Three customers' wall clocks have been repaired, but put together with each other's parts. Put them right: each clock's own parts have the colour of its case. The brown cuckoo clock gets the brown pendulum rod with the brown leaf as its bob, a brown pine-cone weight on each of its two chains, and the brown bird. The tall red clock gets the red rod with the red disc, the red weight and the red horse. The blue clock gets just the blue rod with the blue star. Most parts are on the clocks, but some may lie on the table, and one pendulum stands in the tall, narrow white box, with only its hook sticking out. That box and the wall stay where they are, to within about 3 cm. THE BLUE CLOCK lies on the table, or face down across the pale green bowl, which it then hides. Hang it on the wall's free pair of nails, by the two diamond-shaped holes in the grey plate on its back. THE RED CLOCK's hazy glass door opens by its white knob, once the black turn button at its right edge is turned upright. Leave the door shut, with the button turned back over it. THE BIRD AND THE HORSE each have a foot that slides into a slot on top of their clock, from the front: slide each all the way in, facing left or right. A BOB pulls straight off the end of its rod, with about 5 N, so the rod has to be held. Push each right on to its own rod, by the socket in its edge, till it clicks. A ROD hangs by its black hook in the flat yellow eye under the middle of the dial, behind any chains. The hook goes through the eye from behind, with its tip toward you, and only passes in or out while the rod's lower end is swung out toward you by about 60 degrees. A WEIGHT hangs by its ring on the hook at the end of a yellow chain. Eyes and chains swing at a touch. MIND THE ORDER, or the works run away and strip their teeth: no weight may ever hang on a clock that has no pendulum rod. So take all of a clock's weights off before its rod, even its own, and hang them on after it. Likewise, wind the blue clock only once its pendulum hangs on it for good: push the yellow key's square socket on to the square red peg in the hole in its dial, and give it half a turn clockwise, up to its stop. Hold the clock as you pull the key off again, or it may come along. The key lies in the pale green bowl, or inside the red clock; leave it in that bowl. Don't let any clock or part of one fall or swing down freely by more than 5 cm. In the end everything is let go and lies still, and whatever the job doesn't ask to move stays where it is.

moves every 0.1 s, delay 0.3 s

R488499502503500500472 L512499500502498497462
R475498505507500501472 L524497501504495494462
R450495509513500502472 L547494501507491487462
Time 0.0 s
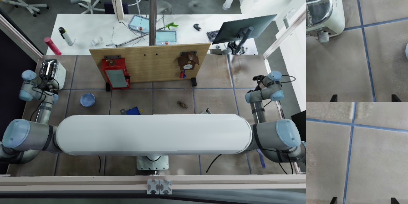C568 R711836397504600494599497512088 L292833399497600497599502484089

R429492513518500503490 L567491500510487482490
R410490516523500505487 L583489499513483477473
R396488518526500506500 L594489497514480474489
R389487519528501507500 L603486498516479471500
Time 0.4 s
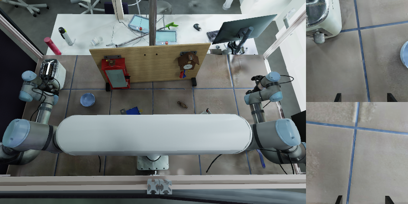C568 R705835399504600499599496511066 L297832399502600500599498488069

R385487520530501507500 L609483498517478469500
R384487522530501507500 L613481497516478467500
R383487523531501506500 L616481495516478465500
R383486523531501506500 L616482499517476465500
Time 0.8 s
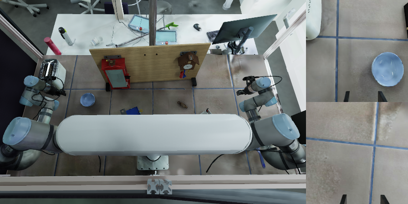C568 R679833404500597522599498510060 L322829401523596517597476504050

R383486523531501505500 L617483503518474464500
R388488521531501504500 L619481505519473464500
R392490519530502503500 L620478507520473464500
R392490519530501503500 L619477506520473465500
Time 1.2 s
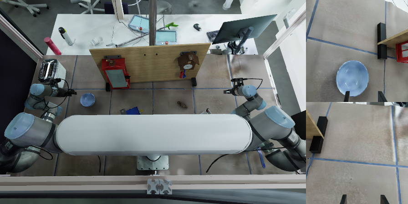C568 R656831409497590543600498509060 L342826401538587532589456513050

R389489520531501504500 L615478505520474467500
R384485520531500504500 L606482502519474470500
R381482520531500505500 L597487499519474472500
R381482520531500504500 L597489498519475472500
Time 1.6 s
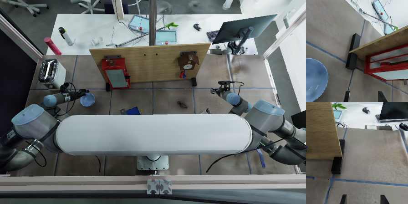C568 R630829414497576565600498508060 L371823404549567555570432521050

R383483520531500504500 L598489498519475472500
R389487520530501503500 L605484500519476471500
R393490520529502503500 L609480500519476471500
R408492519524502503500 L607482501518477471500
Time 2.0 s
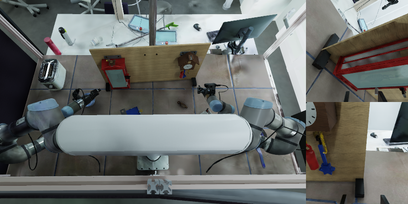C568 R602826420494557582600499508060 L396820405549545575547414521050

R422494517521501502500 L603486502517477472500
R446496513514500501500 L589490504515481476500
R466498509509500501500 L575492505513484480500
R482499506505500500500 L552494505509490487500
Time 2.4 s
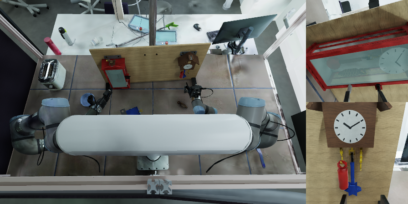C568 R576823425494536593600500506060 L421816406540520589521403512050

R491500503 L534496504506494492500
R496500502 L519498503504497495500
R498500501 L510499502502499498500
L505500501
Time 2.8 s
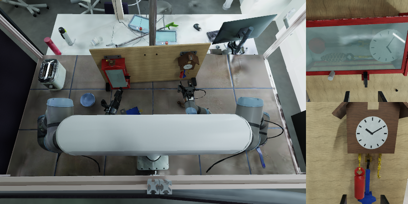C568 R566823428494527596600500506060 L441813408529502596502400502050

L502500500
hold
hold
hold
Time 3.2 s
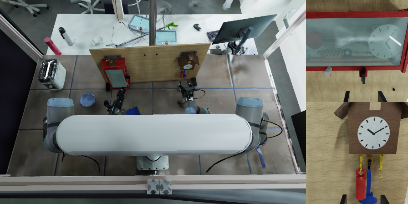C568 R566823428494526596600500506060 L444813408528500596500400500050

hold
R499508509499500500479 L503499510500500500486
R499515519497500500479 L505498520500500499486
R498525532496500500479 L509496536500500499486
R497531542494500500490 L512494549
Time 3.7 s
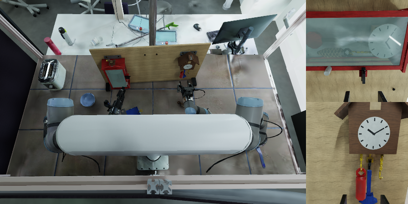C568 R566823428494526596600500506060 L444813408528500596500400500050

R497528543495500500493 L513494551500500499495
R497522542496500500500 L513494550
R498513539 L511496543
R498505536 L510497537
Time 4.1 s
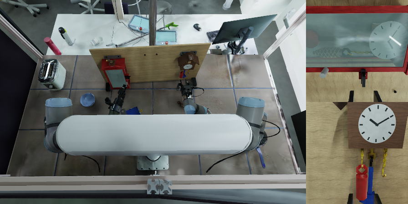C568 R565828434494529596600500506039 L446813415528500596500400500036

R499501533 L509498531
R499499530 L508499528
R499498522 L505500520
R500499515 L503500514
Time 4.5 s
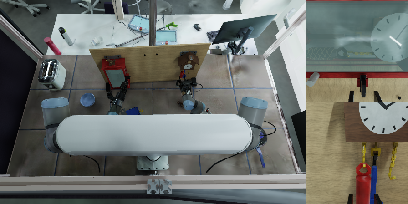C568 R564832443494531595600500506039 L449812425528500596499400500037

R500499509 L501500508
R500499505 L500499505
R501499503 L500499503
hold
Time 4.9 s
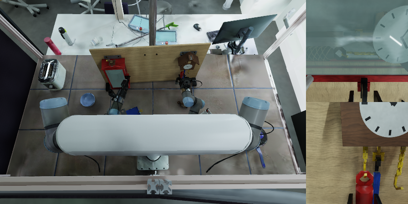C568 R564832449494532595600500506039 L450812430528500596499400500037

hold
hold
hold
hold
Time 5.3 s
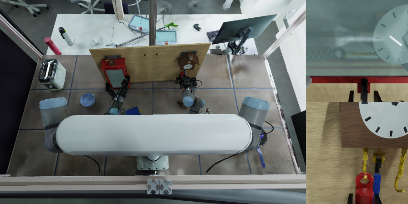C568 R564832450494532595600500506039 L450812431528500596499400500037

hold
R499500499501500500461 L500500499500500500464
R499500499501500500461 L500500499500500500464
R500500499501500500461 L500500499500500500464
hold
R499501499500500500471 L500500499500500500475
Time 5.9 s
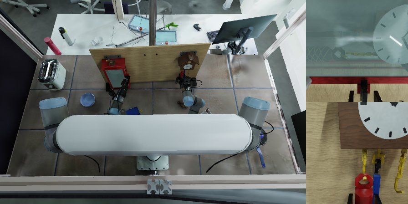C568 R564832450494531595600500506038 L450811432528500596499400500037

R499501499500500500471 L500501499500501500491
R500499497497500500471 L499501498500501507491
R501497495494500500490 L499500497499501514491
R501497493487500499490 L499502499498501528491
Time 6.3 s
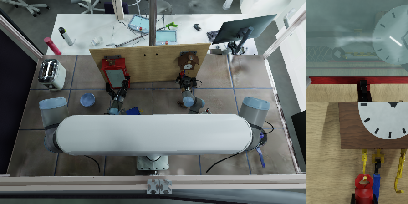C568 R564831450494531595600500506029 L450811432528500596499400500009

R503496491482500499490 L499503503497501540491
R503496490479500499490 L500504502497500543491
R503497489478500499490 L500503500497500543491
R504496488477500499490 L500502500497500542491
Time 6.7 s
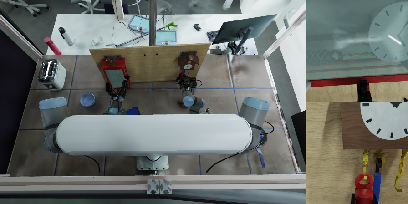C568 R564832449494535593600500506029 L450811431529503596510400500009

R504495488477500499490 L499502500497500541491
R503493488479500499490 L499502500497501542491
R502491488481500499490 L499502500497501543491
R500485486485500499490 L498502500497501543491
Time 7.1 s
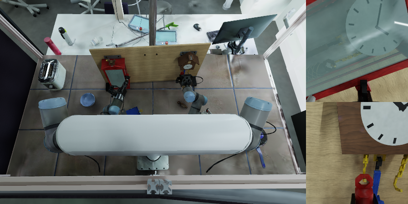C568 R564831446494552585600500507029 L450812431525515596544410503009

R499481484489500500490 L498503500497500542491
R501480481495500500490 L498502500497500541491
R503481478499500500490 L499502500498500540491
R496484465498500501490 L499502500497500543491
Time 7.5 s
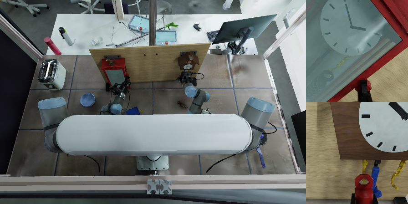C568 R564830443495565576600500507029 L450812431518525595572431504009

R488487452496500501490 L499501500497500546491
R476509448486502499490 L499501500497500544491
R466531448477504497490 L499501500497500541491
R441545453468504498490 L499501500498500530491
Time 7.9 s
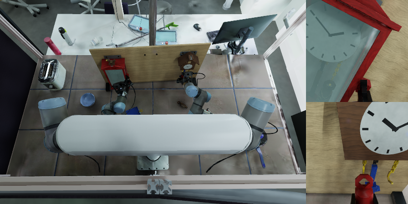C568 R564826438495567574600500507029 L450812431508531595591460505009

R418551458462503500490 L500502500499500520491
R409554459460502500490 L500502500500500511491
R407555458460502500490 L500502501500500506491
R409555458460502500490 L501502501
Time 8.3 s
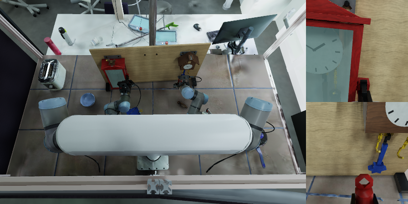C568 R556831426497578562600500505029 L449812431497534594600492506009

R410555458460503500490 L501502501
R411555458460503500490
R412555459460503500490
R414555459460503499490
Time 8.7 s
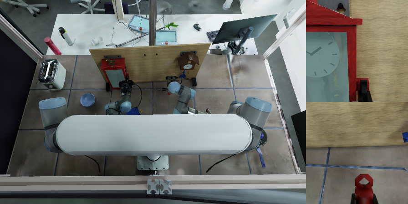C568 R534845416498594533600501504029 L449812431495534594600499506009

R417554459460503499490
R426550464464502499490
R435546468469502499490
R450542476477501500490
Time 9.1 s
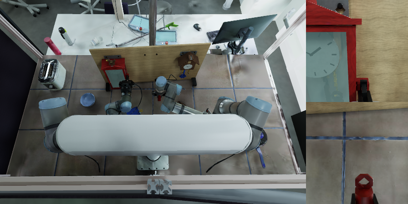C568 R513860406499600500600501501029 L449812431495534594600499506009

R463540483483501500490
R479537491491500500490
R491536497496500500490
R498526500
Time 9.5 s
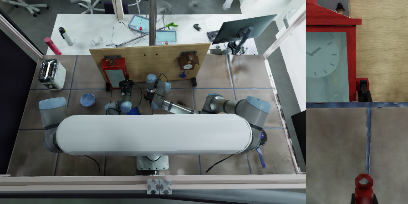C568 R497872398500596473600500499029 L449812431495534594600499506009

R501517502
R502509502
R501504502
hold
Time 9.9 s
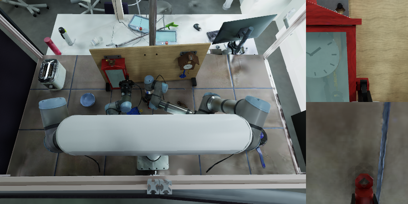C568 R494881396500595468600500499029 L449812431495534594600499506009

hold
hold
hold
hold
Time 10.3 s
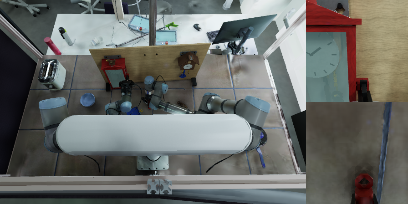C568 R494882397500595468600500499029 L449812431495534594600499506009

R500499501501500500514 L500501500500500500529
R500499501501500500512 L500501500500500500530
R500499501501500500512 L500501500500500500530
R500499500501500500512 L500501500500500500530
R500489500500500500507 L501496488500500499523
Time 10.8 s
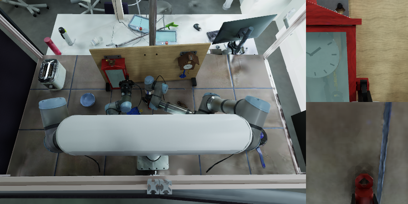C568 R494882397500595468600500499029 L449812431495534594600499506009

R501479500 L502491476500500499506
R505465499 L499502471494498508500
R510453498 L495515469488497518500
R530456498500500501500 L492534475479494529500
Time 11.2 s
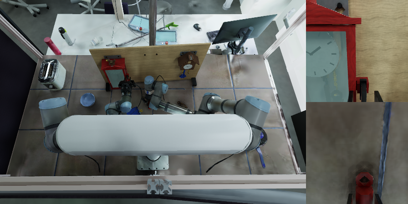C568 R493881397500595469600500499040 L450812430495534594600499505039

R549463497 L491549480471492537500
R563483498 L493553491471492537500
R571500498 L495553500473493534500
R563507499 L493549508478495529500
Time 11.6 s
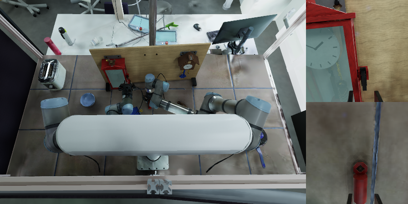C568 R496872397500595469600500499040 L449815424488541590599513507039

R553508501500500499500 L492545513482496523500
R536505501 L490536519489497515500
R522503502 L488528523494498508500
R513501501 L488521525498499503500
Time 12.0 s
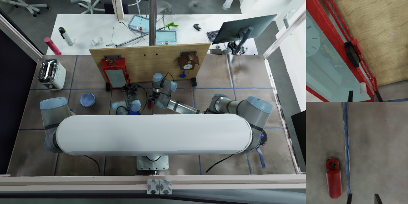C568 R511870396499595469600501499040 L448829423470554578591542506039

R507501501 L489516525501500499500
R504500501 L492510519
R502500501 L494506514
L496503508
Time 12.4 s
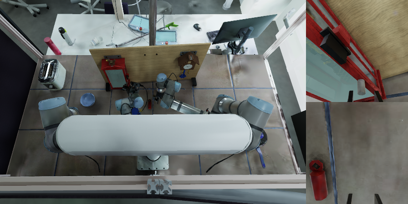C568 R518871397500595470600500499040 L446836427463557574586551504039

L497501505
L498500503
L498500502
L498500502
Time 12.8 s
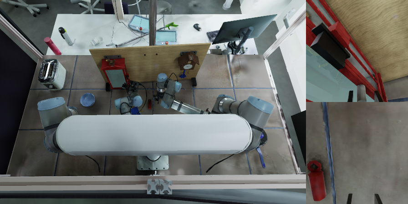C568 R519871397500595470600500499040 L444838431464556575587549505039

hold
hold
hold
hold
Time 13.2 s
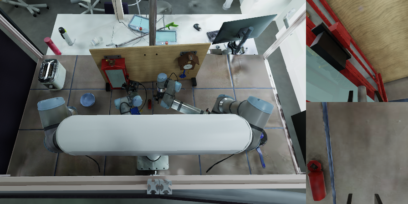C568 R519871397500595469600500499040 L444839431464556575587549505039

hold
L501500499500500501462
L501500499500500501462
L501500499500500501462
hold
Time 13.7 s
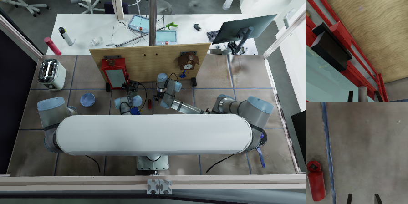C568 R519871397500595469600500499040 L444838432464556575587549505039

L502500499500500500473
L502500499500500499484
L502499490500506499484
L502498482500512499484
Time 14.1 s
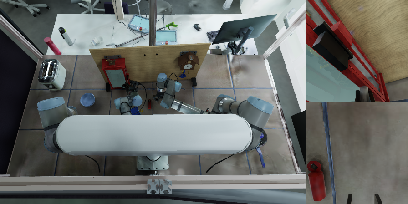C568 R519871397500595469600500499040 L443838432463556575586550505017

L498498471500521499490
L493498463500528500490
L490498459500532500490
L488499457500533500490
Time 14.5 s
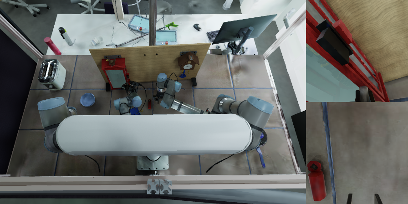C568 R519871397500595469600500499040 L444838430467556576587550502017

L484498458501534500490
L480496459501534500490
L477497460501534500490
L474497461501534500490
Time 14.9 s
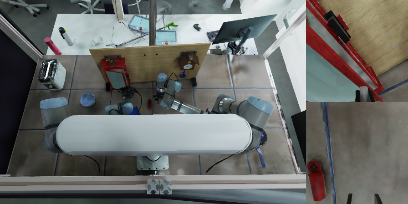C568 R519871397500595469600500499040 L442838421486556582584550480017

L473496462501535500490
L473496462501535500490
L470496464501535500490
L467497466501535500490
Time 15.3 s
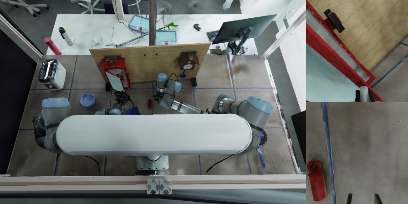C568 R519871397500595469600500499040 L438838411510555583576550457017

L464498470501535500490
L461499473501535500490
L459499476501535500490
L458499478501535500490
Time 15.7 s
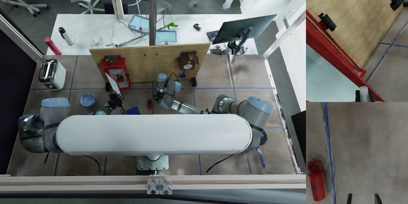C568 R519871397500595469600500499040 L431838403533555577560550438017

L455500481501535500490
L453500483500535501490
L450501487500534501490
L447501489500534502490
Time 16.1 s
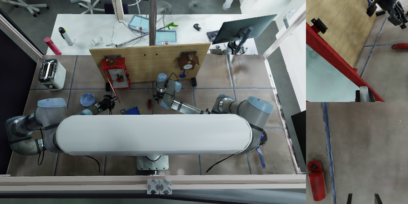C568 R519871397500595469600500499040 L422838397554555564540550423017

L448501493500534501490
L449501497500534501490
L450501501500534501490
L451500504499534501490
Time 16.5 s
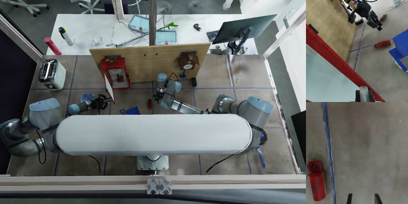C568 R519871397500595469600500499040 L411838394569555547517551415017

L454501507500533502490
L457501510500531502490
L469501508500523501490
L481501506499516500490
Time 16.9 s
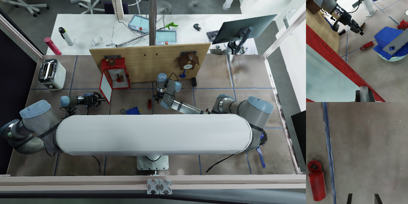C568 R519871397500595469600500499040 L400838395580555525493551414017

L489501503499509500490
L495501501499505500490
L497500500
L497500500
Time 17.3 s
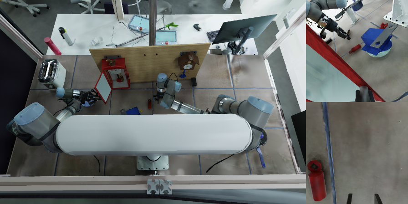C568 R519871397500595469600500499040 L393839397583555507474550418017

L498500499
L498500499
L498500499
L498500499
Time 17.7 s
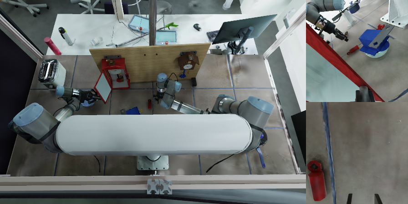C568 R519871397500595469600500499040 L392839397583555505472550418017

R493495496501492501540 L498500499500500500524
R485489493501483502540 L497500499500500500524
R472479487503470504540 L497500499500500500524
R461470482504460506540 L497500499500500500524
R453465479504452508532 L489494499500500500521
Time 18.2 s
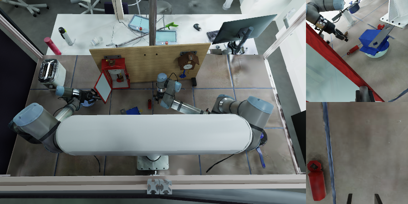C568 R519871397500595470600500501041 L392839397583555505472550418017

R449462477505447508518 L481489498
R447460476505445509507 L474483498
R445459476505444509507 L469480498
R445459476505443509500 L474484498
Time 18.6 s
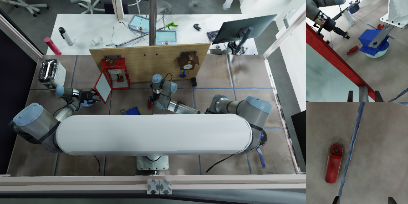C568 R510864392505596474593504535081 L391838397583555505472550418040

R444459476506443509500 L481488499
R444459476506443508500 L488493499
R444458476506443508500 L493496499
R444458476506443508500 L496498499
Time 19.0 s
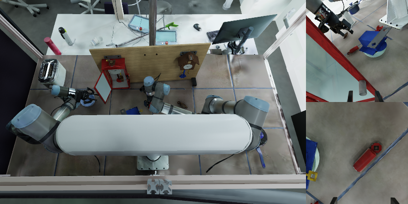C568 R499856387509598480571508570087 L386834397583555505472550418040

R444458476506443509500 L497499499
R443458475506443509500 L498499500
R443459475506443509500
R449463478505449508500
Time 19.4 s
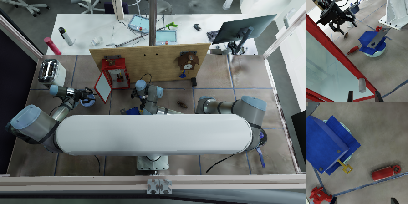C568 R486846382509599489530507595087 L384833397583555505472550418040

R455467480504454507500
R468476486503468505500
R478484491502479503500
R487490495501488502500
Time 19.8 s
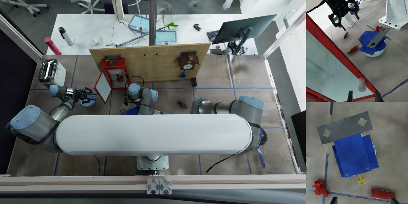C568 R473837376505600497484504599087 L383833397583555505472550418040

R492494497500494501500
R495496499
R497498499
R498499499
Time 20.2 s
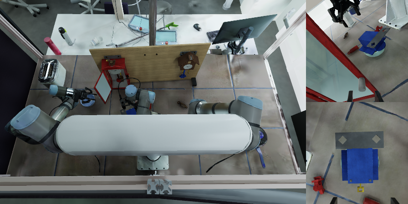C568 R467833373503600500463501593087 L383833397583555505472550418040

hold
hold
hold
hold
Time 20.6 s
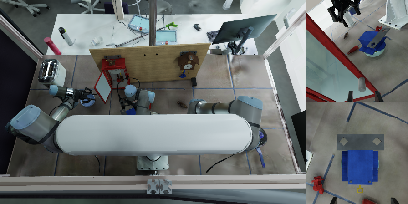C568 R466832373502600500461501592087 L383833397583555505472550418040

hold
R496511498
R492521495
R484537491501500501500
R478549487
R479552488
R482552489
R488546493
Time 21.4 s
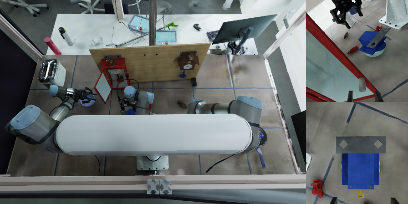C568 R463838371502600500461501592087 L383833397583555505472550418040

R494541496
R498537499
R502534501
R503532501
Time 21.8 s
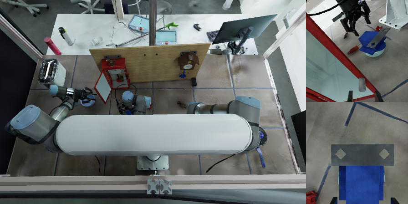C568 R459848369501600500461500592087 L383833397583555505472550418040

R503530501
R502523501
R502516501
R502510501
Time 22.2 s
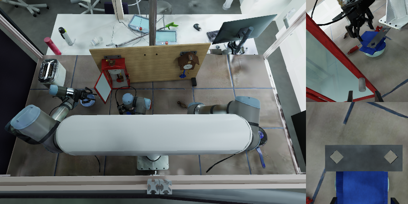C568 R458857369501600500461500592087 L383833397583555505472550418040

R502506501
R502504501
R502503501
R502502501
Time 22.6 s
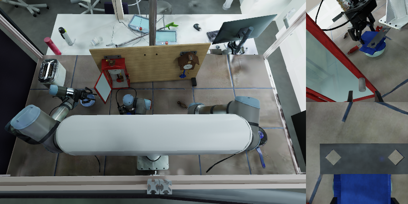C568 R458860369501600500461500592087 L383833397583555505472550418040

R501502500
hold
hold
hold
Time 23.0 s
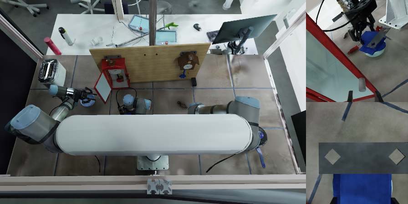C568 R459861369501600500461500592087 L383833397583555505472550418040

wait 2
R500499500499500501460 L500500500500500500540
R500499500499500501460 L500500500500500500540
R500499500499500501460 L500500500500500500540
L500500500500500500540
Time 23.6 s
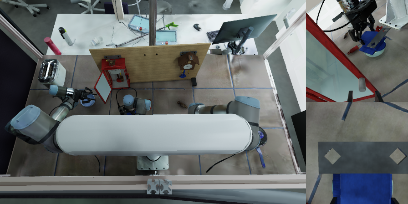C568 R459861369501600500461500592087 L383833397583555505472550418040

R500498502500500500460 L500500500500500500535
R500498501500500500460 L500500500500500500520
R500488501501500500460 L500500500500500500506
R500478500501500500460 L500500500500500500506
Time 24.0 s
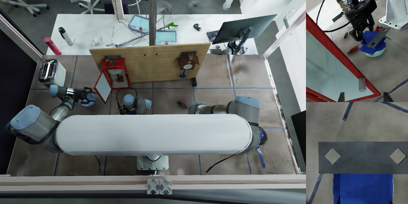C568 R459861369501600499461501592069 L383833397583555505472550418074

R500465500 L502495489499496494500
R499454500 L504490478498493488500
R505441500499501501490 L508480462496489479500
R512431501497502502490 L510472450495486472500
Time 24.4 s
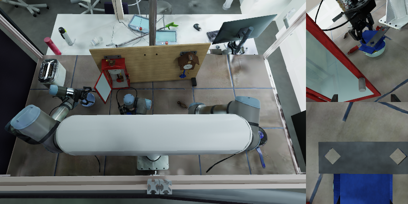C568 R459858369501600500461501592069 L384833397583555506472550418087

R528423500493504506490 L514468448493486469500
R542417500489505509490 L517467451493487469500
R553419499487506512490 L527462451489489466500
R561423498486505514490 L535458451486491463500
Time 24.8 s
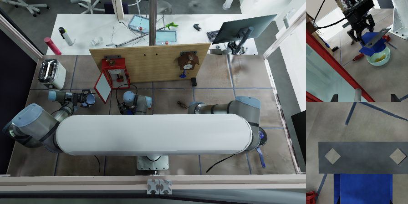C568 R461846369500600499462501592069 L385829389590543511486551415087

R558434496488504515490 L551454452482494459500
R554445494490503514490 L564451454479496457500
R543447490493502516490 L576454459478498459500
R533446487497501518490 L584459464479499462500
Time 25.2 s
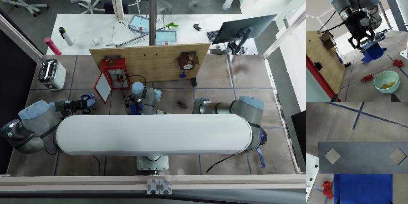C568 R472827369491599489466507594069 L392821377597518518508546411087

R516445485500501519490 L592465470480499466500
R502445484503501518490 L598469474482499469500
R494460488504501513490 L602476477486498472500
R491475492504501508490 L605482478489497475500
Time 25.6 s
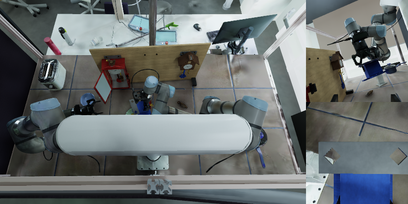C568 R483813368477596483466508594069 L410810367597487520522525406087

R492488496503500504490 L604486480493496477500
R494496497 L602488481496495479500
R496499498 L587493484498494483500
R497499499 L573499488500494487500
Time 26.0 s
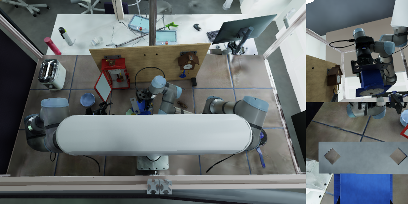C568 R483802365466593486467502594069 L434803362591466524527507404087

R497499499 L550501492501496491500
R498499499 L531502495501497495500
R498500499 L517502498501499497500
L508502499
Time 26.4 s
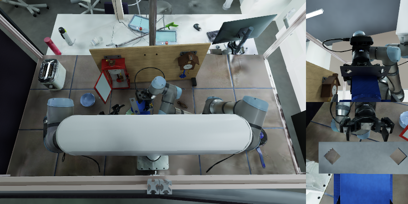C568 R482802365465593487466500594069 L457801358583453529533500405087

L504502500
L502501500
hold
hold
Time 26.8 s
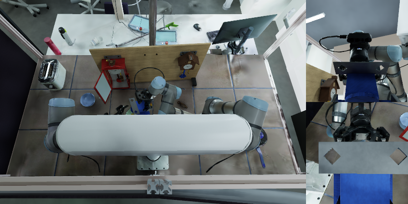C568 R481802364465593487466500594069 L461802357582450529534500406087

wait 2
L506496503
L513492506
L521487510
L527482513501500501500
L527482513
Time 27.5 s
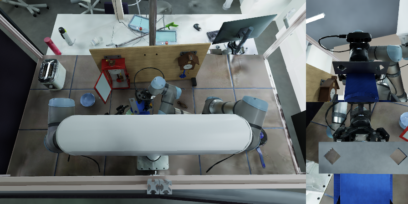C568 R481802364465593487466500594069 L462802357582450529533500406087

L525483512
L522485510
L520486508
L514489506
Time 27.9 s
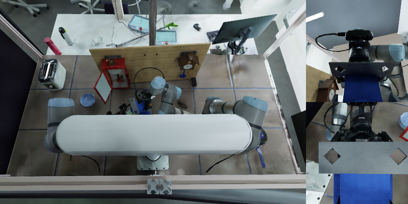C568 R481802364465593487466500594069 L468798360582451528533501406087

L509492504
L505495503
L502497502
L501498502
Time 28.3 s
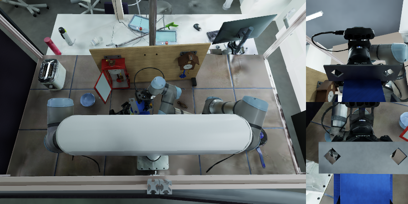C568 R481802364465593487466500594069 L472796361582451528533501406087

hold
hold
hold
hold
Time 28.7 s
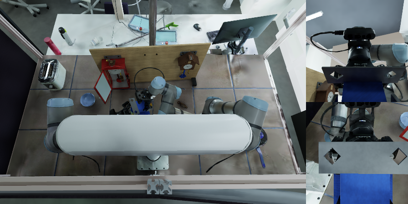C568 R481802364465593487466500594069 L474795362582451528533502406087

hold
L499501499500500500460
L499501499500500500460
L499501499500500500460
hold
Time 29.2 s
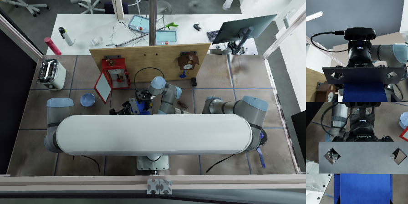C568 R481802364465593487466500594069 L474794362582451528533502406087

L500501499500500500460
L500501499500500500460
L500501500500500500460
L500501500500500500460
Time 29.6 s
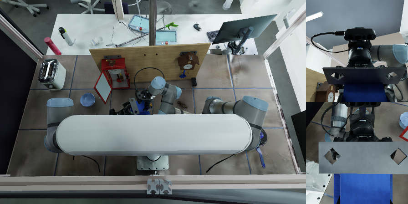C568 R481802364465593487466500594069 L473794362582451528533502406070

R500499500500500500519
R500499500500500500519
R500499500500500500519
R500499500500500500519
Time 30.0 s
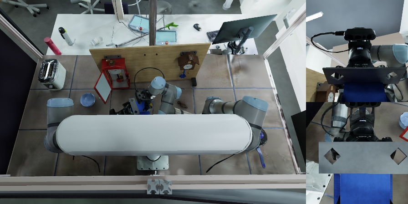C568 R481802364465593487466500594069 L473794362582450528533502406070

R503490501500500500514
R506482502
R517468508502500500500
R527456514504500499500
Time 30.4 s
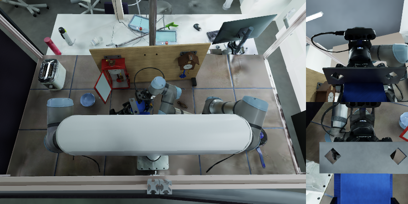C568 R481802364465593487466500594087 L473795362582450528533502406070

R542456524517495502500
R553458531528489505500
R571480550543485502500
R587502567554483499500
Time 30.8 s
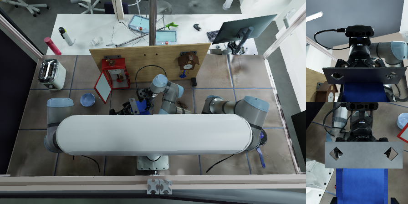C568 R485795366465593488466499594087 L473795362582450528533502406070

R590520575557482491500 L504499512496495503490
R590531576556482485500 L507497523491491506490
R585538574554482478500 L511493546483482511490
R581542571551483473500 L514490564477475515490
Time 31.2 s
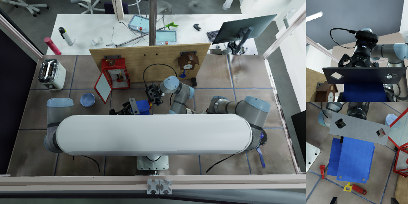C568 R500790377463592514457470585087 L473795362582451528533502406070

R576548568549483468500 L518487579472468518490
R573552567547484464500 L521484588468464520490
R562553559540486466500 L519486583470466519490
R553552552533488469500 L517487576473470517490
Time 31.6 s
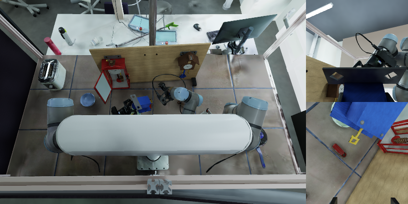C568 R521799396471582550439445556087 L476794372581462544545494411070

R545547544527491472500 L514488567477474515490
R539543539523492475500 L514489561479477513490
R534537534520493478500 L514490556480479513490
R531532530519494480500 L513491554480479512490
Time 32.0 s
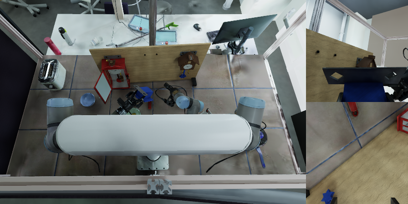C568 R536811411484566573419449528087 L482791392569490571569482430070

R529529528517495482500 L512490554481479512490
R529526526516496483500 L510490554481479512490
R526524523514497485500 L510490553481479512490
R524522521513497486500 L510491552481479512490
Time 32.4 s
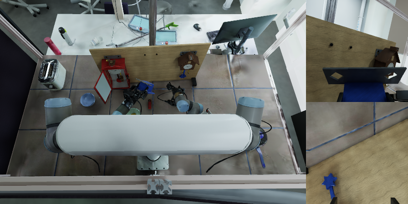C568 R545820420491554584409462515087 L486790406555511583583480447070

R523520519512498487500 L511488551481479512490
R522518518511499488500 L512485549481480511490
R534523525516500483500 L513481557477475513490
R545528532521501478500 L514477565473471516490
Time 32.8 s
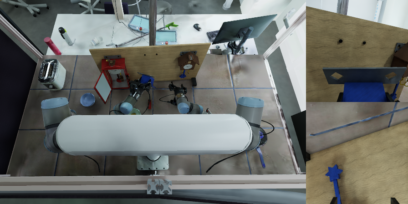C568 R551825426495544590404472508087 L489788418539529587592483465070

R550528533522502477500 L516481565474472516490
R552527532522503478500 L517484562476474515490
R539519524516503484500 L513490546483482511490
R525512517511502490500 L511497532489489507490
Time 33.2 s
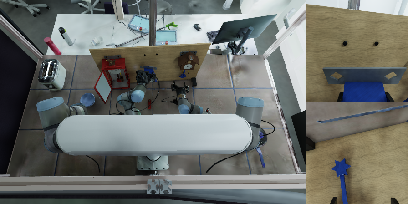C568 R558830432499532595401484505087 L493785432517549585598489486070

R513506510506501495500 L507499519494495504490
R506503505503501497500 L505500511497498502490
R503502503 L503500506
R501501501 L501499504
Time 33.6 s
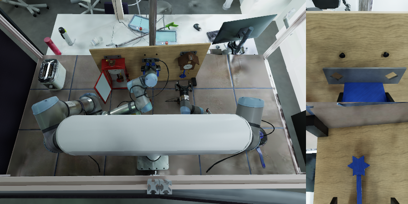C568 R568836438505517598400499505087 L497783445497564577600499505070

L501498502
L500498502
L500498501
hold
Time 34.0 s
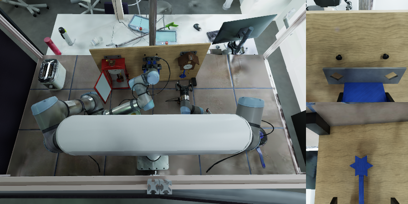C568 R569836439506516599400500506087 L498784446496565576600500505070

hold
hold
hold
hold
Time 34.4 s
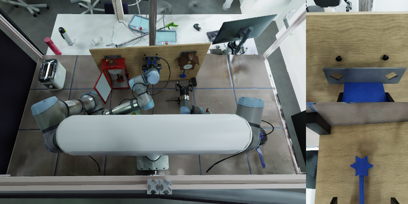C568 R569836439506516599400500506087 L498783446496565576600500505070

R501502510500497501460 L499498506
R502503520500495501460 L499497512499499500490
R504505534500492501460 L499495517
R505506545501489500490 L499495521
R505506545500491500460 L499496519499499499490
R504506542500493500471 L499497517
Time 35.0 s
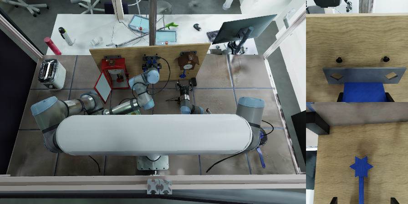C568 R569837441504516599400500504080 L498783447496565576600500505070

R502505536500496500482 L499498514
R500505531500499500483 L500499512
R499503522 L500500509
R499502515 L500500507
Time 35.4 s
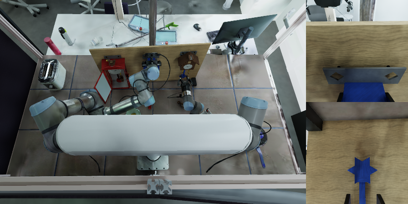C568 R570839452497516599400499497034 L497782452495565576600500506070

R500501509 L500501506
R500500505 L500501505
R500500503 L500501504
L500501504
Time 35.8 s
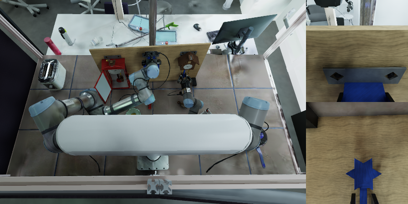C568 R570839457497516599400500497030 L497782454496565576600499507070

L500502502
L500504501
L501506500
L501507500
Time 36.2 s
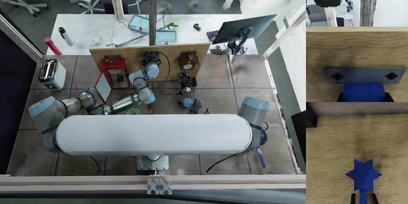C568 R570840458497516599400500497030 L497782455496565575600499507070

L500507500
L500507499
L500506499
L500505499
L500504499
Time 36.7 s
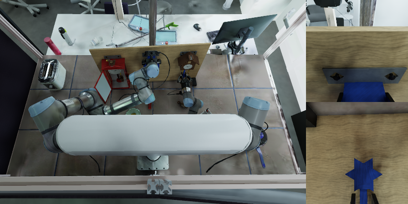C568 R570839458497516599400499497030 L497782456496565576600499506070

L500504499
L500504499
L500503499
hold
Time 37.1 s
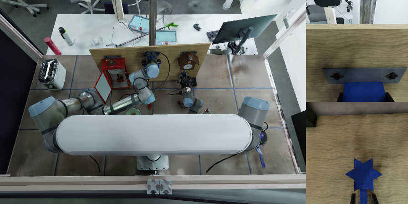C568 R570839458497516599400499497030 L497783455496565576600499506070

hold
hold
hold
R500500499500500500470 L500499500500500500519
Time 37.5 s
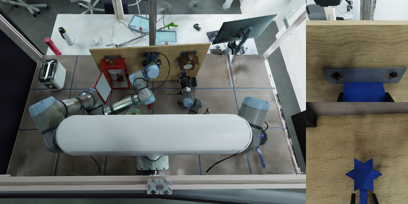C568 R570839458497516599400499497030 L497784455496565576600499506070

R500500499500500500470 L500499500500500500519
R500500499500500500470 L500499500500500500519
L500499500500500500519
R500500500500500500485 L500492492500500500518
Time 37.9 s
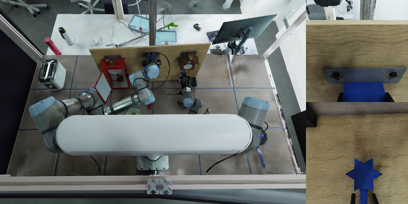C568 R570839458497516599400499497029 L497784455496565576600499506070

R500500500500500500488 L501484483
R501499497496498500488 L502475472
R501498494493497499488 L503468464
R502498490486496499490 L501460457501501500500
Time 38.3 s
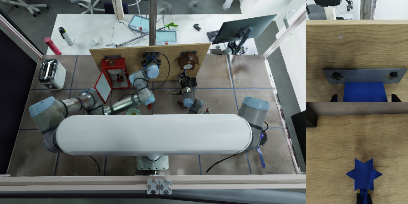C568 R570839458497516599400499497012 L497784455495565575600499507088

R503498486480496498490 L498454452503502499500
R503498483477498499490 L491441450508507497500
R503498480475500499490 L485430449512511494500
R503497479475501499490 L473438455515514493500
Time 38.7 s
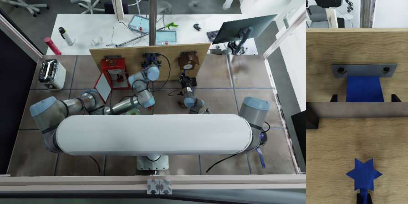C568 R570839456495522597400500495012 L497777447495565576600500506088

R503496479474501499490 L463452460516515492500
R502494479474501499490 L449478459516513489500
R502493480474500499490 L437501456515512487500
R503492480474500499490 L430531458513508487500
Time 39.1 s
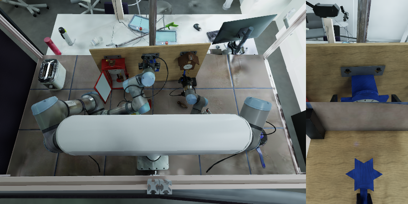C568 R570839452494541591400500493012 L494762435504559581600496499088

R505492480474500498490 L426554461511505488500
R504491481474500498490 L427570467509501490500
R502489482475501499490 L429579472508499492500
R501488483474500499490 L432583478507496494500
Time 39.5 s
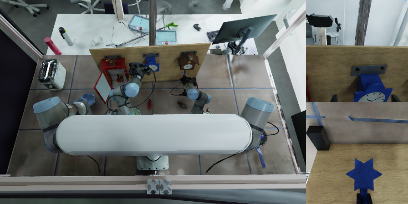C568 R571838447495559580400500494012 L481762426517547586598487488088

R500487483474500499490 L434585482507494496500
R500486484474500499490 L441583488506493500500
R500485485474500499490 L448580492506492502500
R500484486475500499490 L455573496506492504500
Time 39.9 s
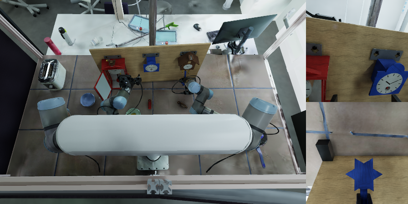C568 R571836443496575566400500494012 L464780419520540590597481487088

R499482486475500499490 L459567499506492506500
R499481488475500499490 L458568502507490509500
R499481489475500499490 L456570504508489512500
R499482495479500499490 L459564505508489513500
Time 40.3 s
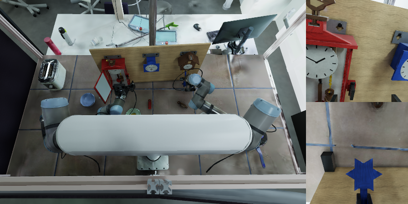C568 R572833439497588548400500494012 L451799417514535593598482492088

R500485500483500499490 L463557506508489514500
R500489509491500500490 L474541506506492511500
R500493516497500500490 L483527505504494508500
R499502515 L491515503502497505500
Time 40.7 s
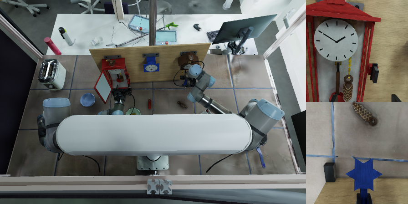C568 R571829436498596529400500494012 L441815418503530595600491500088

R498510512502500501490 L496507502501498502500
R499519495 L499503501
R502527479501500500490
R507539462503500499490
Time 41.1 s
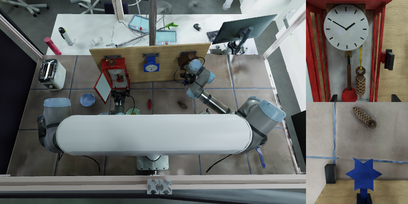C568 R571827438498597524400500494012 L436823419495527596600499505088

R511546452505500500490
R487535457515501502490
R462521465525501504490
R445496478530502504490
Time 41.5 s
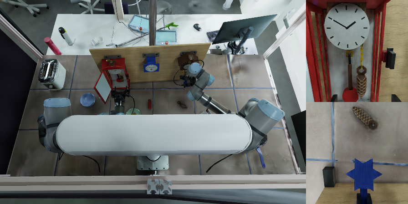C568 R572833435498597526400500494012 L435824419494526596600499506088

R436475489533503503490
R435462497530503503490
R436455503526502502490
R430447504527501502490
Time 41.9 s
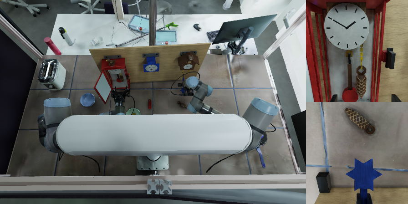C568 R566840426497591542400500494012 L436824419494526596600499506088

R424442504529501502490
R417432503532501502490
R413425502534500503490
R415426503534500502490
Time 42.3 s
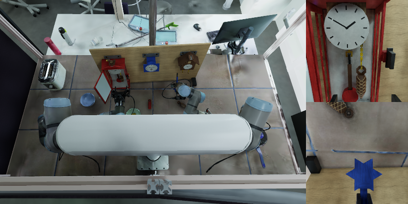C568 R550830426497578562400499496012 L436824419494526596600499506088

R419430504533500501490
R430441506529500500490
R438450507525500500490
R440452508524499501490
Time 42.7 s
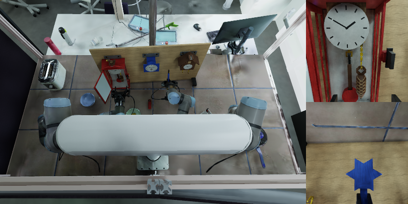C568 R530813427496558581400499496012 L436824419494526596600499506088

R440452509525499501490
R444456510523499501490
R448461509522499501490
R462472508516499501490
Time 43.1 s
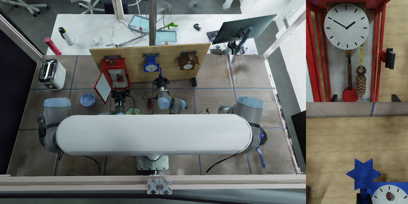C568 R512799429495536593400500495012 L436824419494526596600499506088

R474482506510499500490
R485490504506499500490
R491495503
R495498501
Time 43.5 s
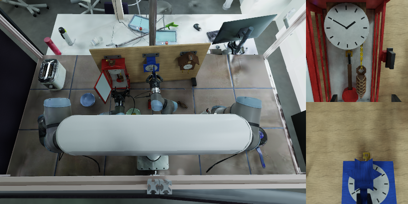C568 R502791431494521598400500494012 L436824419494526596600499506088

R497499501
R498499500
hold
hold
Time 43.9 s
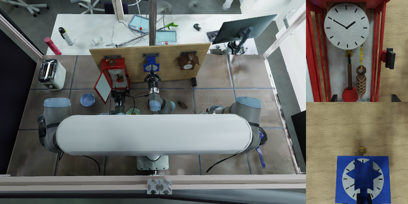C568 R499789432494518598400500493012 L436824419494526596600499506088

hold
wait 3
R502511496491500500490 L499508510499500500460
R503522491482499500490 L499516520498500500460
R507541479467500500490 L498527534496499500460
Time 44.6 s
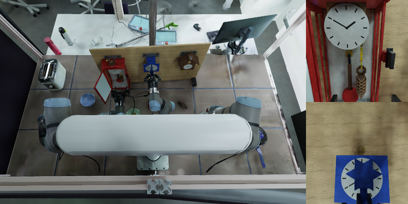C568 R499789432493517598400500493012 L436824419494526596600499506088

R512556469456500500490 L497536545495499500490
R512573459448501498490 L497533547495499500463
R511583452444502497490 L497527545496499500478
R507576454449502496490 L497516542497499500491
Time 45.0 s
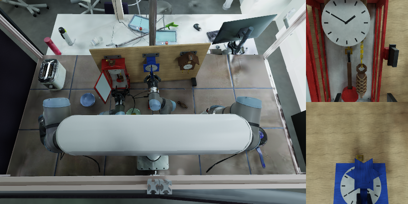C568 R499796429492535594400499492012 L435828424494528596600499506061

R502566458455502497490 L498507538499500500491
R499561468456503497490 L498501535
R497561477455504498490 L498498532
R497556499452502497490 L498498524
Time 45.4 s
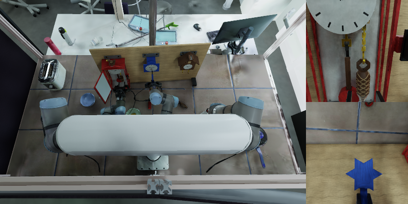C568 R501815419494571570400499493012 L435835435493532595600500507040

R498550518449501497490 L499499516
R497528538456498498490 L499499510
R497506552463497499490 L500500505
R498487548477498499490 L500500503
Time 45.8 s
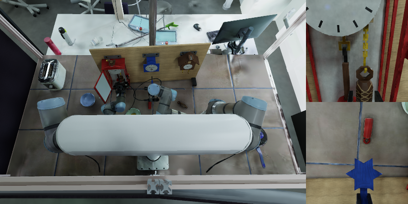C568 R500828414498590543400500495012 L434834441494532595600500507039

R499475540489499499490 L500500502
R500476532496500499490
R500481528
R500487524
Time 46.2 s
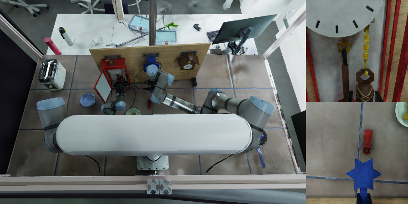C568 R499832426499599511400500494012 L434834442494531595600500507039

R500491520
R500490513
R500487507
R500487501
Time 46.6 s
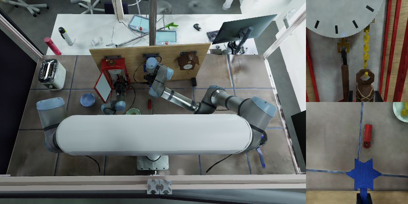C568 R499828431500599510400501494012 L434834443494531595600500507039

R500488497
R499491495
R498493494
R501497494
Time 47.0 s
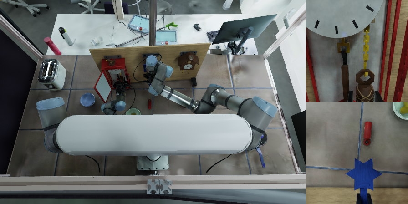C568 R499826433500599510400501494012 L434834443494531595600500507039

R504500495
R504501495
R505502496
R502503496
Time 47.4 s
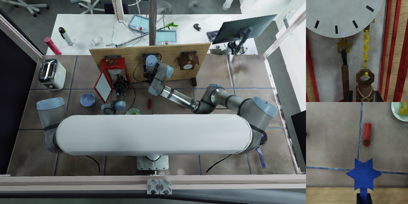C568 R498824432500599511400501494012 L434834443494531595600500507039

R499503495
R499503494
R499504493
R502506492504500500490
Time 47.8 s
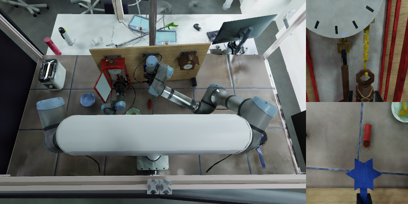C568 R499824431500599511400500494012 L434834443494531595600500507039

R505509492507500500490
R504512498514500501490
R502514504521500502490
R501515508524500502490
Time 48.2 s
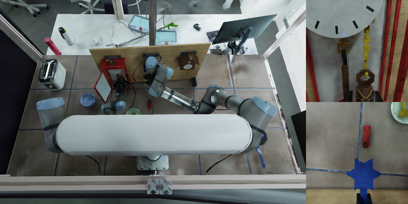C568 R498825430500599511400501494012 L434834443494531595600500507039

R500516510525501502490
R500516511525501502490
R500516511525501502490
R501516512525500502490
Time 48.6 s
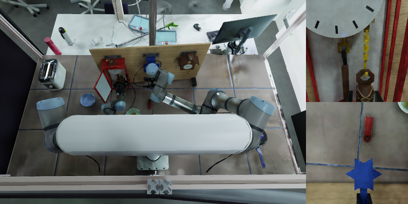C568 R499828431499596529400501494012 L434834443494531595600500507039

R501516513526500501490
R501513513526500502490
R500511513526500502490
R500510514526500502490
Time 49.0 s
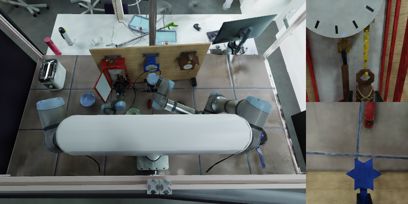C568 R498832433498589546400500494012 L434834443494531595600500507039

R501510515526500502490
R502511516525501502490
R502511517525501502490
R502510517525501502490
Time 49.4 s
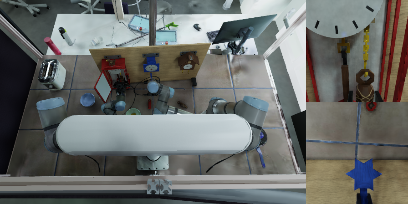C568 R498835437496575566400500494012 L434834443494531595600500507039

R502509518525501501490
R502509518526501501490
R503508518526500501490
R504507519526500501490
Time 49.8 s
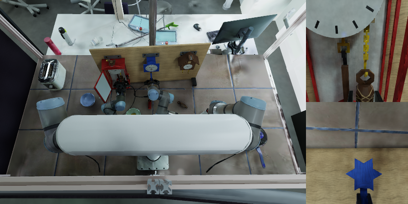C568 R498837441495561579400500494012 L434834443494531595600500507039

R505507519525500501490
R504505519525501501490
R502503518524501501490
R499500514518500501490
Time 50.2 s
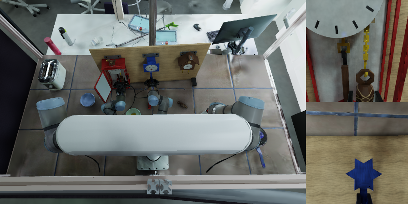C568 R498838446495543590400500494012 L434834443494531595600500507039

R497500510513500501490
R498499506507500500490
R498500504504500500490
R499500502
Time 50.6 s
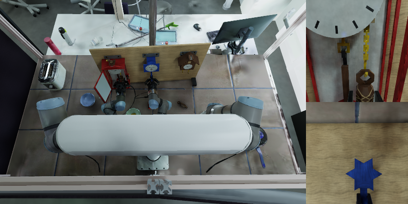C568 R498839450495525597400500495012 L434834443494531595600500507039

hold
hold
hold
hold
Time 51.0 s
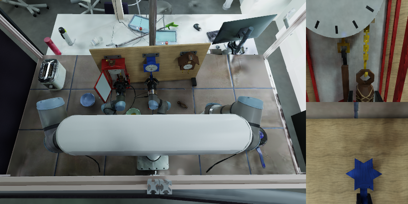C568 R498839451495520598400500494012 L434834443494531595600500507039

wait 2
R500501500
R500502500
R500503500
R500503500
R500503500
R500500500
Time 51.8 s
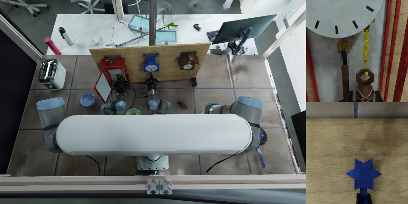C568 R498839451495520598400500494012 L434834443494531595600500507039

hold
R500499500
R500498500
hold
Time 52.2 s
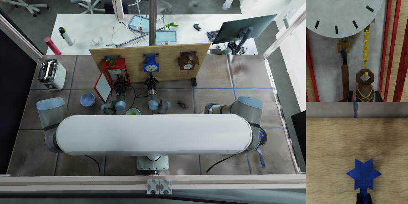C568 R498839451495520598400500495012 L434834443494531595600500507039

hold
hold
hold
hold
R502500501
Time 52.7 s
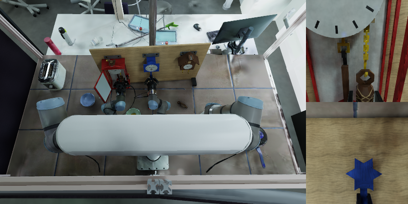C568 R497839451495520598400500494012 L434834443494531595600500507039

R502500501
hold
hold
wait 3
R499500499500500500528 L500499500500500500461
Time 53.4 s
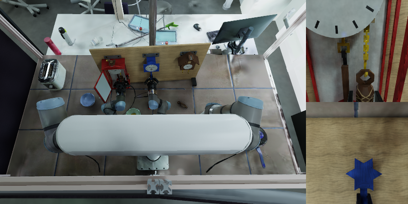C568 R498839452495520598400500494012 L434834443494531595600500507039

R499500499500500500528 L500499500500500500461
R499500499500500500528 L500499500500500500461
R499500499500500500528
R500497489500500500518 L500499500500500500472
R501493478 L500499500500500500472
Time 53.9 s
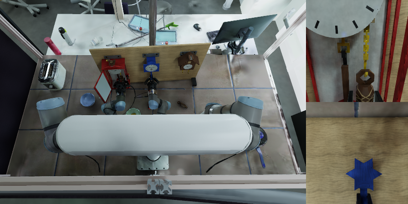C568 R498839452495520598400500494017 L434834443494531595600500507034

R501488465 L500498497497500500472
R502485455 L500496495495500500490
R509484445 L499496492488499499490
R515485438 L499495490482499499490
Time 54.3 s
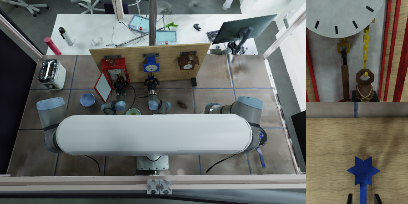C568 R498838449495520598400500495040 L434834442494532595600500507029

R537499437499497500500 L499497489479499499490
R557512438498496499500 L500498488477500499490
R577522447496494499500 L499497487476500499490
R592527455496493498500 L499496487475500498490
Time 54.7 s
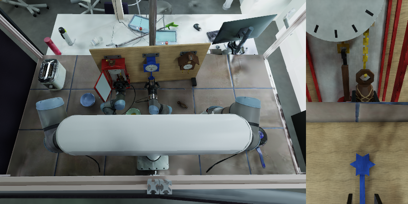C568 R499834437495520598400500494040 L434833441494540592600500507029

R600519462494493498500 L500494487478500498490
R604510466493493498500 L502492487481500498490
R604498471492493499500 L503487485487500499490
R604488475492494499500 L504482484492500499490
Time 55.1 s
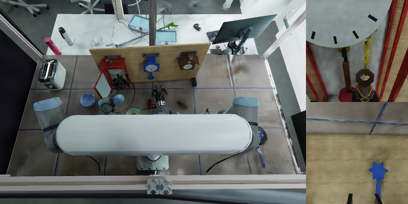C568 R516839424491522597400501490040 L434833438494557582600501507029

R596481485495497500500 L503480478497500500490
R588476494 L502479473500500500490
R579478500501503500500 L505490455498502501490
R571481503504505501500 L508501439495505502490
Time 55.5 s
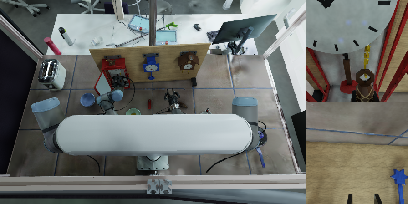C568 R544839416485529595401502484040 L434830434495567574600500507029

R563484505507508502500 L510516441490509504490
R558485506510510503500 L510527448486511507490
R542491505509509503500 L529533448474516509490
R529496504508507502500 L548536445464519510490
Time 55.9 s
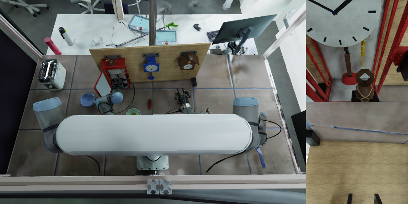C568 R561835416487529595401502486040 L435827425495568573600501505029

R517500503505504501500 L573531451455520510490
R509502501503502501500 L592524458449520510490
R504502501 L604525471450518510490
R502502500 L611526482452517509490
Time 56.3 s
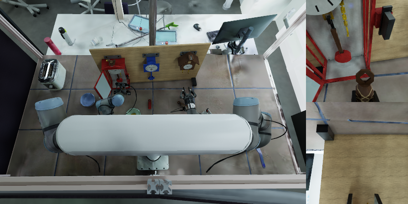C568 R572832418494521598400500494040 L444836410498583555599509490029

L612533491457515508490
L611539497462515507490
L605546503467513507490
L599551507470512507490
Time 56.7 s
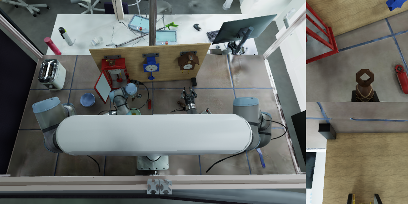C568 R573832418494519598400500494040 L465843404496598522596510473029

L595554509474511506490
L592556510477511506490
L584554509481510504490
L576552507484509503490
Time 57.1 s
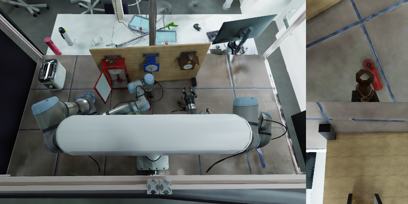C568 R573833418494519598400500494040 L490854404491599493591506460029

L559547506489507502490
L545543505492505501490
L527540502495503501490
L514539501498502500490
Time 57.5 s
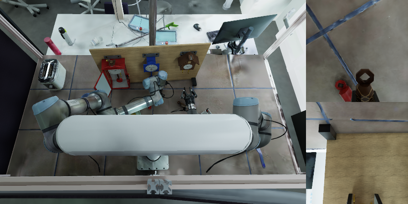C568 R573833418494519598400500494040 L510868408485596477588502452029

L506529500
L501520499
L500512499
L501506499
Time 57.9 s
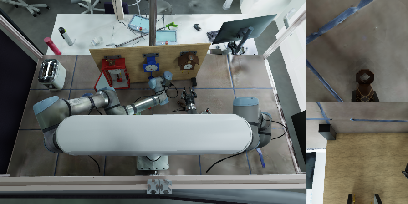C568 R573833418494519598400500494040 L518878409484595473586500449029

L501503499
L501502498
L502501498
L502501498
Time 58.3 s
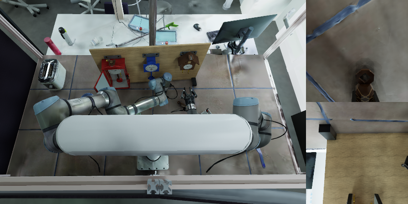C568 R573833418494519598400500494040 L518881409484595473586500449029

hold
hold
hold
hold
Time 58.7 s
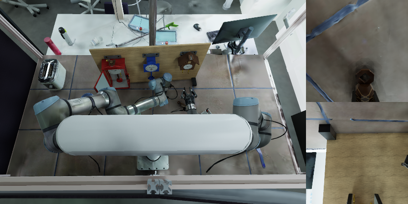C568 R573833418494519598400500494040 L518882409484595473586500449029

hold
hold
L499499501500499500514
L499499501500499500512
L499499501500499500512
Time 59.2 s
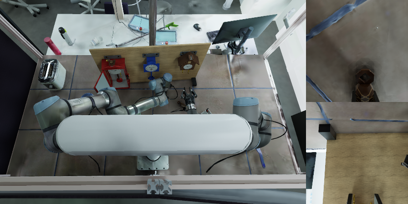C568 R573833418494519598400500494040 L518882408484595473586500449029

L499499501500499500512
L498488502501500500511
L497478503
L488461501502506504500
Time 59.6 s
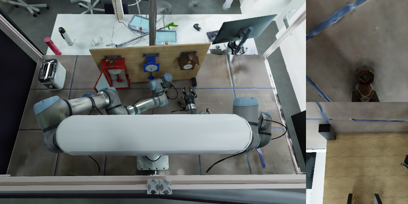C568 R573833418494519598400500494040 L519882408484595473586500449035

L479448498503511507500
L464448500506520513500
L452453503508527517500
L437460505511537523500
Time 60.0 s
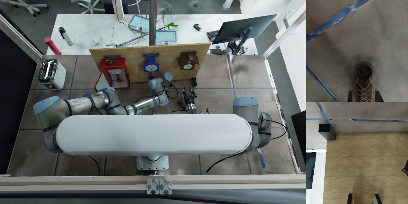C568 R573833418494519598400500494040 L518877408483595474586501448041

L427467504512545527500
L419467505512549528500
L415466507512552529500
L413464510511553528500
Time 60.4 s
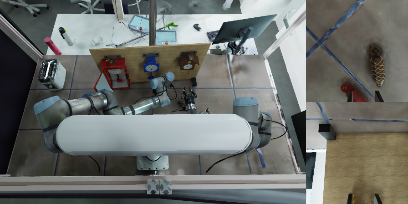C568 R573833418494519598400500494040 L506864409464592488569518430041

L412463512510554527500
L413462514510554526500
L414461516509554525500
L411460516509554526500
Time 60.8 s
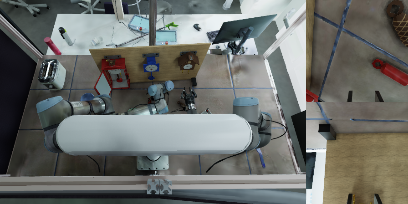C568 R573833418494519598400500494040 L488857411446583514533536413041

L408460516509553527500
L411461518510552527500
L415462519511552526500
L421467521512550527500
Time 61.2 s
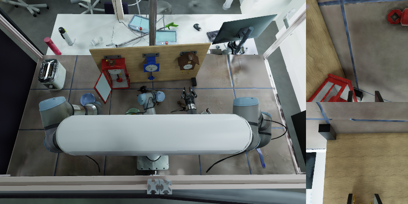C568 R573833418494519598400500494040 L466848415443569545484545412041

L425470522514549528500
L437474521515544528500
L447477519515540527500
L454481518516536531500
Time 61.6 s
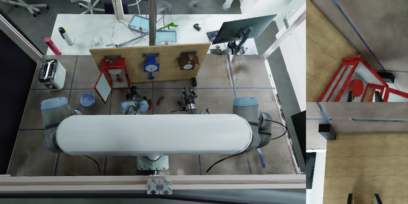C568 R573833418494519598400500494040 L445841420457553573439543433041

L459485518517534535500
L467494517516529536500
L475502515514525536500
L486505511510518527500
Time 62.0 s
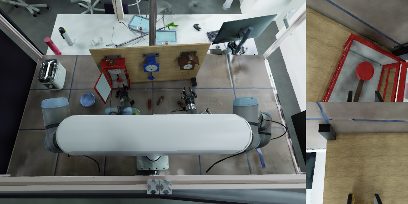C568 R573833418494519598400500494040 L432835425476535591412531465041

L494506509506512519500
L498504506504507511500
L500502504502504506500
L501501503501502503500
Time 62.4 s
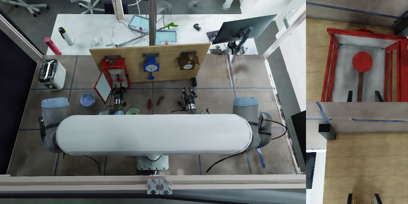C568 R573833418494519598400500494040 L427835429490519598401508489041

hold
hold
hold
hold
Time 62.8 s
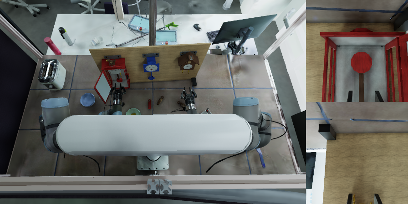C568 R573833418494519598400500494040 L426836430494516598400501493041

hold
hold
hold
L499501510500500500490
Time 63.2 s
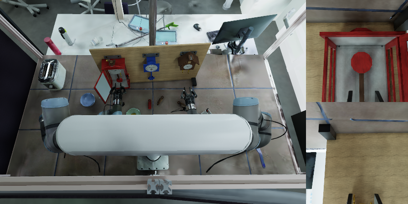C568 R573833418494519598400500494040 L426836431494516598400500493041

L498503521500499500490
L498504536501499500490
L497506548
L497506547
L498505544
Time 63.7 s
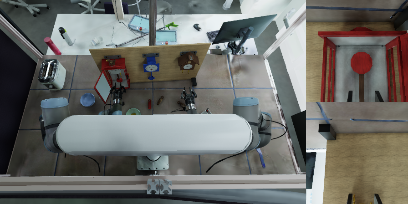C568 R573833418494519598400500494040 L426836434493516598400500493035

L498505537
L498505531
L499504522
L499502514
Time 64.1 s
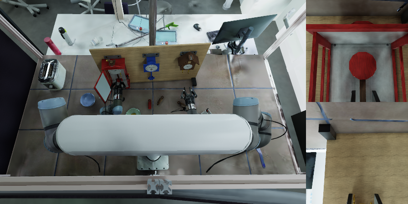C568 R573833418494519598400500494040 L426837444493516599400500493031

L499501508
L500500504
hold
hold
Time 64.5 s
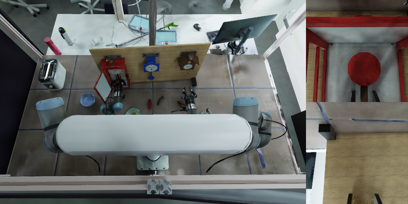C568 R573833418494519598400500494040 L425838450493515599400500493031

hold
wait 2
R490493497504494495540 L500500499500500500470
R480486494509487490540 L500500499500500500470
R473480490513482487540 L500500499500500500470
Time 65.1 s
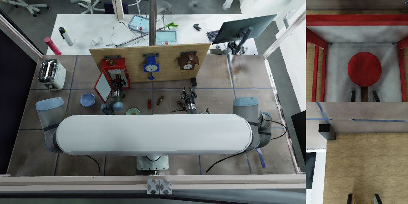C568 R573833418494519598400500494040 L425838450493515599400500493031

R469477488515480485540
R467476486516479485530 L500500499500500500481
R464475485516478485516 L500500499500500500488
R452468476521472483500 L500500499500500500488
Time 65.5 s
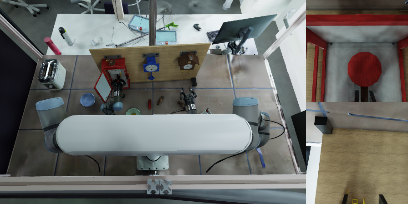C568 R570830417487514598401507486062 L425838450493515599400500493016

R439460467527466480500 L500501499500500500488
R429457455530461480500 L500500496495500500490
R423456446533458480500 L499499492491501500490
R428461445531460483500 L499499487484501499490
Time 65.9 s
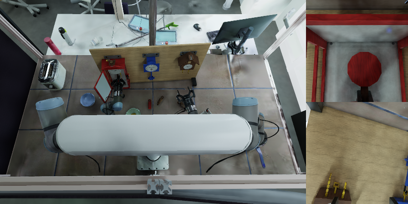C568 R560824413469504595408522469085 L425838450493515599400500493012

R436467448529463486500 L498498484479500499490
R442472449530464488500 L498497483477500499490
R445476450531463489500 L499497481476499498490
R449481451535460489500 L500496480475499498490
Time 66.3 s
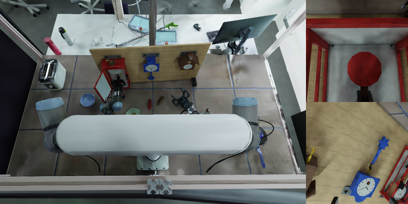C568 R543814402439490579427546449085 L425838448493522597400500493012

R453484453538457489500 L500495480475500498490
R461490460540456489500 L500494480474500498490
R469496467541456489500 L500493481475500498490
R478501477542456489500 L500492481475500498490
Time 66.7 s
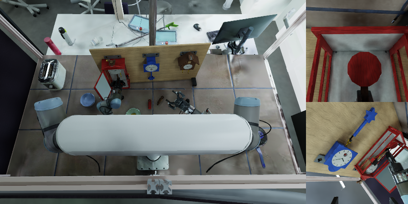C568 R527808389414480547453569445085 L426838443494543590400500493012

R485505485542456489500 L499492481475499498490
R491509494542456488500 L499490482474500498490
R495511500542456488500 L501488483474500498490
R497511504538461490500 L502487484474500498490
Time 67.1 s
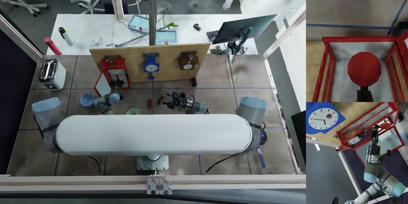C568 R519807381402479505479589459085 L426837438495561579400500493012

R499510505534465491500 L502486484475500498490
R498506503524475495500 L502485485475500498490
R498503501516484497500 L502484486475500498490
R498501499509491499500 L503482487475500497490
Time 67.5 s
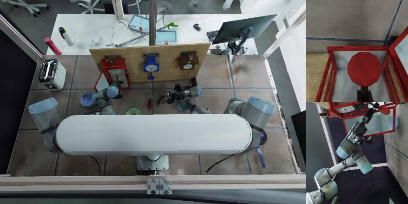C568 R517809380405490470495598483085 L426835435495575565400500493012

R498500499504495500500 L503481487475500497490
R498500499502497500500 L503482490477500497490
L502483493480500498490
L501484501483500499490
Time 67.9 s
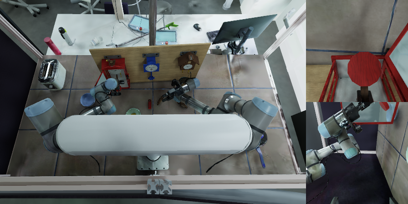C568 R517810381411499454500600499085 L426832431496588548400500493012

L500484508487500499490
L498491513493500500490
L497497517499500501490
L499508511501500500490
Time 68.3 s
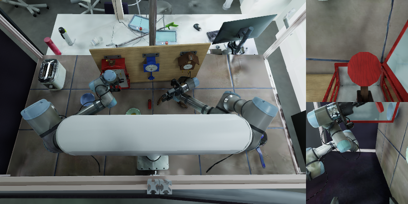C568 R516810381412500452500600500085 L427828429498595532400500493012

L501517503
L503523486
L503529468
L503538456504500500490
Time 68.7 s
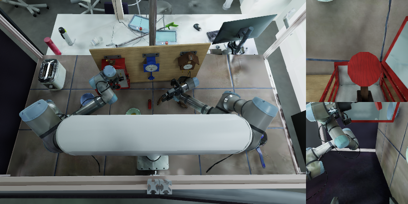C568 R516810381412500452500600500085 L426827432498596529400500493012

L504545449507500499490
L521533443509500486490
L538517438510500473490
L559487438508500456490
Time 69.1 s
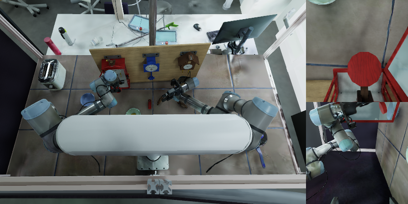C568 R516810381412500452500600500085 L427835424498595531400500493012

L575461439505501444490
L581450441501500441490
L583446442499499442490
L572455452498499450490
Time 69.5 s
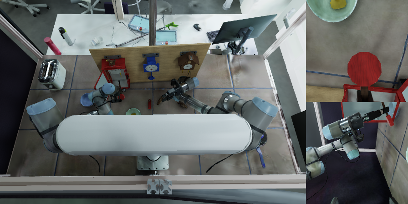C568 R516810381412500452500600500085 L435839412515591538402519493012

L562465463498498458490
L562469468498499459490
L566468469498501458490
L577465471499506454490
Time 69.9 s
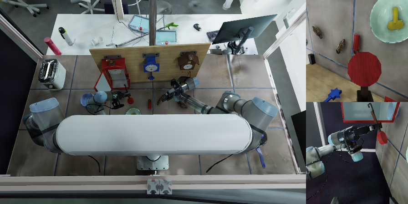C568 R516810381412500452500600500085 L455828399555574539422562494012

L586461472499511450490
L592462479500517451490
L595464484501522452490
L587471490501524460490
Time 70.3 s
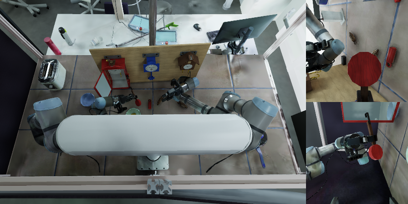C568 R516810381412500452500600500085 L473819391580546537452588494012

L578479493501525467490
L556487496500519478490
L537492501500513486490
L521496502500507492490
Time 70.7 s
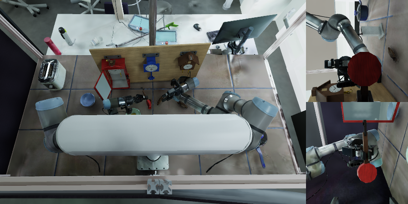C568 R516810381412500452500600500085 L493812388596516524484599499012

L510498502500504496490
L505499502
L502499502
L501499502
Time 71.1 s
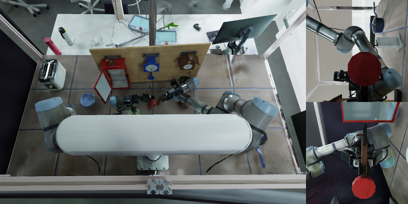C568 R516810381412500452500600500085 L504810387599501511499600500012

L500499502
hold
hold
hold
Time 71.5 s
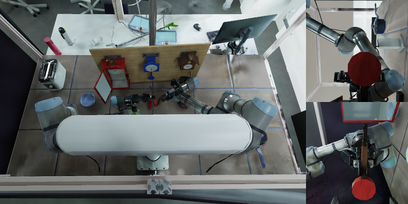C568 R516810381412500452500600500085 L505810387600500510500600500012

hold
hold
R490501493499501500490
R479502487499501500490
R471502482499501500490
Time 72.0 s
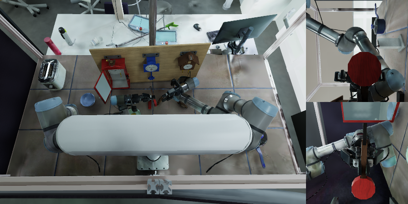C568 R516810381412500452500600500085 L505810387600500510500600500012

R467502480
R468501482
R471500484
R478500488
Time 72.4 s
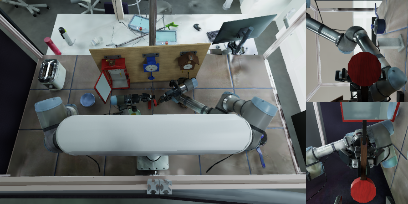C568 R513810378412500452500600499075 L505810387600500510500600500012

R485499492
R491499495
R495499497
R497498499
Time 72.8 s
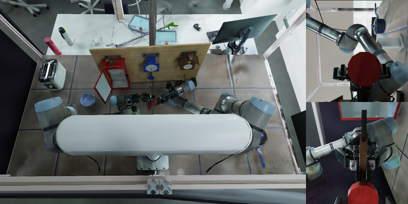C568 R506811375412500452500600499074 L505810388600500510500600500012

R498498499
hold
hold
hold
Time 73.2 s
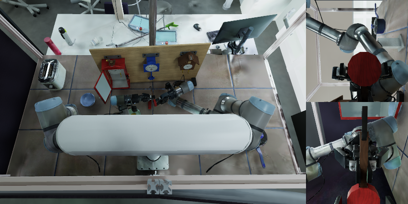C568 R504810374412500452500600499074 L505810387600500510500600500012

hold
hold
R501501501500500500460
R501501501500500500460
R501501501500500500460
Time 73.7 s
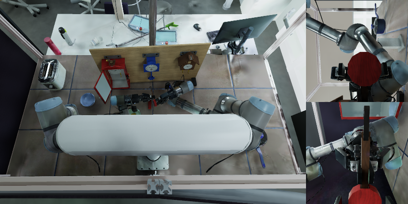C568 R504810373412500452500600499074 L505810387600500510500600500012

hold
R501501501500500500460
R500500501500500500460
R501500497500500500460
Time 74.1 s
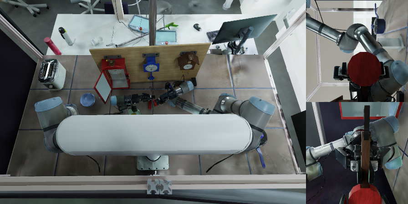C568 R504810373412499452500600499057 L505810387600500510500600500012

R502500494500500500460
R503500487
R504500479
R506500472
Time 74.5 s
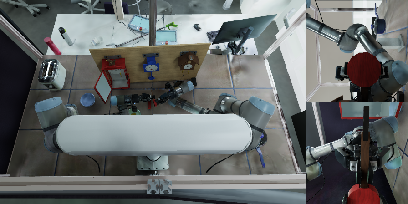C568 R504810373412499452500600499054 L505810387600500510500600500012

R508500465 L499500502
R515503452500498498490 L498500504
R521506445500500495490 L498500502
R540524450502501482490 L506510499499500508490
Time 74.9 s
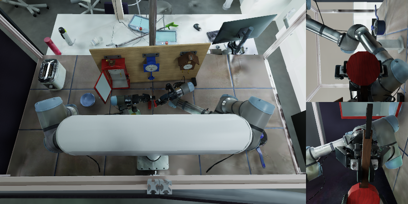C568 R505810370412499453500600499054 L505810387600500509500600500012

R559542457504503469490 L514520497498500515490
R575561471505504457490 L525537490496502528490
R587574482505505448490 L534551485495504539490
R593579486505505444490 L534559481494505543490
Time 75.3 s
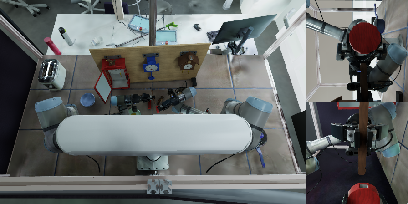C568 R510812359412505453505600500054 L506811387599502510498600499012

R596580487506505443490 L531563479494505544490
R598579484506505443490 L527565478494506544490
R601580482507504441490 L526565477495506544490
R603583482508505440490 L523572476495507549490
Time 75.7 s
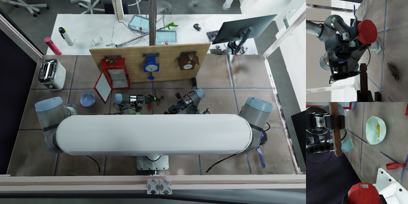C568 R531831354421545459548588504054 L514824385594535507466594496012

R606585483508505437490 L520578475494508553490
R605585484509506437490 L520575472494510554490
R603583486509506438490 L520569469493511555490
R592575487508505444490 L518567475493510554490
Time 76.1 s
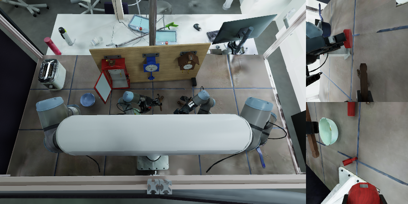C568 R549848352444575465579561504054 L520841381573568501432573495012

R579565488507504453490 L516567481494509553490
R556554491505503466490 L515563489495507548490
R537548493503503476490 L514559493495506543490
R519542496502502487490 L511553496496504531490
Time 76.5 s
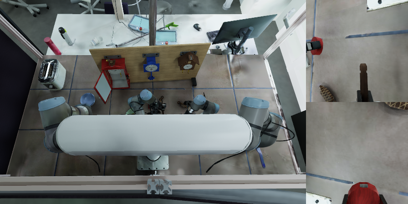C568 R571868350484595474599517501054 L525859375535593493406535498012

R507540498501501495490 L508549498498502521490
R501529499 L506542499499501511490
R497518499 L504537499500500503490
R497510499 L504526499
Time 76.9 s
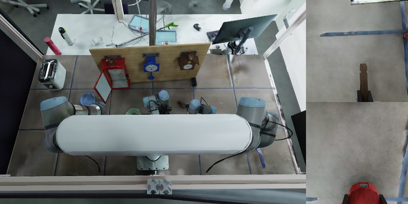C568 R579878349500597476600499499054 L527872375505599489400505501012

R498505498 L504516498
R499503498 L503509498
R499502498 L502505497
R499502498 L501503497
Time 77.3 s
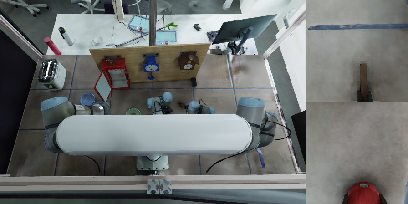C568 R579883349500597477600499499054 L528881375499599488400499501012

R499501498 L501502497
R500501498 L501501497
R500501498 L500501498
R500501498
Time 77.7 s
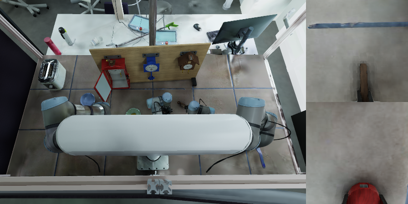C568 R579883349500597477600499499054 L528882375500599488400500501012

R500501498
R500501498
R500501498
R500501498
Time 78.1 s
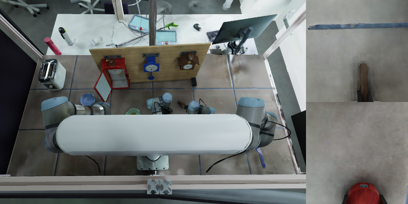C568 R579883349500597477600499499054 L528883374500599488400500501012

R500501498499500501514 L500499501500500499514
R500501498499500501512 L500499501500500499512
R500501498499500501512 L501498501500500499511
R501500498500500500512 L501498501500500499511
R501490498500500500508 L500487501500500500509
R502480499 L500477501
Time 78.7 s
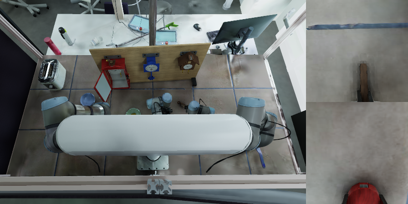C568 R578883349500597476600500499057 L528883374501599488400501501015

R505460500500503499500 L499467501
R509444502501506498500 L499460500
R520430509502517494500 L499468500
R530420516504527492500 L499478501
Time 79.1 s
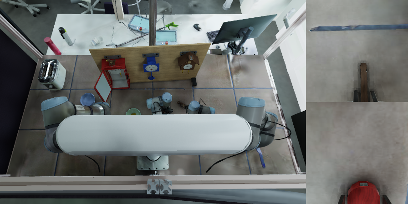C568 R578882349499597476600500499066 L529880374501599488400501501024

R541416522506538489500 L499488501
R548414527507546487500 L499494501
R551413529508549486500 L500497501
R551412530508550485500
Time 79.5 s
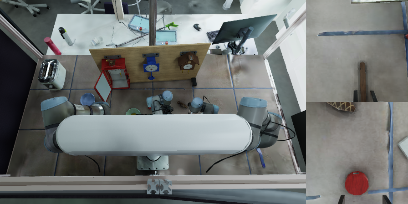C568 R582866351500598478599497487066 L529872374501599488400501501024

R552415529507548485500
R553418526507547485500
R545429523506540488500
R536439521505533490500
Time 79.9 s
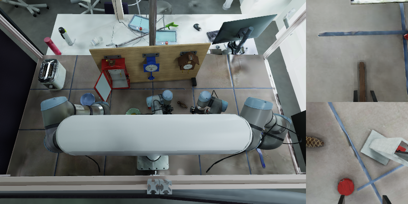C568 R594846358504599484585488449066 L528872374501599488400501501024

R523458515503523494500
R514473511502514496500
R507485506501507498500
R503492503501503499500
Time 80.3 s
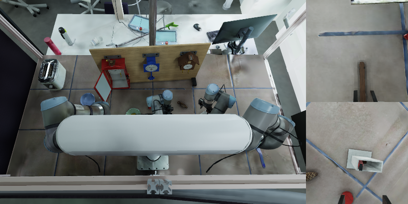C568 R605828365510599486561483423066 L528871374501599488400501501024

R501496501
R500498500
hold
hold
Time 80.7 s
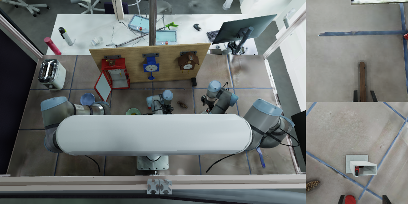C568 R607824367511598487554483417066 L529871374501599488400501501024

hold
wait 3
R506510506499500500460
R513519512499499501460
R519531516498499501460
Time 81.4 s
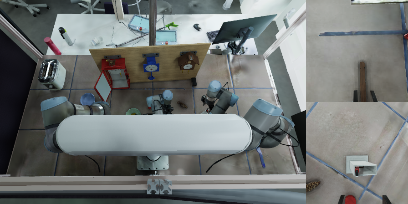C568 R607823367511599487554483417066 L529871375501599488400501501024

R524540519498498501490
R522541516498498501475
R518539513499499500489
R512535505
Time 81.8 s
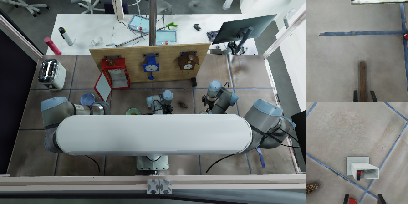C568 R610828370511598486555483418037 L529871375501599488400501501024

R507533498
R503525496
R502517496
R501510498
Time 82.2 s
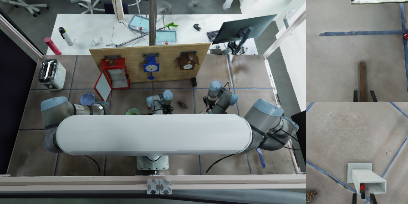C568 R614836372510598486556482419025 L529871375501599488400501501024

R501505499
R501503500
hold
hold
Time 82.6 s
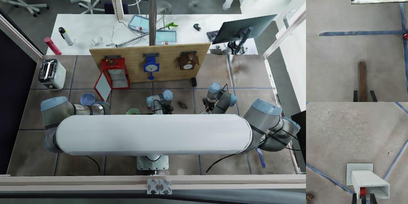C568 R614841371510598486556482419025 L528871375501599488400501501024

hold
hold
hold
hold
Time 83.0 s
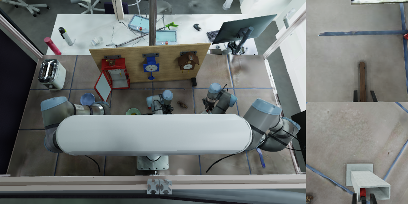C568 R614841371511598486555482419025 L528871375501599488400501501024

R500499500500500500474 L490493500506503495517
R500498500500500500474 L481485501511506491517
R499498500500500500474 L464471502521511483517
R499499500 L451458502529515477517
R499499500500500501489 L442447503535519472507
R499499500500500501493 L437438503539521470500
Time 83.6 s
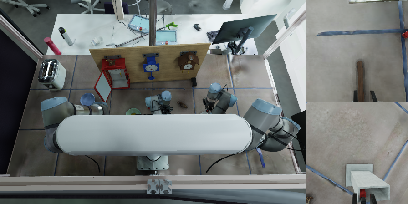C568 R615841371511598485555482419011 L526869375505600494400505504034

R502497495504500503493 L439431501541524470500
R506495490508501506493 L441425500542526470500
R512490482513502509493 L447421497542528471500
R517486475517503512493 L452418495542530473500
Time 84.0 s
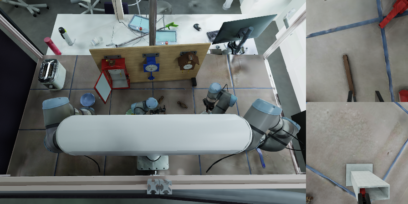C568 R614841371510598485555482419008 L514860376525595517405521522041

R512470479515502510493 L460419491542532474500
R505456486511500508493 L465421489541533475500
R502440492505500503493 L473420487540533475500
R503429497500500500493 L478418487539532475500
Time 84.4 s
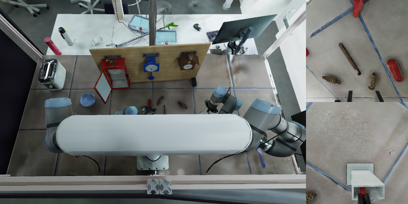C568 R617839368504600495555493417008 L501842376553576538420530552041

R505424498 L480433488537531476500
R506422498499500499493 L480449490535530477500
R500421498500503500493 L478472492531527480500
R494420498500507501493 L475489494529524482500
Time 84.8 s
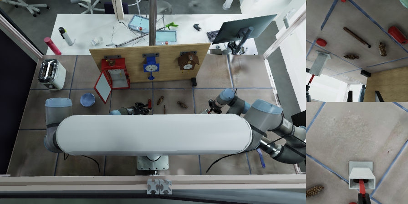C568 R618826365499600501555501416008 L494823373578549540445522580041

R469430504503519505493 L481498497521517487500
R446440510505530508493 L489503500513511491500
R428466508504546510493 L495503501507506494500
R437482506503541508493 L499502501503503497500
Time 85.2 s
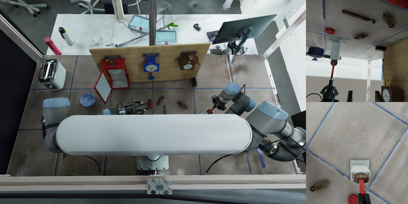C568 R617807365500600500553501415008 L490814371592524530468507594041

R432501501500551509493
R449506499499540506493
R444505501499543507493
R438501503499545508493
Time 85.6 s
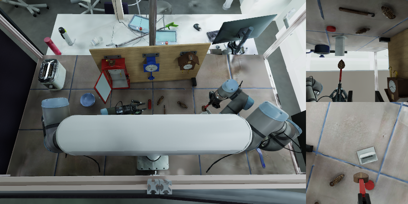C568 R603796367493600505525506403008 L488815370595516525475501597041

R434500506498550508493
R431501507497555507493
R431502507496558506493
R431502508495560506493
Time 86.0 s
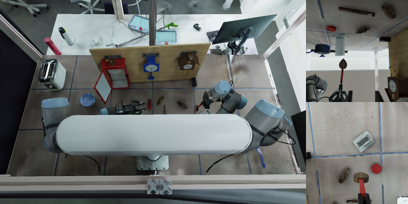C568 R589797367489599508488506401008 L488815370596516525475500597041

R433502508494560505493
R434502508493560504493
R435502507492560504493
R436502507492560503493
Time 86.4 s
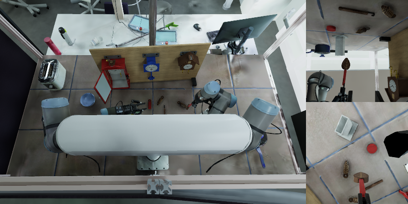C568 R571797369488599510439501421008 L488815371596516525475500597041

R438503507492560502493
R439503507492560501493
R444503506492556500493
R448503505493551500493
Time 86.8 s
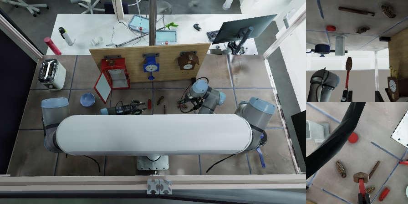C568 R557797371489599510411495454008 L488815371596516525475500597041

R448503505493551500493
R447503504494552499493
R444503504494555499493
R441502504494557498493
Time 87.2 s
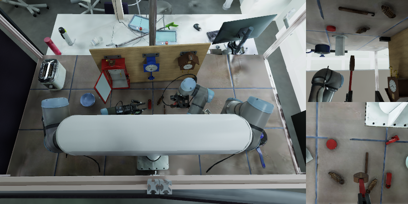C568 R543798373492599508400492500008 L488815371596516525475500597041

R438502503494559498493
R436501503494560498493
R434501502495560498493
R432501501495560498493
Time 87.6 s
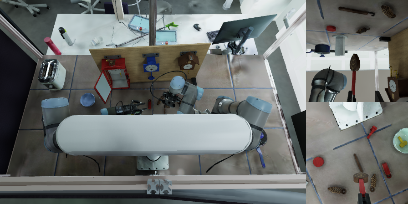C568 R528798374496600505413494550008 L488815371596516525475500597041

R438501500496554499493
R444501500497548499493
R459501500498534499493
R473501500499522500493
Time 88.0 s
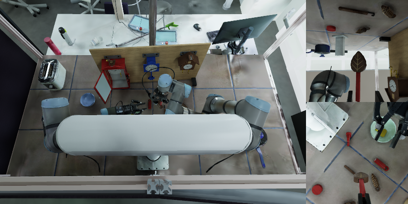C568 R515798374499600502443498582008 L488815371596516525475500597041

R485501500500512500493
R492501500500506500493
R496501500
R498501500
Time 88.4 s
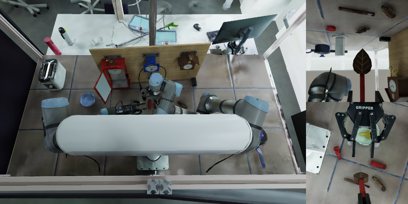C568 R504798375500600500473500596008 L488815371596516525475500597041

R499501500
hold
hold
hold
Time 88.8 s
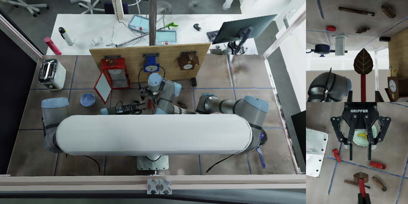C568 R503798375500600500475500597008 L488815371596516525475500597041

hold
L510501504500500500490
L521503507500499500490
L533504511500499500490
L541505515500498501490
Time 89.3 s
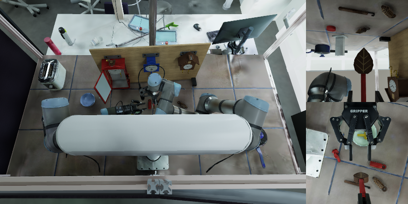C568 R503799375500600500475500597008 L488815371596516525475500597041

L541505514
L538505513
L534505510
L530506509
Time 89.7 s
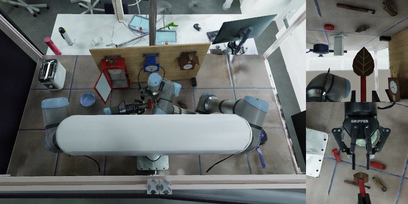C568 R503799375500600500475500597008 L494816373595516525474500597031

L522505506
L514503504
L508502502
L504501501
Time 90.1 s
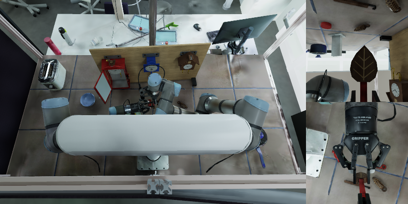C568 R502798375500600500475500597008 L502817375595516526473500596031

L502501501
L502501501
hold
hold
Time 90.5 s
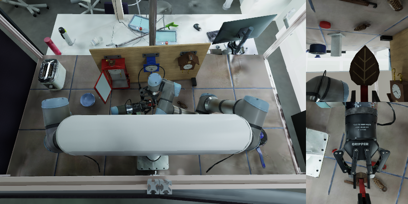C568 R503798374500600500475500597008 L505817376595516526473500596031

hold
hold
hold
L499500500501500500470
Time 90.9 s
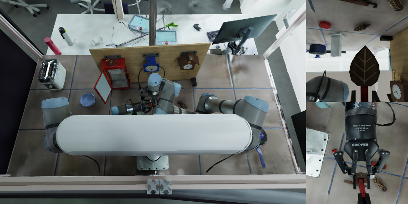C568 R503798375500600500475500597008 L505818376595517526473500596031

L499499500500500500470
L499499500500500500470
hold
L499499500500500500481
L499500500500500500489
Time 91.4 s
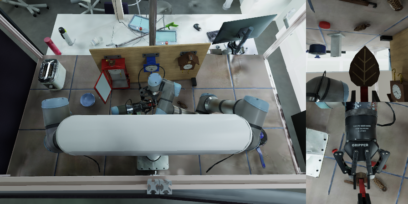C568 R503798375500600500475500597008 L505818376595517526473500596025

L499500500500500500489
L499500500500500499489
hold
R500500500500500500540
R500500500500500500540
R500500500500500500540
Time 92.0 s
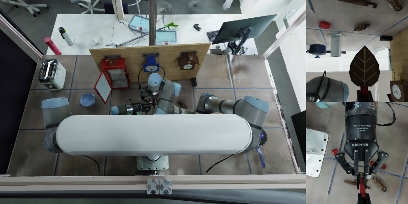C568 R503798375500600500475500597008 L505818376595517526473500596012

R500500500500500500540
R500488499500499499540
R499476499500499499535
R501461504498503506522
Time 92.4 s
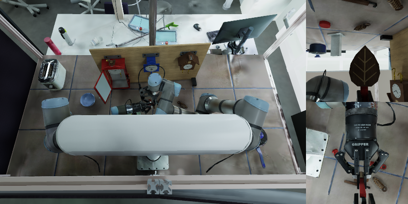C568 R503798375500600500475500597027 L505817376595516526473500596012

R503450509497507513522
R509447513492515527510 L504498502492500498490
R513447516488521538500 L508496504483500496490
R522471516483525543500 L513493507470501493490
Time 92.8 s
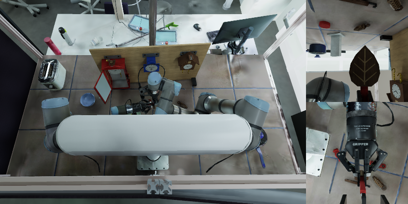C568 R503794375499600499476500597064 L505818376595516526473500596012

R530493515480528544500 L516491511459501490490
R538503503477526541500 L519490513451501488490
R544507491475524539500 L521488514446501486490
R550517484471524534500 L522487515444501485490
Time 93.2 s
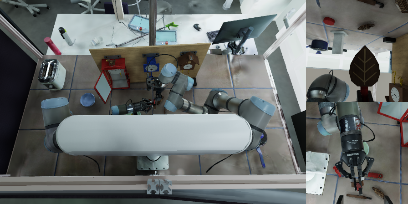C568 R505784379471596493491504600070 L507817377596516524474513596012

R554526480467524531500 L523487515442500485490
R552532479465522526500 L520488513449500487490
R549536480465520522500 L517490511456500488490
R546538480464518518500 L515491510462500490490
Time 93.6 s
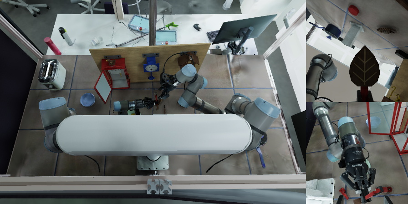C568 R512785380442581487507521597070 L512815380598514517478555581012

R543537482465515514500 L513492509467500491490
R546540479459514514500 L515491510462501490490
R549541478454512514500 L517490512456501488490
R547544484449510513500 L517490512456501488490
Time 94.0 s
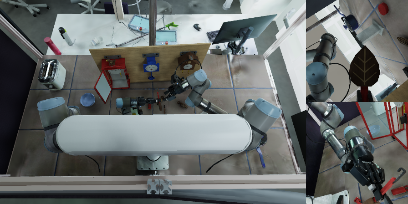C568 R521792377426565480516546587070 L516812383599509513485584553012

R545546490444507512500 L516490511458501489490
R534540503441502513500 L512493508469500492490
R523533514438498514500 L508495506480500495490
R510523525441496515500 L504497504489500497490
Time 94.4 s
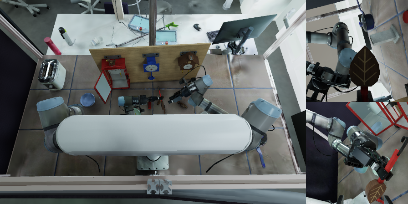C568 R530800373417547470518574565070 L520810385599504510494597522012

R500513533444495516500 L502498503495500498490
R495508530455496514500 L500498502
R493504525467497511500 L500498502
R494501517478498508500
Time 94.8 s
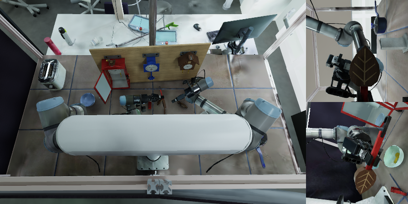C568 R536808375412522457510595529070 L522809387600500509500600501012

R496500509488499505500
R497500505494499503500
R498500502497499501500
R498500500
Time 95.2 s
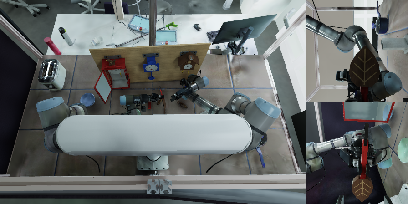C568 R534809381412503452502600504070 L522809387600500509500600500012

hold
hold
hold
hold
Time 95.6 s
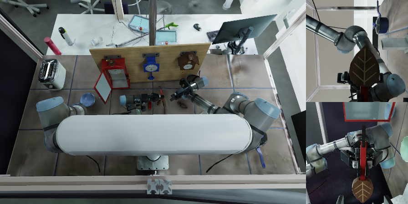C568 R534809382412500452500600500070 L522809387600500509500600500012

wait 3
R493500496502503500500
R486501491503505500500
R478501486505506500500
R474502483505507500500
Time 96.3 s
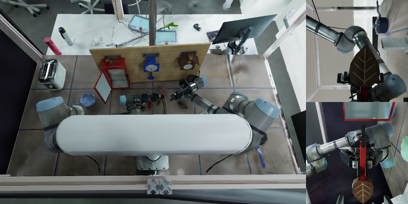C568 R533809382413500452500600500070 L522809387600500509500600501012

R473501484504506500500
R474501486503504500500
R477501488
R479501490
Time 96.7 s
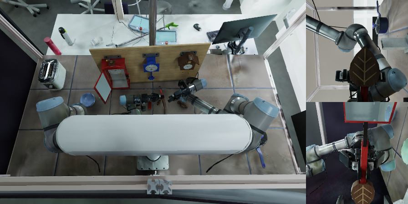C568 R529809379411502455500600503070 L522809387600500509500600500012

R485501493
R491500496
R495500498
R498500499
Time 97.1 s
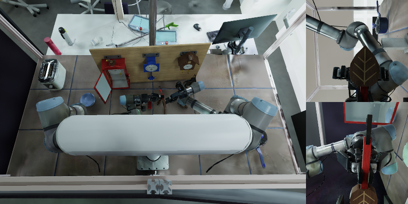C568 R522809375409503458501600505070 L522809387600500509500600500012

R499499500
hold
hold
hold
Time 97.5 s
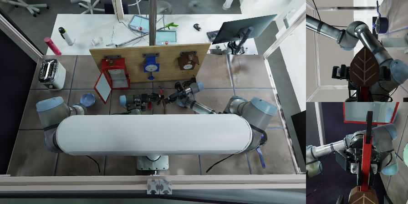C568 R521809375409503458501600505070 L522809387600500509500600500012

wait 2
R500500500499500500460
R500500500499500500460
R500500500499500500460
R500501500
R500501500500500500460
R500501500500500500460
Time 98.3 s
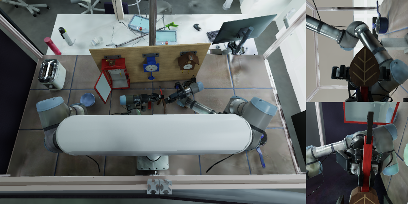C568 R521809375409502458500600505062 L522809387600500509500600500012

R501501497500500500460
R502501494500500500460
R503500487
R503500481
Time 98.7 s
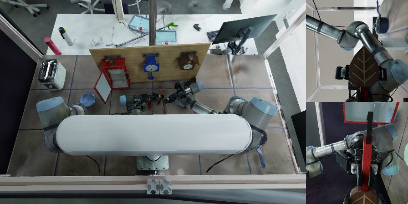C568 R521809375409502458500600504050 L522809387600500509500600500012

R505500475
R507500470 L499500503
R511502455501498499490 L498500505
R514503447500499497490 L499500502
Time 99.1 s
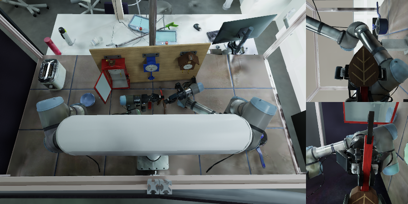C568 R521809373409502459501600504050 L523809386600500508500600500012

R522520456501501485490
R528536468502504474490
R537560487502505458490
R543579502501505445490
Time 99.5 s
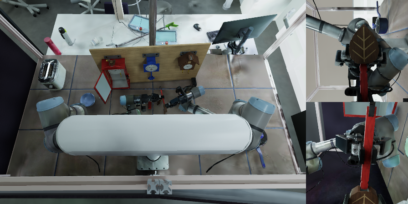C568 R524810364409503458501600504050 L523809387600500509500600500012

R546586508502505441490
R549587511503505440490
R548583508503504440490
R541567504503503451490
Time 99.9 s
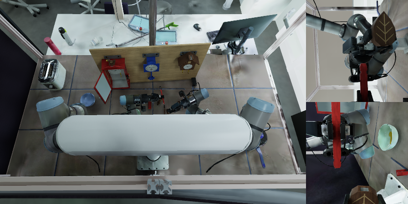C568 R530822359413531462531595506050 L522809387600500509500600500012

R543568501503502448490
R550576501503503444490
R558584502504505439490
R551582506505505440490
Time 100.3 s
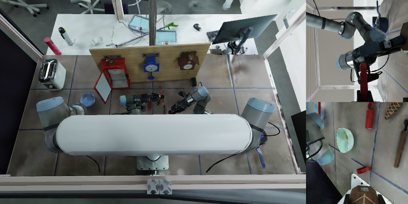C568 R539841362434567467569572505050 L522809387600500509500600500012

R544578508506506441490
R535570509505505447490
R526561508505504454490
R518552506503503468490
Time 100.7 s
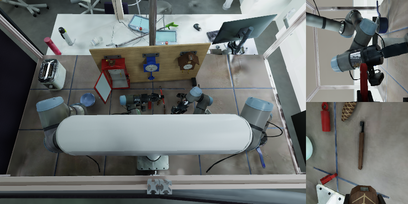C568 R546856363460587471590543503050 L522809387600500509500600500012

R513548505502503479490
R507541503501502489490
R503536501500501496490
R501525500
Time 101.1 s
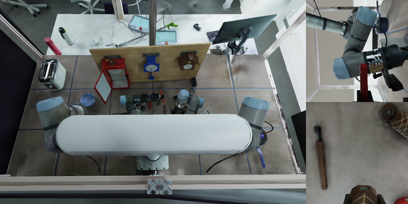C568 R553872366495597475600505501050 L522809387600500509500600500012

R499516500
R499508500
R499504500
hold
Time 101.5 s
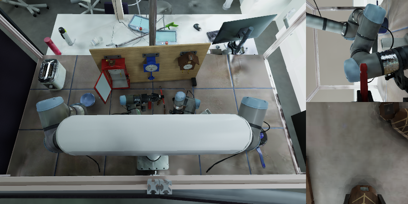C568 R554881366501597476600499499050 L522809387600500509500600500012

hold
hold
hold
hold
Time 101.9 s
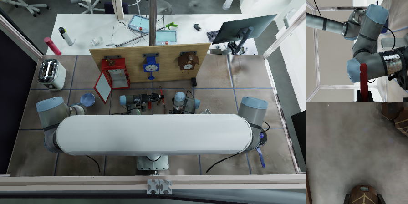C568 R554882366501597476600499499050 L522809387600500509500600500012

R500499500500500501514
R500499500500500501512
R500499500500500501512
R501500500500500500512
R502490501500500500508
R502480501
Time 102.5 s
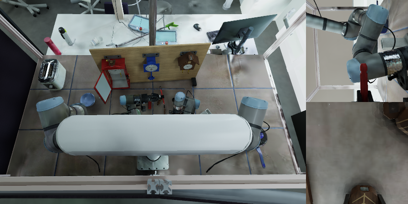C568 R553882366500597475600500500052 L522809387600500509500600500012

R508464494
R514450486
R530447472
R545449461501500501500
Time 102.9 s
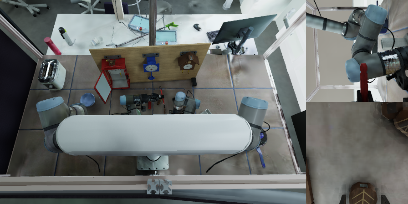C568 R554880366500597475600500500062 L522809387600500509500600500012

R558460450
R566471443500500500500
R559479448
R550484455
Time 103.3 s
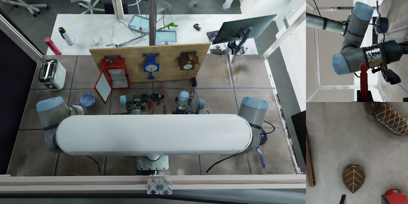C568 R560869361499597476600500500062 L522809387600500509500600500012

R535490469
R522495481
R512498490
R506499495
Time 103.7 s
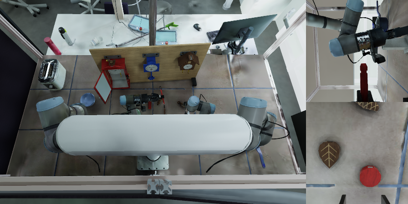C568 R574863348499597476600501499062 L522809387600500509500600500012

R503500497
hold
hold
hold
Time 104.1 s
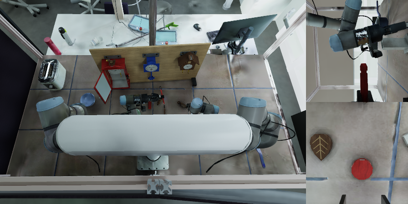C568 R578862345499597475600500499062 L522809387600500509500600500012

hold
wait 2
R499512505500500500514
R499524508500501500515
R499539513500501500515
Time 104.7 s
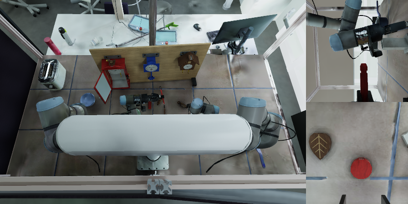C568 R579862344500597476600500500062 L522809387600500509500600500012

R499550516500501500514
R500550514
R500547512
R500541507
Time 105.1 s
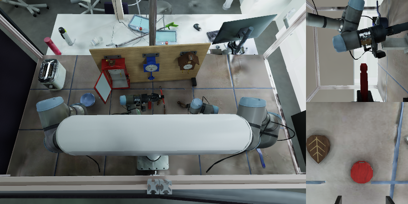C568 R578867346499597476600500499075 L522809387600500509500600500012

R500536503
R500526501
R500517500
R500510500
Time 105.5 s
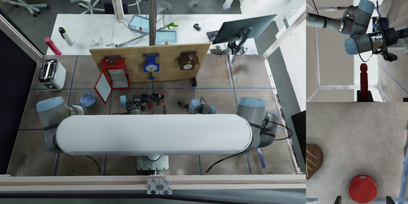C568 R578878349499597476600500499076 L522809387600500509500600500012

R500505500
R500502500
hold
hold
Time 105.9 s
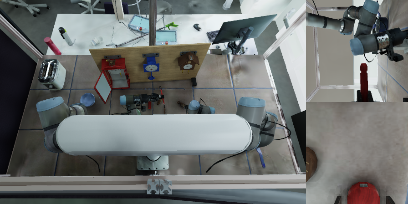C568 R578883349499597476600500499076 L522809387600500509500600500012

hold
hold
hold
hold
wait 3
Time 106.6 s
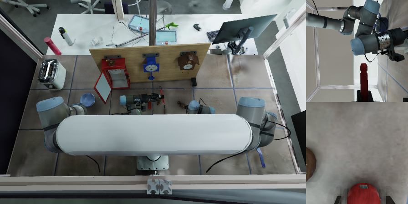C568 R578883349499597476600500499076 L522809387600500509500600500012

hold
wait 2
R500501500500500499460 L500500500500498500490
R500500500500500500460 L501500500500496501490
R500500500500500500460 L501500500500496501490
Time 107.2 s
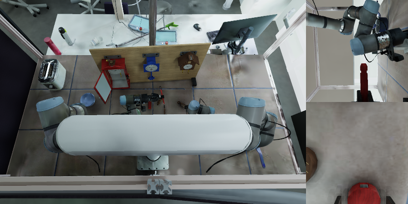C568 R578883349499597476600500499076 L522809387600500509500600500012

L500501500500497501490
R499500500500500500460
R499500500500500500460
R500488500500500499460
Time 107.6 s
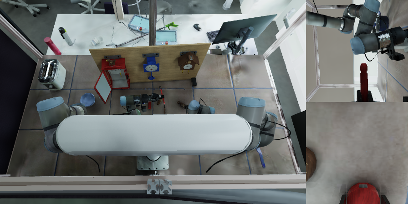C568 R579883349500597475600500499058 L523809387599500511500600500012

R500476500500500499460
R493455501500499505490
R487438501500498511490
R474429503497497524490
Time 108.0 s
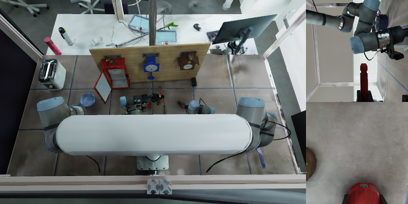C568 R578882349500597475600500499054 L523809387599500513500600501012

R464425505495496535490
R452419504494492547490
R445415503494488556490
R445417503494488558490
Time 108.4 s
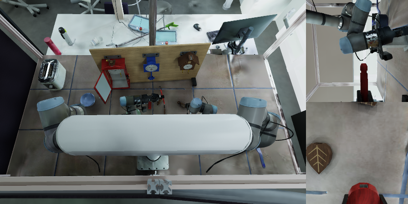C568 R575870349492596475600509500054 L523809387599500513500600501012

R447420503493488558490
R445422505493489557490
R443424507492491557490
R454439506493493546490
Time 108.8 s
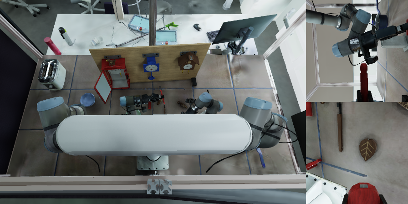C568 R560848351450580467584555505054 L523809387599500512499600500012

R451435504492491548490
R447430501490489551490
R441422504490489555490
R435414508490491558490
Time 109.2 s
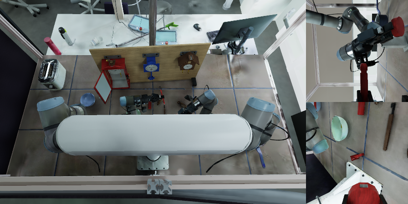C568 R549835352428557461560580506054 L523809387599500512500600500012

R440424515491493551490
R446436519493495542490
R465462521496498525490
R481486523498500509490
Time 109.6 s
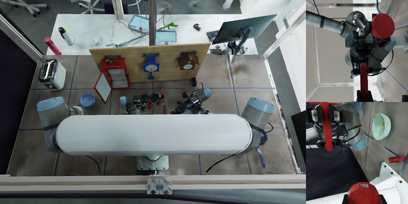C568 R535819354414523454524597503054 L523809387599500512500600500012

R491498518
R497503515
R499503509
R500502505
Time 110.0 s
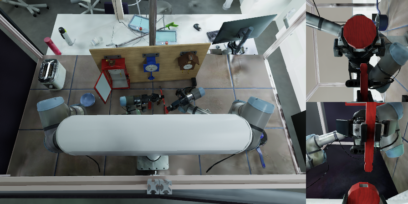C568 R525808359413498451498600499054 L523809387599500513500600500012

R500501503
R500501502
hold
hold
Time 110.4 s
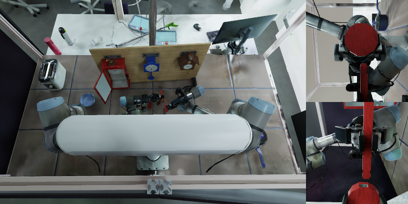C568 R525809361412499452500600499054 L523809387599500513500600500012

hold
hold
hold
R499501503501502499490
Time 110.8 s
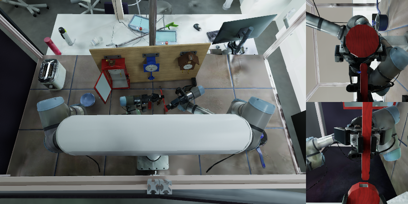C568 R525809362412500452500600499054 L523809387599500513500600500012

R498502506501504499490
R498502508501505499490
R498501508501504499490
R498501507
R499500507
R499500507
R499500507
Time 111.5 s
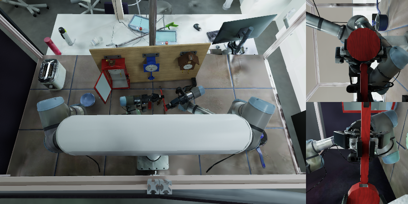C568 R524809364411501455501600500054 L523809387599500513500600500012

R498500509
R498500511
R497500512
R497500513
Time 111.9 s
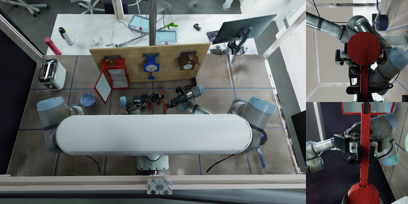C568 R524809365411501455501600500054 L523809387599500513500600500012

R497500514
R497500514
R497500513
R497500512
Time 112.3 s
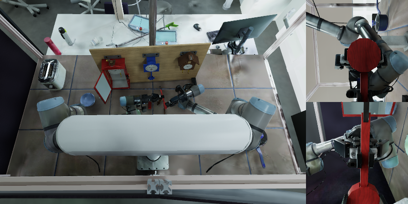C568 R523809368410501455501600500054 L523809387599500513500600500012

R498500510
R498500509
R499500507
R499500506
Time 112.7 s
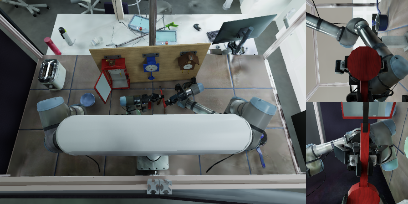C568 R523809371411501455501600500054 L523809387599500512500600501012

R499500505
R499500505
R499500504
R499500503
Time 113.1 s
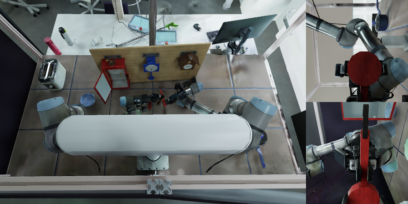C568 R522809373411501455501600500054 L523809387599500512500600501012

R499499503
R500499502
R500499502
R500499502
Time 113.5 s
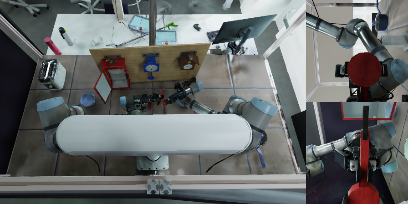C568 R522810373411501455501600501054 L522809388599500513500600500012

R500499502
R500499502
R500499502500501500522
R500499502500501500522
R500499502500501500522
R500499502500501500522
R501500501500500500516
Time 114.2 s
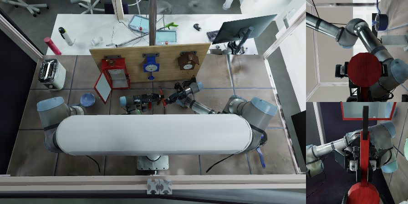C568 R522810374411501455501600500054 L522809388599500513500600500012

hold
hold
hold
R512500506 L489497504503496504490
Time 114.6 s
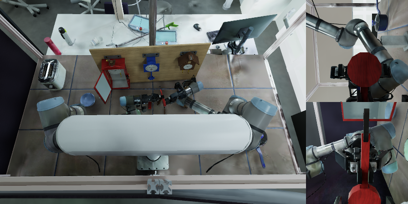C568 R522809374410501456501600500076 L522809387599501513499600500012

R524499511 L478494508506493509490
R529509513510499501500 L455488516512486519490
R530520514520498501500 L434482522518481527490
R516534505538495504500 L417477529523476534490
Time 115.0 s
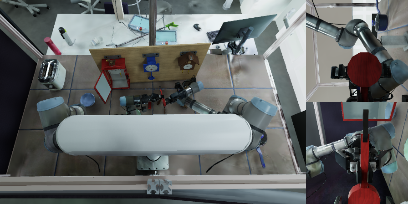C568 R523809375410501455501600500076 L522808388599502514498600502012

R501545497554493507500 L405474531526473538490
R484549488560490507500 L398471535528471541490
R472550482561487505500 L394469537529469542490
R470546480560483503500 L393468538530469543490
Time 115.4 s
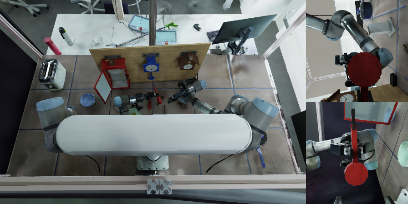C568 R529814377411509455499598521076 L506805393593520531474596514012

R473544482560480501500 L393468537530469543490
R479539485556478498500 L395468536529469543490
R485534489553477496500 L395468535529468543490
R491532492552473494500 L396468535530468543490
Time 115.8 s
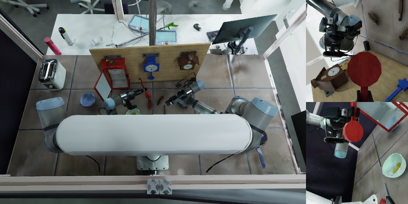C568 R525824375414524455493581558076 L485799401574536557443579523012

R496531495553470492500 L397467534530468543490
R501529497550468491500 L400467534529469541490
R505527498548466490500 L403468533529470540490
R509527501549461488500 L416472528524474534490
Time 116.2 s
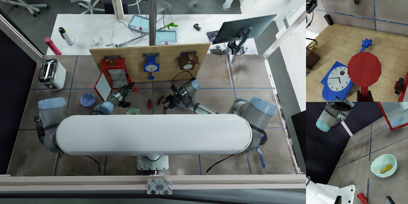C568 R520831373421544457484553583076 L460792410541540582414548520012

R512527504551456486500 L429477524521478529490
R518531508551451483500 L451484517514485520490
R525536511552447481500 L468491512509490513490
R526539515552443478500 L481496508505494507490
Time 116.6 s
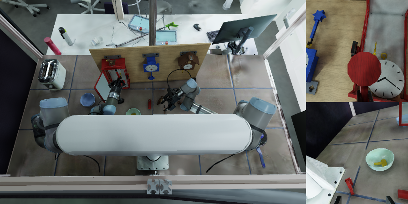C568 R520836373432562460469526592076 L437785418507527596401515503012

R527541519552439476500 L489499505502497504490
R528544522551435474500 L493500503
R526546525549432473500 L495500502
R524546526546431472500 L497500502
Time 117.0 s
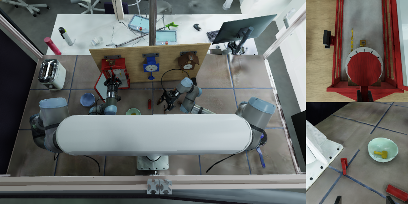C568 R521843377450581469445498583076 L428782421494518598400501494012

R520544527542431472500 L497500501
R517543525535438474500 L498500501
R514540522528447477500
R509529515518463484500
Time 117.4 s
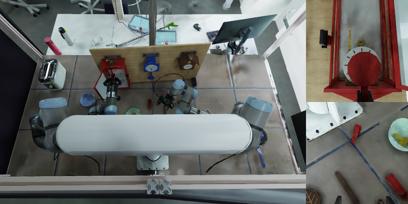C568 R525854382478596486413487547076 L427782421494518598400501493012

R505521509511477490500
R502512504506488495500
R500507501503494497500
R499503500502497499500
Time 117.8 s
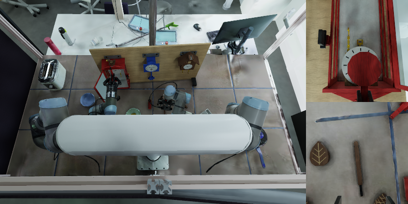C568 R528861387497600502400497509076 L427782422493518598400500493012

R499502499
hold
hold
hold
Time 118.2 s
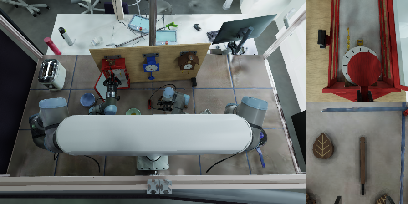C568 R529864388500600505400500501076 L427782422493518598400500493012

hold
hold
hold
R500505492499501500460 L502512496494499500490
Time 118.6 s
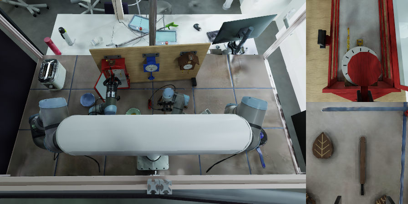C568 R529864388500600506400500500076 L427782422493518598400500493012

R500512484499501500460 L503524493488499500490
R499522470499500500460 L503547484477498500490
R499530459 L503566477468497500490
R498533457500499500463 L506580470463497498490
R497533458500499500477 L508588466461498497490
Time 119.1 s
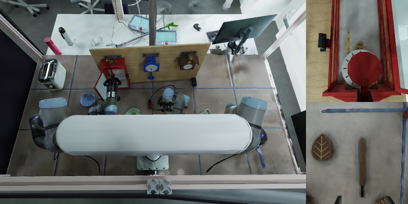C568 R529865386500600505400500501068 L427785421493522597400500493012

R498532467500500500488 L506586469464499496490
R499532476500500500488 L504581474468500496490
R501532487 L501577486470500496490
R502532496 L498573496470500495490
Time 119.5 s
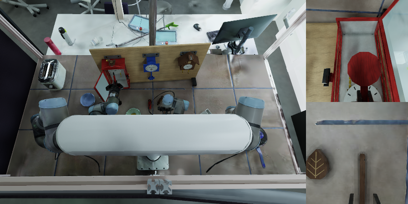C568 R528872376500600505400500500030 L429803415492549587400498492012

R501524500 L495573516464500495490
R501516502 L492575532458501495490
R501510502 L493554545460501495490
R501505502 L496532553464502496490
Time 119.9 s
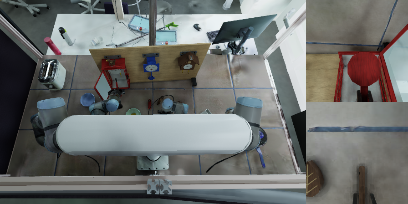C568 R528880372499600505400499500024 L429822410494570571400500492012

R500503501 L496499550473501497490
L496474545481500499490
L496468535489500500490
L497469527495500501490
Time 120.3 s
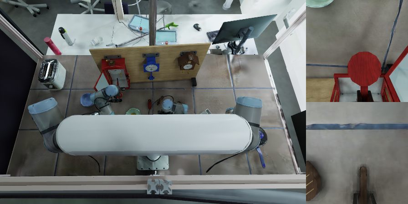C568 R528883373500600505400500500024 L428837419497590544400500493012

L498477522
L498484520501500501490
L498486516
L497486511
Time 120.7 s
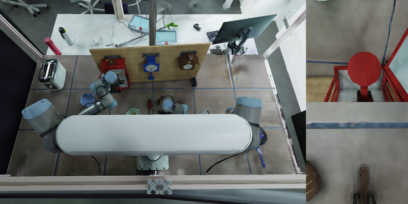C568 R528883373500600505400500500024 L427831428498594533400500493012

L498488504
L500490498
L501493497
L501495497
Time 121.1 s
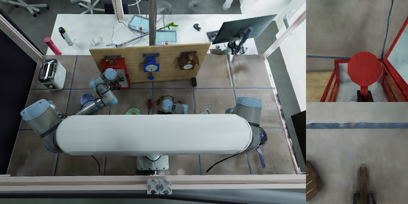C568 R528883373500600505400500500024 L426828432497594534400499493012

L500497498
L500498499
hold
hold
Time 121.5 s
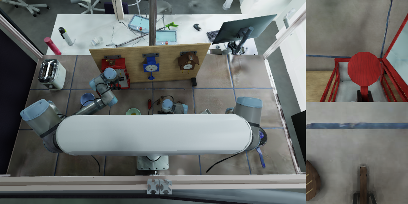C568 R528883373500600505400500500024 L427826432497594534400499493012

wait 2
L500499500
L500498499
L500498499
L500497499
L500498499
L500497499
L500497499
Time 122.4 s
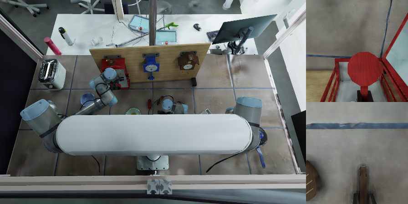C568 R528883373500600505400500500024 L427825431497594534400499493012

L500497499
L500496499
L500497499
L500500500
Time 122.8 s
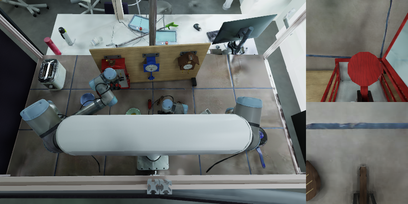C568 R528883373500600505400500500024 L427825431497594534400499493012

L500500500
hold
hold
R500500500500500500476 L499501501
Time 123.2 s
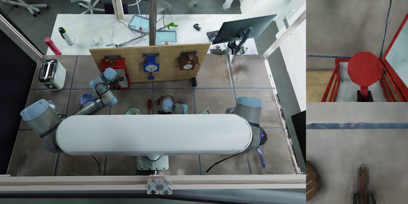C568 R528883373500600505400500500024 L427825431497594534400499493012

R500500500500500500476 L499503502
R500499500500500500476 L498503501
R500499500 L498504500
R500499500500500500489 L500503499
R500500500500500500489 L503503497
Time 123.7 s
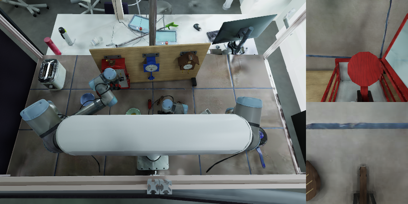C568 R528883373500600505400500500011 L427825431497594534400499493012

R500488500500500500489 L504502497
R501477500 L504502497
R501466500 L501502497
R501460501 L499501496
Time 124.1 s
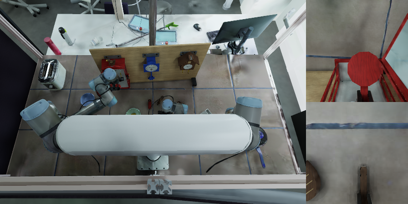C568 R528883373500600505400500500011 L426825431497594534400499493012

R501467501 L498502496
R500477501 L497502495
R499486501 L500504494501500500490
R499492501 L502507493503500500490
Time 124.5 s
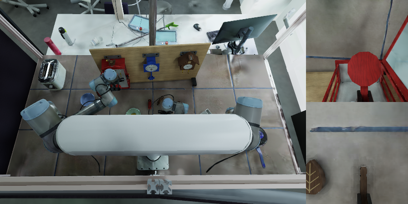C568 R528876372500600505400500500011 L427826430497594534400499493012

R498495501 L503510498510500500490
R498497501 L503512503517500500490
R498498501 L501513507521500500490
L500512511523500501490
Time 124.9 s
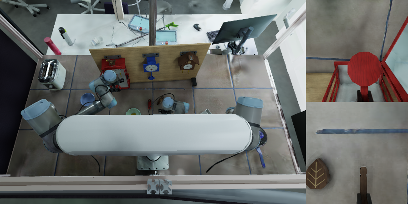C568 R528872372500600505400500500011 L427827428497593536400499493012

L500511512524500501490
L501511512525500501490
L500511513525500501490
L499512514525500501490
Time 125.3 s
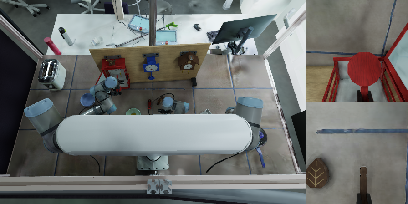C568 R528871373500600505400500500011 L427830430496587549400500493012

L499512515525500501490
L499511515525500502490
L499510516525500502490
L499510516525500502490
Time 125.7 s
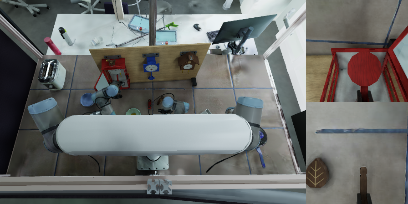C568 R528871373500600505400500500011 L427833433495575566400500493012

L497509516525500502490
L496509517525499502490
L496508517524499502490
L496507518524499502490
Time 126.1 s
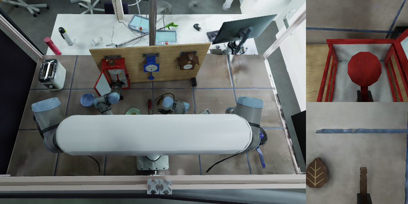C568 R528871373500600505400500500011 L427835437494559580400500493012

L497505518524500502490
L498503518525500501490
L498502518524500501490
L499502518524500501490
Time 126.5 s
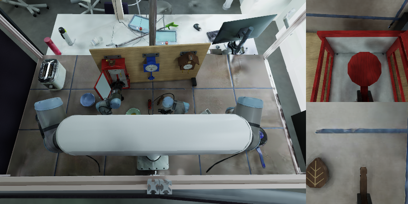C568 R528871373500600505400500500011 L426837441493541591400500492012

L500501514518500501490
L502501511512500501490
L502500507507500501490
L502500504503500501490
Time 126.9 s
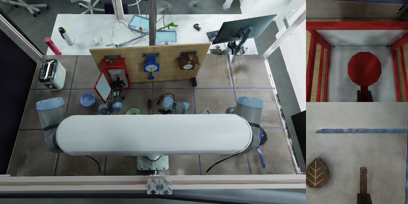C568 R528872373500600505400500500011 L425838446493522597400500493012

L502500502
hold
hold
hold
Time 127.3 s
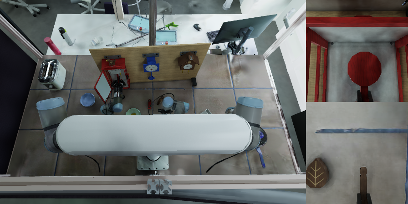C568 R528872373500600505400500500011 L425838448493514599400500492012

L501501500
L500502500
L500503500
L500503500
L500503500
L500503500
L500503500
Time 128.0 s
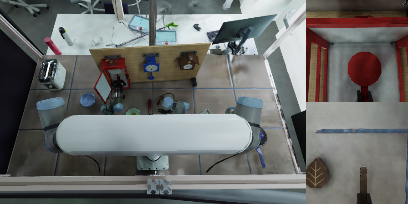C568 R528872373500600505400500500011 L426838448493514599400500493012

L500500500
hold
L500499500
L500498500
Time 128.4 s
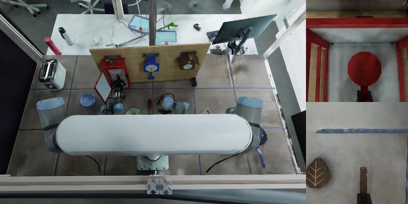C568 R528872373500600505400500500011 L426838448492514599400500492012

L499497500
L499497500
L498498500
L498498500
L498499501
L498499501
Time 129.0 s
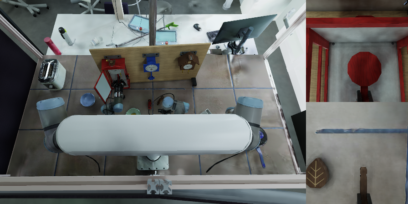C568 R528872373500600505400500500011 L426838448493514599400500493012

hold
hold
hold
hold
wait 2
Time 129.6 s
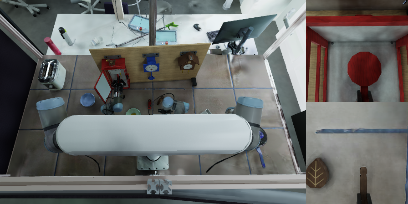C568 R528872373500600505400500500011 L425837448493514599400500493012

R510494497 L501500499501500500529
R520488494501499500490 L501500499501500500529
R538476488502497501490 L501500499501500500529
R554467484502496502490 L501501499500500500529
R568458479503495502490 L502498488500500500522
R578451476503495502490 L503495477500500500506
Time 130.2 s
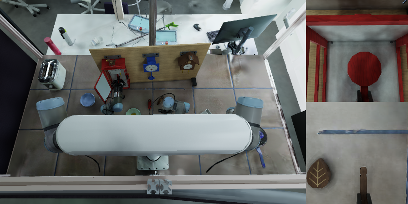C568 R530870372500600505400500500011 L425837448492514599400500492015

R584447476503495502490 L502491463
R586445476502495502490 L500488452
R580449480501495501490 L513485442498496495500
R573453484500496501490 L526483436497493489500
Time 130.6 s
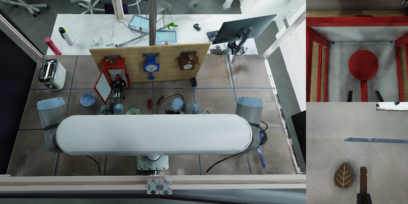C568 R547860367497600507400498496011 L426837445492513599400500492041

R560462490 L526492444496485484500
R548470495499499499490 L522502453496479480500
R539477498498501498490 L525509467495476477500
R533481500498503498490 L530512478494474475500
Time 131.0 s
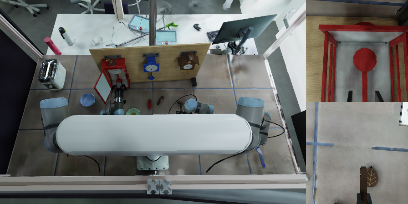C568 R566848362496600508400497492011 L430834431489516598401505488041

R545473498497504497490 L540514477493469470500
R557464496497506497490 L548514473492464467500
R569458491498506497490 L559511467491460464500
R578455486498507497490 L569507461490456462500
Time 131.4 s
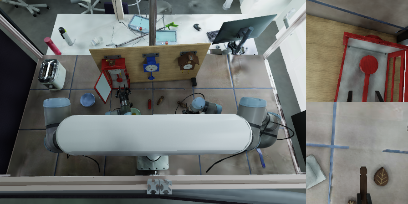C568 R574843362497600507400498492011 L436836425477522595406519472041

R570460486499505499490 L576508458488454463500
R560465486500504500490 L582509456487452464500
R542476490 L585508455487450467500
R527485494 L587507456487449469500
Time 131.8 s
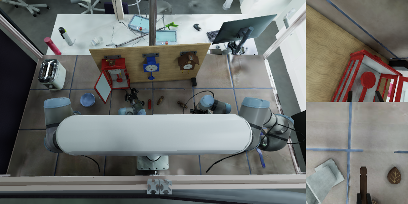C568 R590834360500600505400500497011 L450840418458539582428541444041

R515492497 L591505455488448471500
R508496499 L593504454488448472500
R504498500 L593503452489446475500
R502499500 L592503450490445477500
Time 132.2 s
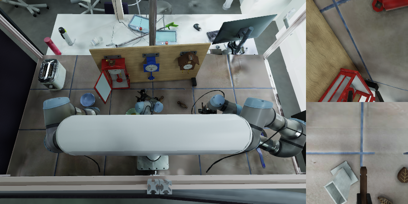C568 R601827358500600505400500500011 L471843407445562556470548418041

L593503448491445479500
L595504448492444479500
L595507447494445480500
L594510447495445480500
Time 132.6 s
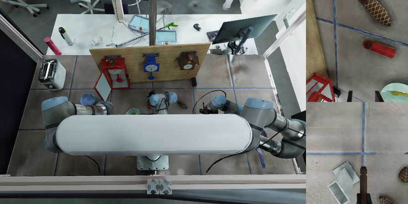C568 R603826357500600505400500500011 L493845396443578524519541411041

L585511452497450482500
L575512458499455484500
L569514461499458485500
L567516461500459485500
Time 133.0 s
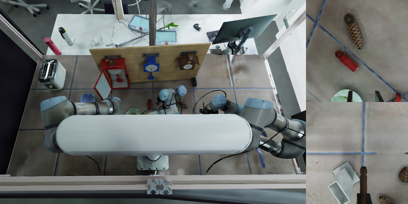C568 R603826357500600505400500500011 L516847383453588495563530428041

L569521456500457483500
L573525451500455481500
L564529455500459482500
L552533460500463484500
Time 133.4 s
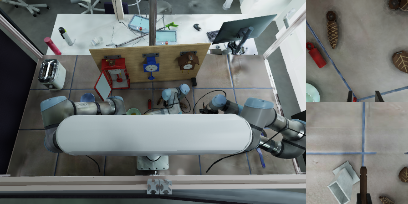C568 R603826357500600505400500500011 L533851373470593481588519456041

L536526472500474489500
L522518482501484493500
L512511490500491496500
L505507495500496498500
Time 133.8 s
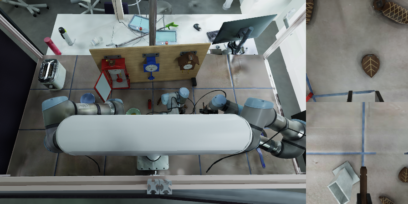C568 R603826357500600505400500500011 L549858363492597475599505489041

L501504498
L499503499
L498502500
L498502500
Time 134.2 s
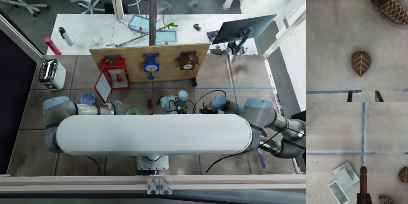C568 R603826357500600505400500500011 L554861360499597475600500499041

hold
hold
hold
hold
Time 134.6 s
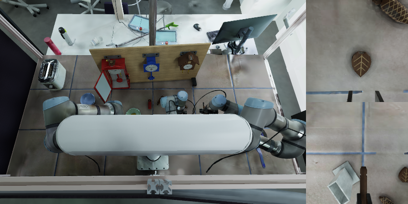C568 R603826357500600505400500500011 L554862360500597475600500499041

hold
L500508506500501500532
L500518511501501500532
L500529517501502500532
L501536523501503500532
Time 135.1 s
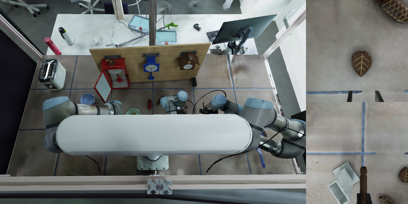C568 R603826357500600505400500500011 L553862359500597475600500499041

L502538523501503500521
L502539522501503500505
L502536518
L502533514
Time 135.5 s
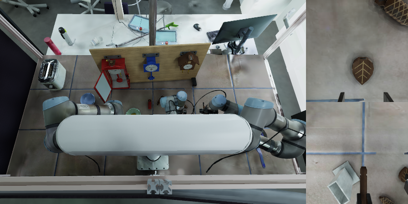C568 R603826357500600505400500500011 L553868362499597475600500498070

L501530509
L501528506
L501520503
L502513501
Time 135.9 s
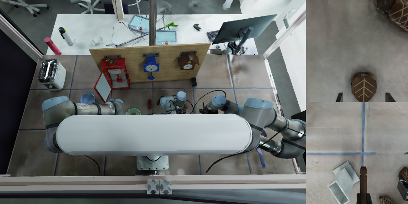C568 R603826357500600505400500500011 L553877366499597476600500496073

L502507500
L503503499
L503501499
L503500499
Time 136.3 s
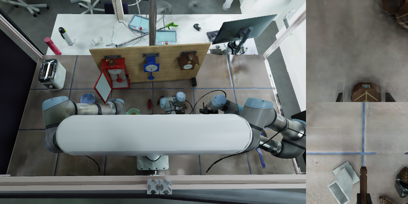C568 R603826357500600505400500500011 L553883368499597476600500496073

L502499499
L502499499
hold
hold
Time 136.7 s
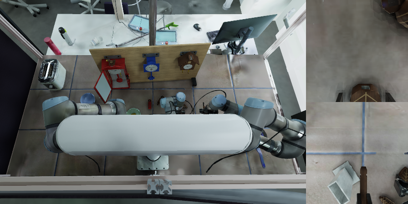C568 R603826357500600505400500500011 L553883368499597476600500496073

hold
hold
hold
L499500501500500500460
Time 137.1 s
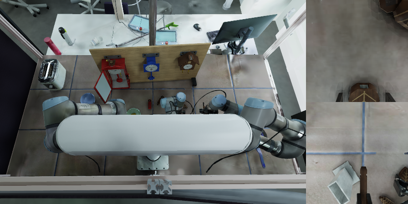C568 R603826357500600505400500500011 L554883367499597476600500495073

L499500501500500500460
L499500501500500500460
hold
L499500501500500500460
L499500501500500500460
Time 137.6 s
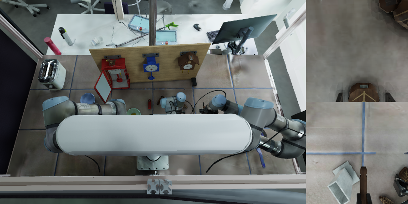C568 R603826357500600505400500500011 L554883367499597476600500495067

L498489501500500500460
L497479501500500501460
R489500501500500505490 L496460500500501497490
R478500502501501511490 L496444498500501492490
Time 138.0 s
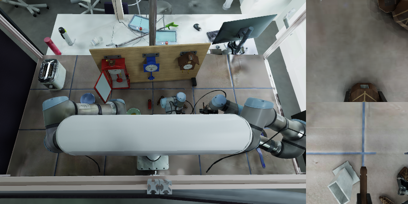C568 R603826357500600505400500500011 L554883367499597476600500495050

R460498504502501520490 L485443495499501485490
R445496505502501527490 L474445492497502480490
R442494504502500529490 L461441485496502467490
R442493504501500530490 L451435479495503456490
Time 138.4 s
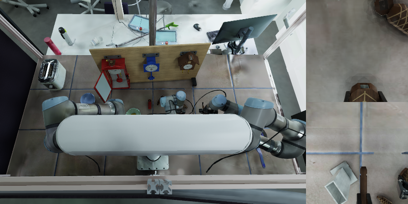C568 R600826358496600506400496500011 L553875367501597476600498495050

R437488503501498533490 L447428474496501448490
R432483504501497537490 L445422471496500445490
R422476504500496543490 L446417467497498444490
R414471504499494548490 L447414464497497443490
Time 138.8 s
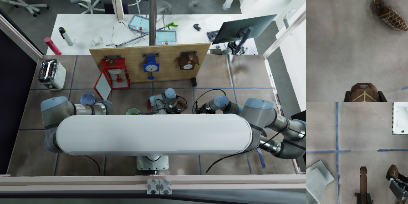C568 R585825359470595507405470500011 L545860364529592473594468494050

R410466508499494552490 L449412462497496443490
R408463511498494554490 L451411461497496443490
R406464513496494555490 L457412461498496444490
R404466513495494556490 L462413460498496445490
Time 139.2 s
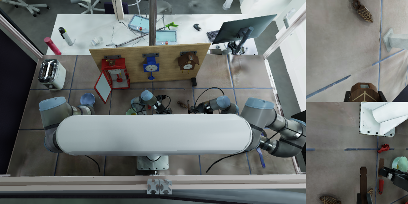C568 R569821360442581507418442498011 L534843357564572472574433496050

R405471517495496555490 L470425464498497450490
R406476522495499553490 L476437468498498455490
R419484524496502545490 L483452479498499462490
R431491525496503538490 L488462488498500467490
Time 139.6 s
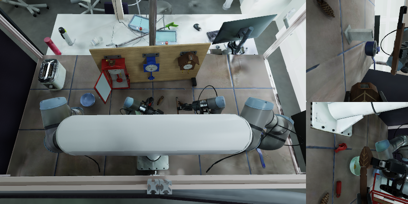C568 R546813364412548502452412496011 L525822349590535474536407499050

R452497519498503526490 L496479503499500481490
R469500514499502516490 L503493516500500493490
R482501508500502508490 L505501518
R490501504500501504490 L505504517
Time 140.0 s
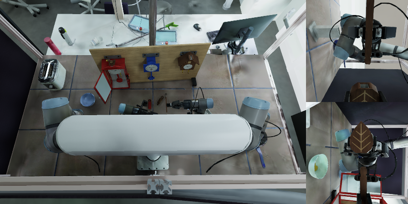C568 R524808370400507502493400500011 L520808343597500475500400500050

R495501502 L504503511
R497501501 L503502507
R498500500 L502501504
L501500502
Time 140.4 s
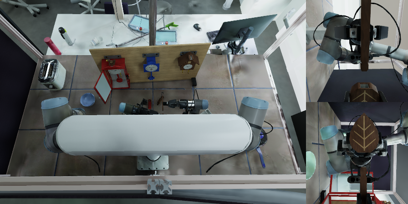C568 R520809372400501503499400500011 L521808347597499475499400500050

hold
hold
hold
hold
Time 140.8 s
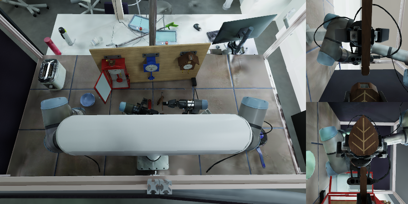C568 R519809372400500503500400500011 L521808348597499475499400500050

hold
L499500504499500501490
L498500507
L497500511
L496499513
L497499512
L498499511
L499499509
L499500507
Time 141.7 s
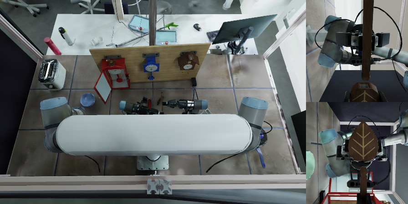C568 R519809372400500503500400500011 L520809350597500475500400501050

L499500507
L499500506
L499500508
L500499510
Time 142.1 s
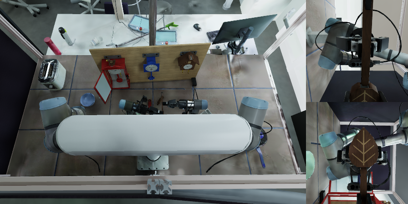C568 R519809372400500503500400500011 L520808353597500475500400501050

L500499512
L500499514
L500499514
L500500515
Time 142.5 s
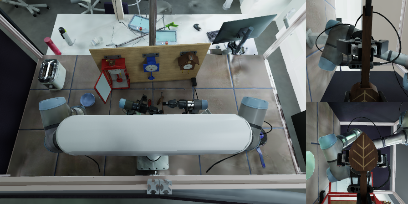C568 R519809372400500503500400500011 L520808355597500475500400501050

L500500514
L500500513
L500500511
L500500509
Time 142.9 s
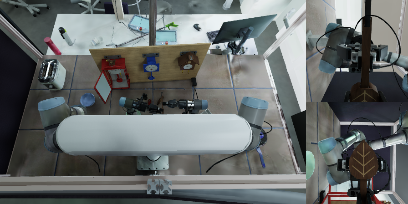C568 R519809372400500503500400500011 L520808358597500475500400501050

L500500507
L500499506
L500500505
L500500505
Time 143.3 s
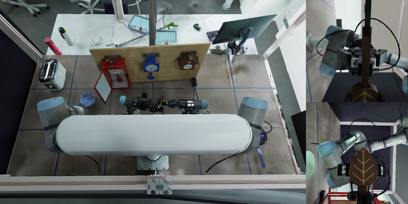C568 R519809372400500503500400500011 L520808360597500475500400501050

L500500504
L500500503
L500500503
L500500502
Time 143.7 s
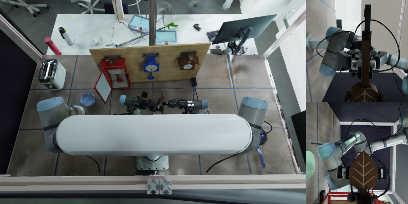C568 R519809372400500503500400500011 L520808362597500475500400501050

L500500502
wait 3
R500500499500500500515
R500500499500500500515
R499500499500495500515
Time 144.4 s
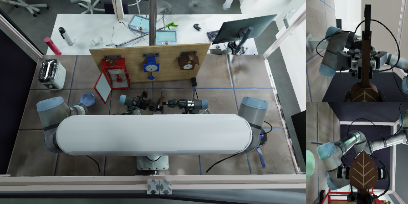C568 R519809372400500503500400500011 L520808362597500475500400501050

R498500499500491501515
R494500500501485501506
R491501501501480501500
R493501501501484500500
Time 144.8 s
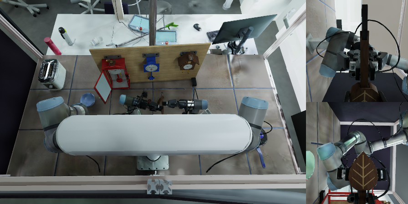C568 R519809372400500502500400500023 L520808362597500475500400501050

R495501501501489500500
R498501501500494500500
R499501501500497500500
hold
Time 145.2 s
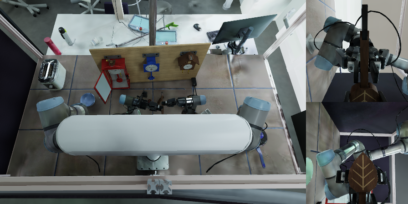C568 R517808372401499489501400499026 L520808362597500475500400501050

hold
hold
hold
hold
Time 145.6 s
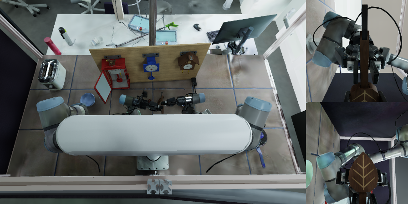C568 R517809372401499485501400499026 L520808362597500475500400501050

hold
R501500500500500500474
R501500500500500500474
R501500500500500500474
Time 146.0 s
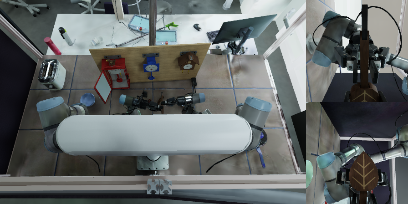C568 R517809372401499485501400499026 L520808362597500475500400501050

hold
R501500499500500500488
R501500499500500500488
R500500499500500500488
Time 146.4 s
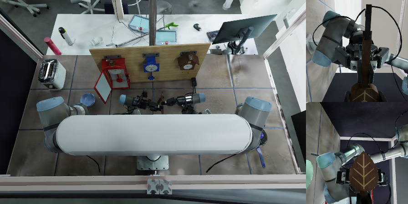C568 R517809372401499485501400499012 L520808362597500475500400501050

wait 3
L500500500499501500522
L499500500499501500522
L499500500499501500522
L500500500500500500522
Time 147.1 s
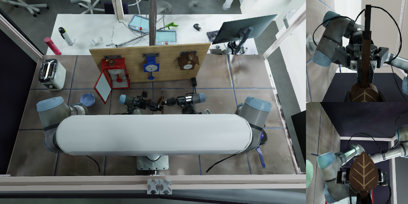C568 R517809372401499485501400499012 L520808362597500475500400501050

L489500503500500500521
L479500506
L461509515500500507500
L446517523500500514500
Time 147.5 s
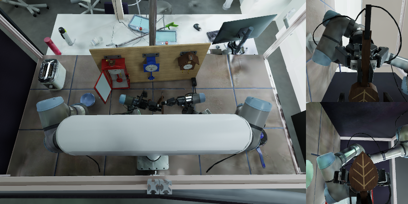C568 R517809372401499485501400499012 L520808362597500475500400501072

R505499509505505495490 L447532530498501528500
R511499517510510490490 L452544535497502541500
R522499531518517482490 L465556537496503551500
R531499543525523475490 L475564537496503558500
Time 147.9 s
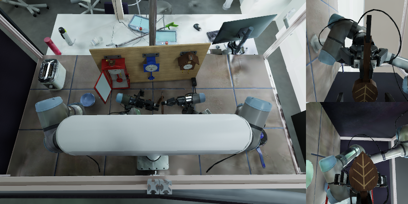C568 R517809372401499485501400499012 L512810365597505475505400501072

R532499544526523474490 L481562533497503554500
R530499542524522476490 L483557529498503548500
R527499538522520478490 L485550525499503541500
R524499536520519480490 L487544523500502537500
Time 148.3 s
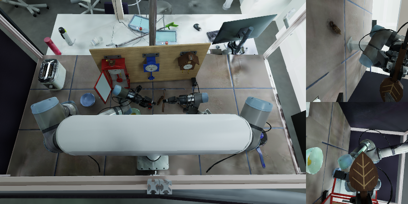C568 R522809379401515501485402485012 L503825375585545472548412503072

R529498541523522477490 L483548524499503541500
R534497546527525473490 L478553525498503546500
R529498537522520478490 L479544519497503538500
R532497540525523475490 L480539521498504541500
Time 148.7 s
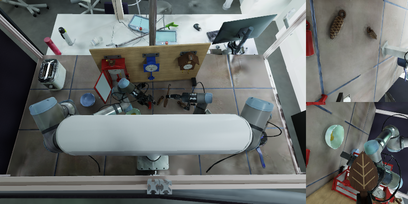C568 R527808388406529519466410473012 L500836381566569471573432502072

R534496543527524473490 L482534523499505544500
R537495549530528470490 L486538526500504544500
R540495554533531467490 L488544528500503544500
R542495555534532466490 L493537523500501533500
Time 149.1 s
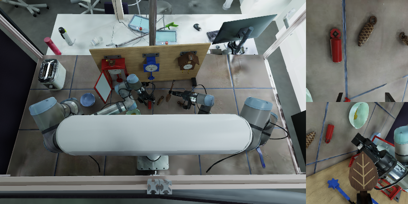C568 R534808398419540543444425465012 L496847387539587469591459501072

R543494555535533465490 L498530517501500522500
R541489555535533466490 L501519510501500512500
R538484554536533467490 L502511505501500506500
R533488550532530471490 L502506502
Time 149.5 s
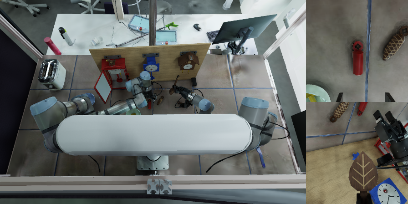C568 R543807411445543572419453466012 L493857394507595468600493499072

R529494546528527474490 L502504501
R521499534520519481490 L502502500
R514503524513512488490 L502501499
R508503514507507493490 L501501499
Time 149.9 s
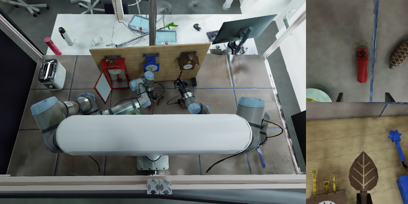C568 R552804424477529593403485481012 L493861396500595469600500500072

R504503508503503497490
R503502505
R502501503
R502501502
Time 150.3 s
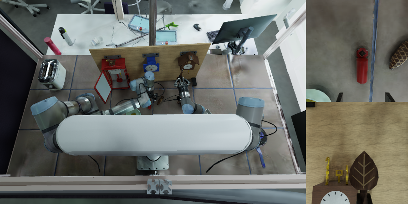C568 R556804431492518598400499492012 L494861396499595469600501499072

R501500502
hold
hold
hold
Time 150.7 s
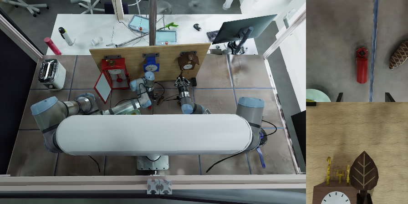C568 R557805431493518598400500493012 L494861396499595469600501499072

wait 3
R504511495493500500490 L500512502500500500479
R509522490485499500490 L500525504500499500479
R517537481474499499490 L500540506501499500479
R524548473465499499490 L500552506
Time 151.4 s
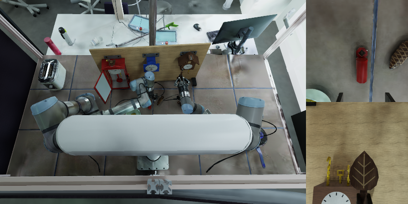C568 R557805432493518598400500493012 L494861396499595469600501499072

R524551469460498498490 L500551505501499500490
R523552468458497497490 L500548504
R529554471452499496490 L501541502
R536556474448500495490 L501536501
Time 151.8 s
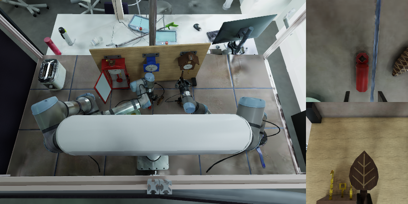C568 R559813428492535593400499492012 L494869397500595470600500500050

R532551489444501495490 L502525500
R526545504442502497490 L502516500
R519534524449503497490 L502509500
R514524540456503498490 L502504500
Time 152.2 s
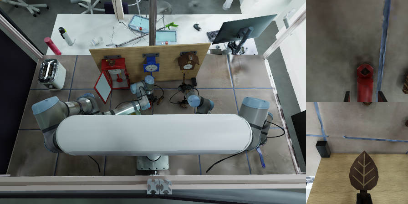C568 R566826422493568573400499491012 L493879398500595470600500500051

R507498544470502498490 L502502500
R502477544482500498490
R499471536491500498490
R498472528497499499490
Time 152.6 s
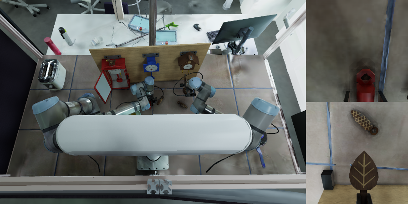C568 R571837426497593537400500493012 L494882398500595470600500500051

R498480523
R499486521
R500488516
R501488511501500499490
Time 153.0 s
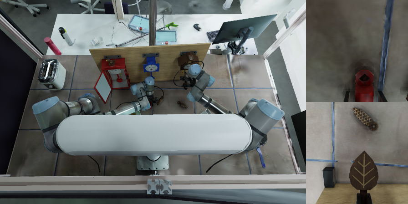C568 R571831435498596526400500493012 L494883398500595470600500500051

R501490504
R501491498
R500494496
R499495496
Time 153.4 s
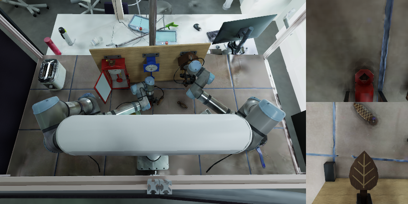C568 R571828440498596527400500492012 L494882398500595470600500500051

R499497497
R500499498
R500500498
hold
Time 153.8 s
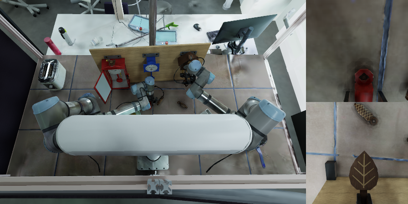C568 R571826439499596527400501492012 L494882398500595470600500500051

hold
hold
hold
hold
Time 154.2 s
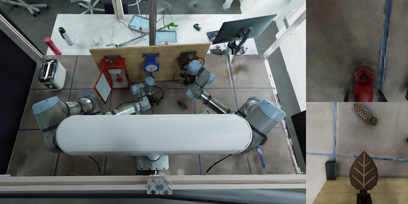C568 R571826439499596527400501492012 L494882398500595470600500500051

hold
R500499500
R500498499
R500498499
R500497499
R500497499
R500497499
R500497499
R500496499
R500497499
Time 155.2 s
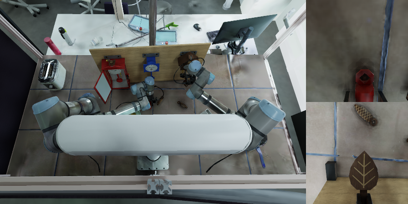C568 R571826438499596527400501493012 L494882398500595470600500500051

R500496499
R500500500
hold
hold
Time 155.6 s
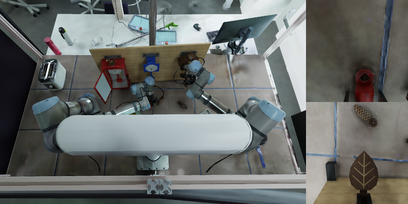C568 R571825438499596527400501493012 L494882398500595470600500500051

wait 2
R499502501 L500499500500500500460
R498503503 L500499500500500500460
R498503501 L500499500500500500460
R498502500
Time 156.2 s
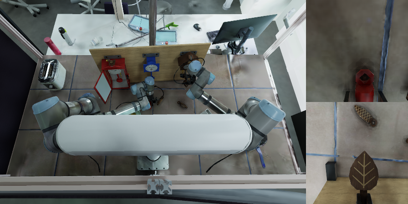C568 R571825438499596527400501492012 L494882398500595470600500500051

R500501498 L500499500500500500461
R502501496 L500500500500500500472
R503500496 L499488501500500500472
R503500496 L499476501500500500472
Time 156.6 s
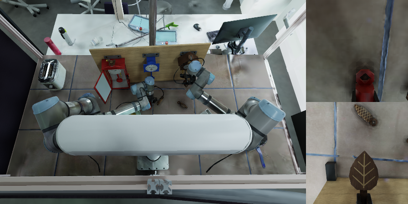C568 R571826438499596527400501493012 L494882398500595470600500500029

R500500496 L495456504505500500490
R496501495 L492440506510500500490
R495501495 L477431521526499499490
R495501494 L464426535539499499490
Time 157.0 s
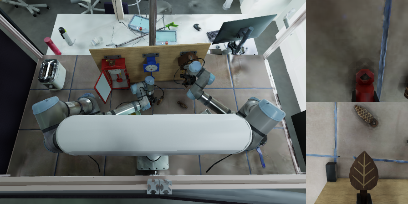C568 R572826437499596527400501493012 L494880398500595470600500500029

R499504493502500501490 L447428541551497499490
R503507492504500501490 L434431542559496500490
R502510497511500502490 L426436534561496500490
R500512503518500502490 L421439528561496500490
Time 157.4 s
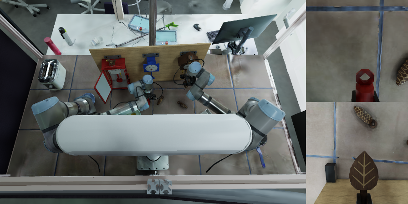C568 R571827436499596527400501493012 L489865402500599488600500501029

R499513508522500502490 L417443523560496500490
R499514511524500502490 L414447520558496500490
R498512512525500502490 L421455518552496500490
R497510512525500502490 L429463517547497501490
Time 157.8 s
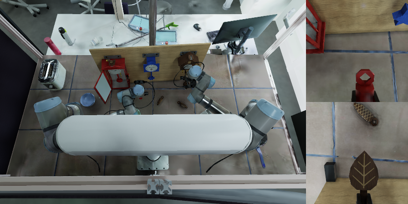C568 R572830436498593537400501493012 L469849413498591542600500504029

R497510513526500502490 L436464518543497501490
R498510514526500502490 L441463520541498501490
R499512515525500502490 L447468523537498502490
R500511516525500502490 L452474525533499503490
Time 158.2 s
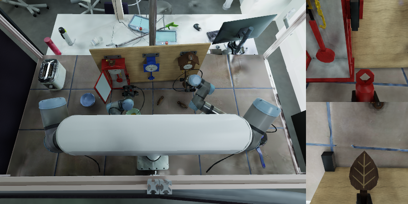C568 R571833439497585553400501493012 L452840417496568573600499506029

R500511516525500502490 L466485521524499503490
R499510517525501502490 L480492516515500503490
R500509517525501502490 L490498509508500502490
R500509518525501502490 L496500505504501501490
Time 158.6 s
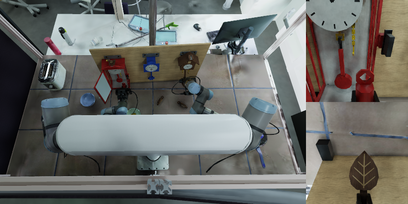C568 R571836442495571570400501493012 L439832423494541591600498507029

R501508518526501501490 L498501503
R502507518526501501490
R501505519526500501490
R500503519525500501490
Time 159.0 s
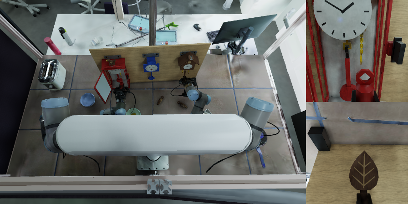C568 R571838447495555583400500493012 L436830426494532594600499507029

R499502519525500501490
R499501519524500501490
R497500515518500501490
R496499511512500501490
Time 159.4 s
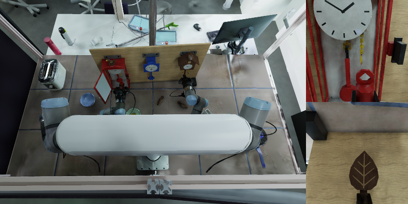C568 R571840452494533594400501494012 L436830426494532595600499507029

R497499507507500500490
R497499504504500500490
R498499502
R498500501
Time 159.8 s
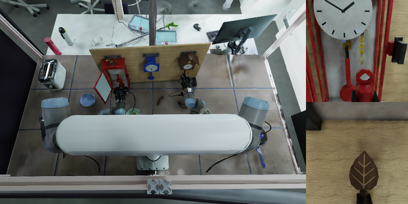C568 R571840455494520598400501494012 L435830426494531595600499507029

hold
hold
hold
hold
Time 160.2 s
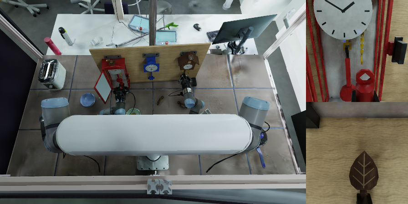C568 R570840456494517598400501494012 L435830426494532595600499507029

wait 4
R500501500
R500502500
R500502500
R500503500
R500503500
R500503500
R500500500
hold
R500499500
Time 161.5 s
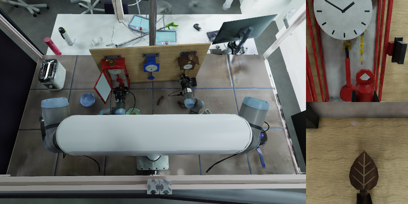C568 R570840456494517598400501494012 L435830426494532595600499507029

R500498500
R500497500
R501497500
R501497500
R501498501
R501499501
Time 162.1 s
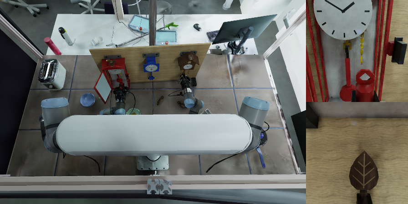C568 R570840456494517598400501494012 L436830426494532595600499507029

hold
hold
R501500500500500500528 L500498503492499500490
R500500500500500500528 L499496506484499499490
R500500500500500500528 L497493509476498499490
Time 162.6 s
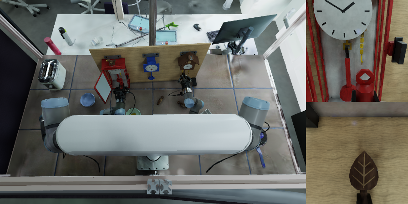C568 R570839456494517598400501494012 L436830426494532595600499507029

R500500500500500500528 L496491511471498498490
R500497489500502500518 L496492512469497498490
R499493478500504500500 L496493514468497498490
R499488464501506500500 L498494514474498499490
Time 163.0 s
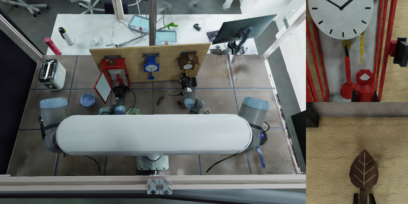C568 R570839456494517598400501494029 L435830428493542591600500507029

R498484453501508499500 L500495514479499499490
R497485453500510501500 L500500514489500499490
R497487455499511502500 L500506515497500500490
R499492457498516507500 L499508513
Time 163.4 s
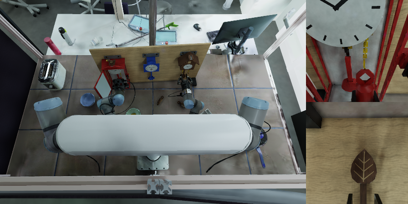C568 R570838452497517598400501497040 L434829431492563577600501509029

R501497459497521510500 L499508511
R506501462496523511500 L499506510
R510503465496525512500 L499505509
R509506472495525513500 L499504509
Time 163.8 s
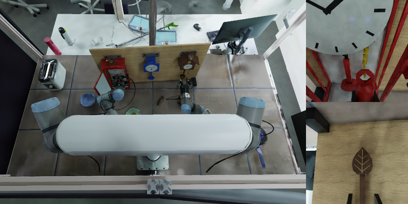C568 R570835441506518598400499507040 L435830434493568573600501509029

R506509477494526515500 L500504508502500500490
R504512473492532519500 L499505510506500500490
R504514467491538523500 L499507512510500500490
R502517462489543526500 L499505512517500501490
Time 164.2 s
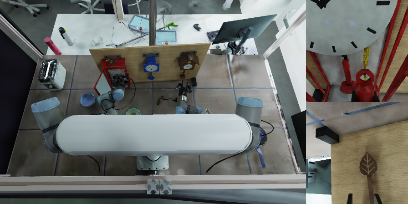C568 R571836433524524594404490527040 L434831436492567574600501509029

R500518459489546529500 L499505511522500501490
R500519459488548530500 L499504510525500501490
R498521459487548531500 L499503509525500501490
R498523460486548531500 L498502506524500501490
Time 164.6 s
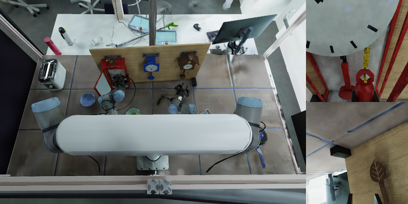C568 R572840427544537582419478554040 L434832439492561579600501509029

R498524461486548531500 L498501504524499501490
R499524461486549530500 L499501503518500501490
R501524461486549530500 L500501502512500501490
R498521462486549530500 L501501502507500500490
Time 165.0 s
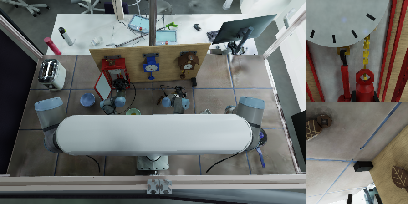C568 R572846417559559555454468583040 L434833441492544590600500509029

R495518462486548530500 L501501501503500500490
R494518463486548530500
R496518463486548530500
R500519466487543527500
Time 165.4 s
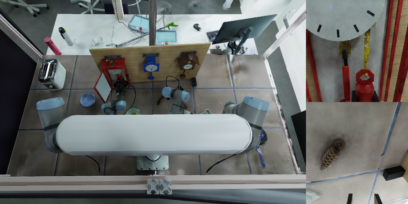C568 R573852408558579523499473596040 L434833442491533594600499509029

R503519470488538524500
R503515478492527517500
R503511486495518511500
R503507492497510506500
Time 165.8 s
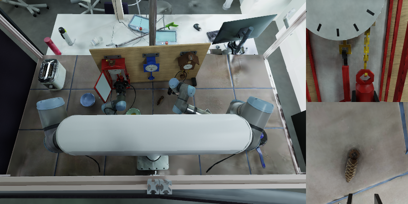C568 R572856399539592493541489591040 L434834442491532594600499509029

R502504496499505503500
R501502498
hold
hold
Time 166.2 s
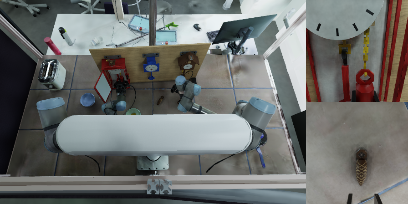C568 R573859395526595482558500582040 L434834442491532594600499509029

hold
hold
hold
L500501500
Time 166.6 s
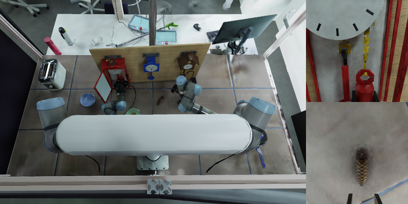C568 R573860395525595482558500581040 L434834442491532594600499509029

hold
L500502500
L500503500
L500504500
L501503500
L501503500
L501503500
L500503500
L500500500
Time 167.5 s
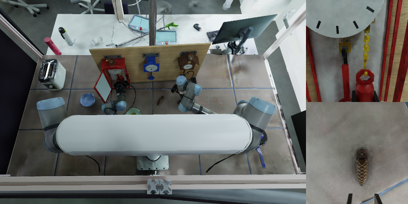C568 R573860395525595482558500581040 L434834442491532594600499509029

hold
L500499500
L500498500
L500497500
L500497500
L500497500
L499498500
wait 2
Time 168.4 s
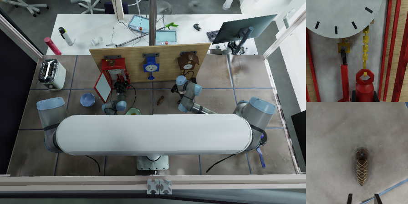C568 R573860395525595482558500581040 L434834442491532594600499509029

hold
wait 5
R499513501500500500510 L500500500500500500514
R497526503500500500510 L500500500500500500512
R496542504500499500510 L500500500500500500512
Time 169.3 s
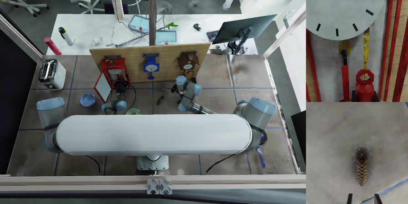C568 R573860395525595482558500581040 L434834442491532594600499509029

R495553505500499500509 L500500500500500500512
R496553505 L501500489500500500511
R496549504 L502499478
R498542503 L503498458500503501500
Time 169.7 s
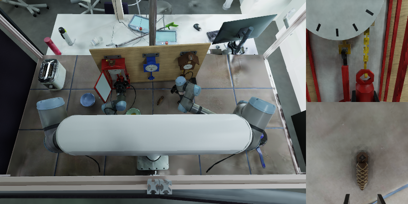C568 R572865395525595482558500581050 L434833442491532594600499509035

R499536502 L505498442500506502500
R500525501 L505498424499515508500
R500516500 L505499411498524513500
R500509500 L500491401499535519500
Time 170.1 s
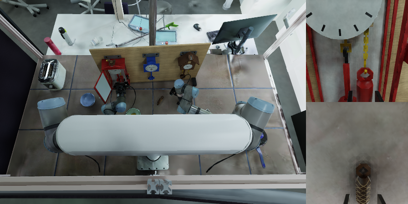C568 R571877396525595482558500582050 L434833438492532594600499509041

R500504500 L494484396500544524500
R500502500 L482482396500551525500
L472482397499556525500
L456490398496559523500
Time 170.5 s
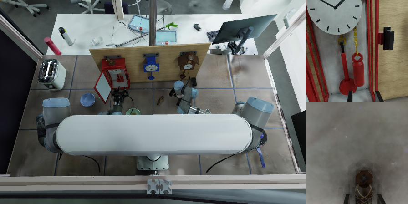C568 R571882396525595482558500582050 L435833418506533594599509491041

L443497397494562522500
L429495414494562518500
L417491429495563514500
L398492455497558512500
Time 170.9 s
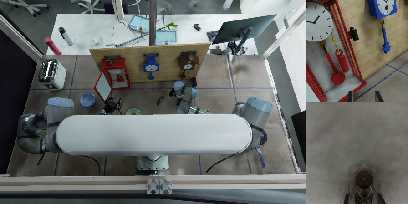C568 R571882396525595482558500582050 L429830393538540583582528449041

L413495471499544509500
L396500485500542510500
L406500505503538509500
L417498523505536507500
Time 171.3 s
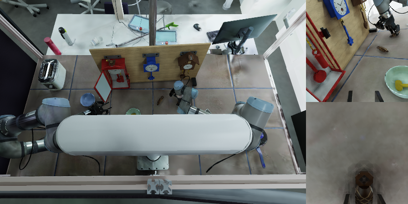C568 R571882396525595482558500582050 L409829376569551551539533414041

L426494539509537506500
L431491551512539506500
L445490555514537506500
L458490556515535505500
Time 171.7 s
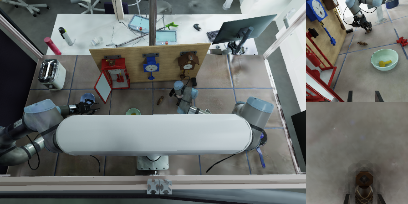C568 R571882396525595482558500582050 L391829377578554532513536408041

L475493543511525503500
L489496529508516501500
L497498517504509500500
L501500508502504500500
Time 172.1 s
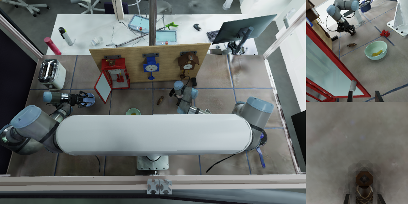C568 R571882396525595482558500582050 L377827389583555513483546413041

L501501504
L501501502
hold
hold
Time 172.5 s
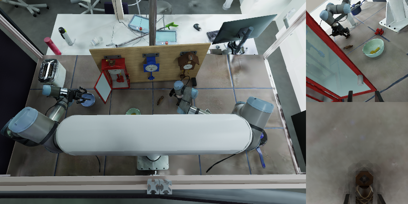C568 R571882396525595482558500582050 L375827395583555507474550417041

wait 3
R500500501500500500460 L508505500
R500500501500500500460 L515511501
R500500500500500500460 L524518502
L531523503500501500500
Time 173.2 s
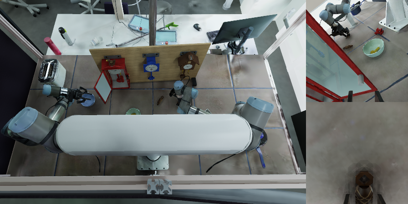C568 R571882396525595482558500582050 L375827395583555507474550417041

R500500500500500500465 L532523503
R500500500500500500472 L532522503
R501489500499500499472 L529519502
R502478499499500499472 L526517502
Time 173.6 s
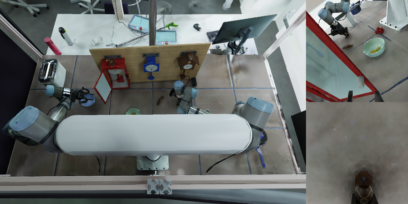C568 R571882396525595482558500582028 L381831396583555507474550417041

R500458505505502503490 L523515501
R497441511511504507490 L522513501
R500439520523511514490 L516509501
R505441526532518519490 L511506500
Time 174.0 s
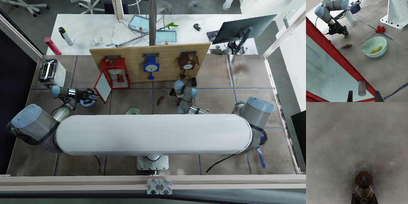C568 R571880396526595482558500582028 L387835397583555506473550417041

R507447536540522524490 L507503500
R509451543545525528490 L504501500
R509453545547526529490 L503501500
R509454545547525529490
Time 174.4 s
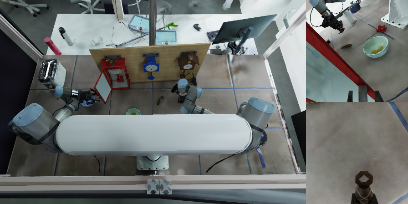C568 R571867400516599496564493577028 L391838397583555506473550417041

R509455542546525528490
R510455541546524527490
R508452540546524528490
R506449539547523528490
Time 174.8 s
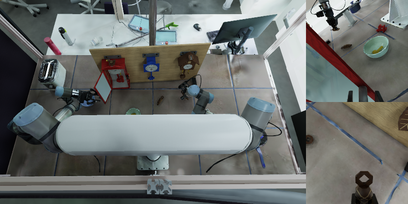C568 R574856412497594533581483557029 L392838397583555506473550417041

R508451538547523527490
R512455538546523526490
R513463534541521523490
R512470531536519519490
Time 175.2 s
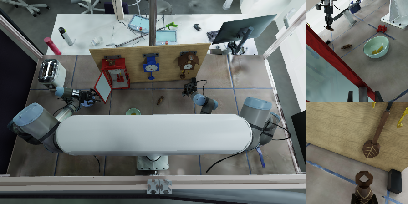C568 R575846422487573568593485533029 L392838397583555506473550418041

R508480523526513513490
R503488517516508508490
R501494510509505504490
R499497506504502502490
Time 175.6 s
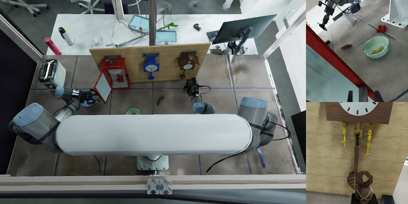C568 R578836431491542590599496512029 L392838397583555506473550418041

R499499503
hold
hold
hold
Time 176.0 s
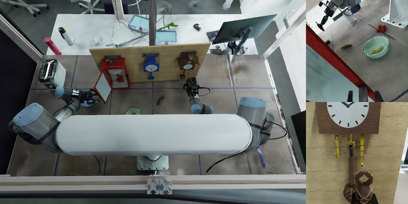C568 R578834435494532595600500507029 L392838397583555506473550418041

hold
R500497502493501500490 L499499500500500500460
R500494504486502499490 L499499500500500500460
R502491505478503499490 L499499500500500500460
R505490505472504498490
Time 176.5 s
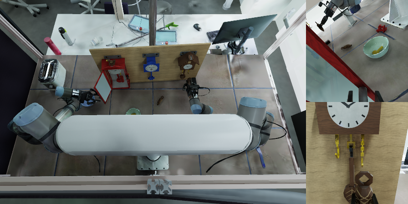C568 R578834435494532595600500507029 L392838397583555506473550418041

R505490506470504497490 L500500500500500500471
R503489507469504497490 L500501499500500500485
R500491508474503498490 L507500496500494500485
R497493509480502499490 L513500493500487500485
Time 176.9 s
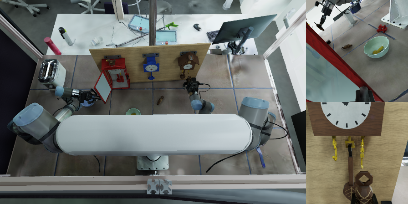C568 R578833436496546589600500505029 L392838397583555506473550418016

R497502512490501500490 L525500490500478501490
R498510515497500500490 L535501487501470501490
R498513515 L541500489501467501490
R499514514 L543499491500465501490
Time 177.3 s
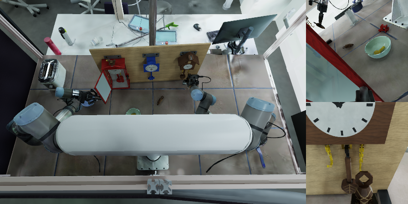C568 R578831439499564577600498502029 L393838397583555510477550417016

R499513514505500500490 L544498494500465501490
R500514513507500500490 L545498497500464500490
R500509512515500501490 L548497501500464500490
R498505509521500501490 L550497505501464499490
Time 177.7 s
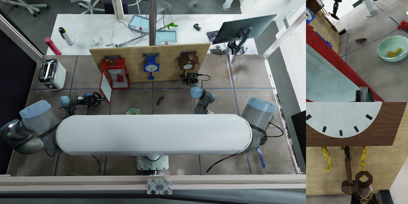C568 R578833442499565576600499502029 L403838394577555531499550414016

R499504510524500502490 L545498508501464500490
R501504510524501502490 L540500510501463501490
R502504510524501502490 L539499514501464500490
R502503510523501501490 L541499518501464500490
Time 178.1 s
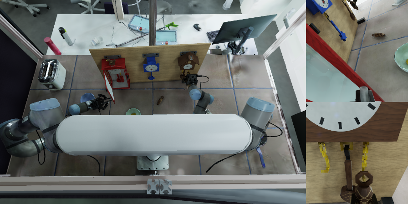C568 R577835445499557582600499502029 L414838395564555553525550417016

R501502510523500501490 L542498523501464499490
R499501510522500501490 L542497527501464499490
R499501508517500501490 L539497531500464500490
R498501506511500501490 L535497534500464500490
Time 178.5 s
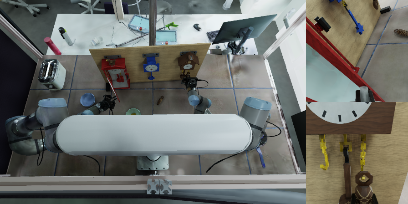C568 R578836448499539592600500501029 L424838399545555570549550429016

R498501504506500500490 L533498535500464500490
R498501502503499500490 L531499535500464500490
L528498537500464500490
L525498539499463500490
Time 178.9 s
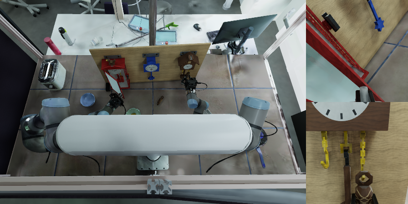C568 R577836451498524597600501501029 L435837408519555581571550450016

L519496543500463500490
L515495545501463500490
L510496544501464500490
L507498543500466500490
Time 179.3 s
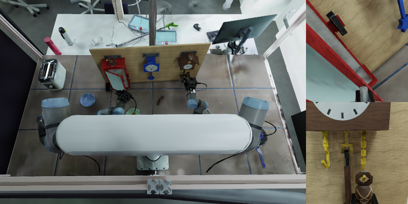C568 R577836451498523597600501502029 L441837416497556583581549470016

L504500533500475500490
L502503523499483500490
L501503513499491500490
L500503507500496500490
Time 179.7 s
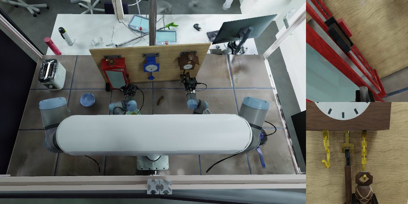C568 R577836451498523597600501502029 L444837426473556578587549495016

L500502503
L500502501
L500502500
L500502499
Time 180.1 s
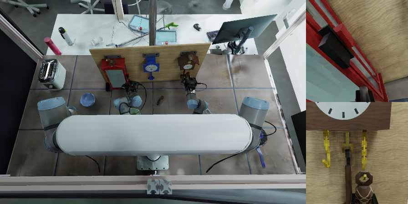C568 R577836451498523597600501502029 L444837431465556575587549504016

L500502499
L500502499
L500502499
R500500500 L500502499
R500501500 L500502499
L500502499
R500502500 L500502499
R500503500 L500502499
R500504500 L500502499
R500504500 L500502499
R500504500 L500502499
R500503500 L500502499
R500503500 L500502499
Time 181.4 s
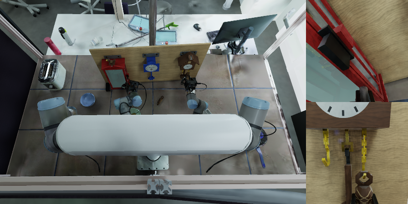C568 R577837451498523597600501502029 L444837431465556575587549505016

R500500500 L500502499
L500502499
R500499500 L500502499
R500498500 L500502499
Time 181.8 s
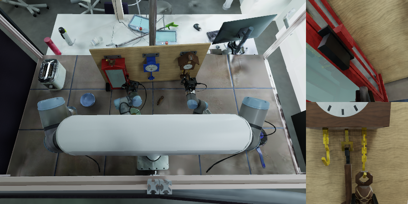C568 R577837451498522597600501502029 L444837431465556575587549505016

L500502499
L500502499
L500502499
L500502499
L500502499
L500502500
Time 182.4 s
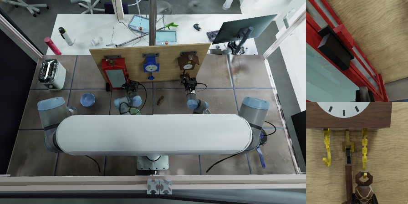C568 R577837451498523597600501502029 L444837431465556575587549505016

L500502501
L500502502
L500502502
L500502502
L500500500
hold
L500499499
L500499498
L500499498
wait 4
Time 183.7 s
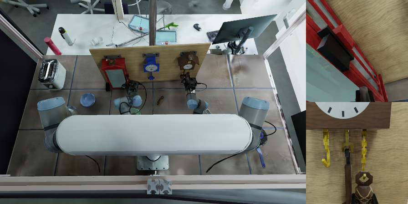C568 R577837451498523597600501502029 L444837431465556575587549505016

hold
R500500500500500500514 L500500500501500500523
R500500500500500500511 L500500501501500500523
R500500500500500500511 L500500501500500500523
R500500500500500500511 L500500501500500500523
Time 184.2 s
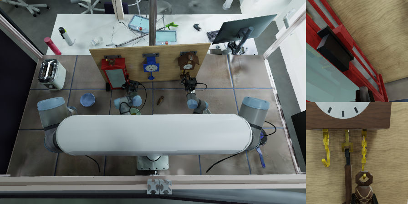C568 R577837451498523597600501502029 L444837431464556575587549504016

R501500489500500500507 L502498497500500500520
R502500479 L503495493
R496503460496501502500 L508486479
R490506445491502503500 L512478465
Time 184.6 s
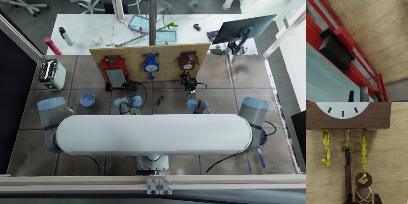C568 R577837451498523597600501502040 L444837431465555575587549505038

R478508442479507506500 L518462467506501490500
R468508444469511509500 L521448473513502481500
R455520447456515511500 L514438483521504469500
R445530449446517512500 L505431491528505460500
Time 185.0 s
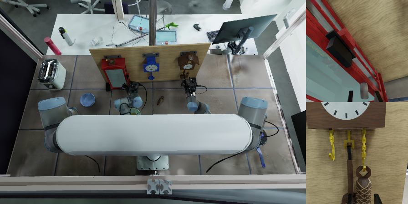C568 R576838443498526597600502502040 L445834427465555575587549505039

R434529453443516514500 L502438497528505461500
R426523457443515515500 L500445502526505464500
R421517460444514516500 L501459508521504471500
R417512461445513517500 L501471514517503477500
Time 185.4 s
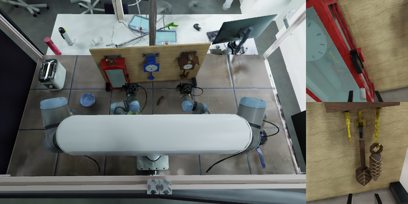C568 R565843431503556583599509490040 L449821423478549584596528508039

R419514463445513516500 L500490524509502487500
R421516464445514516500 L498507532503500496500
R424518466445514515500 L497511527
R426519466446514515500 L499510519
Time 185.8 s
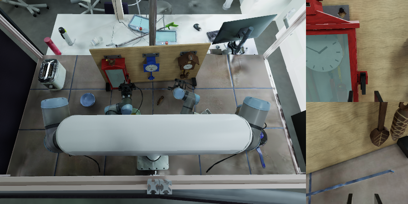C568 R547849421502588548596513473040 L450810424493536593600501507039

R436520470451513513500 L500507510
R446520473457511510500 L501504505
R463517481469508507500 L501502502
R476513487480505504500
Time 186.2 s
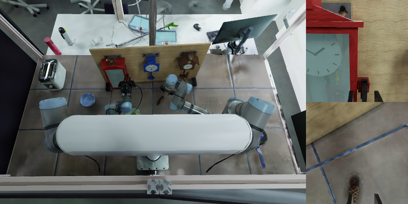C568 R529855412493600504590508458040 L449811430494534594600498507039

R487508493489503502500
R493505497495501501500
R497502499
hold
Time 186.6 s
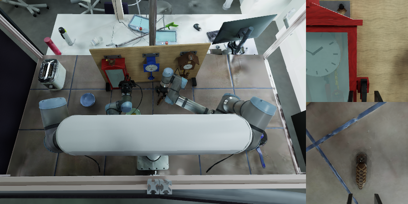C568 R518859407486596476587501450040 L450812431493534594600499507039

hold
hold
hold
R501512502500500500510 L500500500500500500462
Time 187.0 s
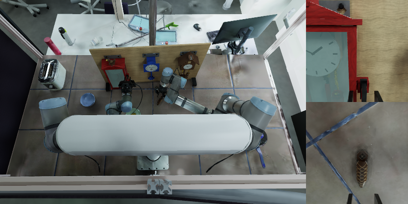C568 R517860406485595473586500449040 L450812431493535594600499508039

R502525503500501500510 L500500500500500500462
R503540504500501500510 L500500500500500500462
R504552504500502500510
R505553503 L500500500500500500473
R505551502 L500500500500500500489
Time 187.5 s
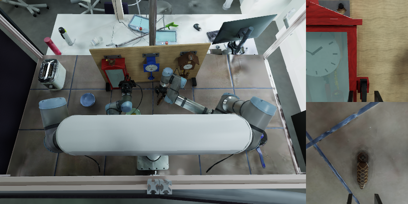C568 R517862407485595473586500449045 L450812431493535594600499508033

R505544500 L499500499500500493492
R503538499 L499500499501500486492
R502527499 L499500501502501472492
R501518499 L500500504503501461492
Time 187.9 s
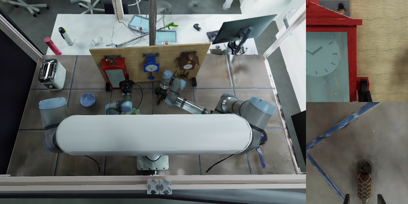C568 R518874408484595474586500448050 L450812431493535594600499508009

R499510499 L500500502503501458492
R499505499 L500499500503500458492
R499503498 L499499500502500459492
R500501499 L499499500502500460492
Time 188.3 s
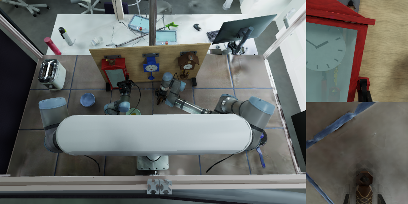C568 R519881408484595474585500448050 L450812431500534594598480507009

L499499500502500458492
L499499500503500457492
L499499500503500457492
L498499500503500458492
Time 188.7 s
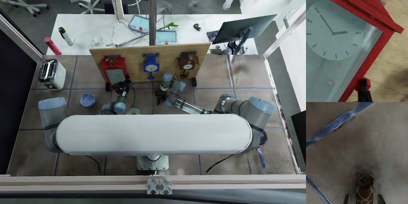C568 R518882408484595474585500448050 L450812431512529595585447506009

L498500500503499459492
L498500500502499460492
L498499500503499458492
L498499500503499455492
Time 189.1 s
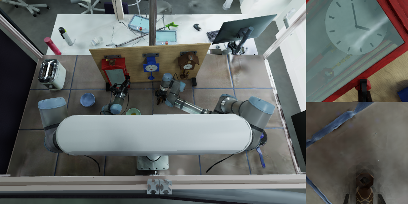C568 R518882408484595474585500448050 L450811431521521595561421504009

L498499500503499457492
L499499500503500459492
L499499500502500470492
L500499500501500480492
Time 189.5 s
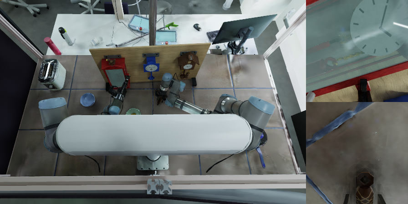C568 R518882408484595474585500448050 L450811431527509596525403502009

L500499500501500489492
L500500500500499494492
hold
hold
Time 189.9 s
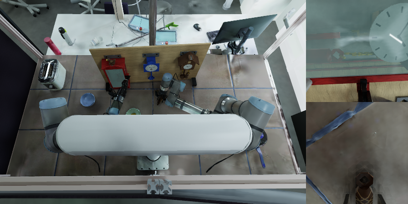C568 R518882408484595474585500448050 L450811431528502596503400501009

hold
hold
hold
hold
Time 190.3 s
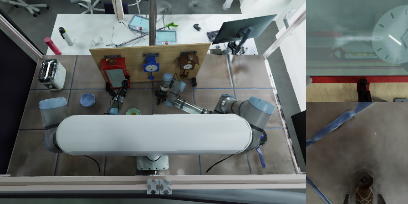C568 R519882408484595474585500448050 L450811431528501596500400501009

R500500500500500500460 L499500499501500500528
R500500500500500500460 L499500499501500500528
R500500500500500500460 L499500499501500500528
L499500499500500500528
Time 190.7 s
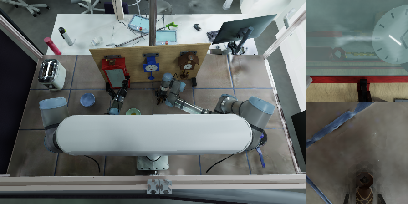C568 R519882408484595474585500448050 L450811431527500596499400501009

R500500500500500500464 L497500489500500500521
R500500500500500500471 L495501479
R500489500500500500471 L494506460496503505500
R501479501500500500471 L493511444493505509500
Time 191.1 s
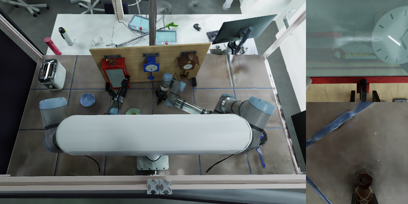C568 R519882408484595474585500448029 L450811431527500596499400500035

R504460500504498499490 L496523433486510519500
R508445500508497498490 L499534426480514529500
R522438510522493495490 L505547422474518537500
R536435521533490493490 L509557420469521543500
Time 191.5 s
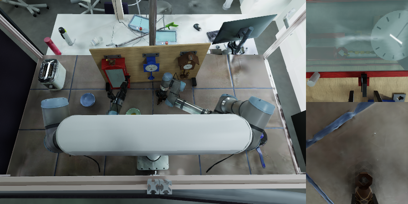C568 R519880408484595474585500448029 L449812424529503596503400503037

R547438529545487490490 L512559419467522545500
R553441533552485488490 L514558418467523545500
R557445531554484486490 L508559417467523546500
R559447530553484485490 L503560417467522546500
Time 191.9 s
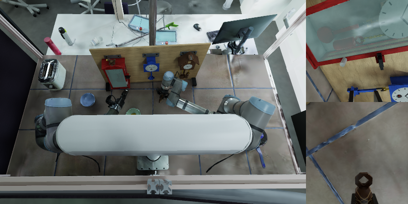C568 R523867410488599488588504452029 L451822406537531588532407519037

R558446528552485486490 L503559417467522546500
R556445527552485486490 L504558418468522546500
R555446526551485487490 L510552419468522544500
R555447526551485486490 L514547421469522542500
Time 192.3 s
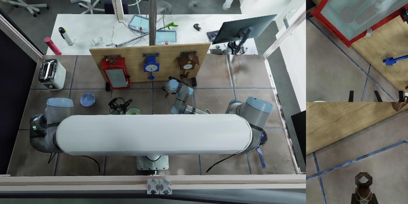C568 R537854418498595530594512468029 L454837387533566567568434532037

R554444524551485487490 L515540431473519537500
R553441523551485488490 L515535441477517532500
R548449521546486489490 L511527459484512523500
R544458519540488490490 L508520475490508515500
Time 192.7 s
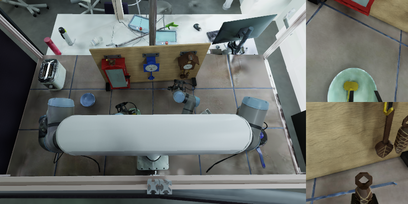C568 R552841426502570571599510488029 L457852365510592539593478528037

R531474515528491493490 L504513486494504508500
R518486511518493495490 L502508493497502504500
R509493507510496497490 L501504496
R503498504505497499490 L500502498
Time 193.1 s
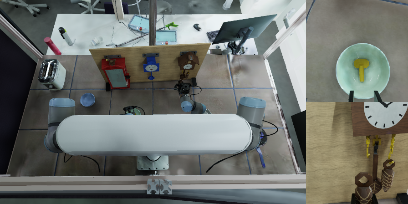C568 R562830431497543590600504502029 L459858357497596527598497521037

R500499502 L500501498
hold
hold
hold
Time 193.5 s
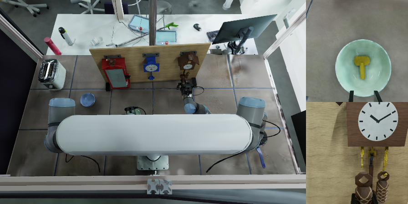C568 R565828434494532594600500506029 L460859356495597526598500520037

hold
hold
hold
R500498501493501500490 L499509510500499500491
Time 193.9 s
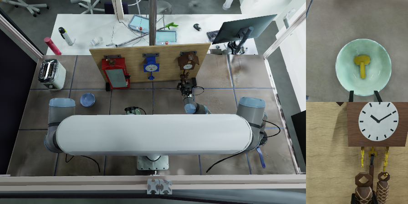C568 R565828434493532595600500507029 L460860355495597525598500519037

R500496502485501499490 L498518519500498500491
R501494502476501499490 L497529530500497500491
R503493502470501498490 L496537539500496500490
R503492502467501498490 L496539535500497500500
R502491502465501499490 L497538529
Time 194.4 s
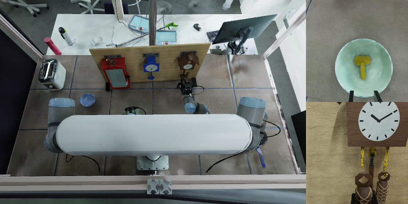C568 R565828434494538592600500507029 L459862357495597525598500520031

R500490503467501499490 L498536519
R498489504468501499490 L499534511
R497493506474501499490 L499531506
R497496508480500499490 L499529503
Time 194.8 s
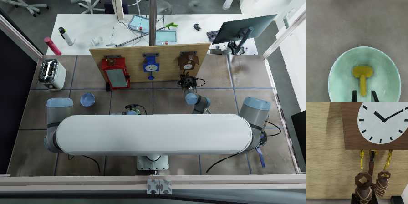C568 R565826435495559581600500506029 L459871364494597525597500523027

R497505511490500500490 L500521502
R499514514498500500490 L500514501
R499516514 L501508501
R499516513 L501504501
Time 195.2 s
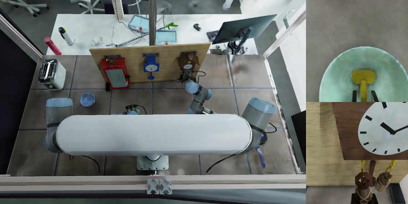C568 R565825437496576565600500505029 L458878366494597525597500523027

R498514513507500500490 L500502501
R497512513511500501490
R497508511518500501490
R499506509523500502490
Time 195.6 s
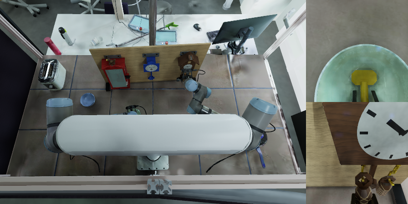C568 R565828441496576565600500505029 L459881366494597525597500523027

R500505509524500502490
R500505510524500502490
R500504511524500502490
R500503512524501502490
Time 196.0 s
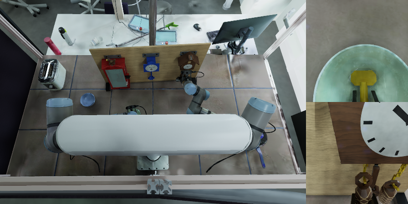C568 R564830444496565576600500506029 L459881367494597525597500523027

R501503512524501501490
R503504512523501501490
R501503509517500501490
R499502507511500501490
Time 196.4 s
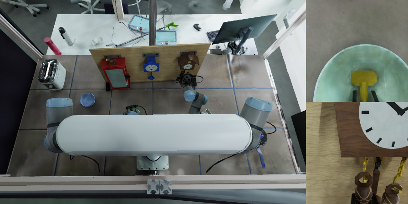C568 R564830447495550586600501506029 L459881366494597525597500523027

R498502504506499500490
R498501502503499500490
R498501501
hold
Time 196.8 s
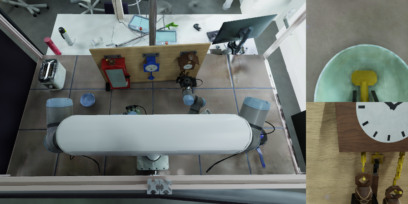C568 R564831449495536593600501505029 L458881366494597525597500523027

hold
hold
hold
hold
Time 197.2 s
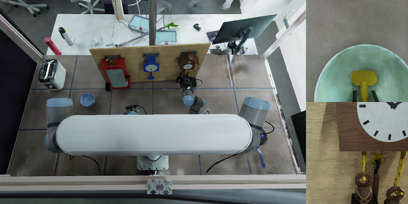C568 R564831450494534594600500506029 L458881366494597525597500523027

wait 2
R500502499
R500503499
R500503499
R500500500
hold
R500499500
R500498500
R500497500
R501496500
R501495500
R501495500
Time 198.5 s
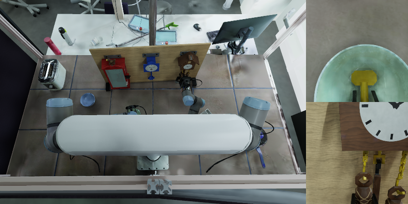C568 R564831450494534594600500506029 L458881366494597525597500523027

R502496500
R502497500
R502497501
R501498501
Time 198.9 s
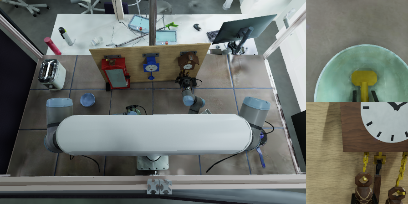C568 R563831449494534594600500506029 L458881366494597525597500523027

R501498501
hold
hold
hold
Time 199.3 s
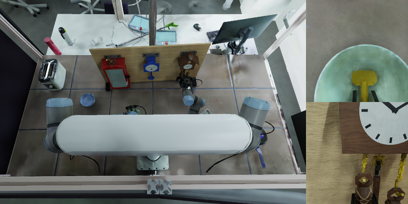C568 R564830450494534594600500506029 L458881366494597525597500523027

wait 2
R500501499500500500514 L501500500500500500474
R500501499500500500511 L501500500500500500474
R500501499500500500512 L500500500500500500474
R500501499500500500512
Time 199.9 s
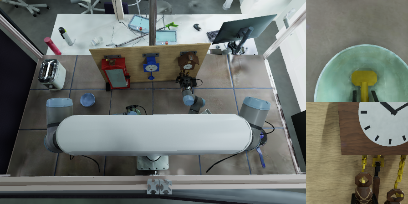C568 R564830450494534594600500506029 L458881366494597525597500523027

R500500488500500500506 L500500500500500500485
R501499477 L500500500500500500488
R498498459500498501500 L500487499500500500488
R495498444500495501500 L500475498500500500488
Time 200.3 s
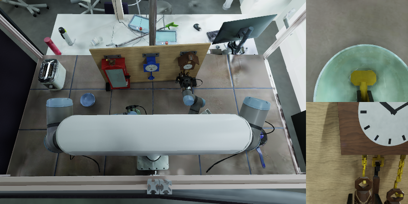C568 R564830449494534594600500506040 L459881366494597525597500523013

R489487439501484502500 L500455497
R483476439502473503500 L499441497
R464464431504456507500 L508428499500508498490
R446457423505442509500 L518420501501516496490
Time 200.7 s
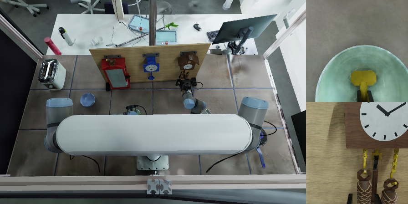C568 R564830441492534594600501508040 L459879366494597525597500523013

R439456421504437512500 L531422507500532495490
R439456420504436513500 L541426513500546495490
R449465427503441512500 L551430517500558494490
R459475433501445510500 L558433519500565492490
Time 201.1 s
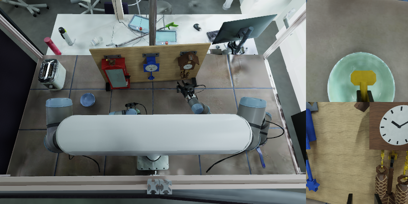C568 R556824425462532587592505538040 L460863366496597525598499517013

R463481438501448510500 L562431519499566491490
R463484442501450509500 L562428518499565490490
R462486441501449511500 L562427517499564490490
R461487439501447512500 L561428517499563490490
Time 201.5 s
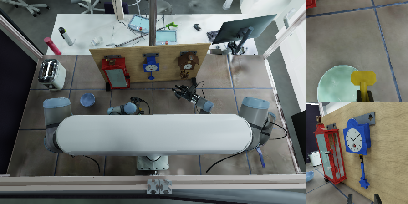C568 R542815408422525557561513578040 L472846370512597522596494474013

R463489443500451512500 L560430517499562490490
R465490448499455512500 L558431518499562490490
R473493463499467509500 L551439516498555492490
R480494477499479507500 L545447514498548493490
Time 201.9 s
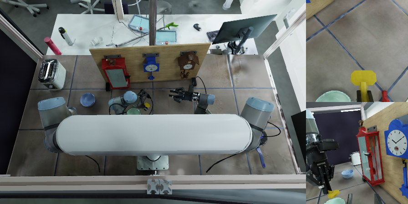C568 R532811393403516519522517596040 L487830374528595510569487429013

R488497488499488504500 L532464510498534496490
R493498495499494502500 L521478507499522498490
R497499498 L511489504499512499490
L506495502500506500490
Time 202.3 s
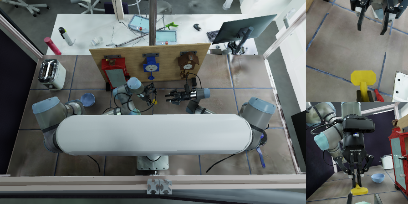C568 R525809383401507489491519598040 L499815378535593493528482406013

L503498501
hold
hold
hold
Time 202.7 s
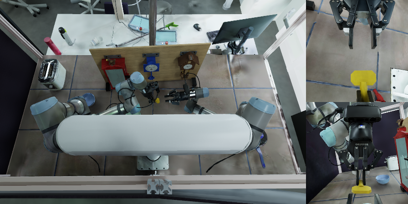C568 R524809382401506485487519597040 L503811379535593487514481403013

hold
hold
hold
R492501498500501501524
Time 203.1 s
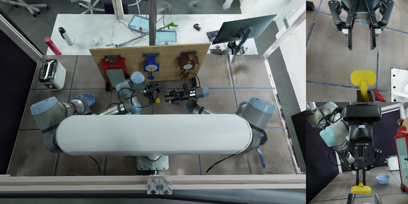C568 R524809382401506485486519597040 L503811379535593487513481403013

R483503496500501501524
R475505494500501502524
R469507492500500502523
R469507492500500502509
R469506492
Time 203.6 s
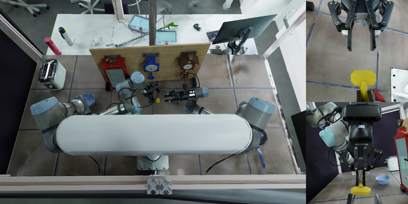C568 R522809382401506485487519597047 L503811379535593487513481403013

R471504494
R472502495
R479501497
R486501498
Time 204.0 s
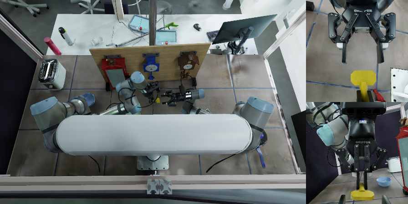C568 R515810380401504486487519597064 L503811379535593487513481403013

R492501498
R495501499
R497501499
R498501499
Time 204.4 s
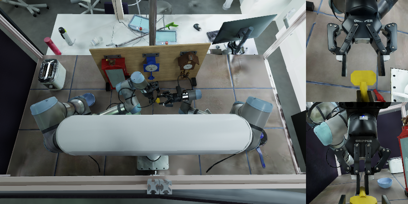C568 R510811380401504486487519597063 L503811379535593487513481403013

hold
hold
hold
hold
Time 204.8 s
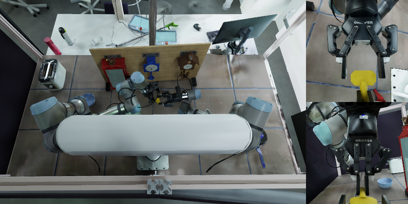C568 R509811379401504486487519597063 L503811379535593487513481403013

hold
R501500500500500499460
R501500500500500499460
R501500500500500499460
hold
R502499500500500500460
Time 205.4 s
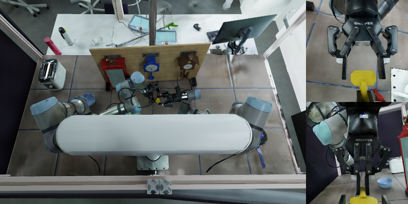C568 R509811379401504486487519597063 L503811379535593487513481403013

R501499500500500500460
R501499500500500500460
R501499500500500501460
L499500500500500500530
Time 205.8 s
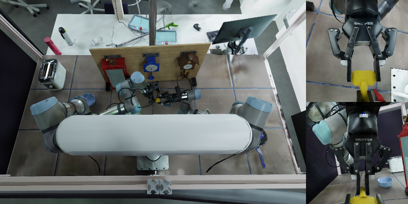C568 R509811379401505486487519597046 L503811379535593487513481403013

L499500500500500500530
L499500500500500500530
L499500501500500500530
L496492501500500500525
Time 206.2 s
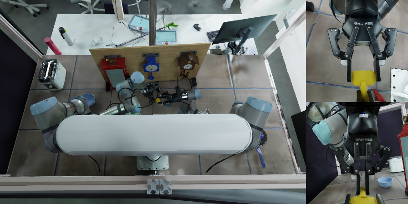C568 R509811379401505486487519597046 L503811379535593487513481403013

L492483502500500500507
L486465508501499498500
L482449514502497496500
R498500504506504495490 L474453538507489489500
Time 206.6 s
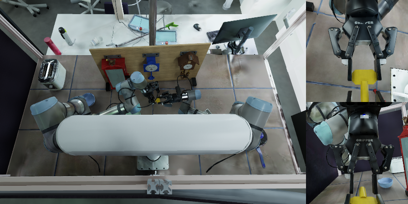C568 R509811379401504486486519597046 L503811379535593487513481403043

R496500508513509491490 L468463560511480484500
R494499513523515483490 L468477573515474476500
R494499517531520477490 L469488579518471469500
R494498522537524472490 L472496577519473470500
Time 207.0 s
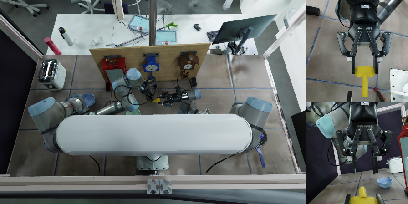C568 R509811380401505487488518598046 L499801383539592490516483403043

R495497527540526469490 L474501573519475473500
R494494534541528468490 L472507576520474473500
R494491540542528468490 L469511580522472472500
R497493544540528469490 L475518574521474474500
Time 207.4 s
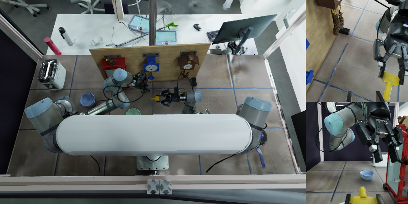C568 R507811384403522506505496600046 L492798402557581514534492406043

R501496547537528469490 L481524564519477477500
R500495548535527471490 L489522545514483484500
R497492548534526473490 L496518530509489491500
R495485549535526473490 L499513516505494495500
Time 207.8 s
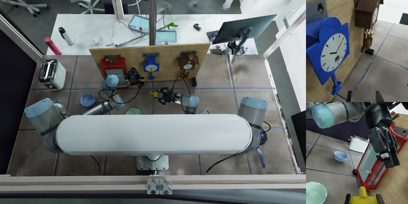C568 R505809395418539543524455586046 L485801423567560544555499417043

R493478550536527472490 L501509508502497498500
R492477549538529471490 L502505504
R491479549539531470490 L502503501
R490483545539532468490 L503502500
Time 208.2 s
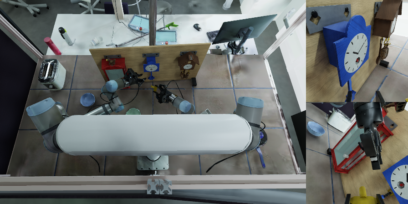C568 R504807408440538570528427563046 L483805430567551554562500422043

R489487541539532467490 L503501499
R489490534535529471490 L502501499
R489493528531526475490
R491495520522518483490
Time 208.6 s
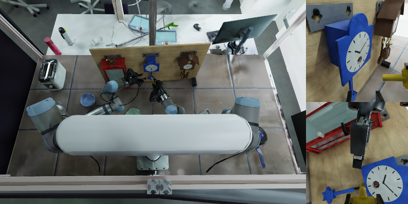C568 R502803419466525591520408533046 L483805430567550554563500422043

R493498514514511489490
R496499508508506494490
R497500504504503497490
R498500502
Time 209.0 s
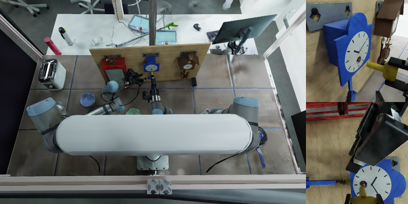C568 R500802427490504599504400505046 L484806430567550554563500422043

hold
hold
hold
hold
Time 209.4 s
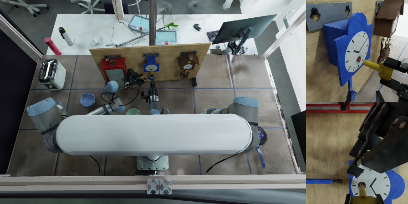C568 R499802428494500600500400500046 L484806430567550554563500422043

hold
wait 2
L502501507500500500460
L503502513501500500460
L505503520501500500460
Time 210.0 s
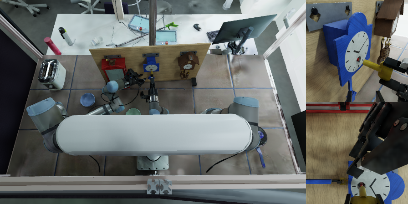C568 R499802428494499600500400499046 L484806430567550554563500422043

L507503525
L508503526501499499468
L508503527501499499484
L506502521
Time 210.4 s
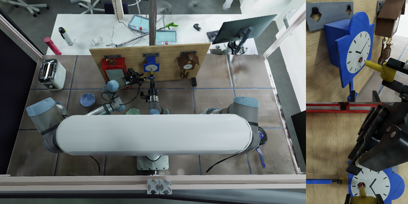C568 R499802428494499600500400499046 L485806433567550554563500422016

L504502514
L502501509
L501500505
L501500503
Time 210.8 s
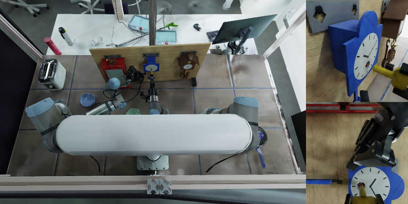C568 R499802428494499600500400499046 L486807438567549555563500422001

hold
hold
hold
hold
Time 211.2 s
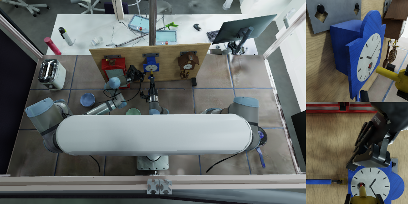C568 R499802428494499600500400499046 L486807439567549555563500423000

hold
L500500501
hold
L499500502
L500500503
L500500503
L500500503
L500500503
L500500504
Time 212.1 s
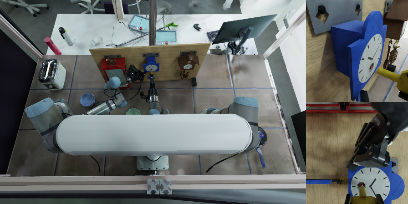C568 R499802428494499600500400499046 L487807440567549555563500423000

L500500504
L500500500
hold
L499500499
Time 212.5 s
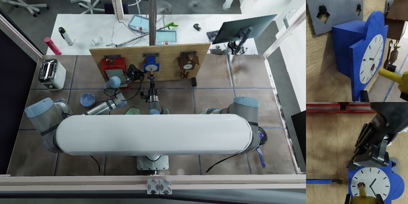C568 R499802428494499600500400499046 L487807441567549555563500422000

L499500498
L499500497
L499500496
L499501495
L500502495
L500502496
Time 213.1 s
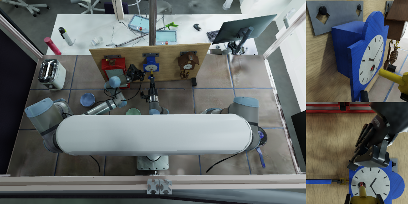C568 R499802428494499600500400499046 L487807441567549555563500423000

L500502497
L500502497
L500502498
L500501498
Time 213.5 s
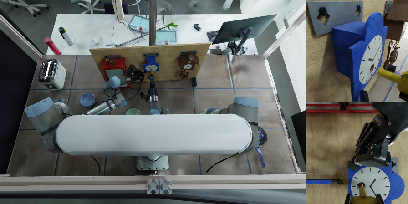C568 R499802428494499600500400499046 L487807440567549555563500423000

hold
hold
hold
hold
hold
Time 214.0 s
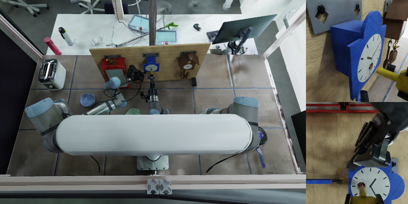C568 R499802428494499600500400499046 L487807440567549555563500423000

R500500501
R500499502
R500499503
R500499504
R500499505
R500499505499500501490
R499499505
R499499504
R499498504
R500498504
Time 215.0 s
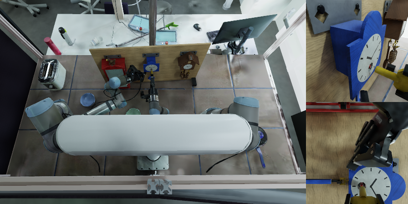C568 R499802429494500600500400500046 L487807440567549555563500423000

R500498504
R500498504
R499498504500501501490
R499498504
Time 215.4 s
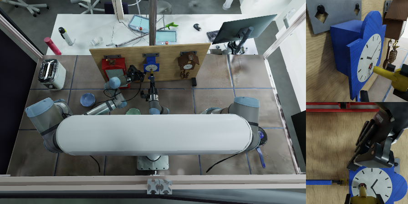C568 R499802430494500600500400500046 L487807440567549555563500423000

R499499504
R499498504
R500498504
R499498505
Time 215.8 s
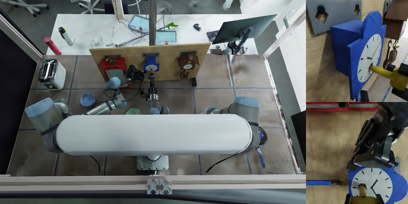C568 R499802431494500600501400500046 L487807440567549555563500423000

R499498505
R499499505
R499499504
R499499504
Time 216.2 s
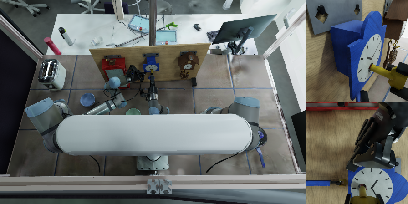C568 R499802432495500600501400500046 L487807440567549555563500423000

R499499504
R499499504
R499498504
R500498504
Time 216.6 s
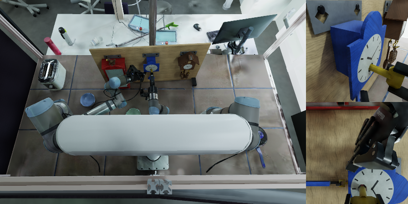C568 R499802433495500600501400500046 L487807440567549555563500423000

R500498504
R500498504
R499499504
R499499504
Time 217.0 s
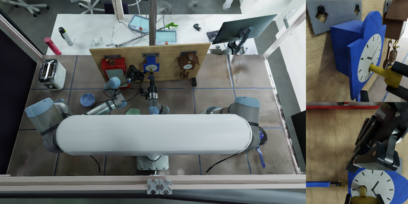C568 R499802434495500600501400500046 L487807440567549555563500423000

R499499505
R499499504
R499498504
R500498503
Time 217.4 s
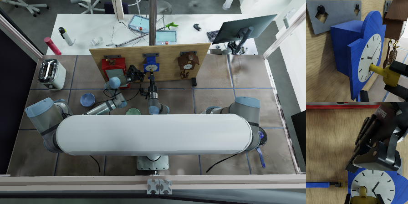C568 R499802434495500600501400500046 L487807440567549555563500423000

R500498502
hold
hold
hold
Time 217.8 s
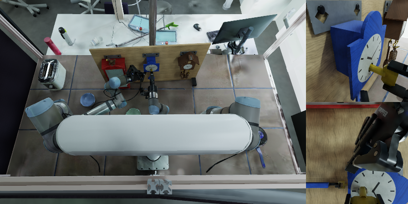C568 R499802435495500600501400500046 L487807440567549555563500423000

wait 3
R500499500499500507490
R500499500499500513490
R501499500498500527490
R501499499497500539490
R501499499497500550490
R501500499496500557490
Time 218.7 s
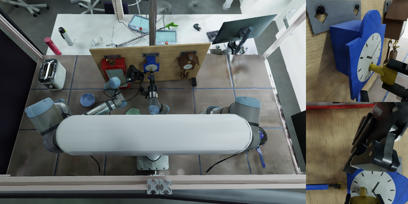C568 R498801435495500600506400501046 L487807440567549555563500423000

R502501500496500561490
R502501500496500564490
R502502500496500565490
R502502500496500565490
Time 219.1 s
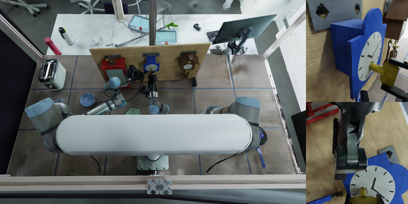C568 R498801435494501600543410503046 L487807440567549555563500423000

R502501500496499565490
R502501500496499565490
R502501500496499566490
R503502500496500566490
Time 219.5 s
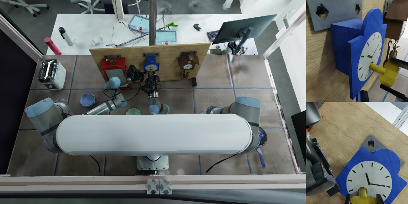C568 R498801435494501600587451506046 L487807440567549555563500423000

R503503500496500566490
R503503500495500565490
R503503500496500565490
R503503500495500565490
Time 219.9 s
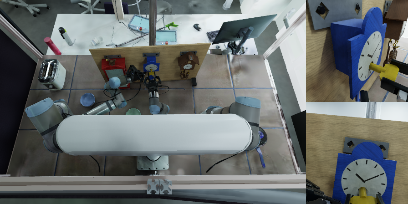C568 R499800435492501600600497508046 L487807440567549555563500423000

R502503500496500565490
R502503500496500565490
R502502500496500559490
R502503500496500554490
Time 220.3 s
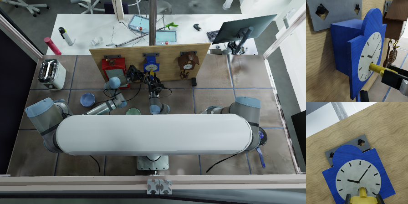C568 R499801435492501600583556507046 L487807440567549555563500423000

R502503500497500548490
R502503500497500543490
R502503500497500540490
R502503500497500539490
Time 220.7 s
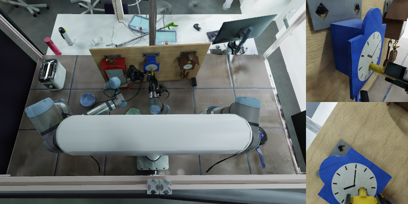C568 R499801435492500600550586504046 L487807440567549555563500423000

R502503500497500538490
R501503500498500538490
R501503500498500536490
R501503499498500534490
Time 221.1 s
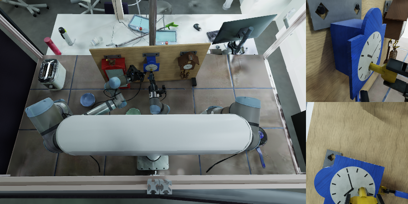C568 R499801435492499600517599502046 L487807440567549555563500423000

R501503499498500525490
R501502499499500517490
R501502499499500509490
R501502499500500505490
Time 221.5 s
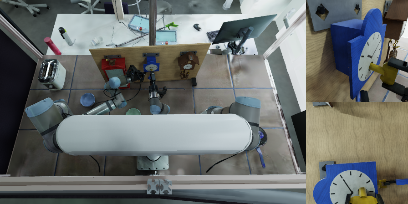C568 R499801436492499600483599500046 L487807440567549555563500423000

R501502499
R501502499
R501502499
R500502499
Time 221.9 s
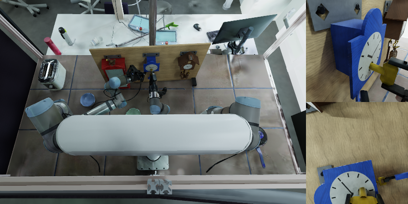C568 R499801436492499600475597499046 L487807440567549555563500423000

R500502499
R500502499
R499502499
R499502499
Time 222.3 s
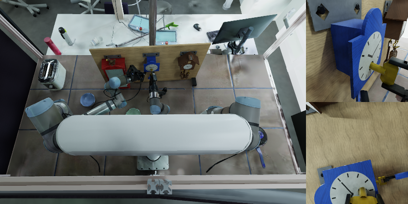C568 R499801436492498600475597500046 L487807440567549555563500423000

R499502500500500493490
R499502500500500487490
R499502499500500484490
R500501499500500483490
R500500495501500486490
R501501492501500489490
R501501487500500494490
R501501483500500498490
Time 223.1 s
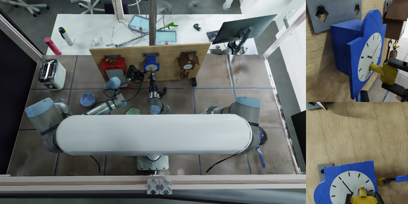C568 R499801435492499600485599500046 L487807440567549555563500423000

R501501478
R502501474
R501501479
R501501485
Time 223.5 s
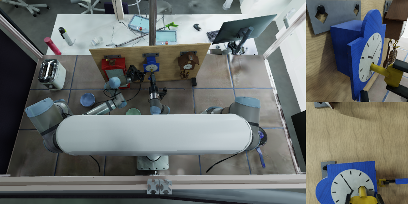C568 R499801433492499600491600500046 L487807440567549555563500423000

R501501491
R501501495
R501501498
R500500499
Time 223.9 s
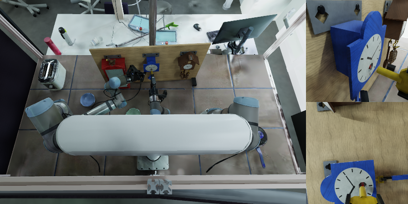C568 R500801428492499600490599500046 L487807440567549555563500423000

hold
hold
hold
hold
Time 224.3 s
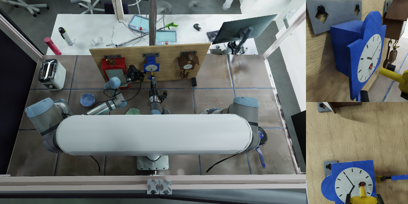C568 R500801427492499600490600500046 L487807440567549555563500423000

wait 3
R500503489498499500490 L497498492
R500507477497497500490 L495496483
R504518469488490499490 L491493472
R509529464479484498490 L489491463
R503545456464476498490 L488490461
R496558447452471498490 L488490461
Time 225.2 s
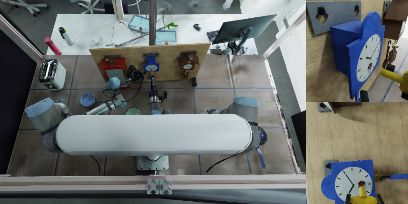C568 R500802425491500600491600499046 L486806438567549555563500423000

R481560439445472500490 L491493471
R469558433443474500490 L494496480
R461558427441479502490 L497498489
R457558425441482502490 L498499494
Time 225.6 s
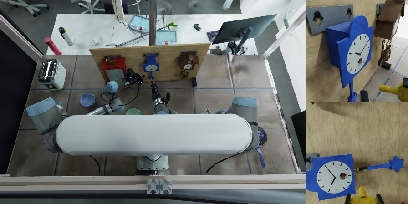C568 R499813414470530590496594467046 L483804428567549555563500423000

R449549424443484505490 L499500497
R443538424444485508490
R448539435451488508490
R456544446456491506490
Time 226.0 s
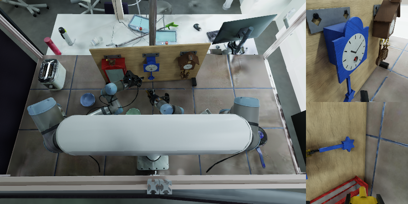C568 R490826400457564564504572431046 L482803426567549555563500423000

R462549452460492507490
R465552455461493508490
R471552461465493509490
R475550466468494509490
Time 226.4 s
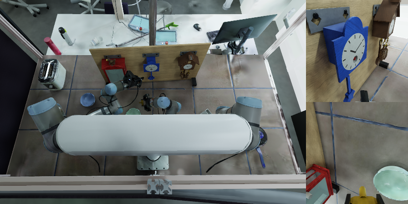C568 R478837383447581527510537408046 L482803426567549555563500423000

R482538477477496507490
R488527486485498505490
R493516493492499503490
R496508497496499502490
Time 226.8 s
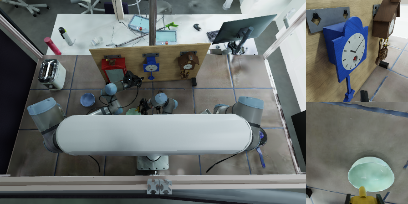C568 R470850373441581499513509401046 L482803426567549555563500423000

R498504499
R498501500
hold
hold
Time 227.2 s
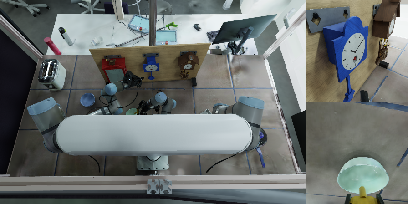C568 R468855371439578490515500401046 L482804426567549555563500423000

hold
hold
hold
hold
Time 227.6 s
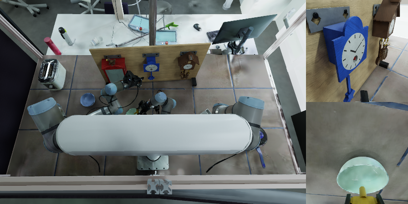C568 R468855371438578490515499401046 L482804426567549555563500423000

R495510499
R490520497
R484531495
R479539492
R480538493
R481536493
R484530494
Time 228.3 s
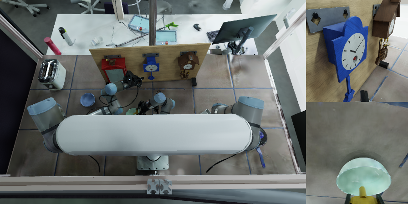C568 R466859371438578490515499401046 L482803426567549555563500423000

R487525495
R488522496
R490520497
R492515498
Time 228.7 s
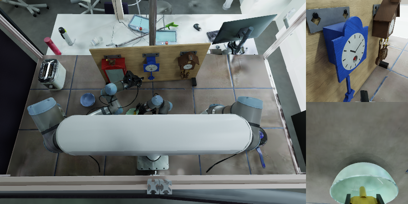C568 R461867369438578490515499401046 L482803426567549555563500423000

R495510498
R497506498
R498503498
R499502498
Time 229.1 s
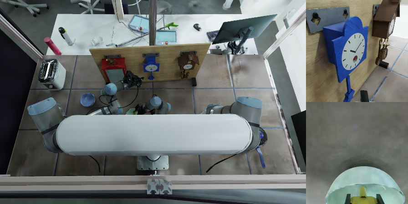C568 R459872369438578490515499401046 L482803426567549555563500423000

R499501498
hold
hold
hold
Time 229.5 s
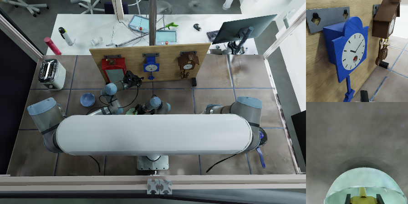C568 R458873369438578490515499401046 L482803426567549555563500423000

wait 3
R500500501500501500514 L488500497
R501500501500501500514 L476500494
R501500501500501500514 L453499488
R501499500500500500514 L434499483
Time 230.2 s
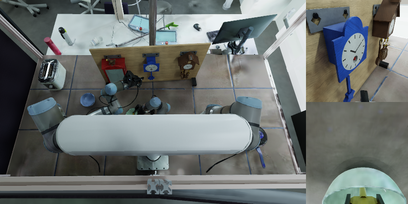C568 R458873368438578490515499401046 L482803426567549555563500423000

R506490501500500500510 L416499479
R512482501 L404499476
R520471502 L396499474
R525462504 L392499473
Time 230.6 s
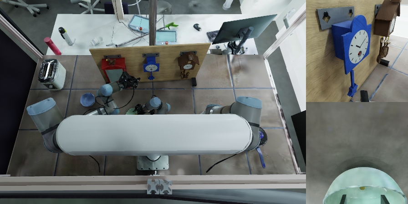C568 R458873369438578490515499401060 L473803423567549555563500423000

R527452505 L393500474
R528444507501500499500 L395500474
R523436515503498495500 L410500478
R518430524506497491500 L424499481
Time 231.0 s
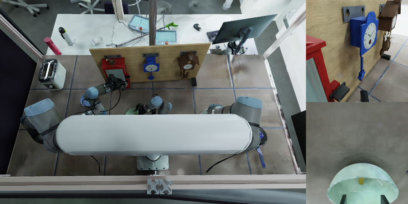C568 R462865369438578490515499401060 L445803417567549555563500423000

R502423535509495486500 L448500487
R489417543511493482500 L467501493
R477411547512493482500 L481502497
R471408549512493482500 L490502499
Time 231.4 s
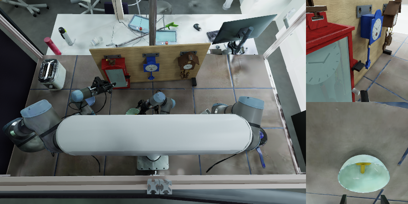C568 R467852372441580492516501401060 L426803412567549555563500423000

R470403547511495485500 L495502500
R469398544510496487500 L497502500
R470398542509498489500 L498501500
R471400542508499490500
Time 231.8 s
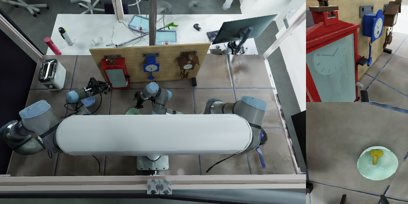C568 R462829384455589498522509403060 L420803411567549555563500423000

R472401542506501492500
R473402542505502493500
R473402541504503495500
R473402540502504496500
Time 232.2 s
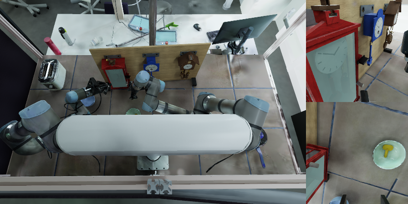C568 R454805394463593503525513404060 L419803411567549555563500423000

R472402540501505497500
R471402541499506498500
R470405543498507499500
R470408544497508500500
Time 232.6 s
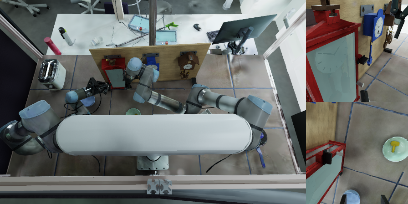C568 R448785403467594507523515404060 L419803411567549555563500423000

R472422543495508501500
R475434542494508501500
R475450546492508501500
R474461551491509501500
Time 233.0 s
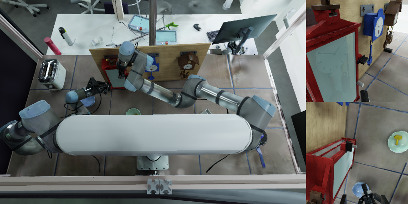C568 R441763413468595507518514403060 L419803411567549555563500423000

R475481553490508500500
R477498553489507499500
R483507540492504499500
R488511527495502499500
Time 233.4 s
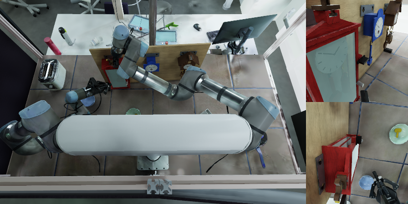C568 R434749426468595503510507401060 L419803411567549555563500423000

R493508515497501499500
R496505508
R498502504
R499500502
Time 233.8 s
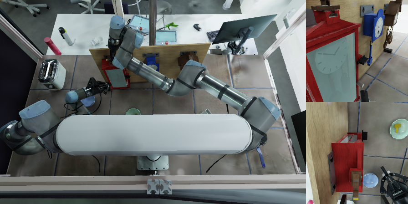C568 R430751434469595498507501400060 L419803411567549555563500423000

hold
R500498501
R500498501
hold
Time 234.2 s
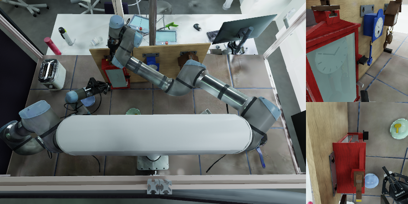C568 R429752436470595498507500400060 L419803411567549555563500423000

hold
hold
hold
hold
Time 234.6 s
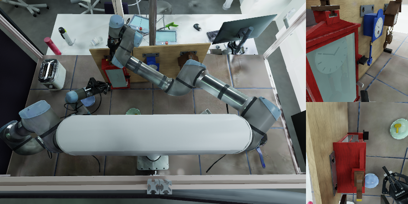C568 R429752436470595498507500400060 L420803411567549555563500423000

hold
R496511501500500500470
R492521503500500500470
R489532504500500500470
R486540504
R486539503500500500485
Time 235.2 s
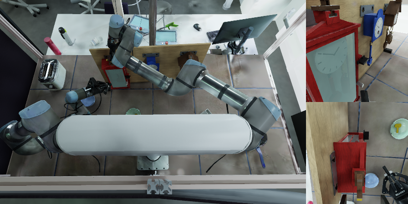C568 R429752436469595498507500400060 L420803411567549555563500423000

R487535501
R489531499
R490528498
R492521498
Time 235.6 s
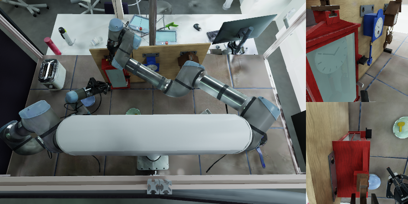C568 R426760438469595498507500400030 L420803411567549555563500423000

R495515498
R497510498
R498505498
R499504499
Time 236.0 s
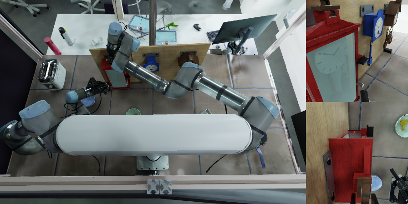C568 R424766438469595498507500400030 L420803411567549555563500423000

R499503499
R500503499
R500502499
hold
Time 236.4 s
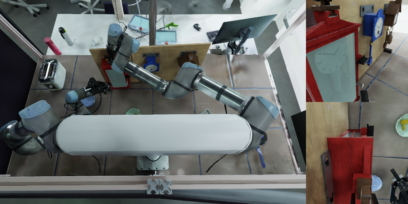C568 R423768437469595498507500400030 L420803411567549555563500423000

hold
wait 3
R501501501500500500470
R501500501500500500470
R500500501500500500470
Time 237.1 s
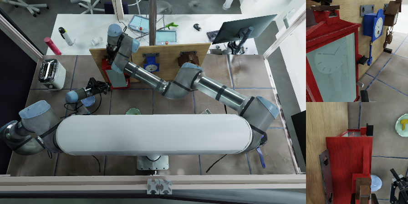C568 R423768437469595498507500400030 L420803411567549555563500423000

hold
R500499501500500500485
R500499501500500500487
R500499501500500500487
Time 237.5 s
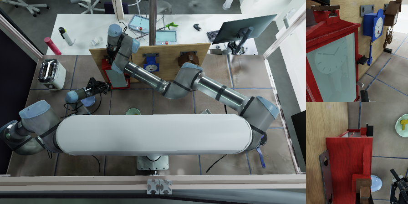C568 R423768437469595498507500400013 L420803411567549555563500423000

R500499500500500500487
R500499499
R500499498
R500500496
R500500493
R500500491
R499500489
R500500489
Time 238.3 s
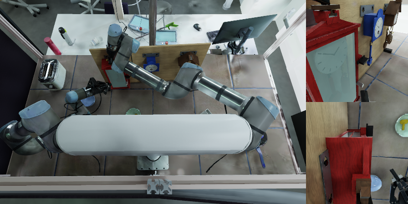C568 R423768437469595498507500400013 L420803411567549555563500423000

R500501488
R500501488
R500501488
R500500488
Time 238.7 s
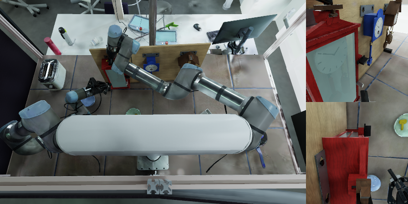C568 R423768435469595498507500400013 L420803411567549555563500423000

R500500488
R500500488
R500500488
R500500491
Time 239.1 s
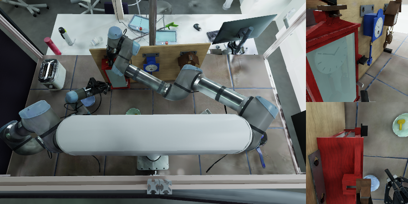C568 R424768432469595498507500400013 L420803411567549555563500423000

R500500494
R500501496
R500501497
R499501498
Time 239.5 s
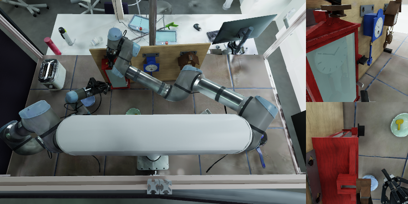C568 R424768430469595498507500400013 L420803411567549555563500423000

hold
hold
hold
hold
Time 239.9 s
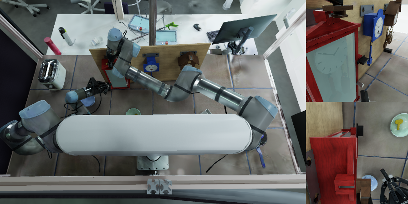C568 R424768429469595498507500400013 L420803411567549555563500423000

hold
R503496491 L512498500
R505491480 L525495501501500499500
R522478475498499497490 L549489501502499498500
R539468473496499495490 L569483502503499497500
R561452482493498492490 L587478502503499496500
R577439492491497491490 L598476503504499495500
R587435498491497489490 L605475503504498495500
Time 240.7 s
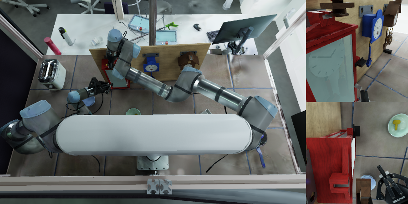C568 R425766425470595497507499400013 L425803411567549556564500423000

R592435500490497489490 L609475504504498495500
R594435502491497488490 L611472503504498495500
R595433503491497487490 L613469502504498495500
R595433504492497487490 L614468502504498495500
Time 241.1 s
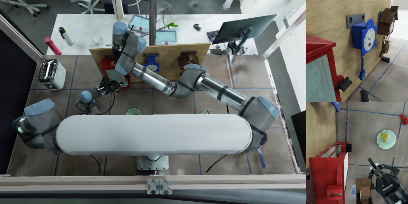C568 R442754422478597490509492401013 L447798413568545558565500424000

R596434506492497487490 L614469503504498495500
R597442509494497487490 L614472504504498495500
R597450513495498488490 L613473505504498495500
R589465515498498490490 L613473505504498495500
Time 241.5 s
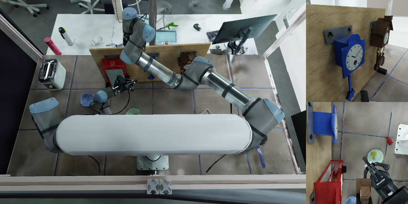C568 R467737424490598482510483402013 L477790414569539561566500425000

R580477516500499492490 L613473505504498495500
R579490516502500495490 L613473505504498495500
R582502517503501496490 L613472504504498495500
R591515516505501500490 L610474504504498496500
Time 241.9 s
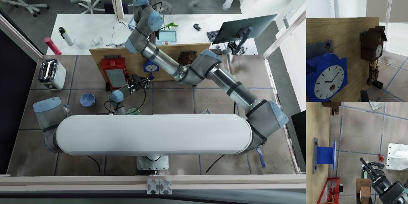C568 R487727427499598478510479403013 L501785415569535563567500426000

R599525515506502502490 L607475505504498496500
R602536510507502506490 L592479504503498497500
R603544505508503509490 L578483504503499497500
R602550500508503513490 L554488503502499498500
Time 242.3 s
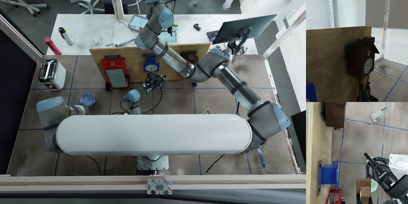C568 R509727431502598481509481402013 L531778417569530566569500427000

R600553495508503515490 L534492502
R598554493508503517490 L519495501
R596553491508503518490 L510497500
R593552488508503519490 L505498500
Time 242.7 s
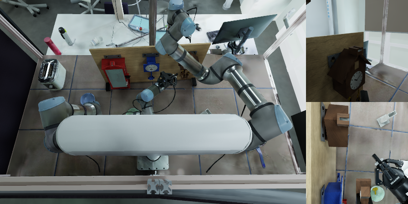C568 R530737433495599487508487401013 L546775418569527567569500428000

R591551484507502519490 L503498499
R575543489506502516490
R559535495505501513490
R534520507503501508490
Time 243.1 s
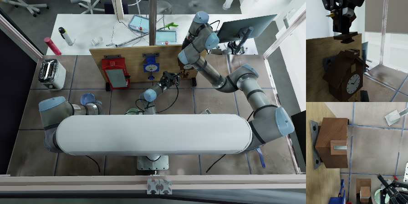C568 R554750432481598493507495400013 L550774418569527567570500428000

R515509518502500504490
R504502518
R500500516
R499499510
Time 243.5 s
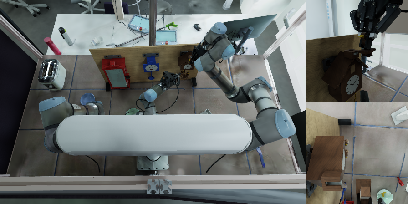C568 R569760432469595498506500400013 L550774418569526567570500428000

R499498506 L499502501
R499498503 L499502501
R500498501
R500498500
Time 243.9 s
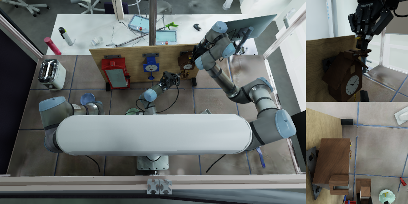C568 R569760435469595498506500400013 L550774418569526567570500428000

hold
hold
hold
hold
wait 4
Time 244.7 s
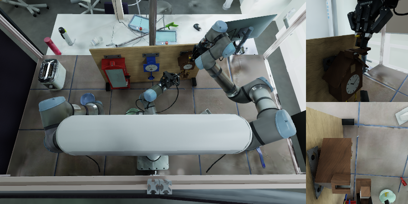C568 R569760436469595498506500400013 L550774418569526567570500428000

hold
R500501501
R499501502
R499501503
R499501504499501499490
R498501505
R498501505
R498501504
R498501503
R498501503
R498501503
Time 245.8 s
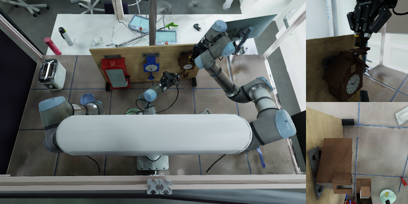C568 R569760436469595498506500400013 L550774418569526567570500428000

R498501504
R498501504
R498500504
R499500504
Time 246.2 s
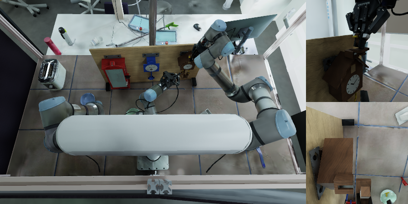C568 R568760437470595498506499400013 L550774418569526567570500428000

R499500504
R499500504
R499500504
R499500503
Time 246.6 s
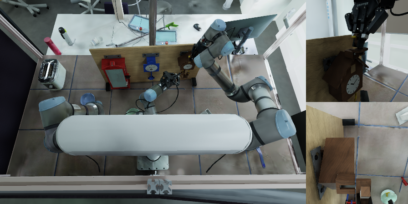C568 R568760438470595498505499400013 L550774418569526567570500428000

R500500503
R500500504
R500499504
R500499504
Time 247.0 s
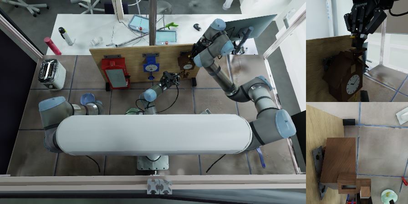C568 R568760439470595498505499400013 L550774418569526567570500428000

R500499504
R500499504
R500499504
R500499504
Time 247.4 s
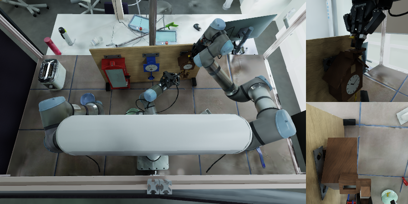C568 R568761440470595498506499400013 L550774418569526567570500428000

R500499504
R500499503
R500499502
R500499502
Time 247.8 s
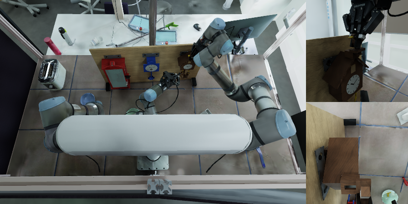C568 R568761440470595498506499400013 L550774418569526567570500428000

hold
hold
hold
hold
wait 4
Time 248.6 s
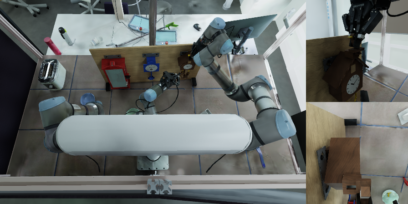C568 R568760441470595498506499400013 L550774418569526567570500428000

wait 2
R499500502
R499500505
R499500508
R500500511
R500500511
R500500510
R500500509
R500500507
R500500506
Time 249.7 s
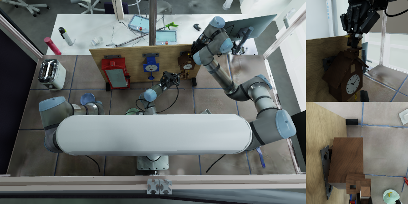C568 R568760443470595498506499400013 L550774418569526567570500428000

R500500506
R500500504
R500500503
hold
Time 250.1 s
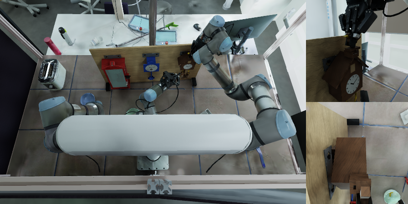C568 R568760445470595498506499400013 L550774418569526567570500428000

hold
hold
hold
R500500501
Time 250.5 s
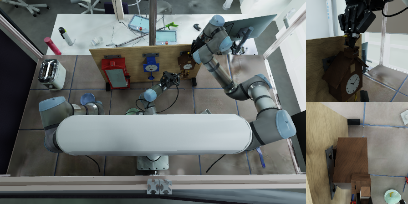C568 R568760446470595498506499400013 L550774418569526567570500428000

R500500502
R500500502
R500501502
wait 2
R500500500
hold
R500500499
hold
R500500499500500500519 L495509493496501504540
R501499499500500500519 L490517486492501509540
R501499499500500500519 L480532473485501518540
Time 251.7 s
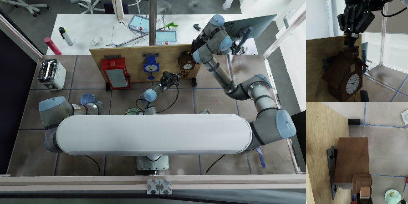C568 R568760447470595498506500400013 L550774418569526567570500428000

R501499499500500500519 L471545461479501525540
R503492499500500500510 L463558451473501532529
R505485499 L456567444468501537513
R508475499 L453574440466501541500
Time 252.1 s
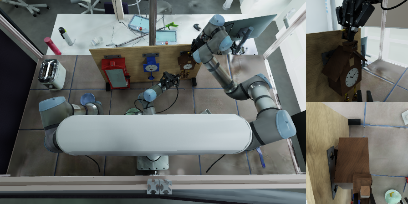C568 R568760447469595498506500400027 L548778415568535565569501428019

R510467500 L451579438464501544500
R511465500 L453571434464501543500
R511465501 L456562432464502541500
R509474501 L457561432464502541500
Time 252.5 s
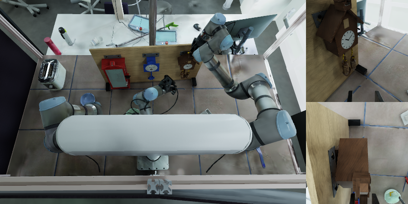C568 R569757447469595498506500400032 L539794403553568551568503426041

R506483501 L458563433463502542500
R503491500 L458568435463502543500
R502496500 L458569435463502544500
L458570436463502544500
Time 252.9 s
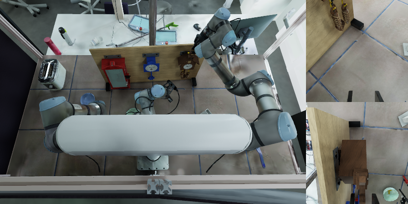C568 R571748447469595498506500400032 L528813385520595522565504424041

L458569435464502544500
L457569435464502543500
L457569435464502543500
L458566438465502542500
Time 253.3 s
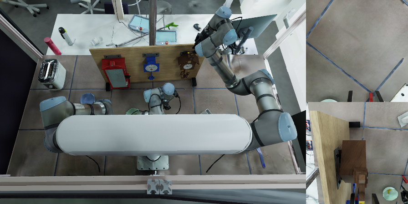C568 R572747447469595498506500400032 L517831370484598492562504421041

L459564440466502541500
L464555449471502535500
L470548457475502530500
L480534471483501520500
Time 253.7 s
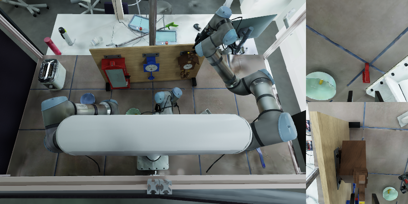C568 R572747447469595498506500400032 L508846357454583468559502419041

L488523482489501513500
L494513490494501507500
L498506495497501503500
L500503498
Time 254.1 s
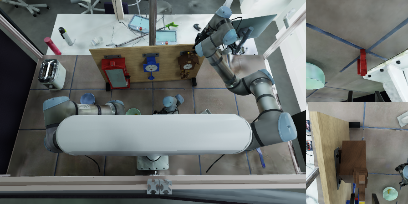C568 R572747447469595498506500400032 L500859345434558453558499418041

hold
hold
hold
hold
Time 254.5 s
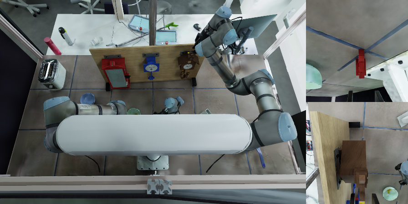C568 R572747447469595498506500400032 L500861344432555452557499418041

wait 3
L500510501501499500494
L501521501501499501494
L500536502501499501494
L499548502
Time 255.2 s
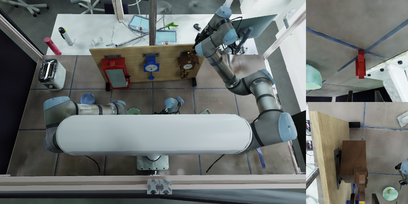C568 R572747447469595498506500400032 L500861344432555452557499418041

L499545500
L499539497
L491532492
L483527488
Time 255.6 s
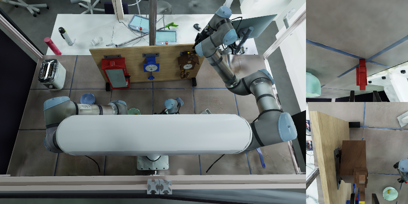C568 R572747447469595498506500400032 L500868345432555452557500418035

L480521486
L477518486
L483512489
L488508492
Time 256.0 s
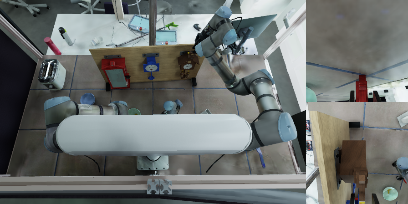C568 R572747447469595498506500400032 L499876344432556452557500418035

L492505495
L495503497
L496502498
L497501499
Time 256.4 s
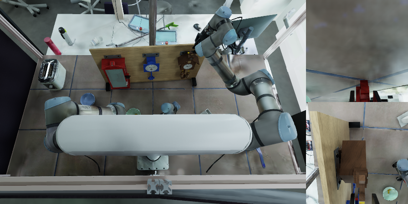C568 R572747447469595498506500400032 L495879341432556452557500418035

L498501499
hold
hold
hold
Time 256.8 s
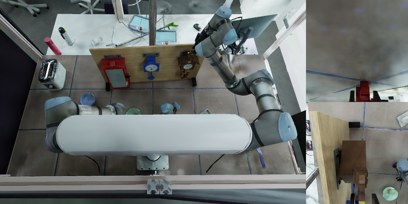C568 R572747447469595498506500400032 L494880340432555452558500418035

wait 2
R488499495505496499500 L500500500500500500466
R477498489511493498500 L500500501500500500466
R454494478522486497500 L500500501500500500466
R436491469531480496500
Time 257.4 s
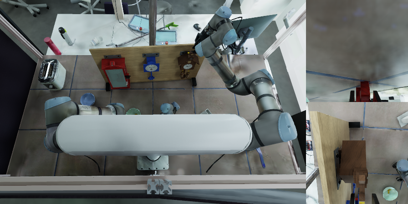C568 R572747447470595498506500400032 L494880340432555452558500418035

R420493462538474493500 L501500501500500500477
R410496459543469490500 L501499501500500500488
R408504461542468488500 L501488501500500500488
R409512465540470486500 L502477501500500500488
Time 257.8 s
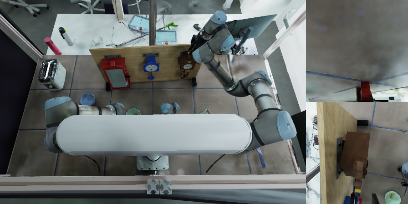C568 R561746441472595512519518403032 L494880340432555452558500418013

R417518471534471485500 L489459498502494498490
R426522476529473485500 L474447495504487495490
R426529478528471483500 L449451490507471490490
R423536478529469482500 L429460485509458486490
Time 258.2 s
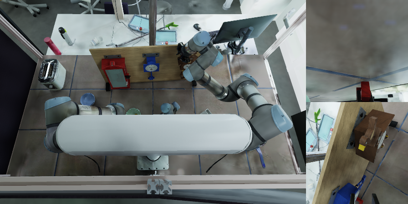C568 R542748433476591535543542420032 L494878340432555452558500418013

R415541477531466480500 L415469484511450486490
R409543474533463480500 L407475485513446487490
R406547474535462479500 L416475492513450490490
R404550474536461480500 L426475499513456493490
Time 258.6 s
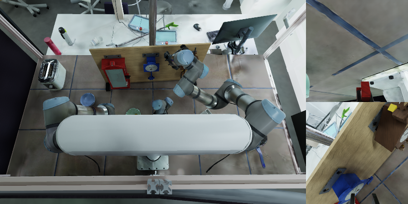C568 R524756428478584551566551445032 L485868338447562443573499432013

R403550475537461480500 L432469506514459497490
R401548475538462481500 L434464512515461500490
R400543474540463482500 L432453519517460503490
R398538472542464483500 L429444525519458506490
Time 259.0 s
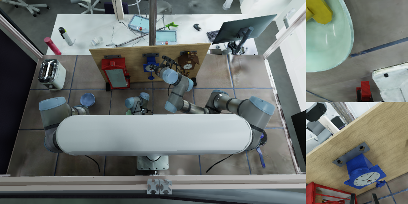C568 R502767422473571565587548484032 L464863336479573435594498467013

R401533472543466484500 L429435532520458509490
R404530472544468485500 L430429537521458512490
R415521476539473488500 L439422546523461512490
R424511479534477491500 L448418553525464511490
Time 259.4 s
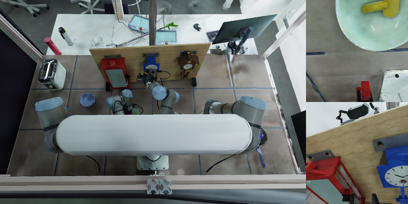C568 R477777417459552575591532527032 L448854340498581442600502500013

R445505486524484494500 L450417557525465514490
R462501492515489496500 L447419558524465516490
R478500496508493498500 L452418561524465518490
R487499498504496499500 L457417564523466518490
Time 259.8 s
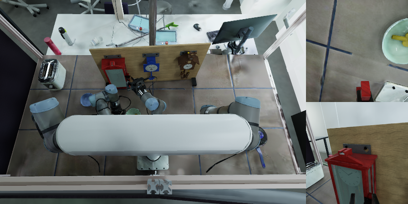C568 R456783411445532577583508556032 L433836351506591459594508533013

R493499499 L467416569523466517490
R496499500 L474415572522467517490
R497499500 L483412574522467516490
R498498500 L490409574522467515490
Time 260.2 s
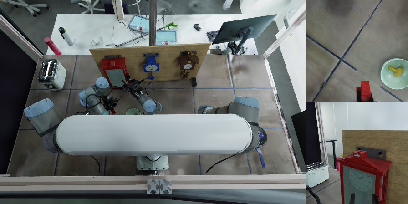C568 R449783409440526576578500562032 L422817365502598479579512560013

R498498500 L497411577520465515490
L502415580518463516490
L508421583515461516490
L514425585512458517490
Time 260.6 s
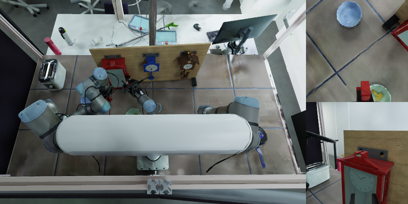C568 R448783409439526575578500563032 L417796383491600496558508581013

L519433584509457517490
L523439581507456518490
L520453570504463515490
L517465559503470512490
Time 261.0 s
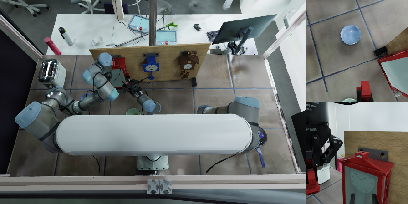C568 R448783409439526575578500563032 L419778403478597504528503596013

L509481542501483506490
L502494529500493502490
L499500518
L498502511
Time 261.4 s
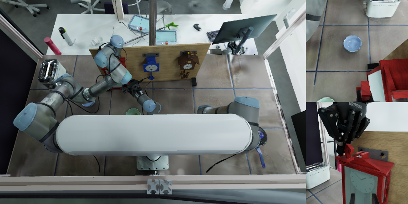C568 R448783409439526575578500563032 L424766422464593498494500600013

L498501506
L498501504
L498500502
hold
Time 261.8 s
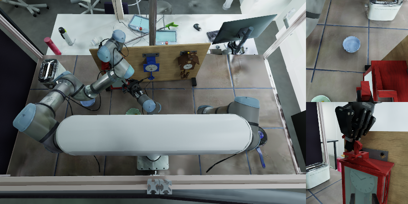C568 R448783409439526575578500563032 L424766426464593497492500600013

hold
hold
hold
hold
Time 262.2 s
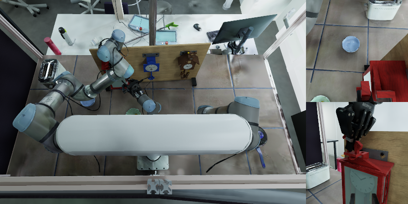C568 R448783409439526575578500563032 L424766427464593497493500600013

hold
L501500500
L501500501
L501500503
L501500504
L502500504
L502500505501500500490
L502500505
L502499504
L501499504
L501499504
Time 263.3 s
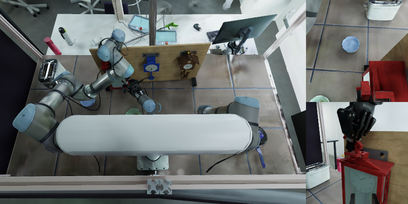C568 R448783409439526575578500563032 L424766428464593497492500600013

L501499505
L501499505
L502499505
L501499505
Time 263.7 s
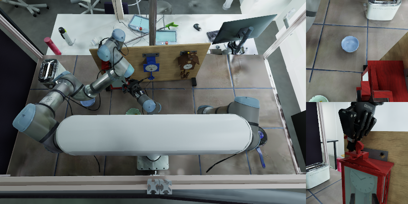C568 R448783409439526575578500563032 L424766428464593497492500600013

L501499505
L501499505
L501499505
L501499505
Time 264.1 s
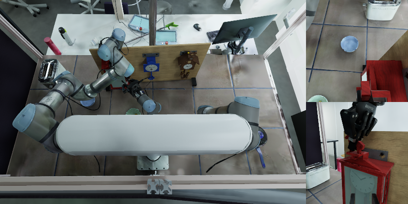C568 R448783409439526575578500563032 L424766429464593497492500600013

L501499504
L501499504
L501499504
L501499504
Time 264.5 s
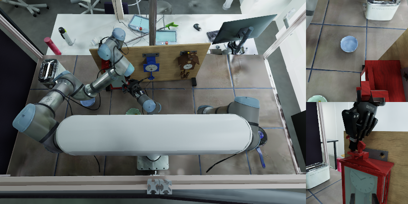C568 R448783409439526575578500563032 L424766430464593497492500600013

L501499505
L501499505
L500499504
L500499505
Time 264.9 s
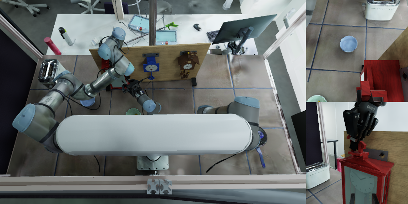C568 R448783409439526575578500563032 L424766431464593497492500600013

L500499504
L500499504
L500499503
L500499503
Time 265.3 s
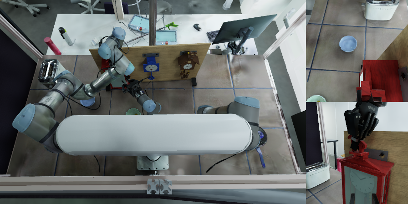C568 R448783409439526575578500563032 L424766432464593497492500600013

L500499502
L501499502
hold
hold
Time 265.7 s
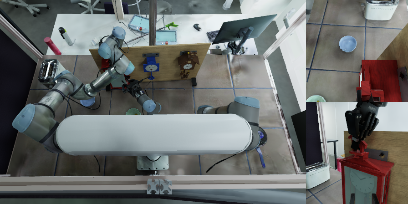C568 R448783409439526575578500563032 L424766433464593497492500600013

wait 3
L500500503
L500500506
L500500508
L499500510
L499499510
L499499510
L499500508
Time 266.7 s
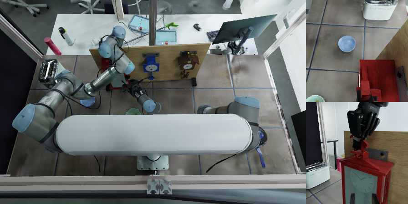C568 R448783409439526575578500563032 L424766434464593498492500600013

L499500507
L499500506
L500500506
L500500504
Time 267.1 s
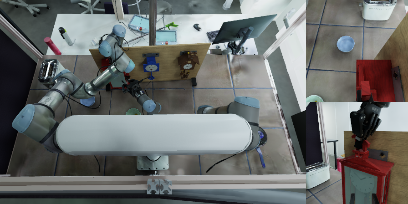C568 R448783409439526575578500563032 L424766436464593498492500600013

L500500503
hold
hold
hold
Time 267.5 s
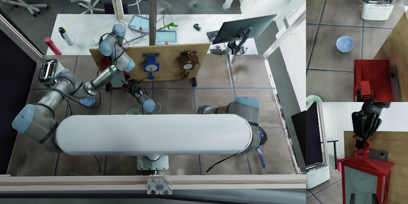C568 R448783409439526575578500563032 L424766438464593498492500600013

hold
R509494499 L500499500501500500520
R519488498499499501500 L500499500501500500520
R530480496499498501500 L500499500501500500520
R540475496499497500500 L500499500501500500520
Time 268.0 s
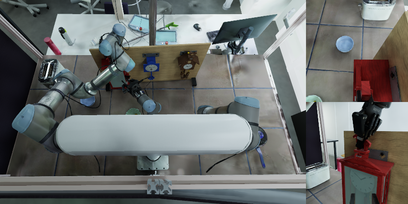C568 R448783409439526575578500563032 L424766438464593497492500600013

R553467493500497499500 L503490500500500500515
R563461492500497498500 L507481500
R563460490 L512463496
R560462490501500498500 L515450492
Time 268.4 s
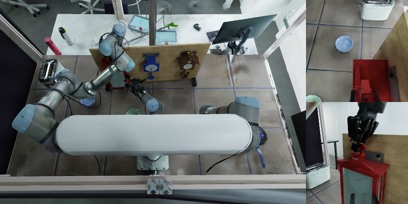C568 R454779408438526574577501564032 L424766438464593498493499600033

R553465490501502499500 L508445478
R547468491501503500500 L499444465499499501500
R534477493501503501500 L491452456
R522484495500503502500 L486460451500500500500
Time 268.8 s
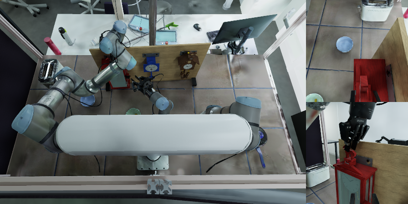C568 R470769406437527573576499565032 L427756437464593498493499600033

R512491497 L488473462
R506496498 L491484474
R503498499 L495492485
L498497492
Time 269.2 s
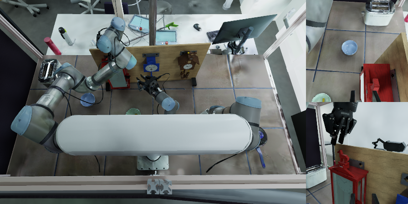C568 R477764405439526575577499563032 L425746428463593498492499600033

L499499496
L499500498
hold
hold
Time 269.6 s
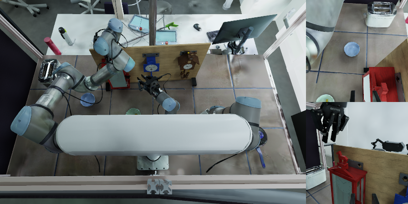C568 R478763404439526575578500563032 L424743424464593499493499600033

hold
hold
hold
hold
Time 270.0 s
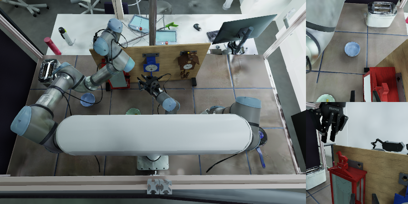C568 R478763404439526575578500562032 L424743423464593498493499600033

hold
hold
hold
hold
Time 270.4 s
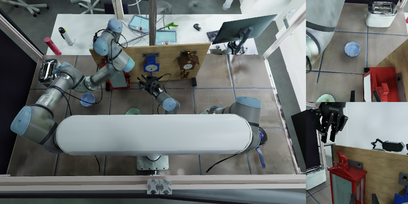C568 R478763404439526575578500563032 L424743423464593498493499600033

hold
hold
hold
hold
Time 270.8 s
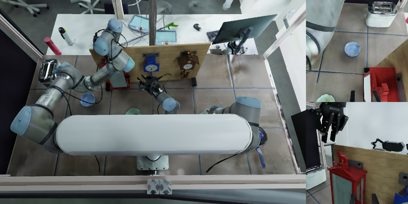C568 R478763404439526575578500563032 L424743423464593498493499600033

done
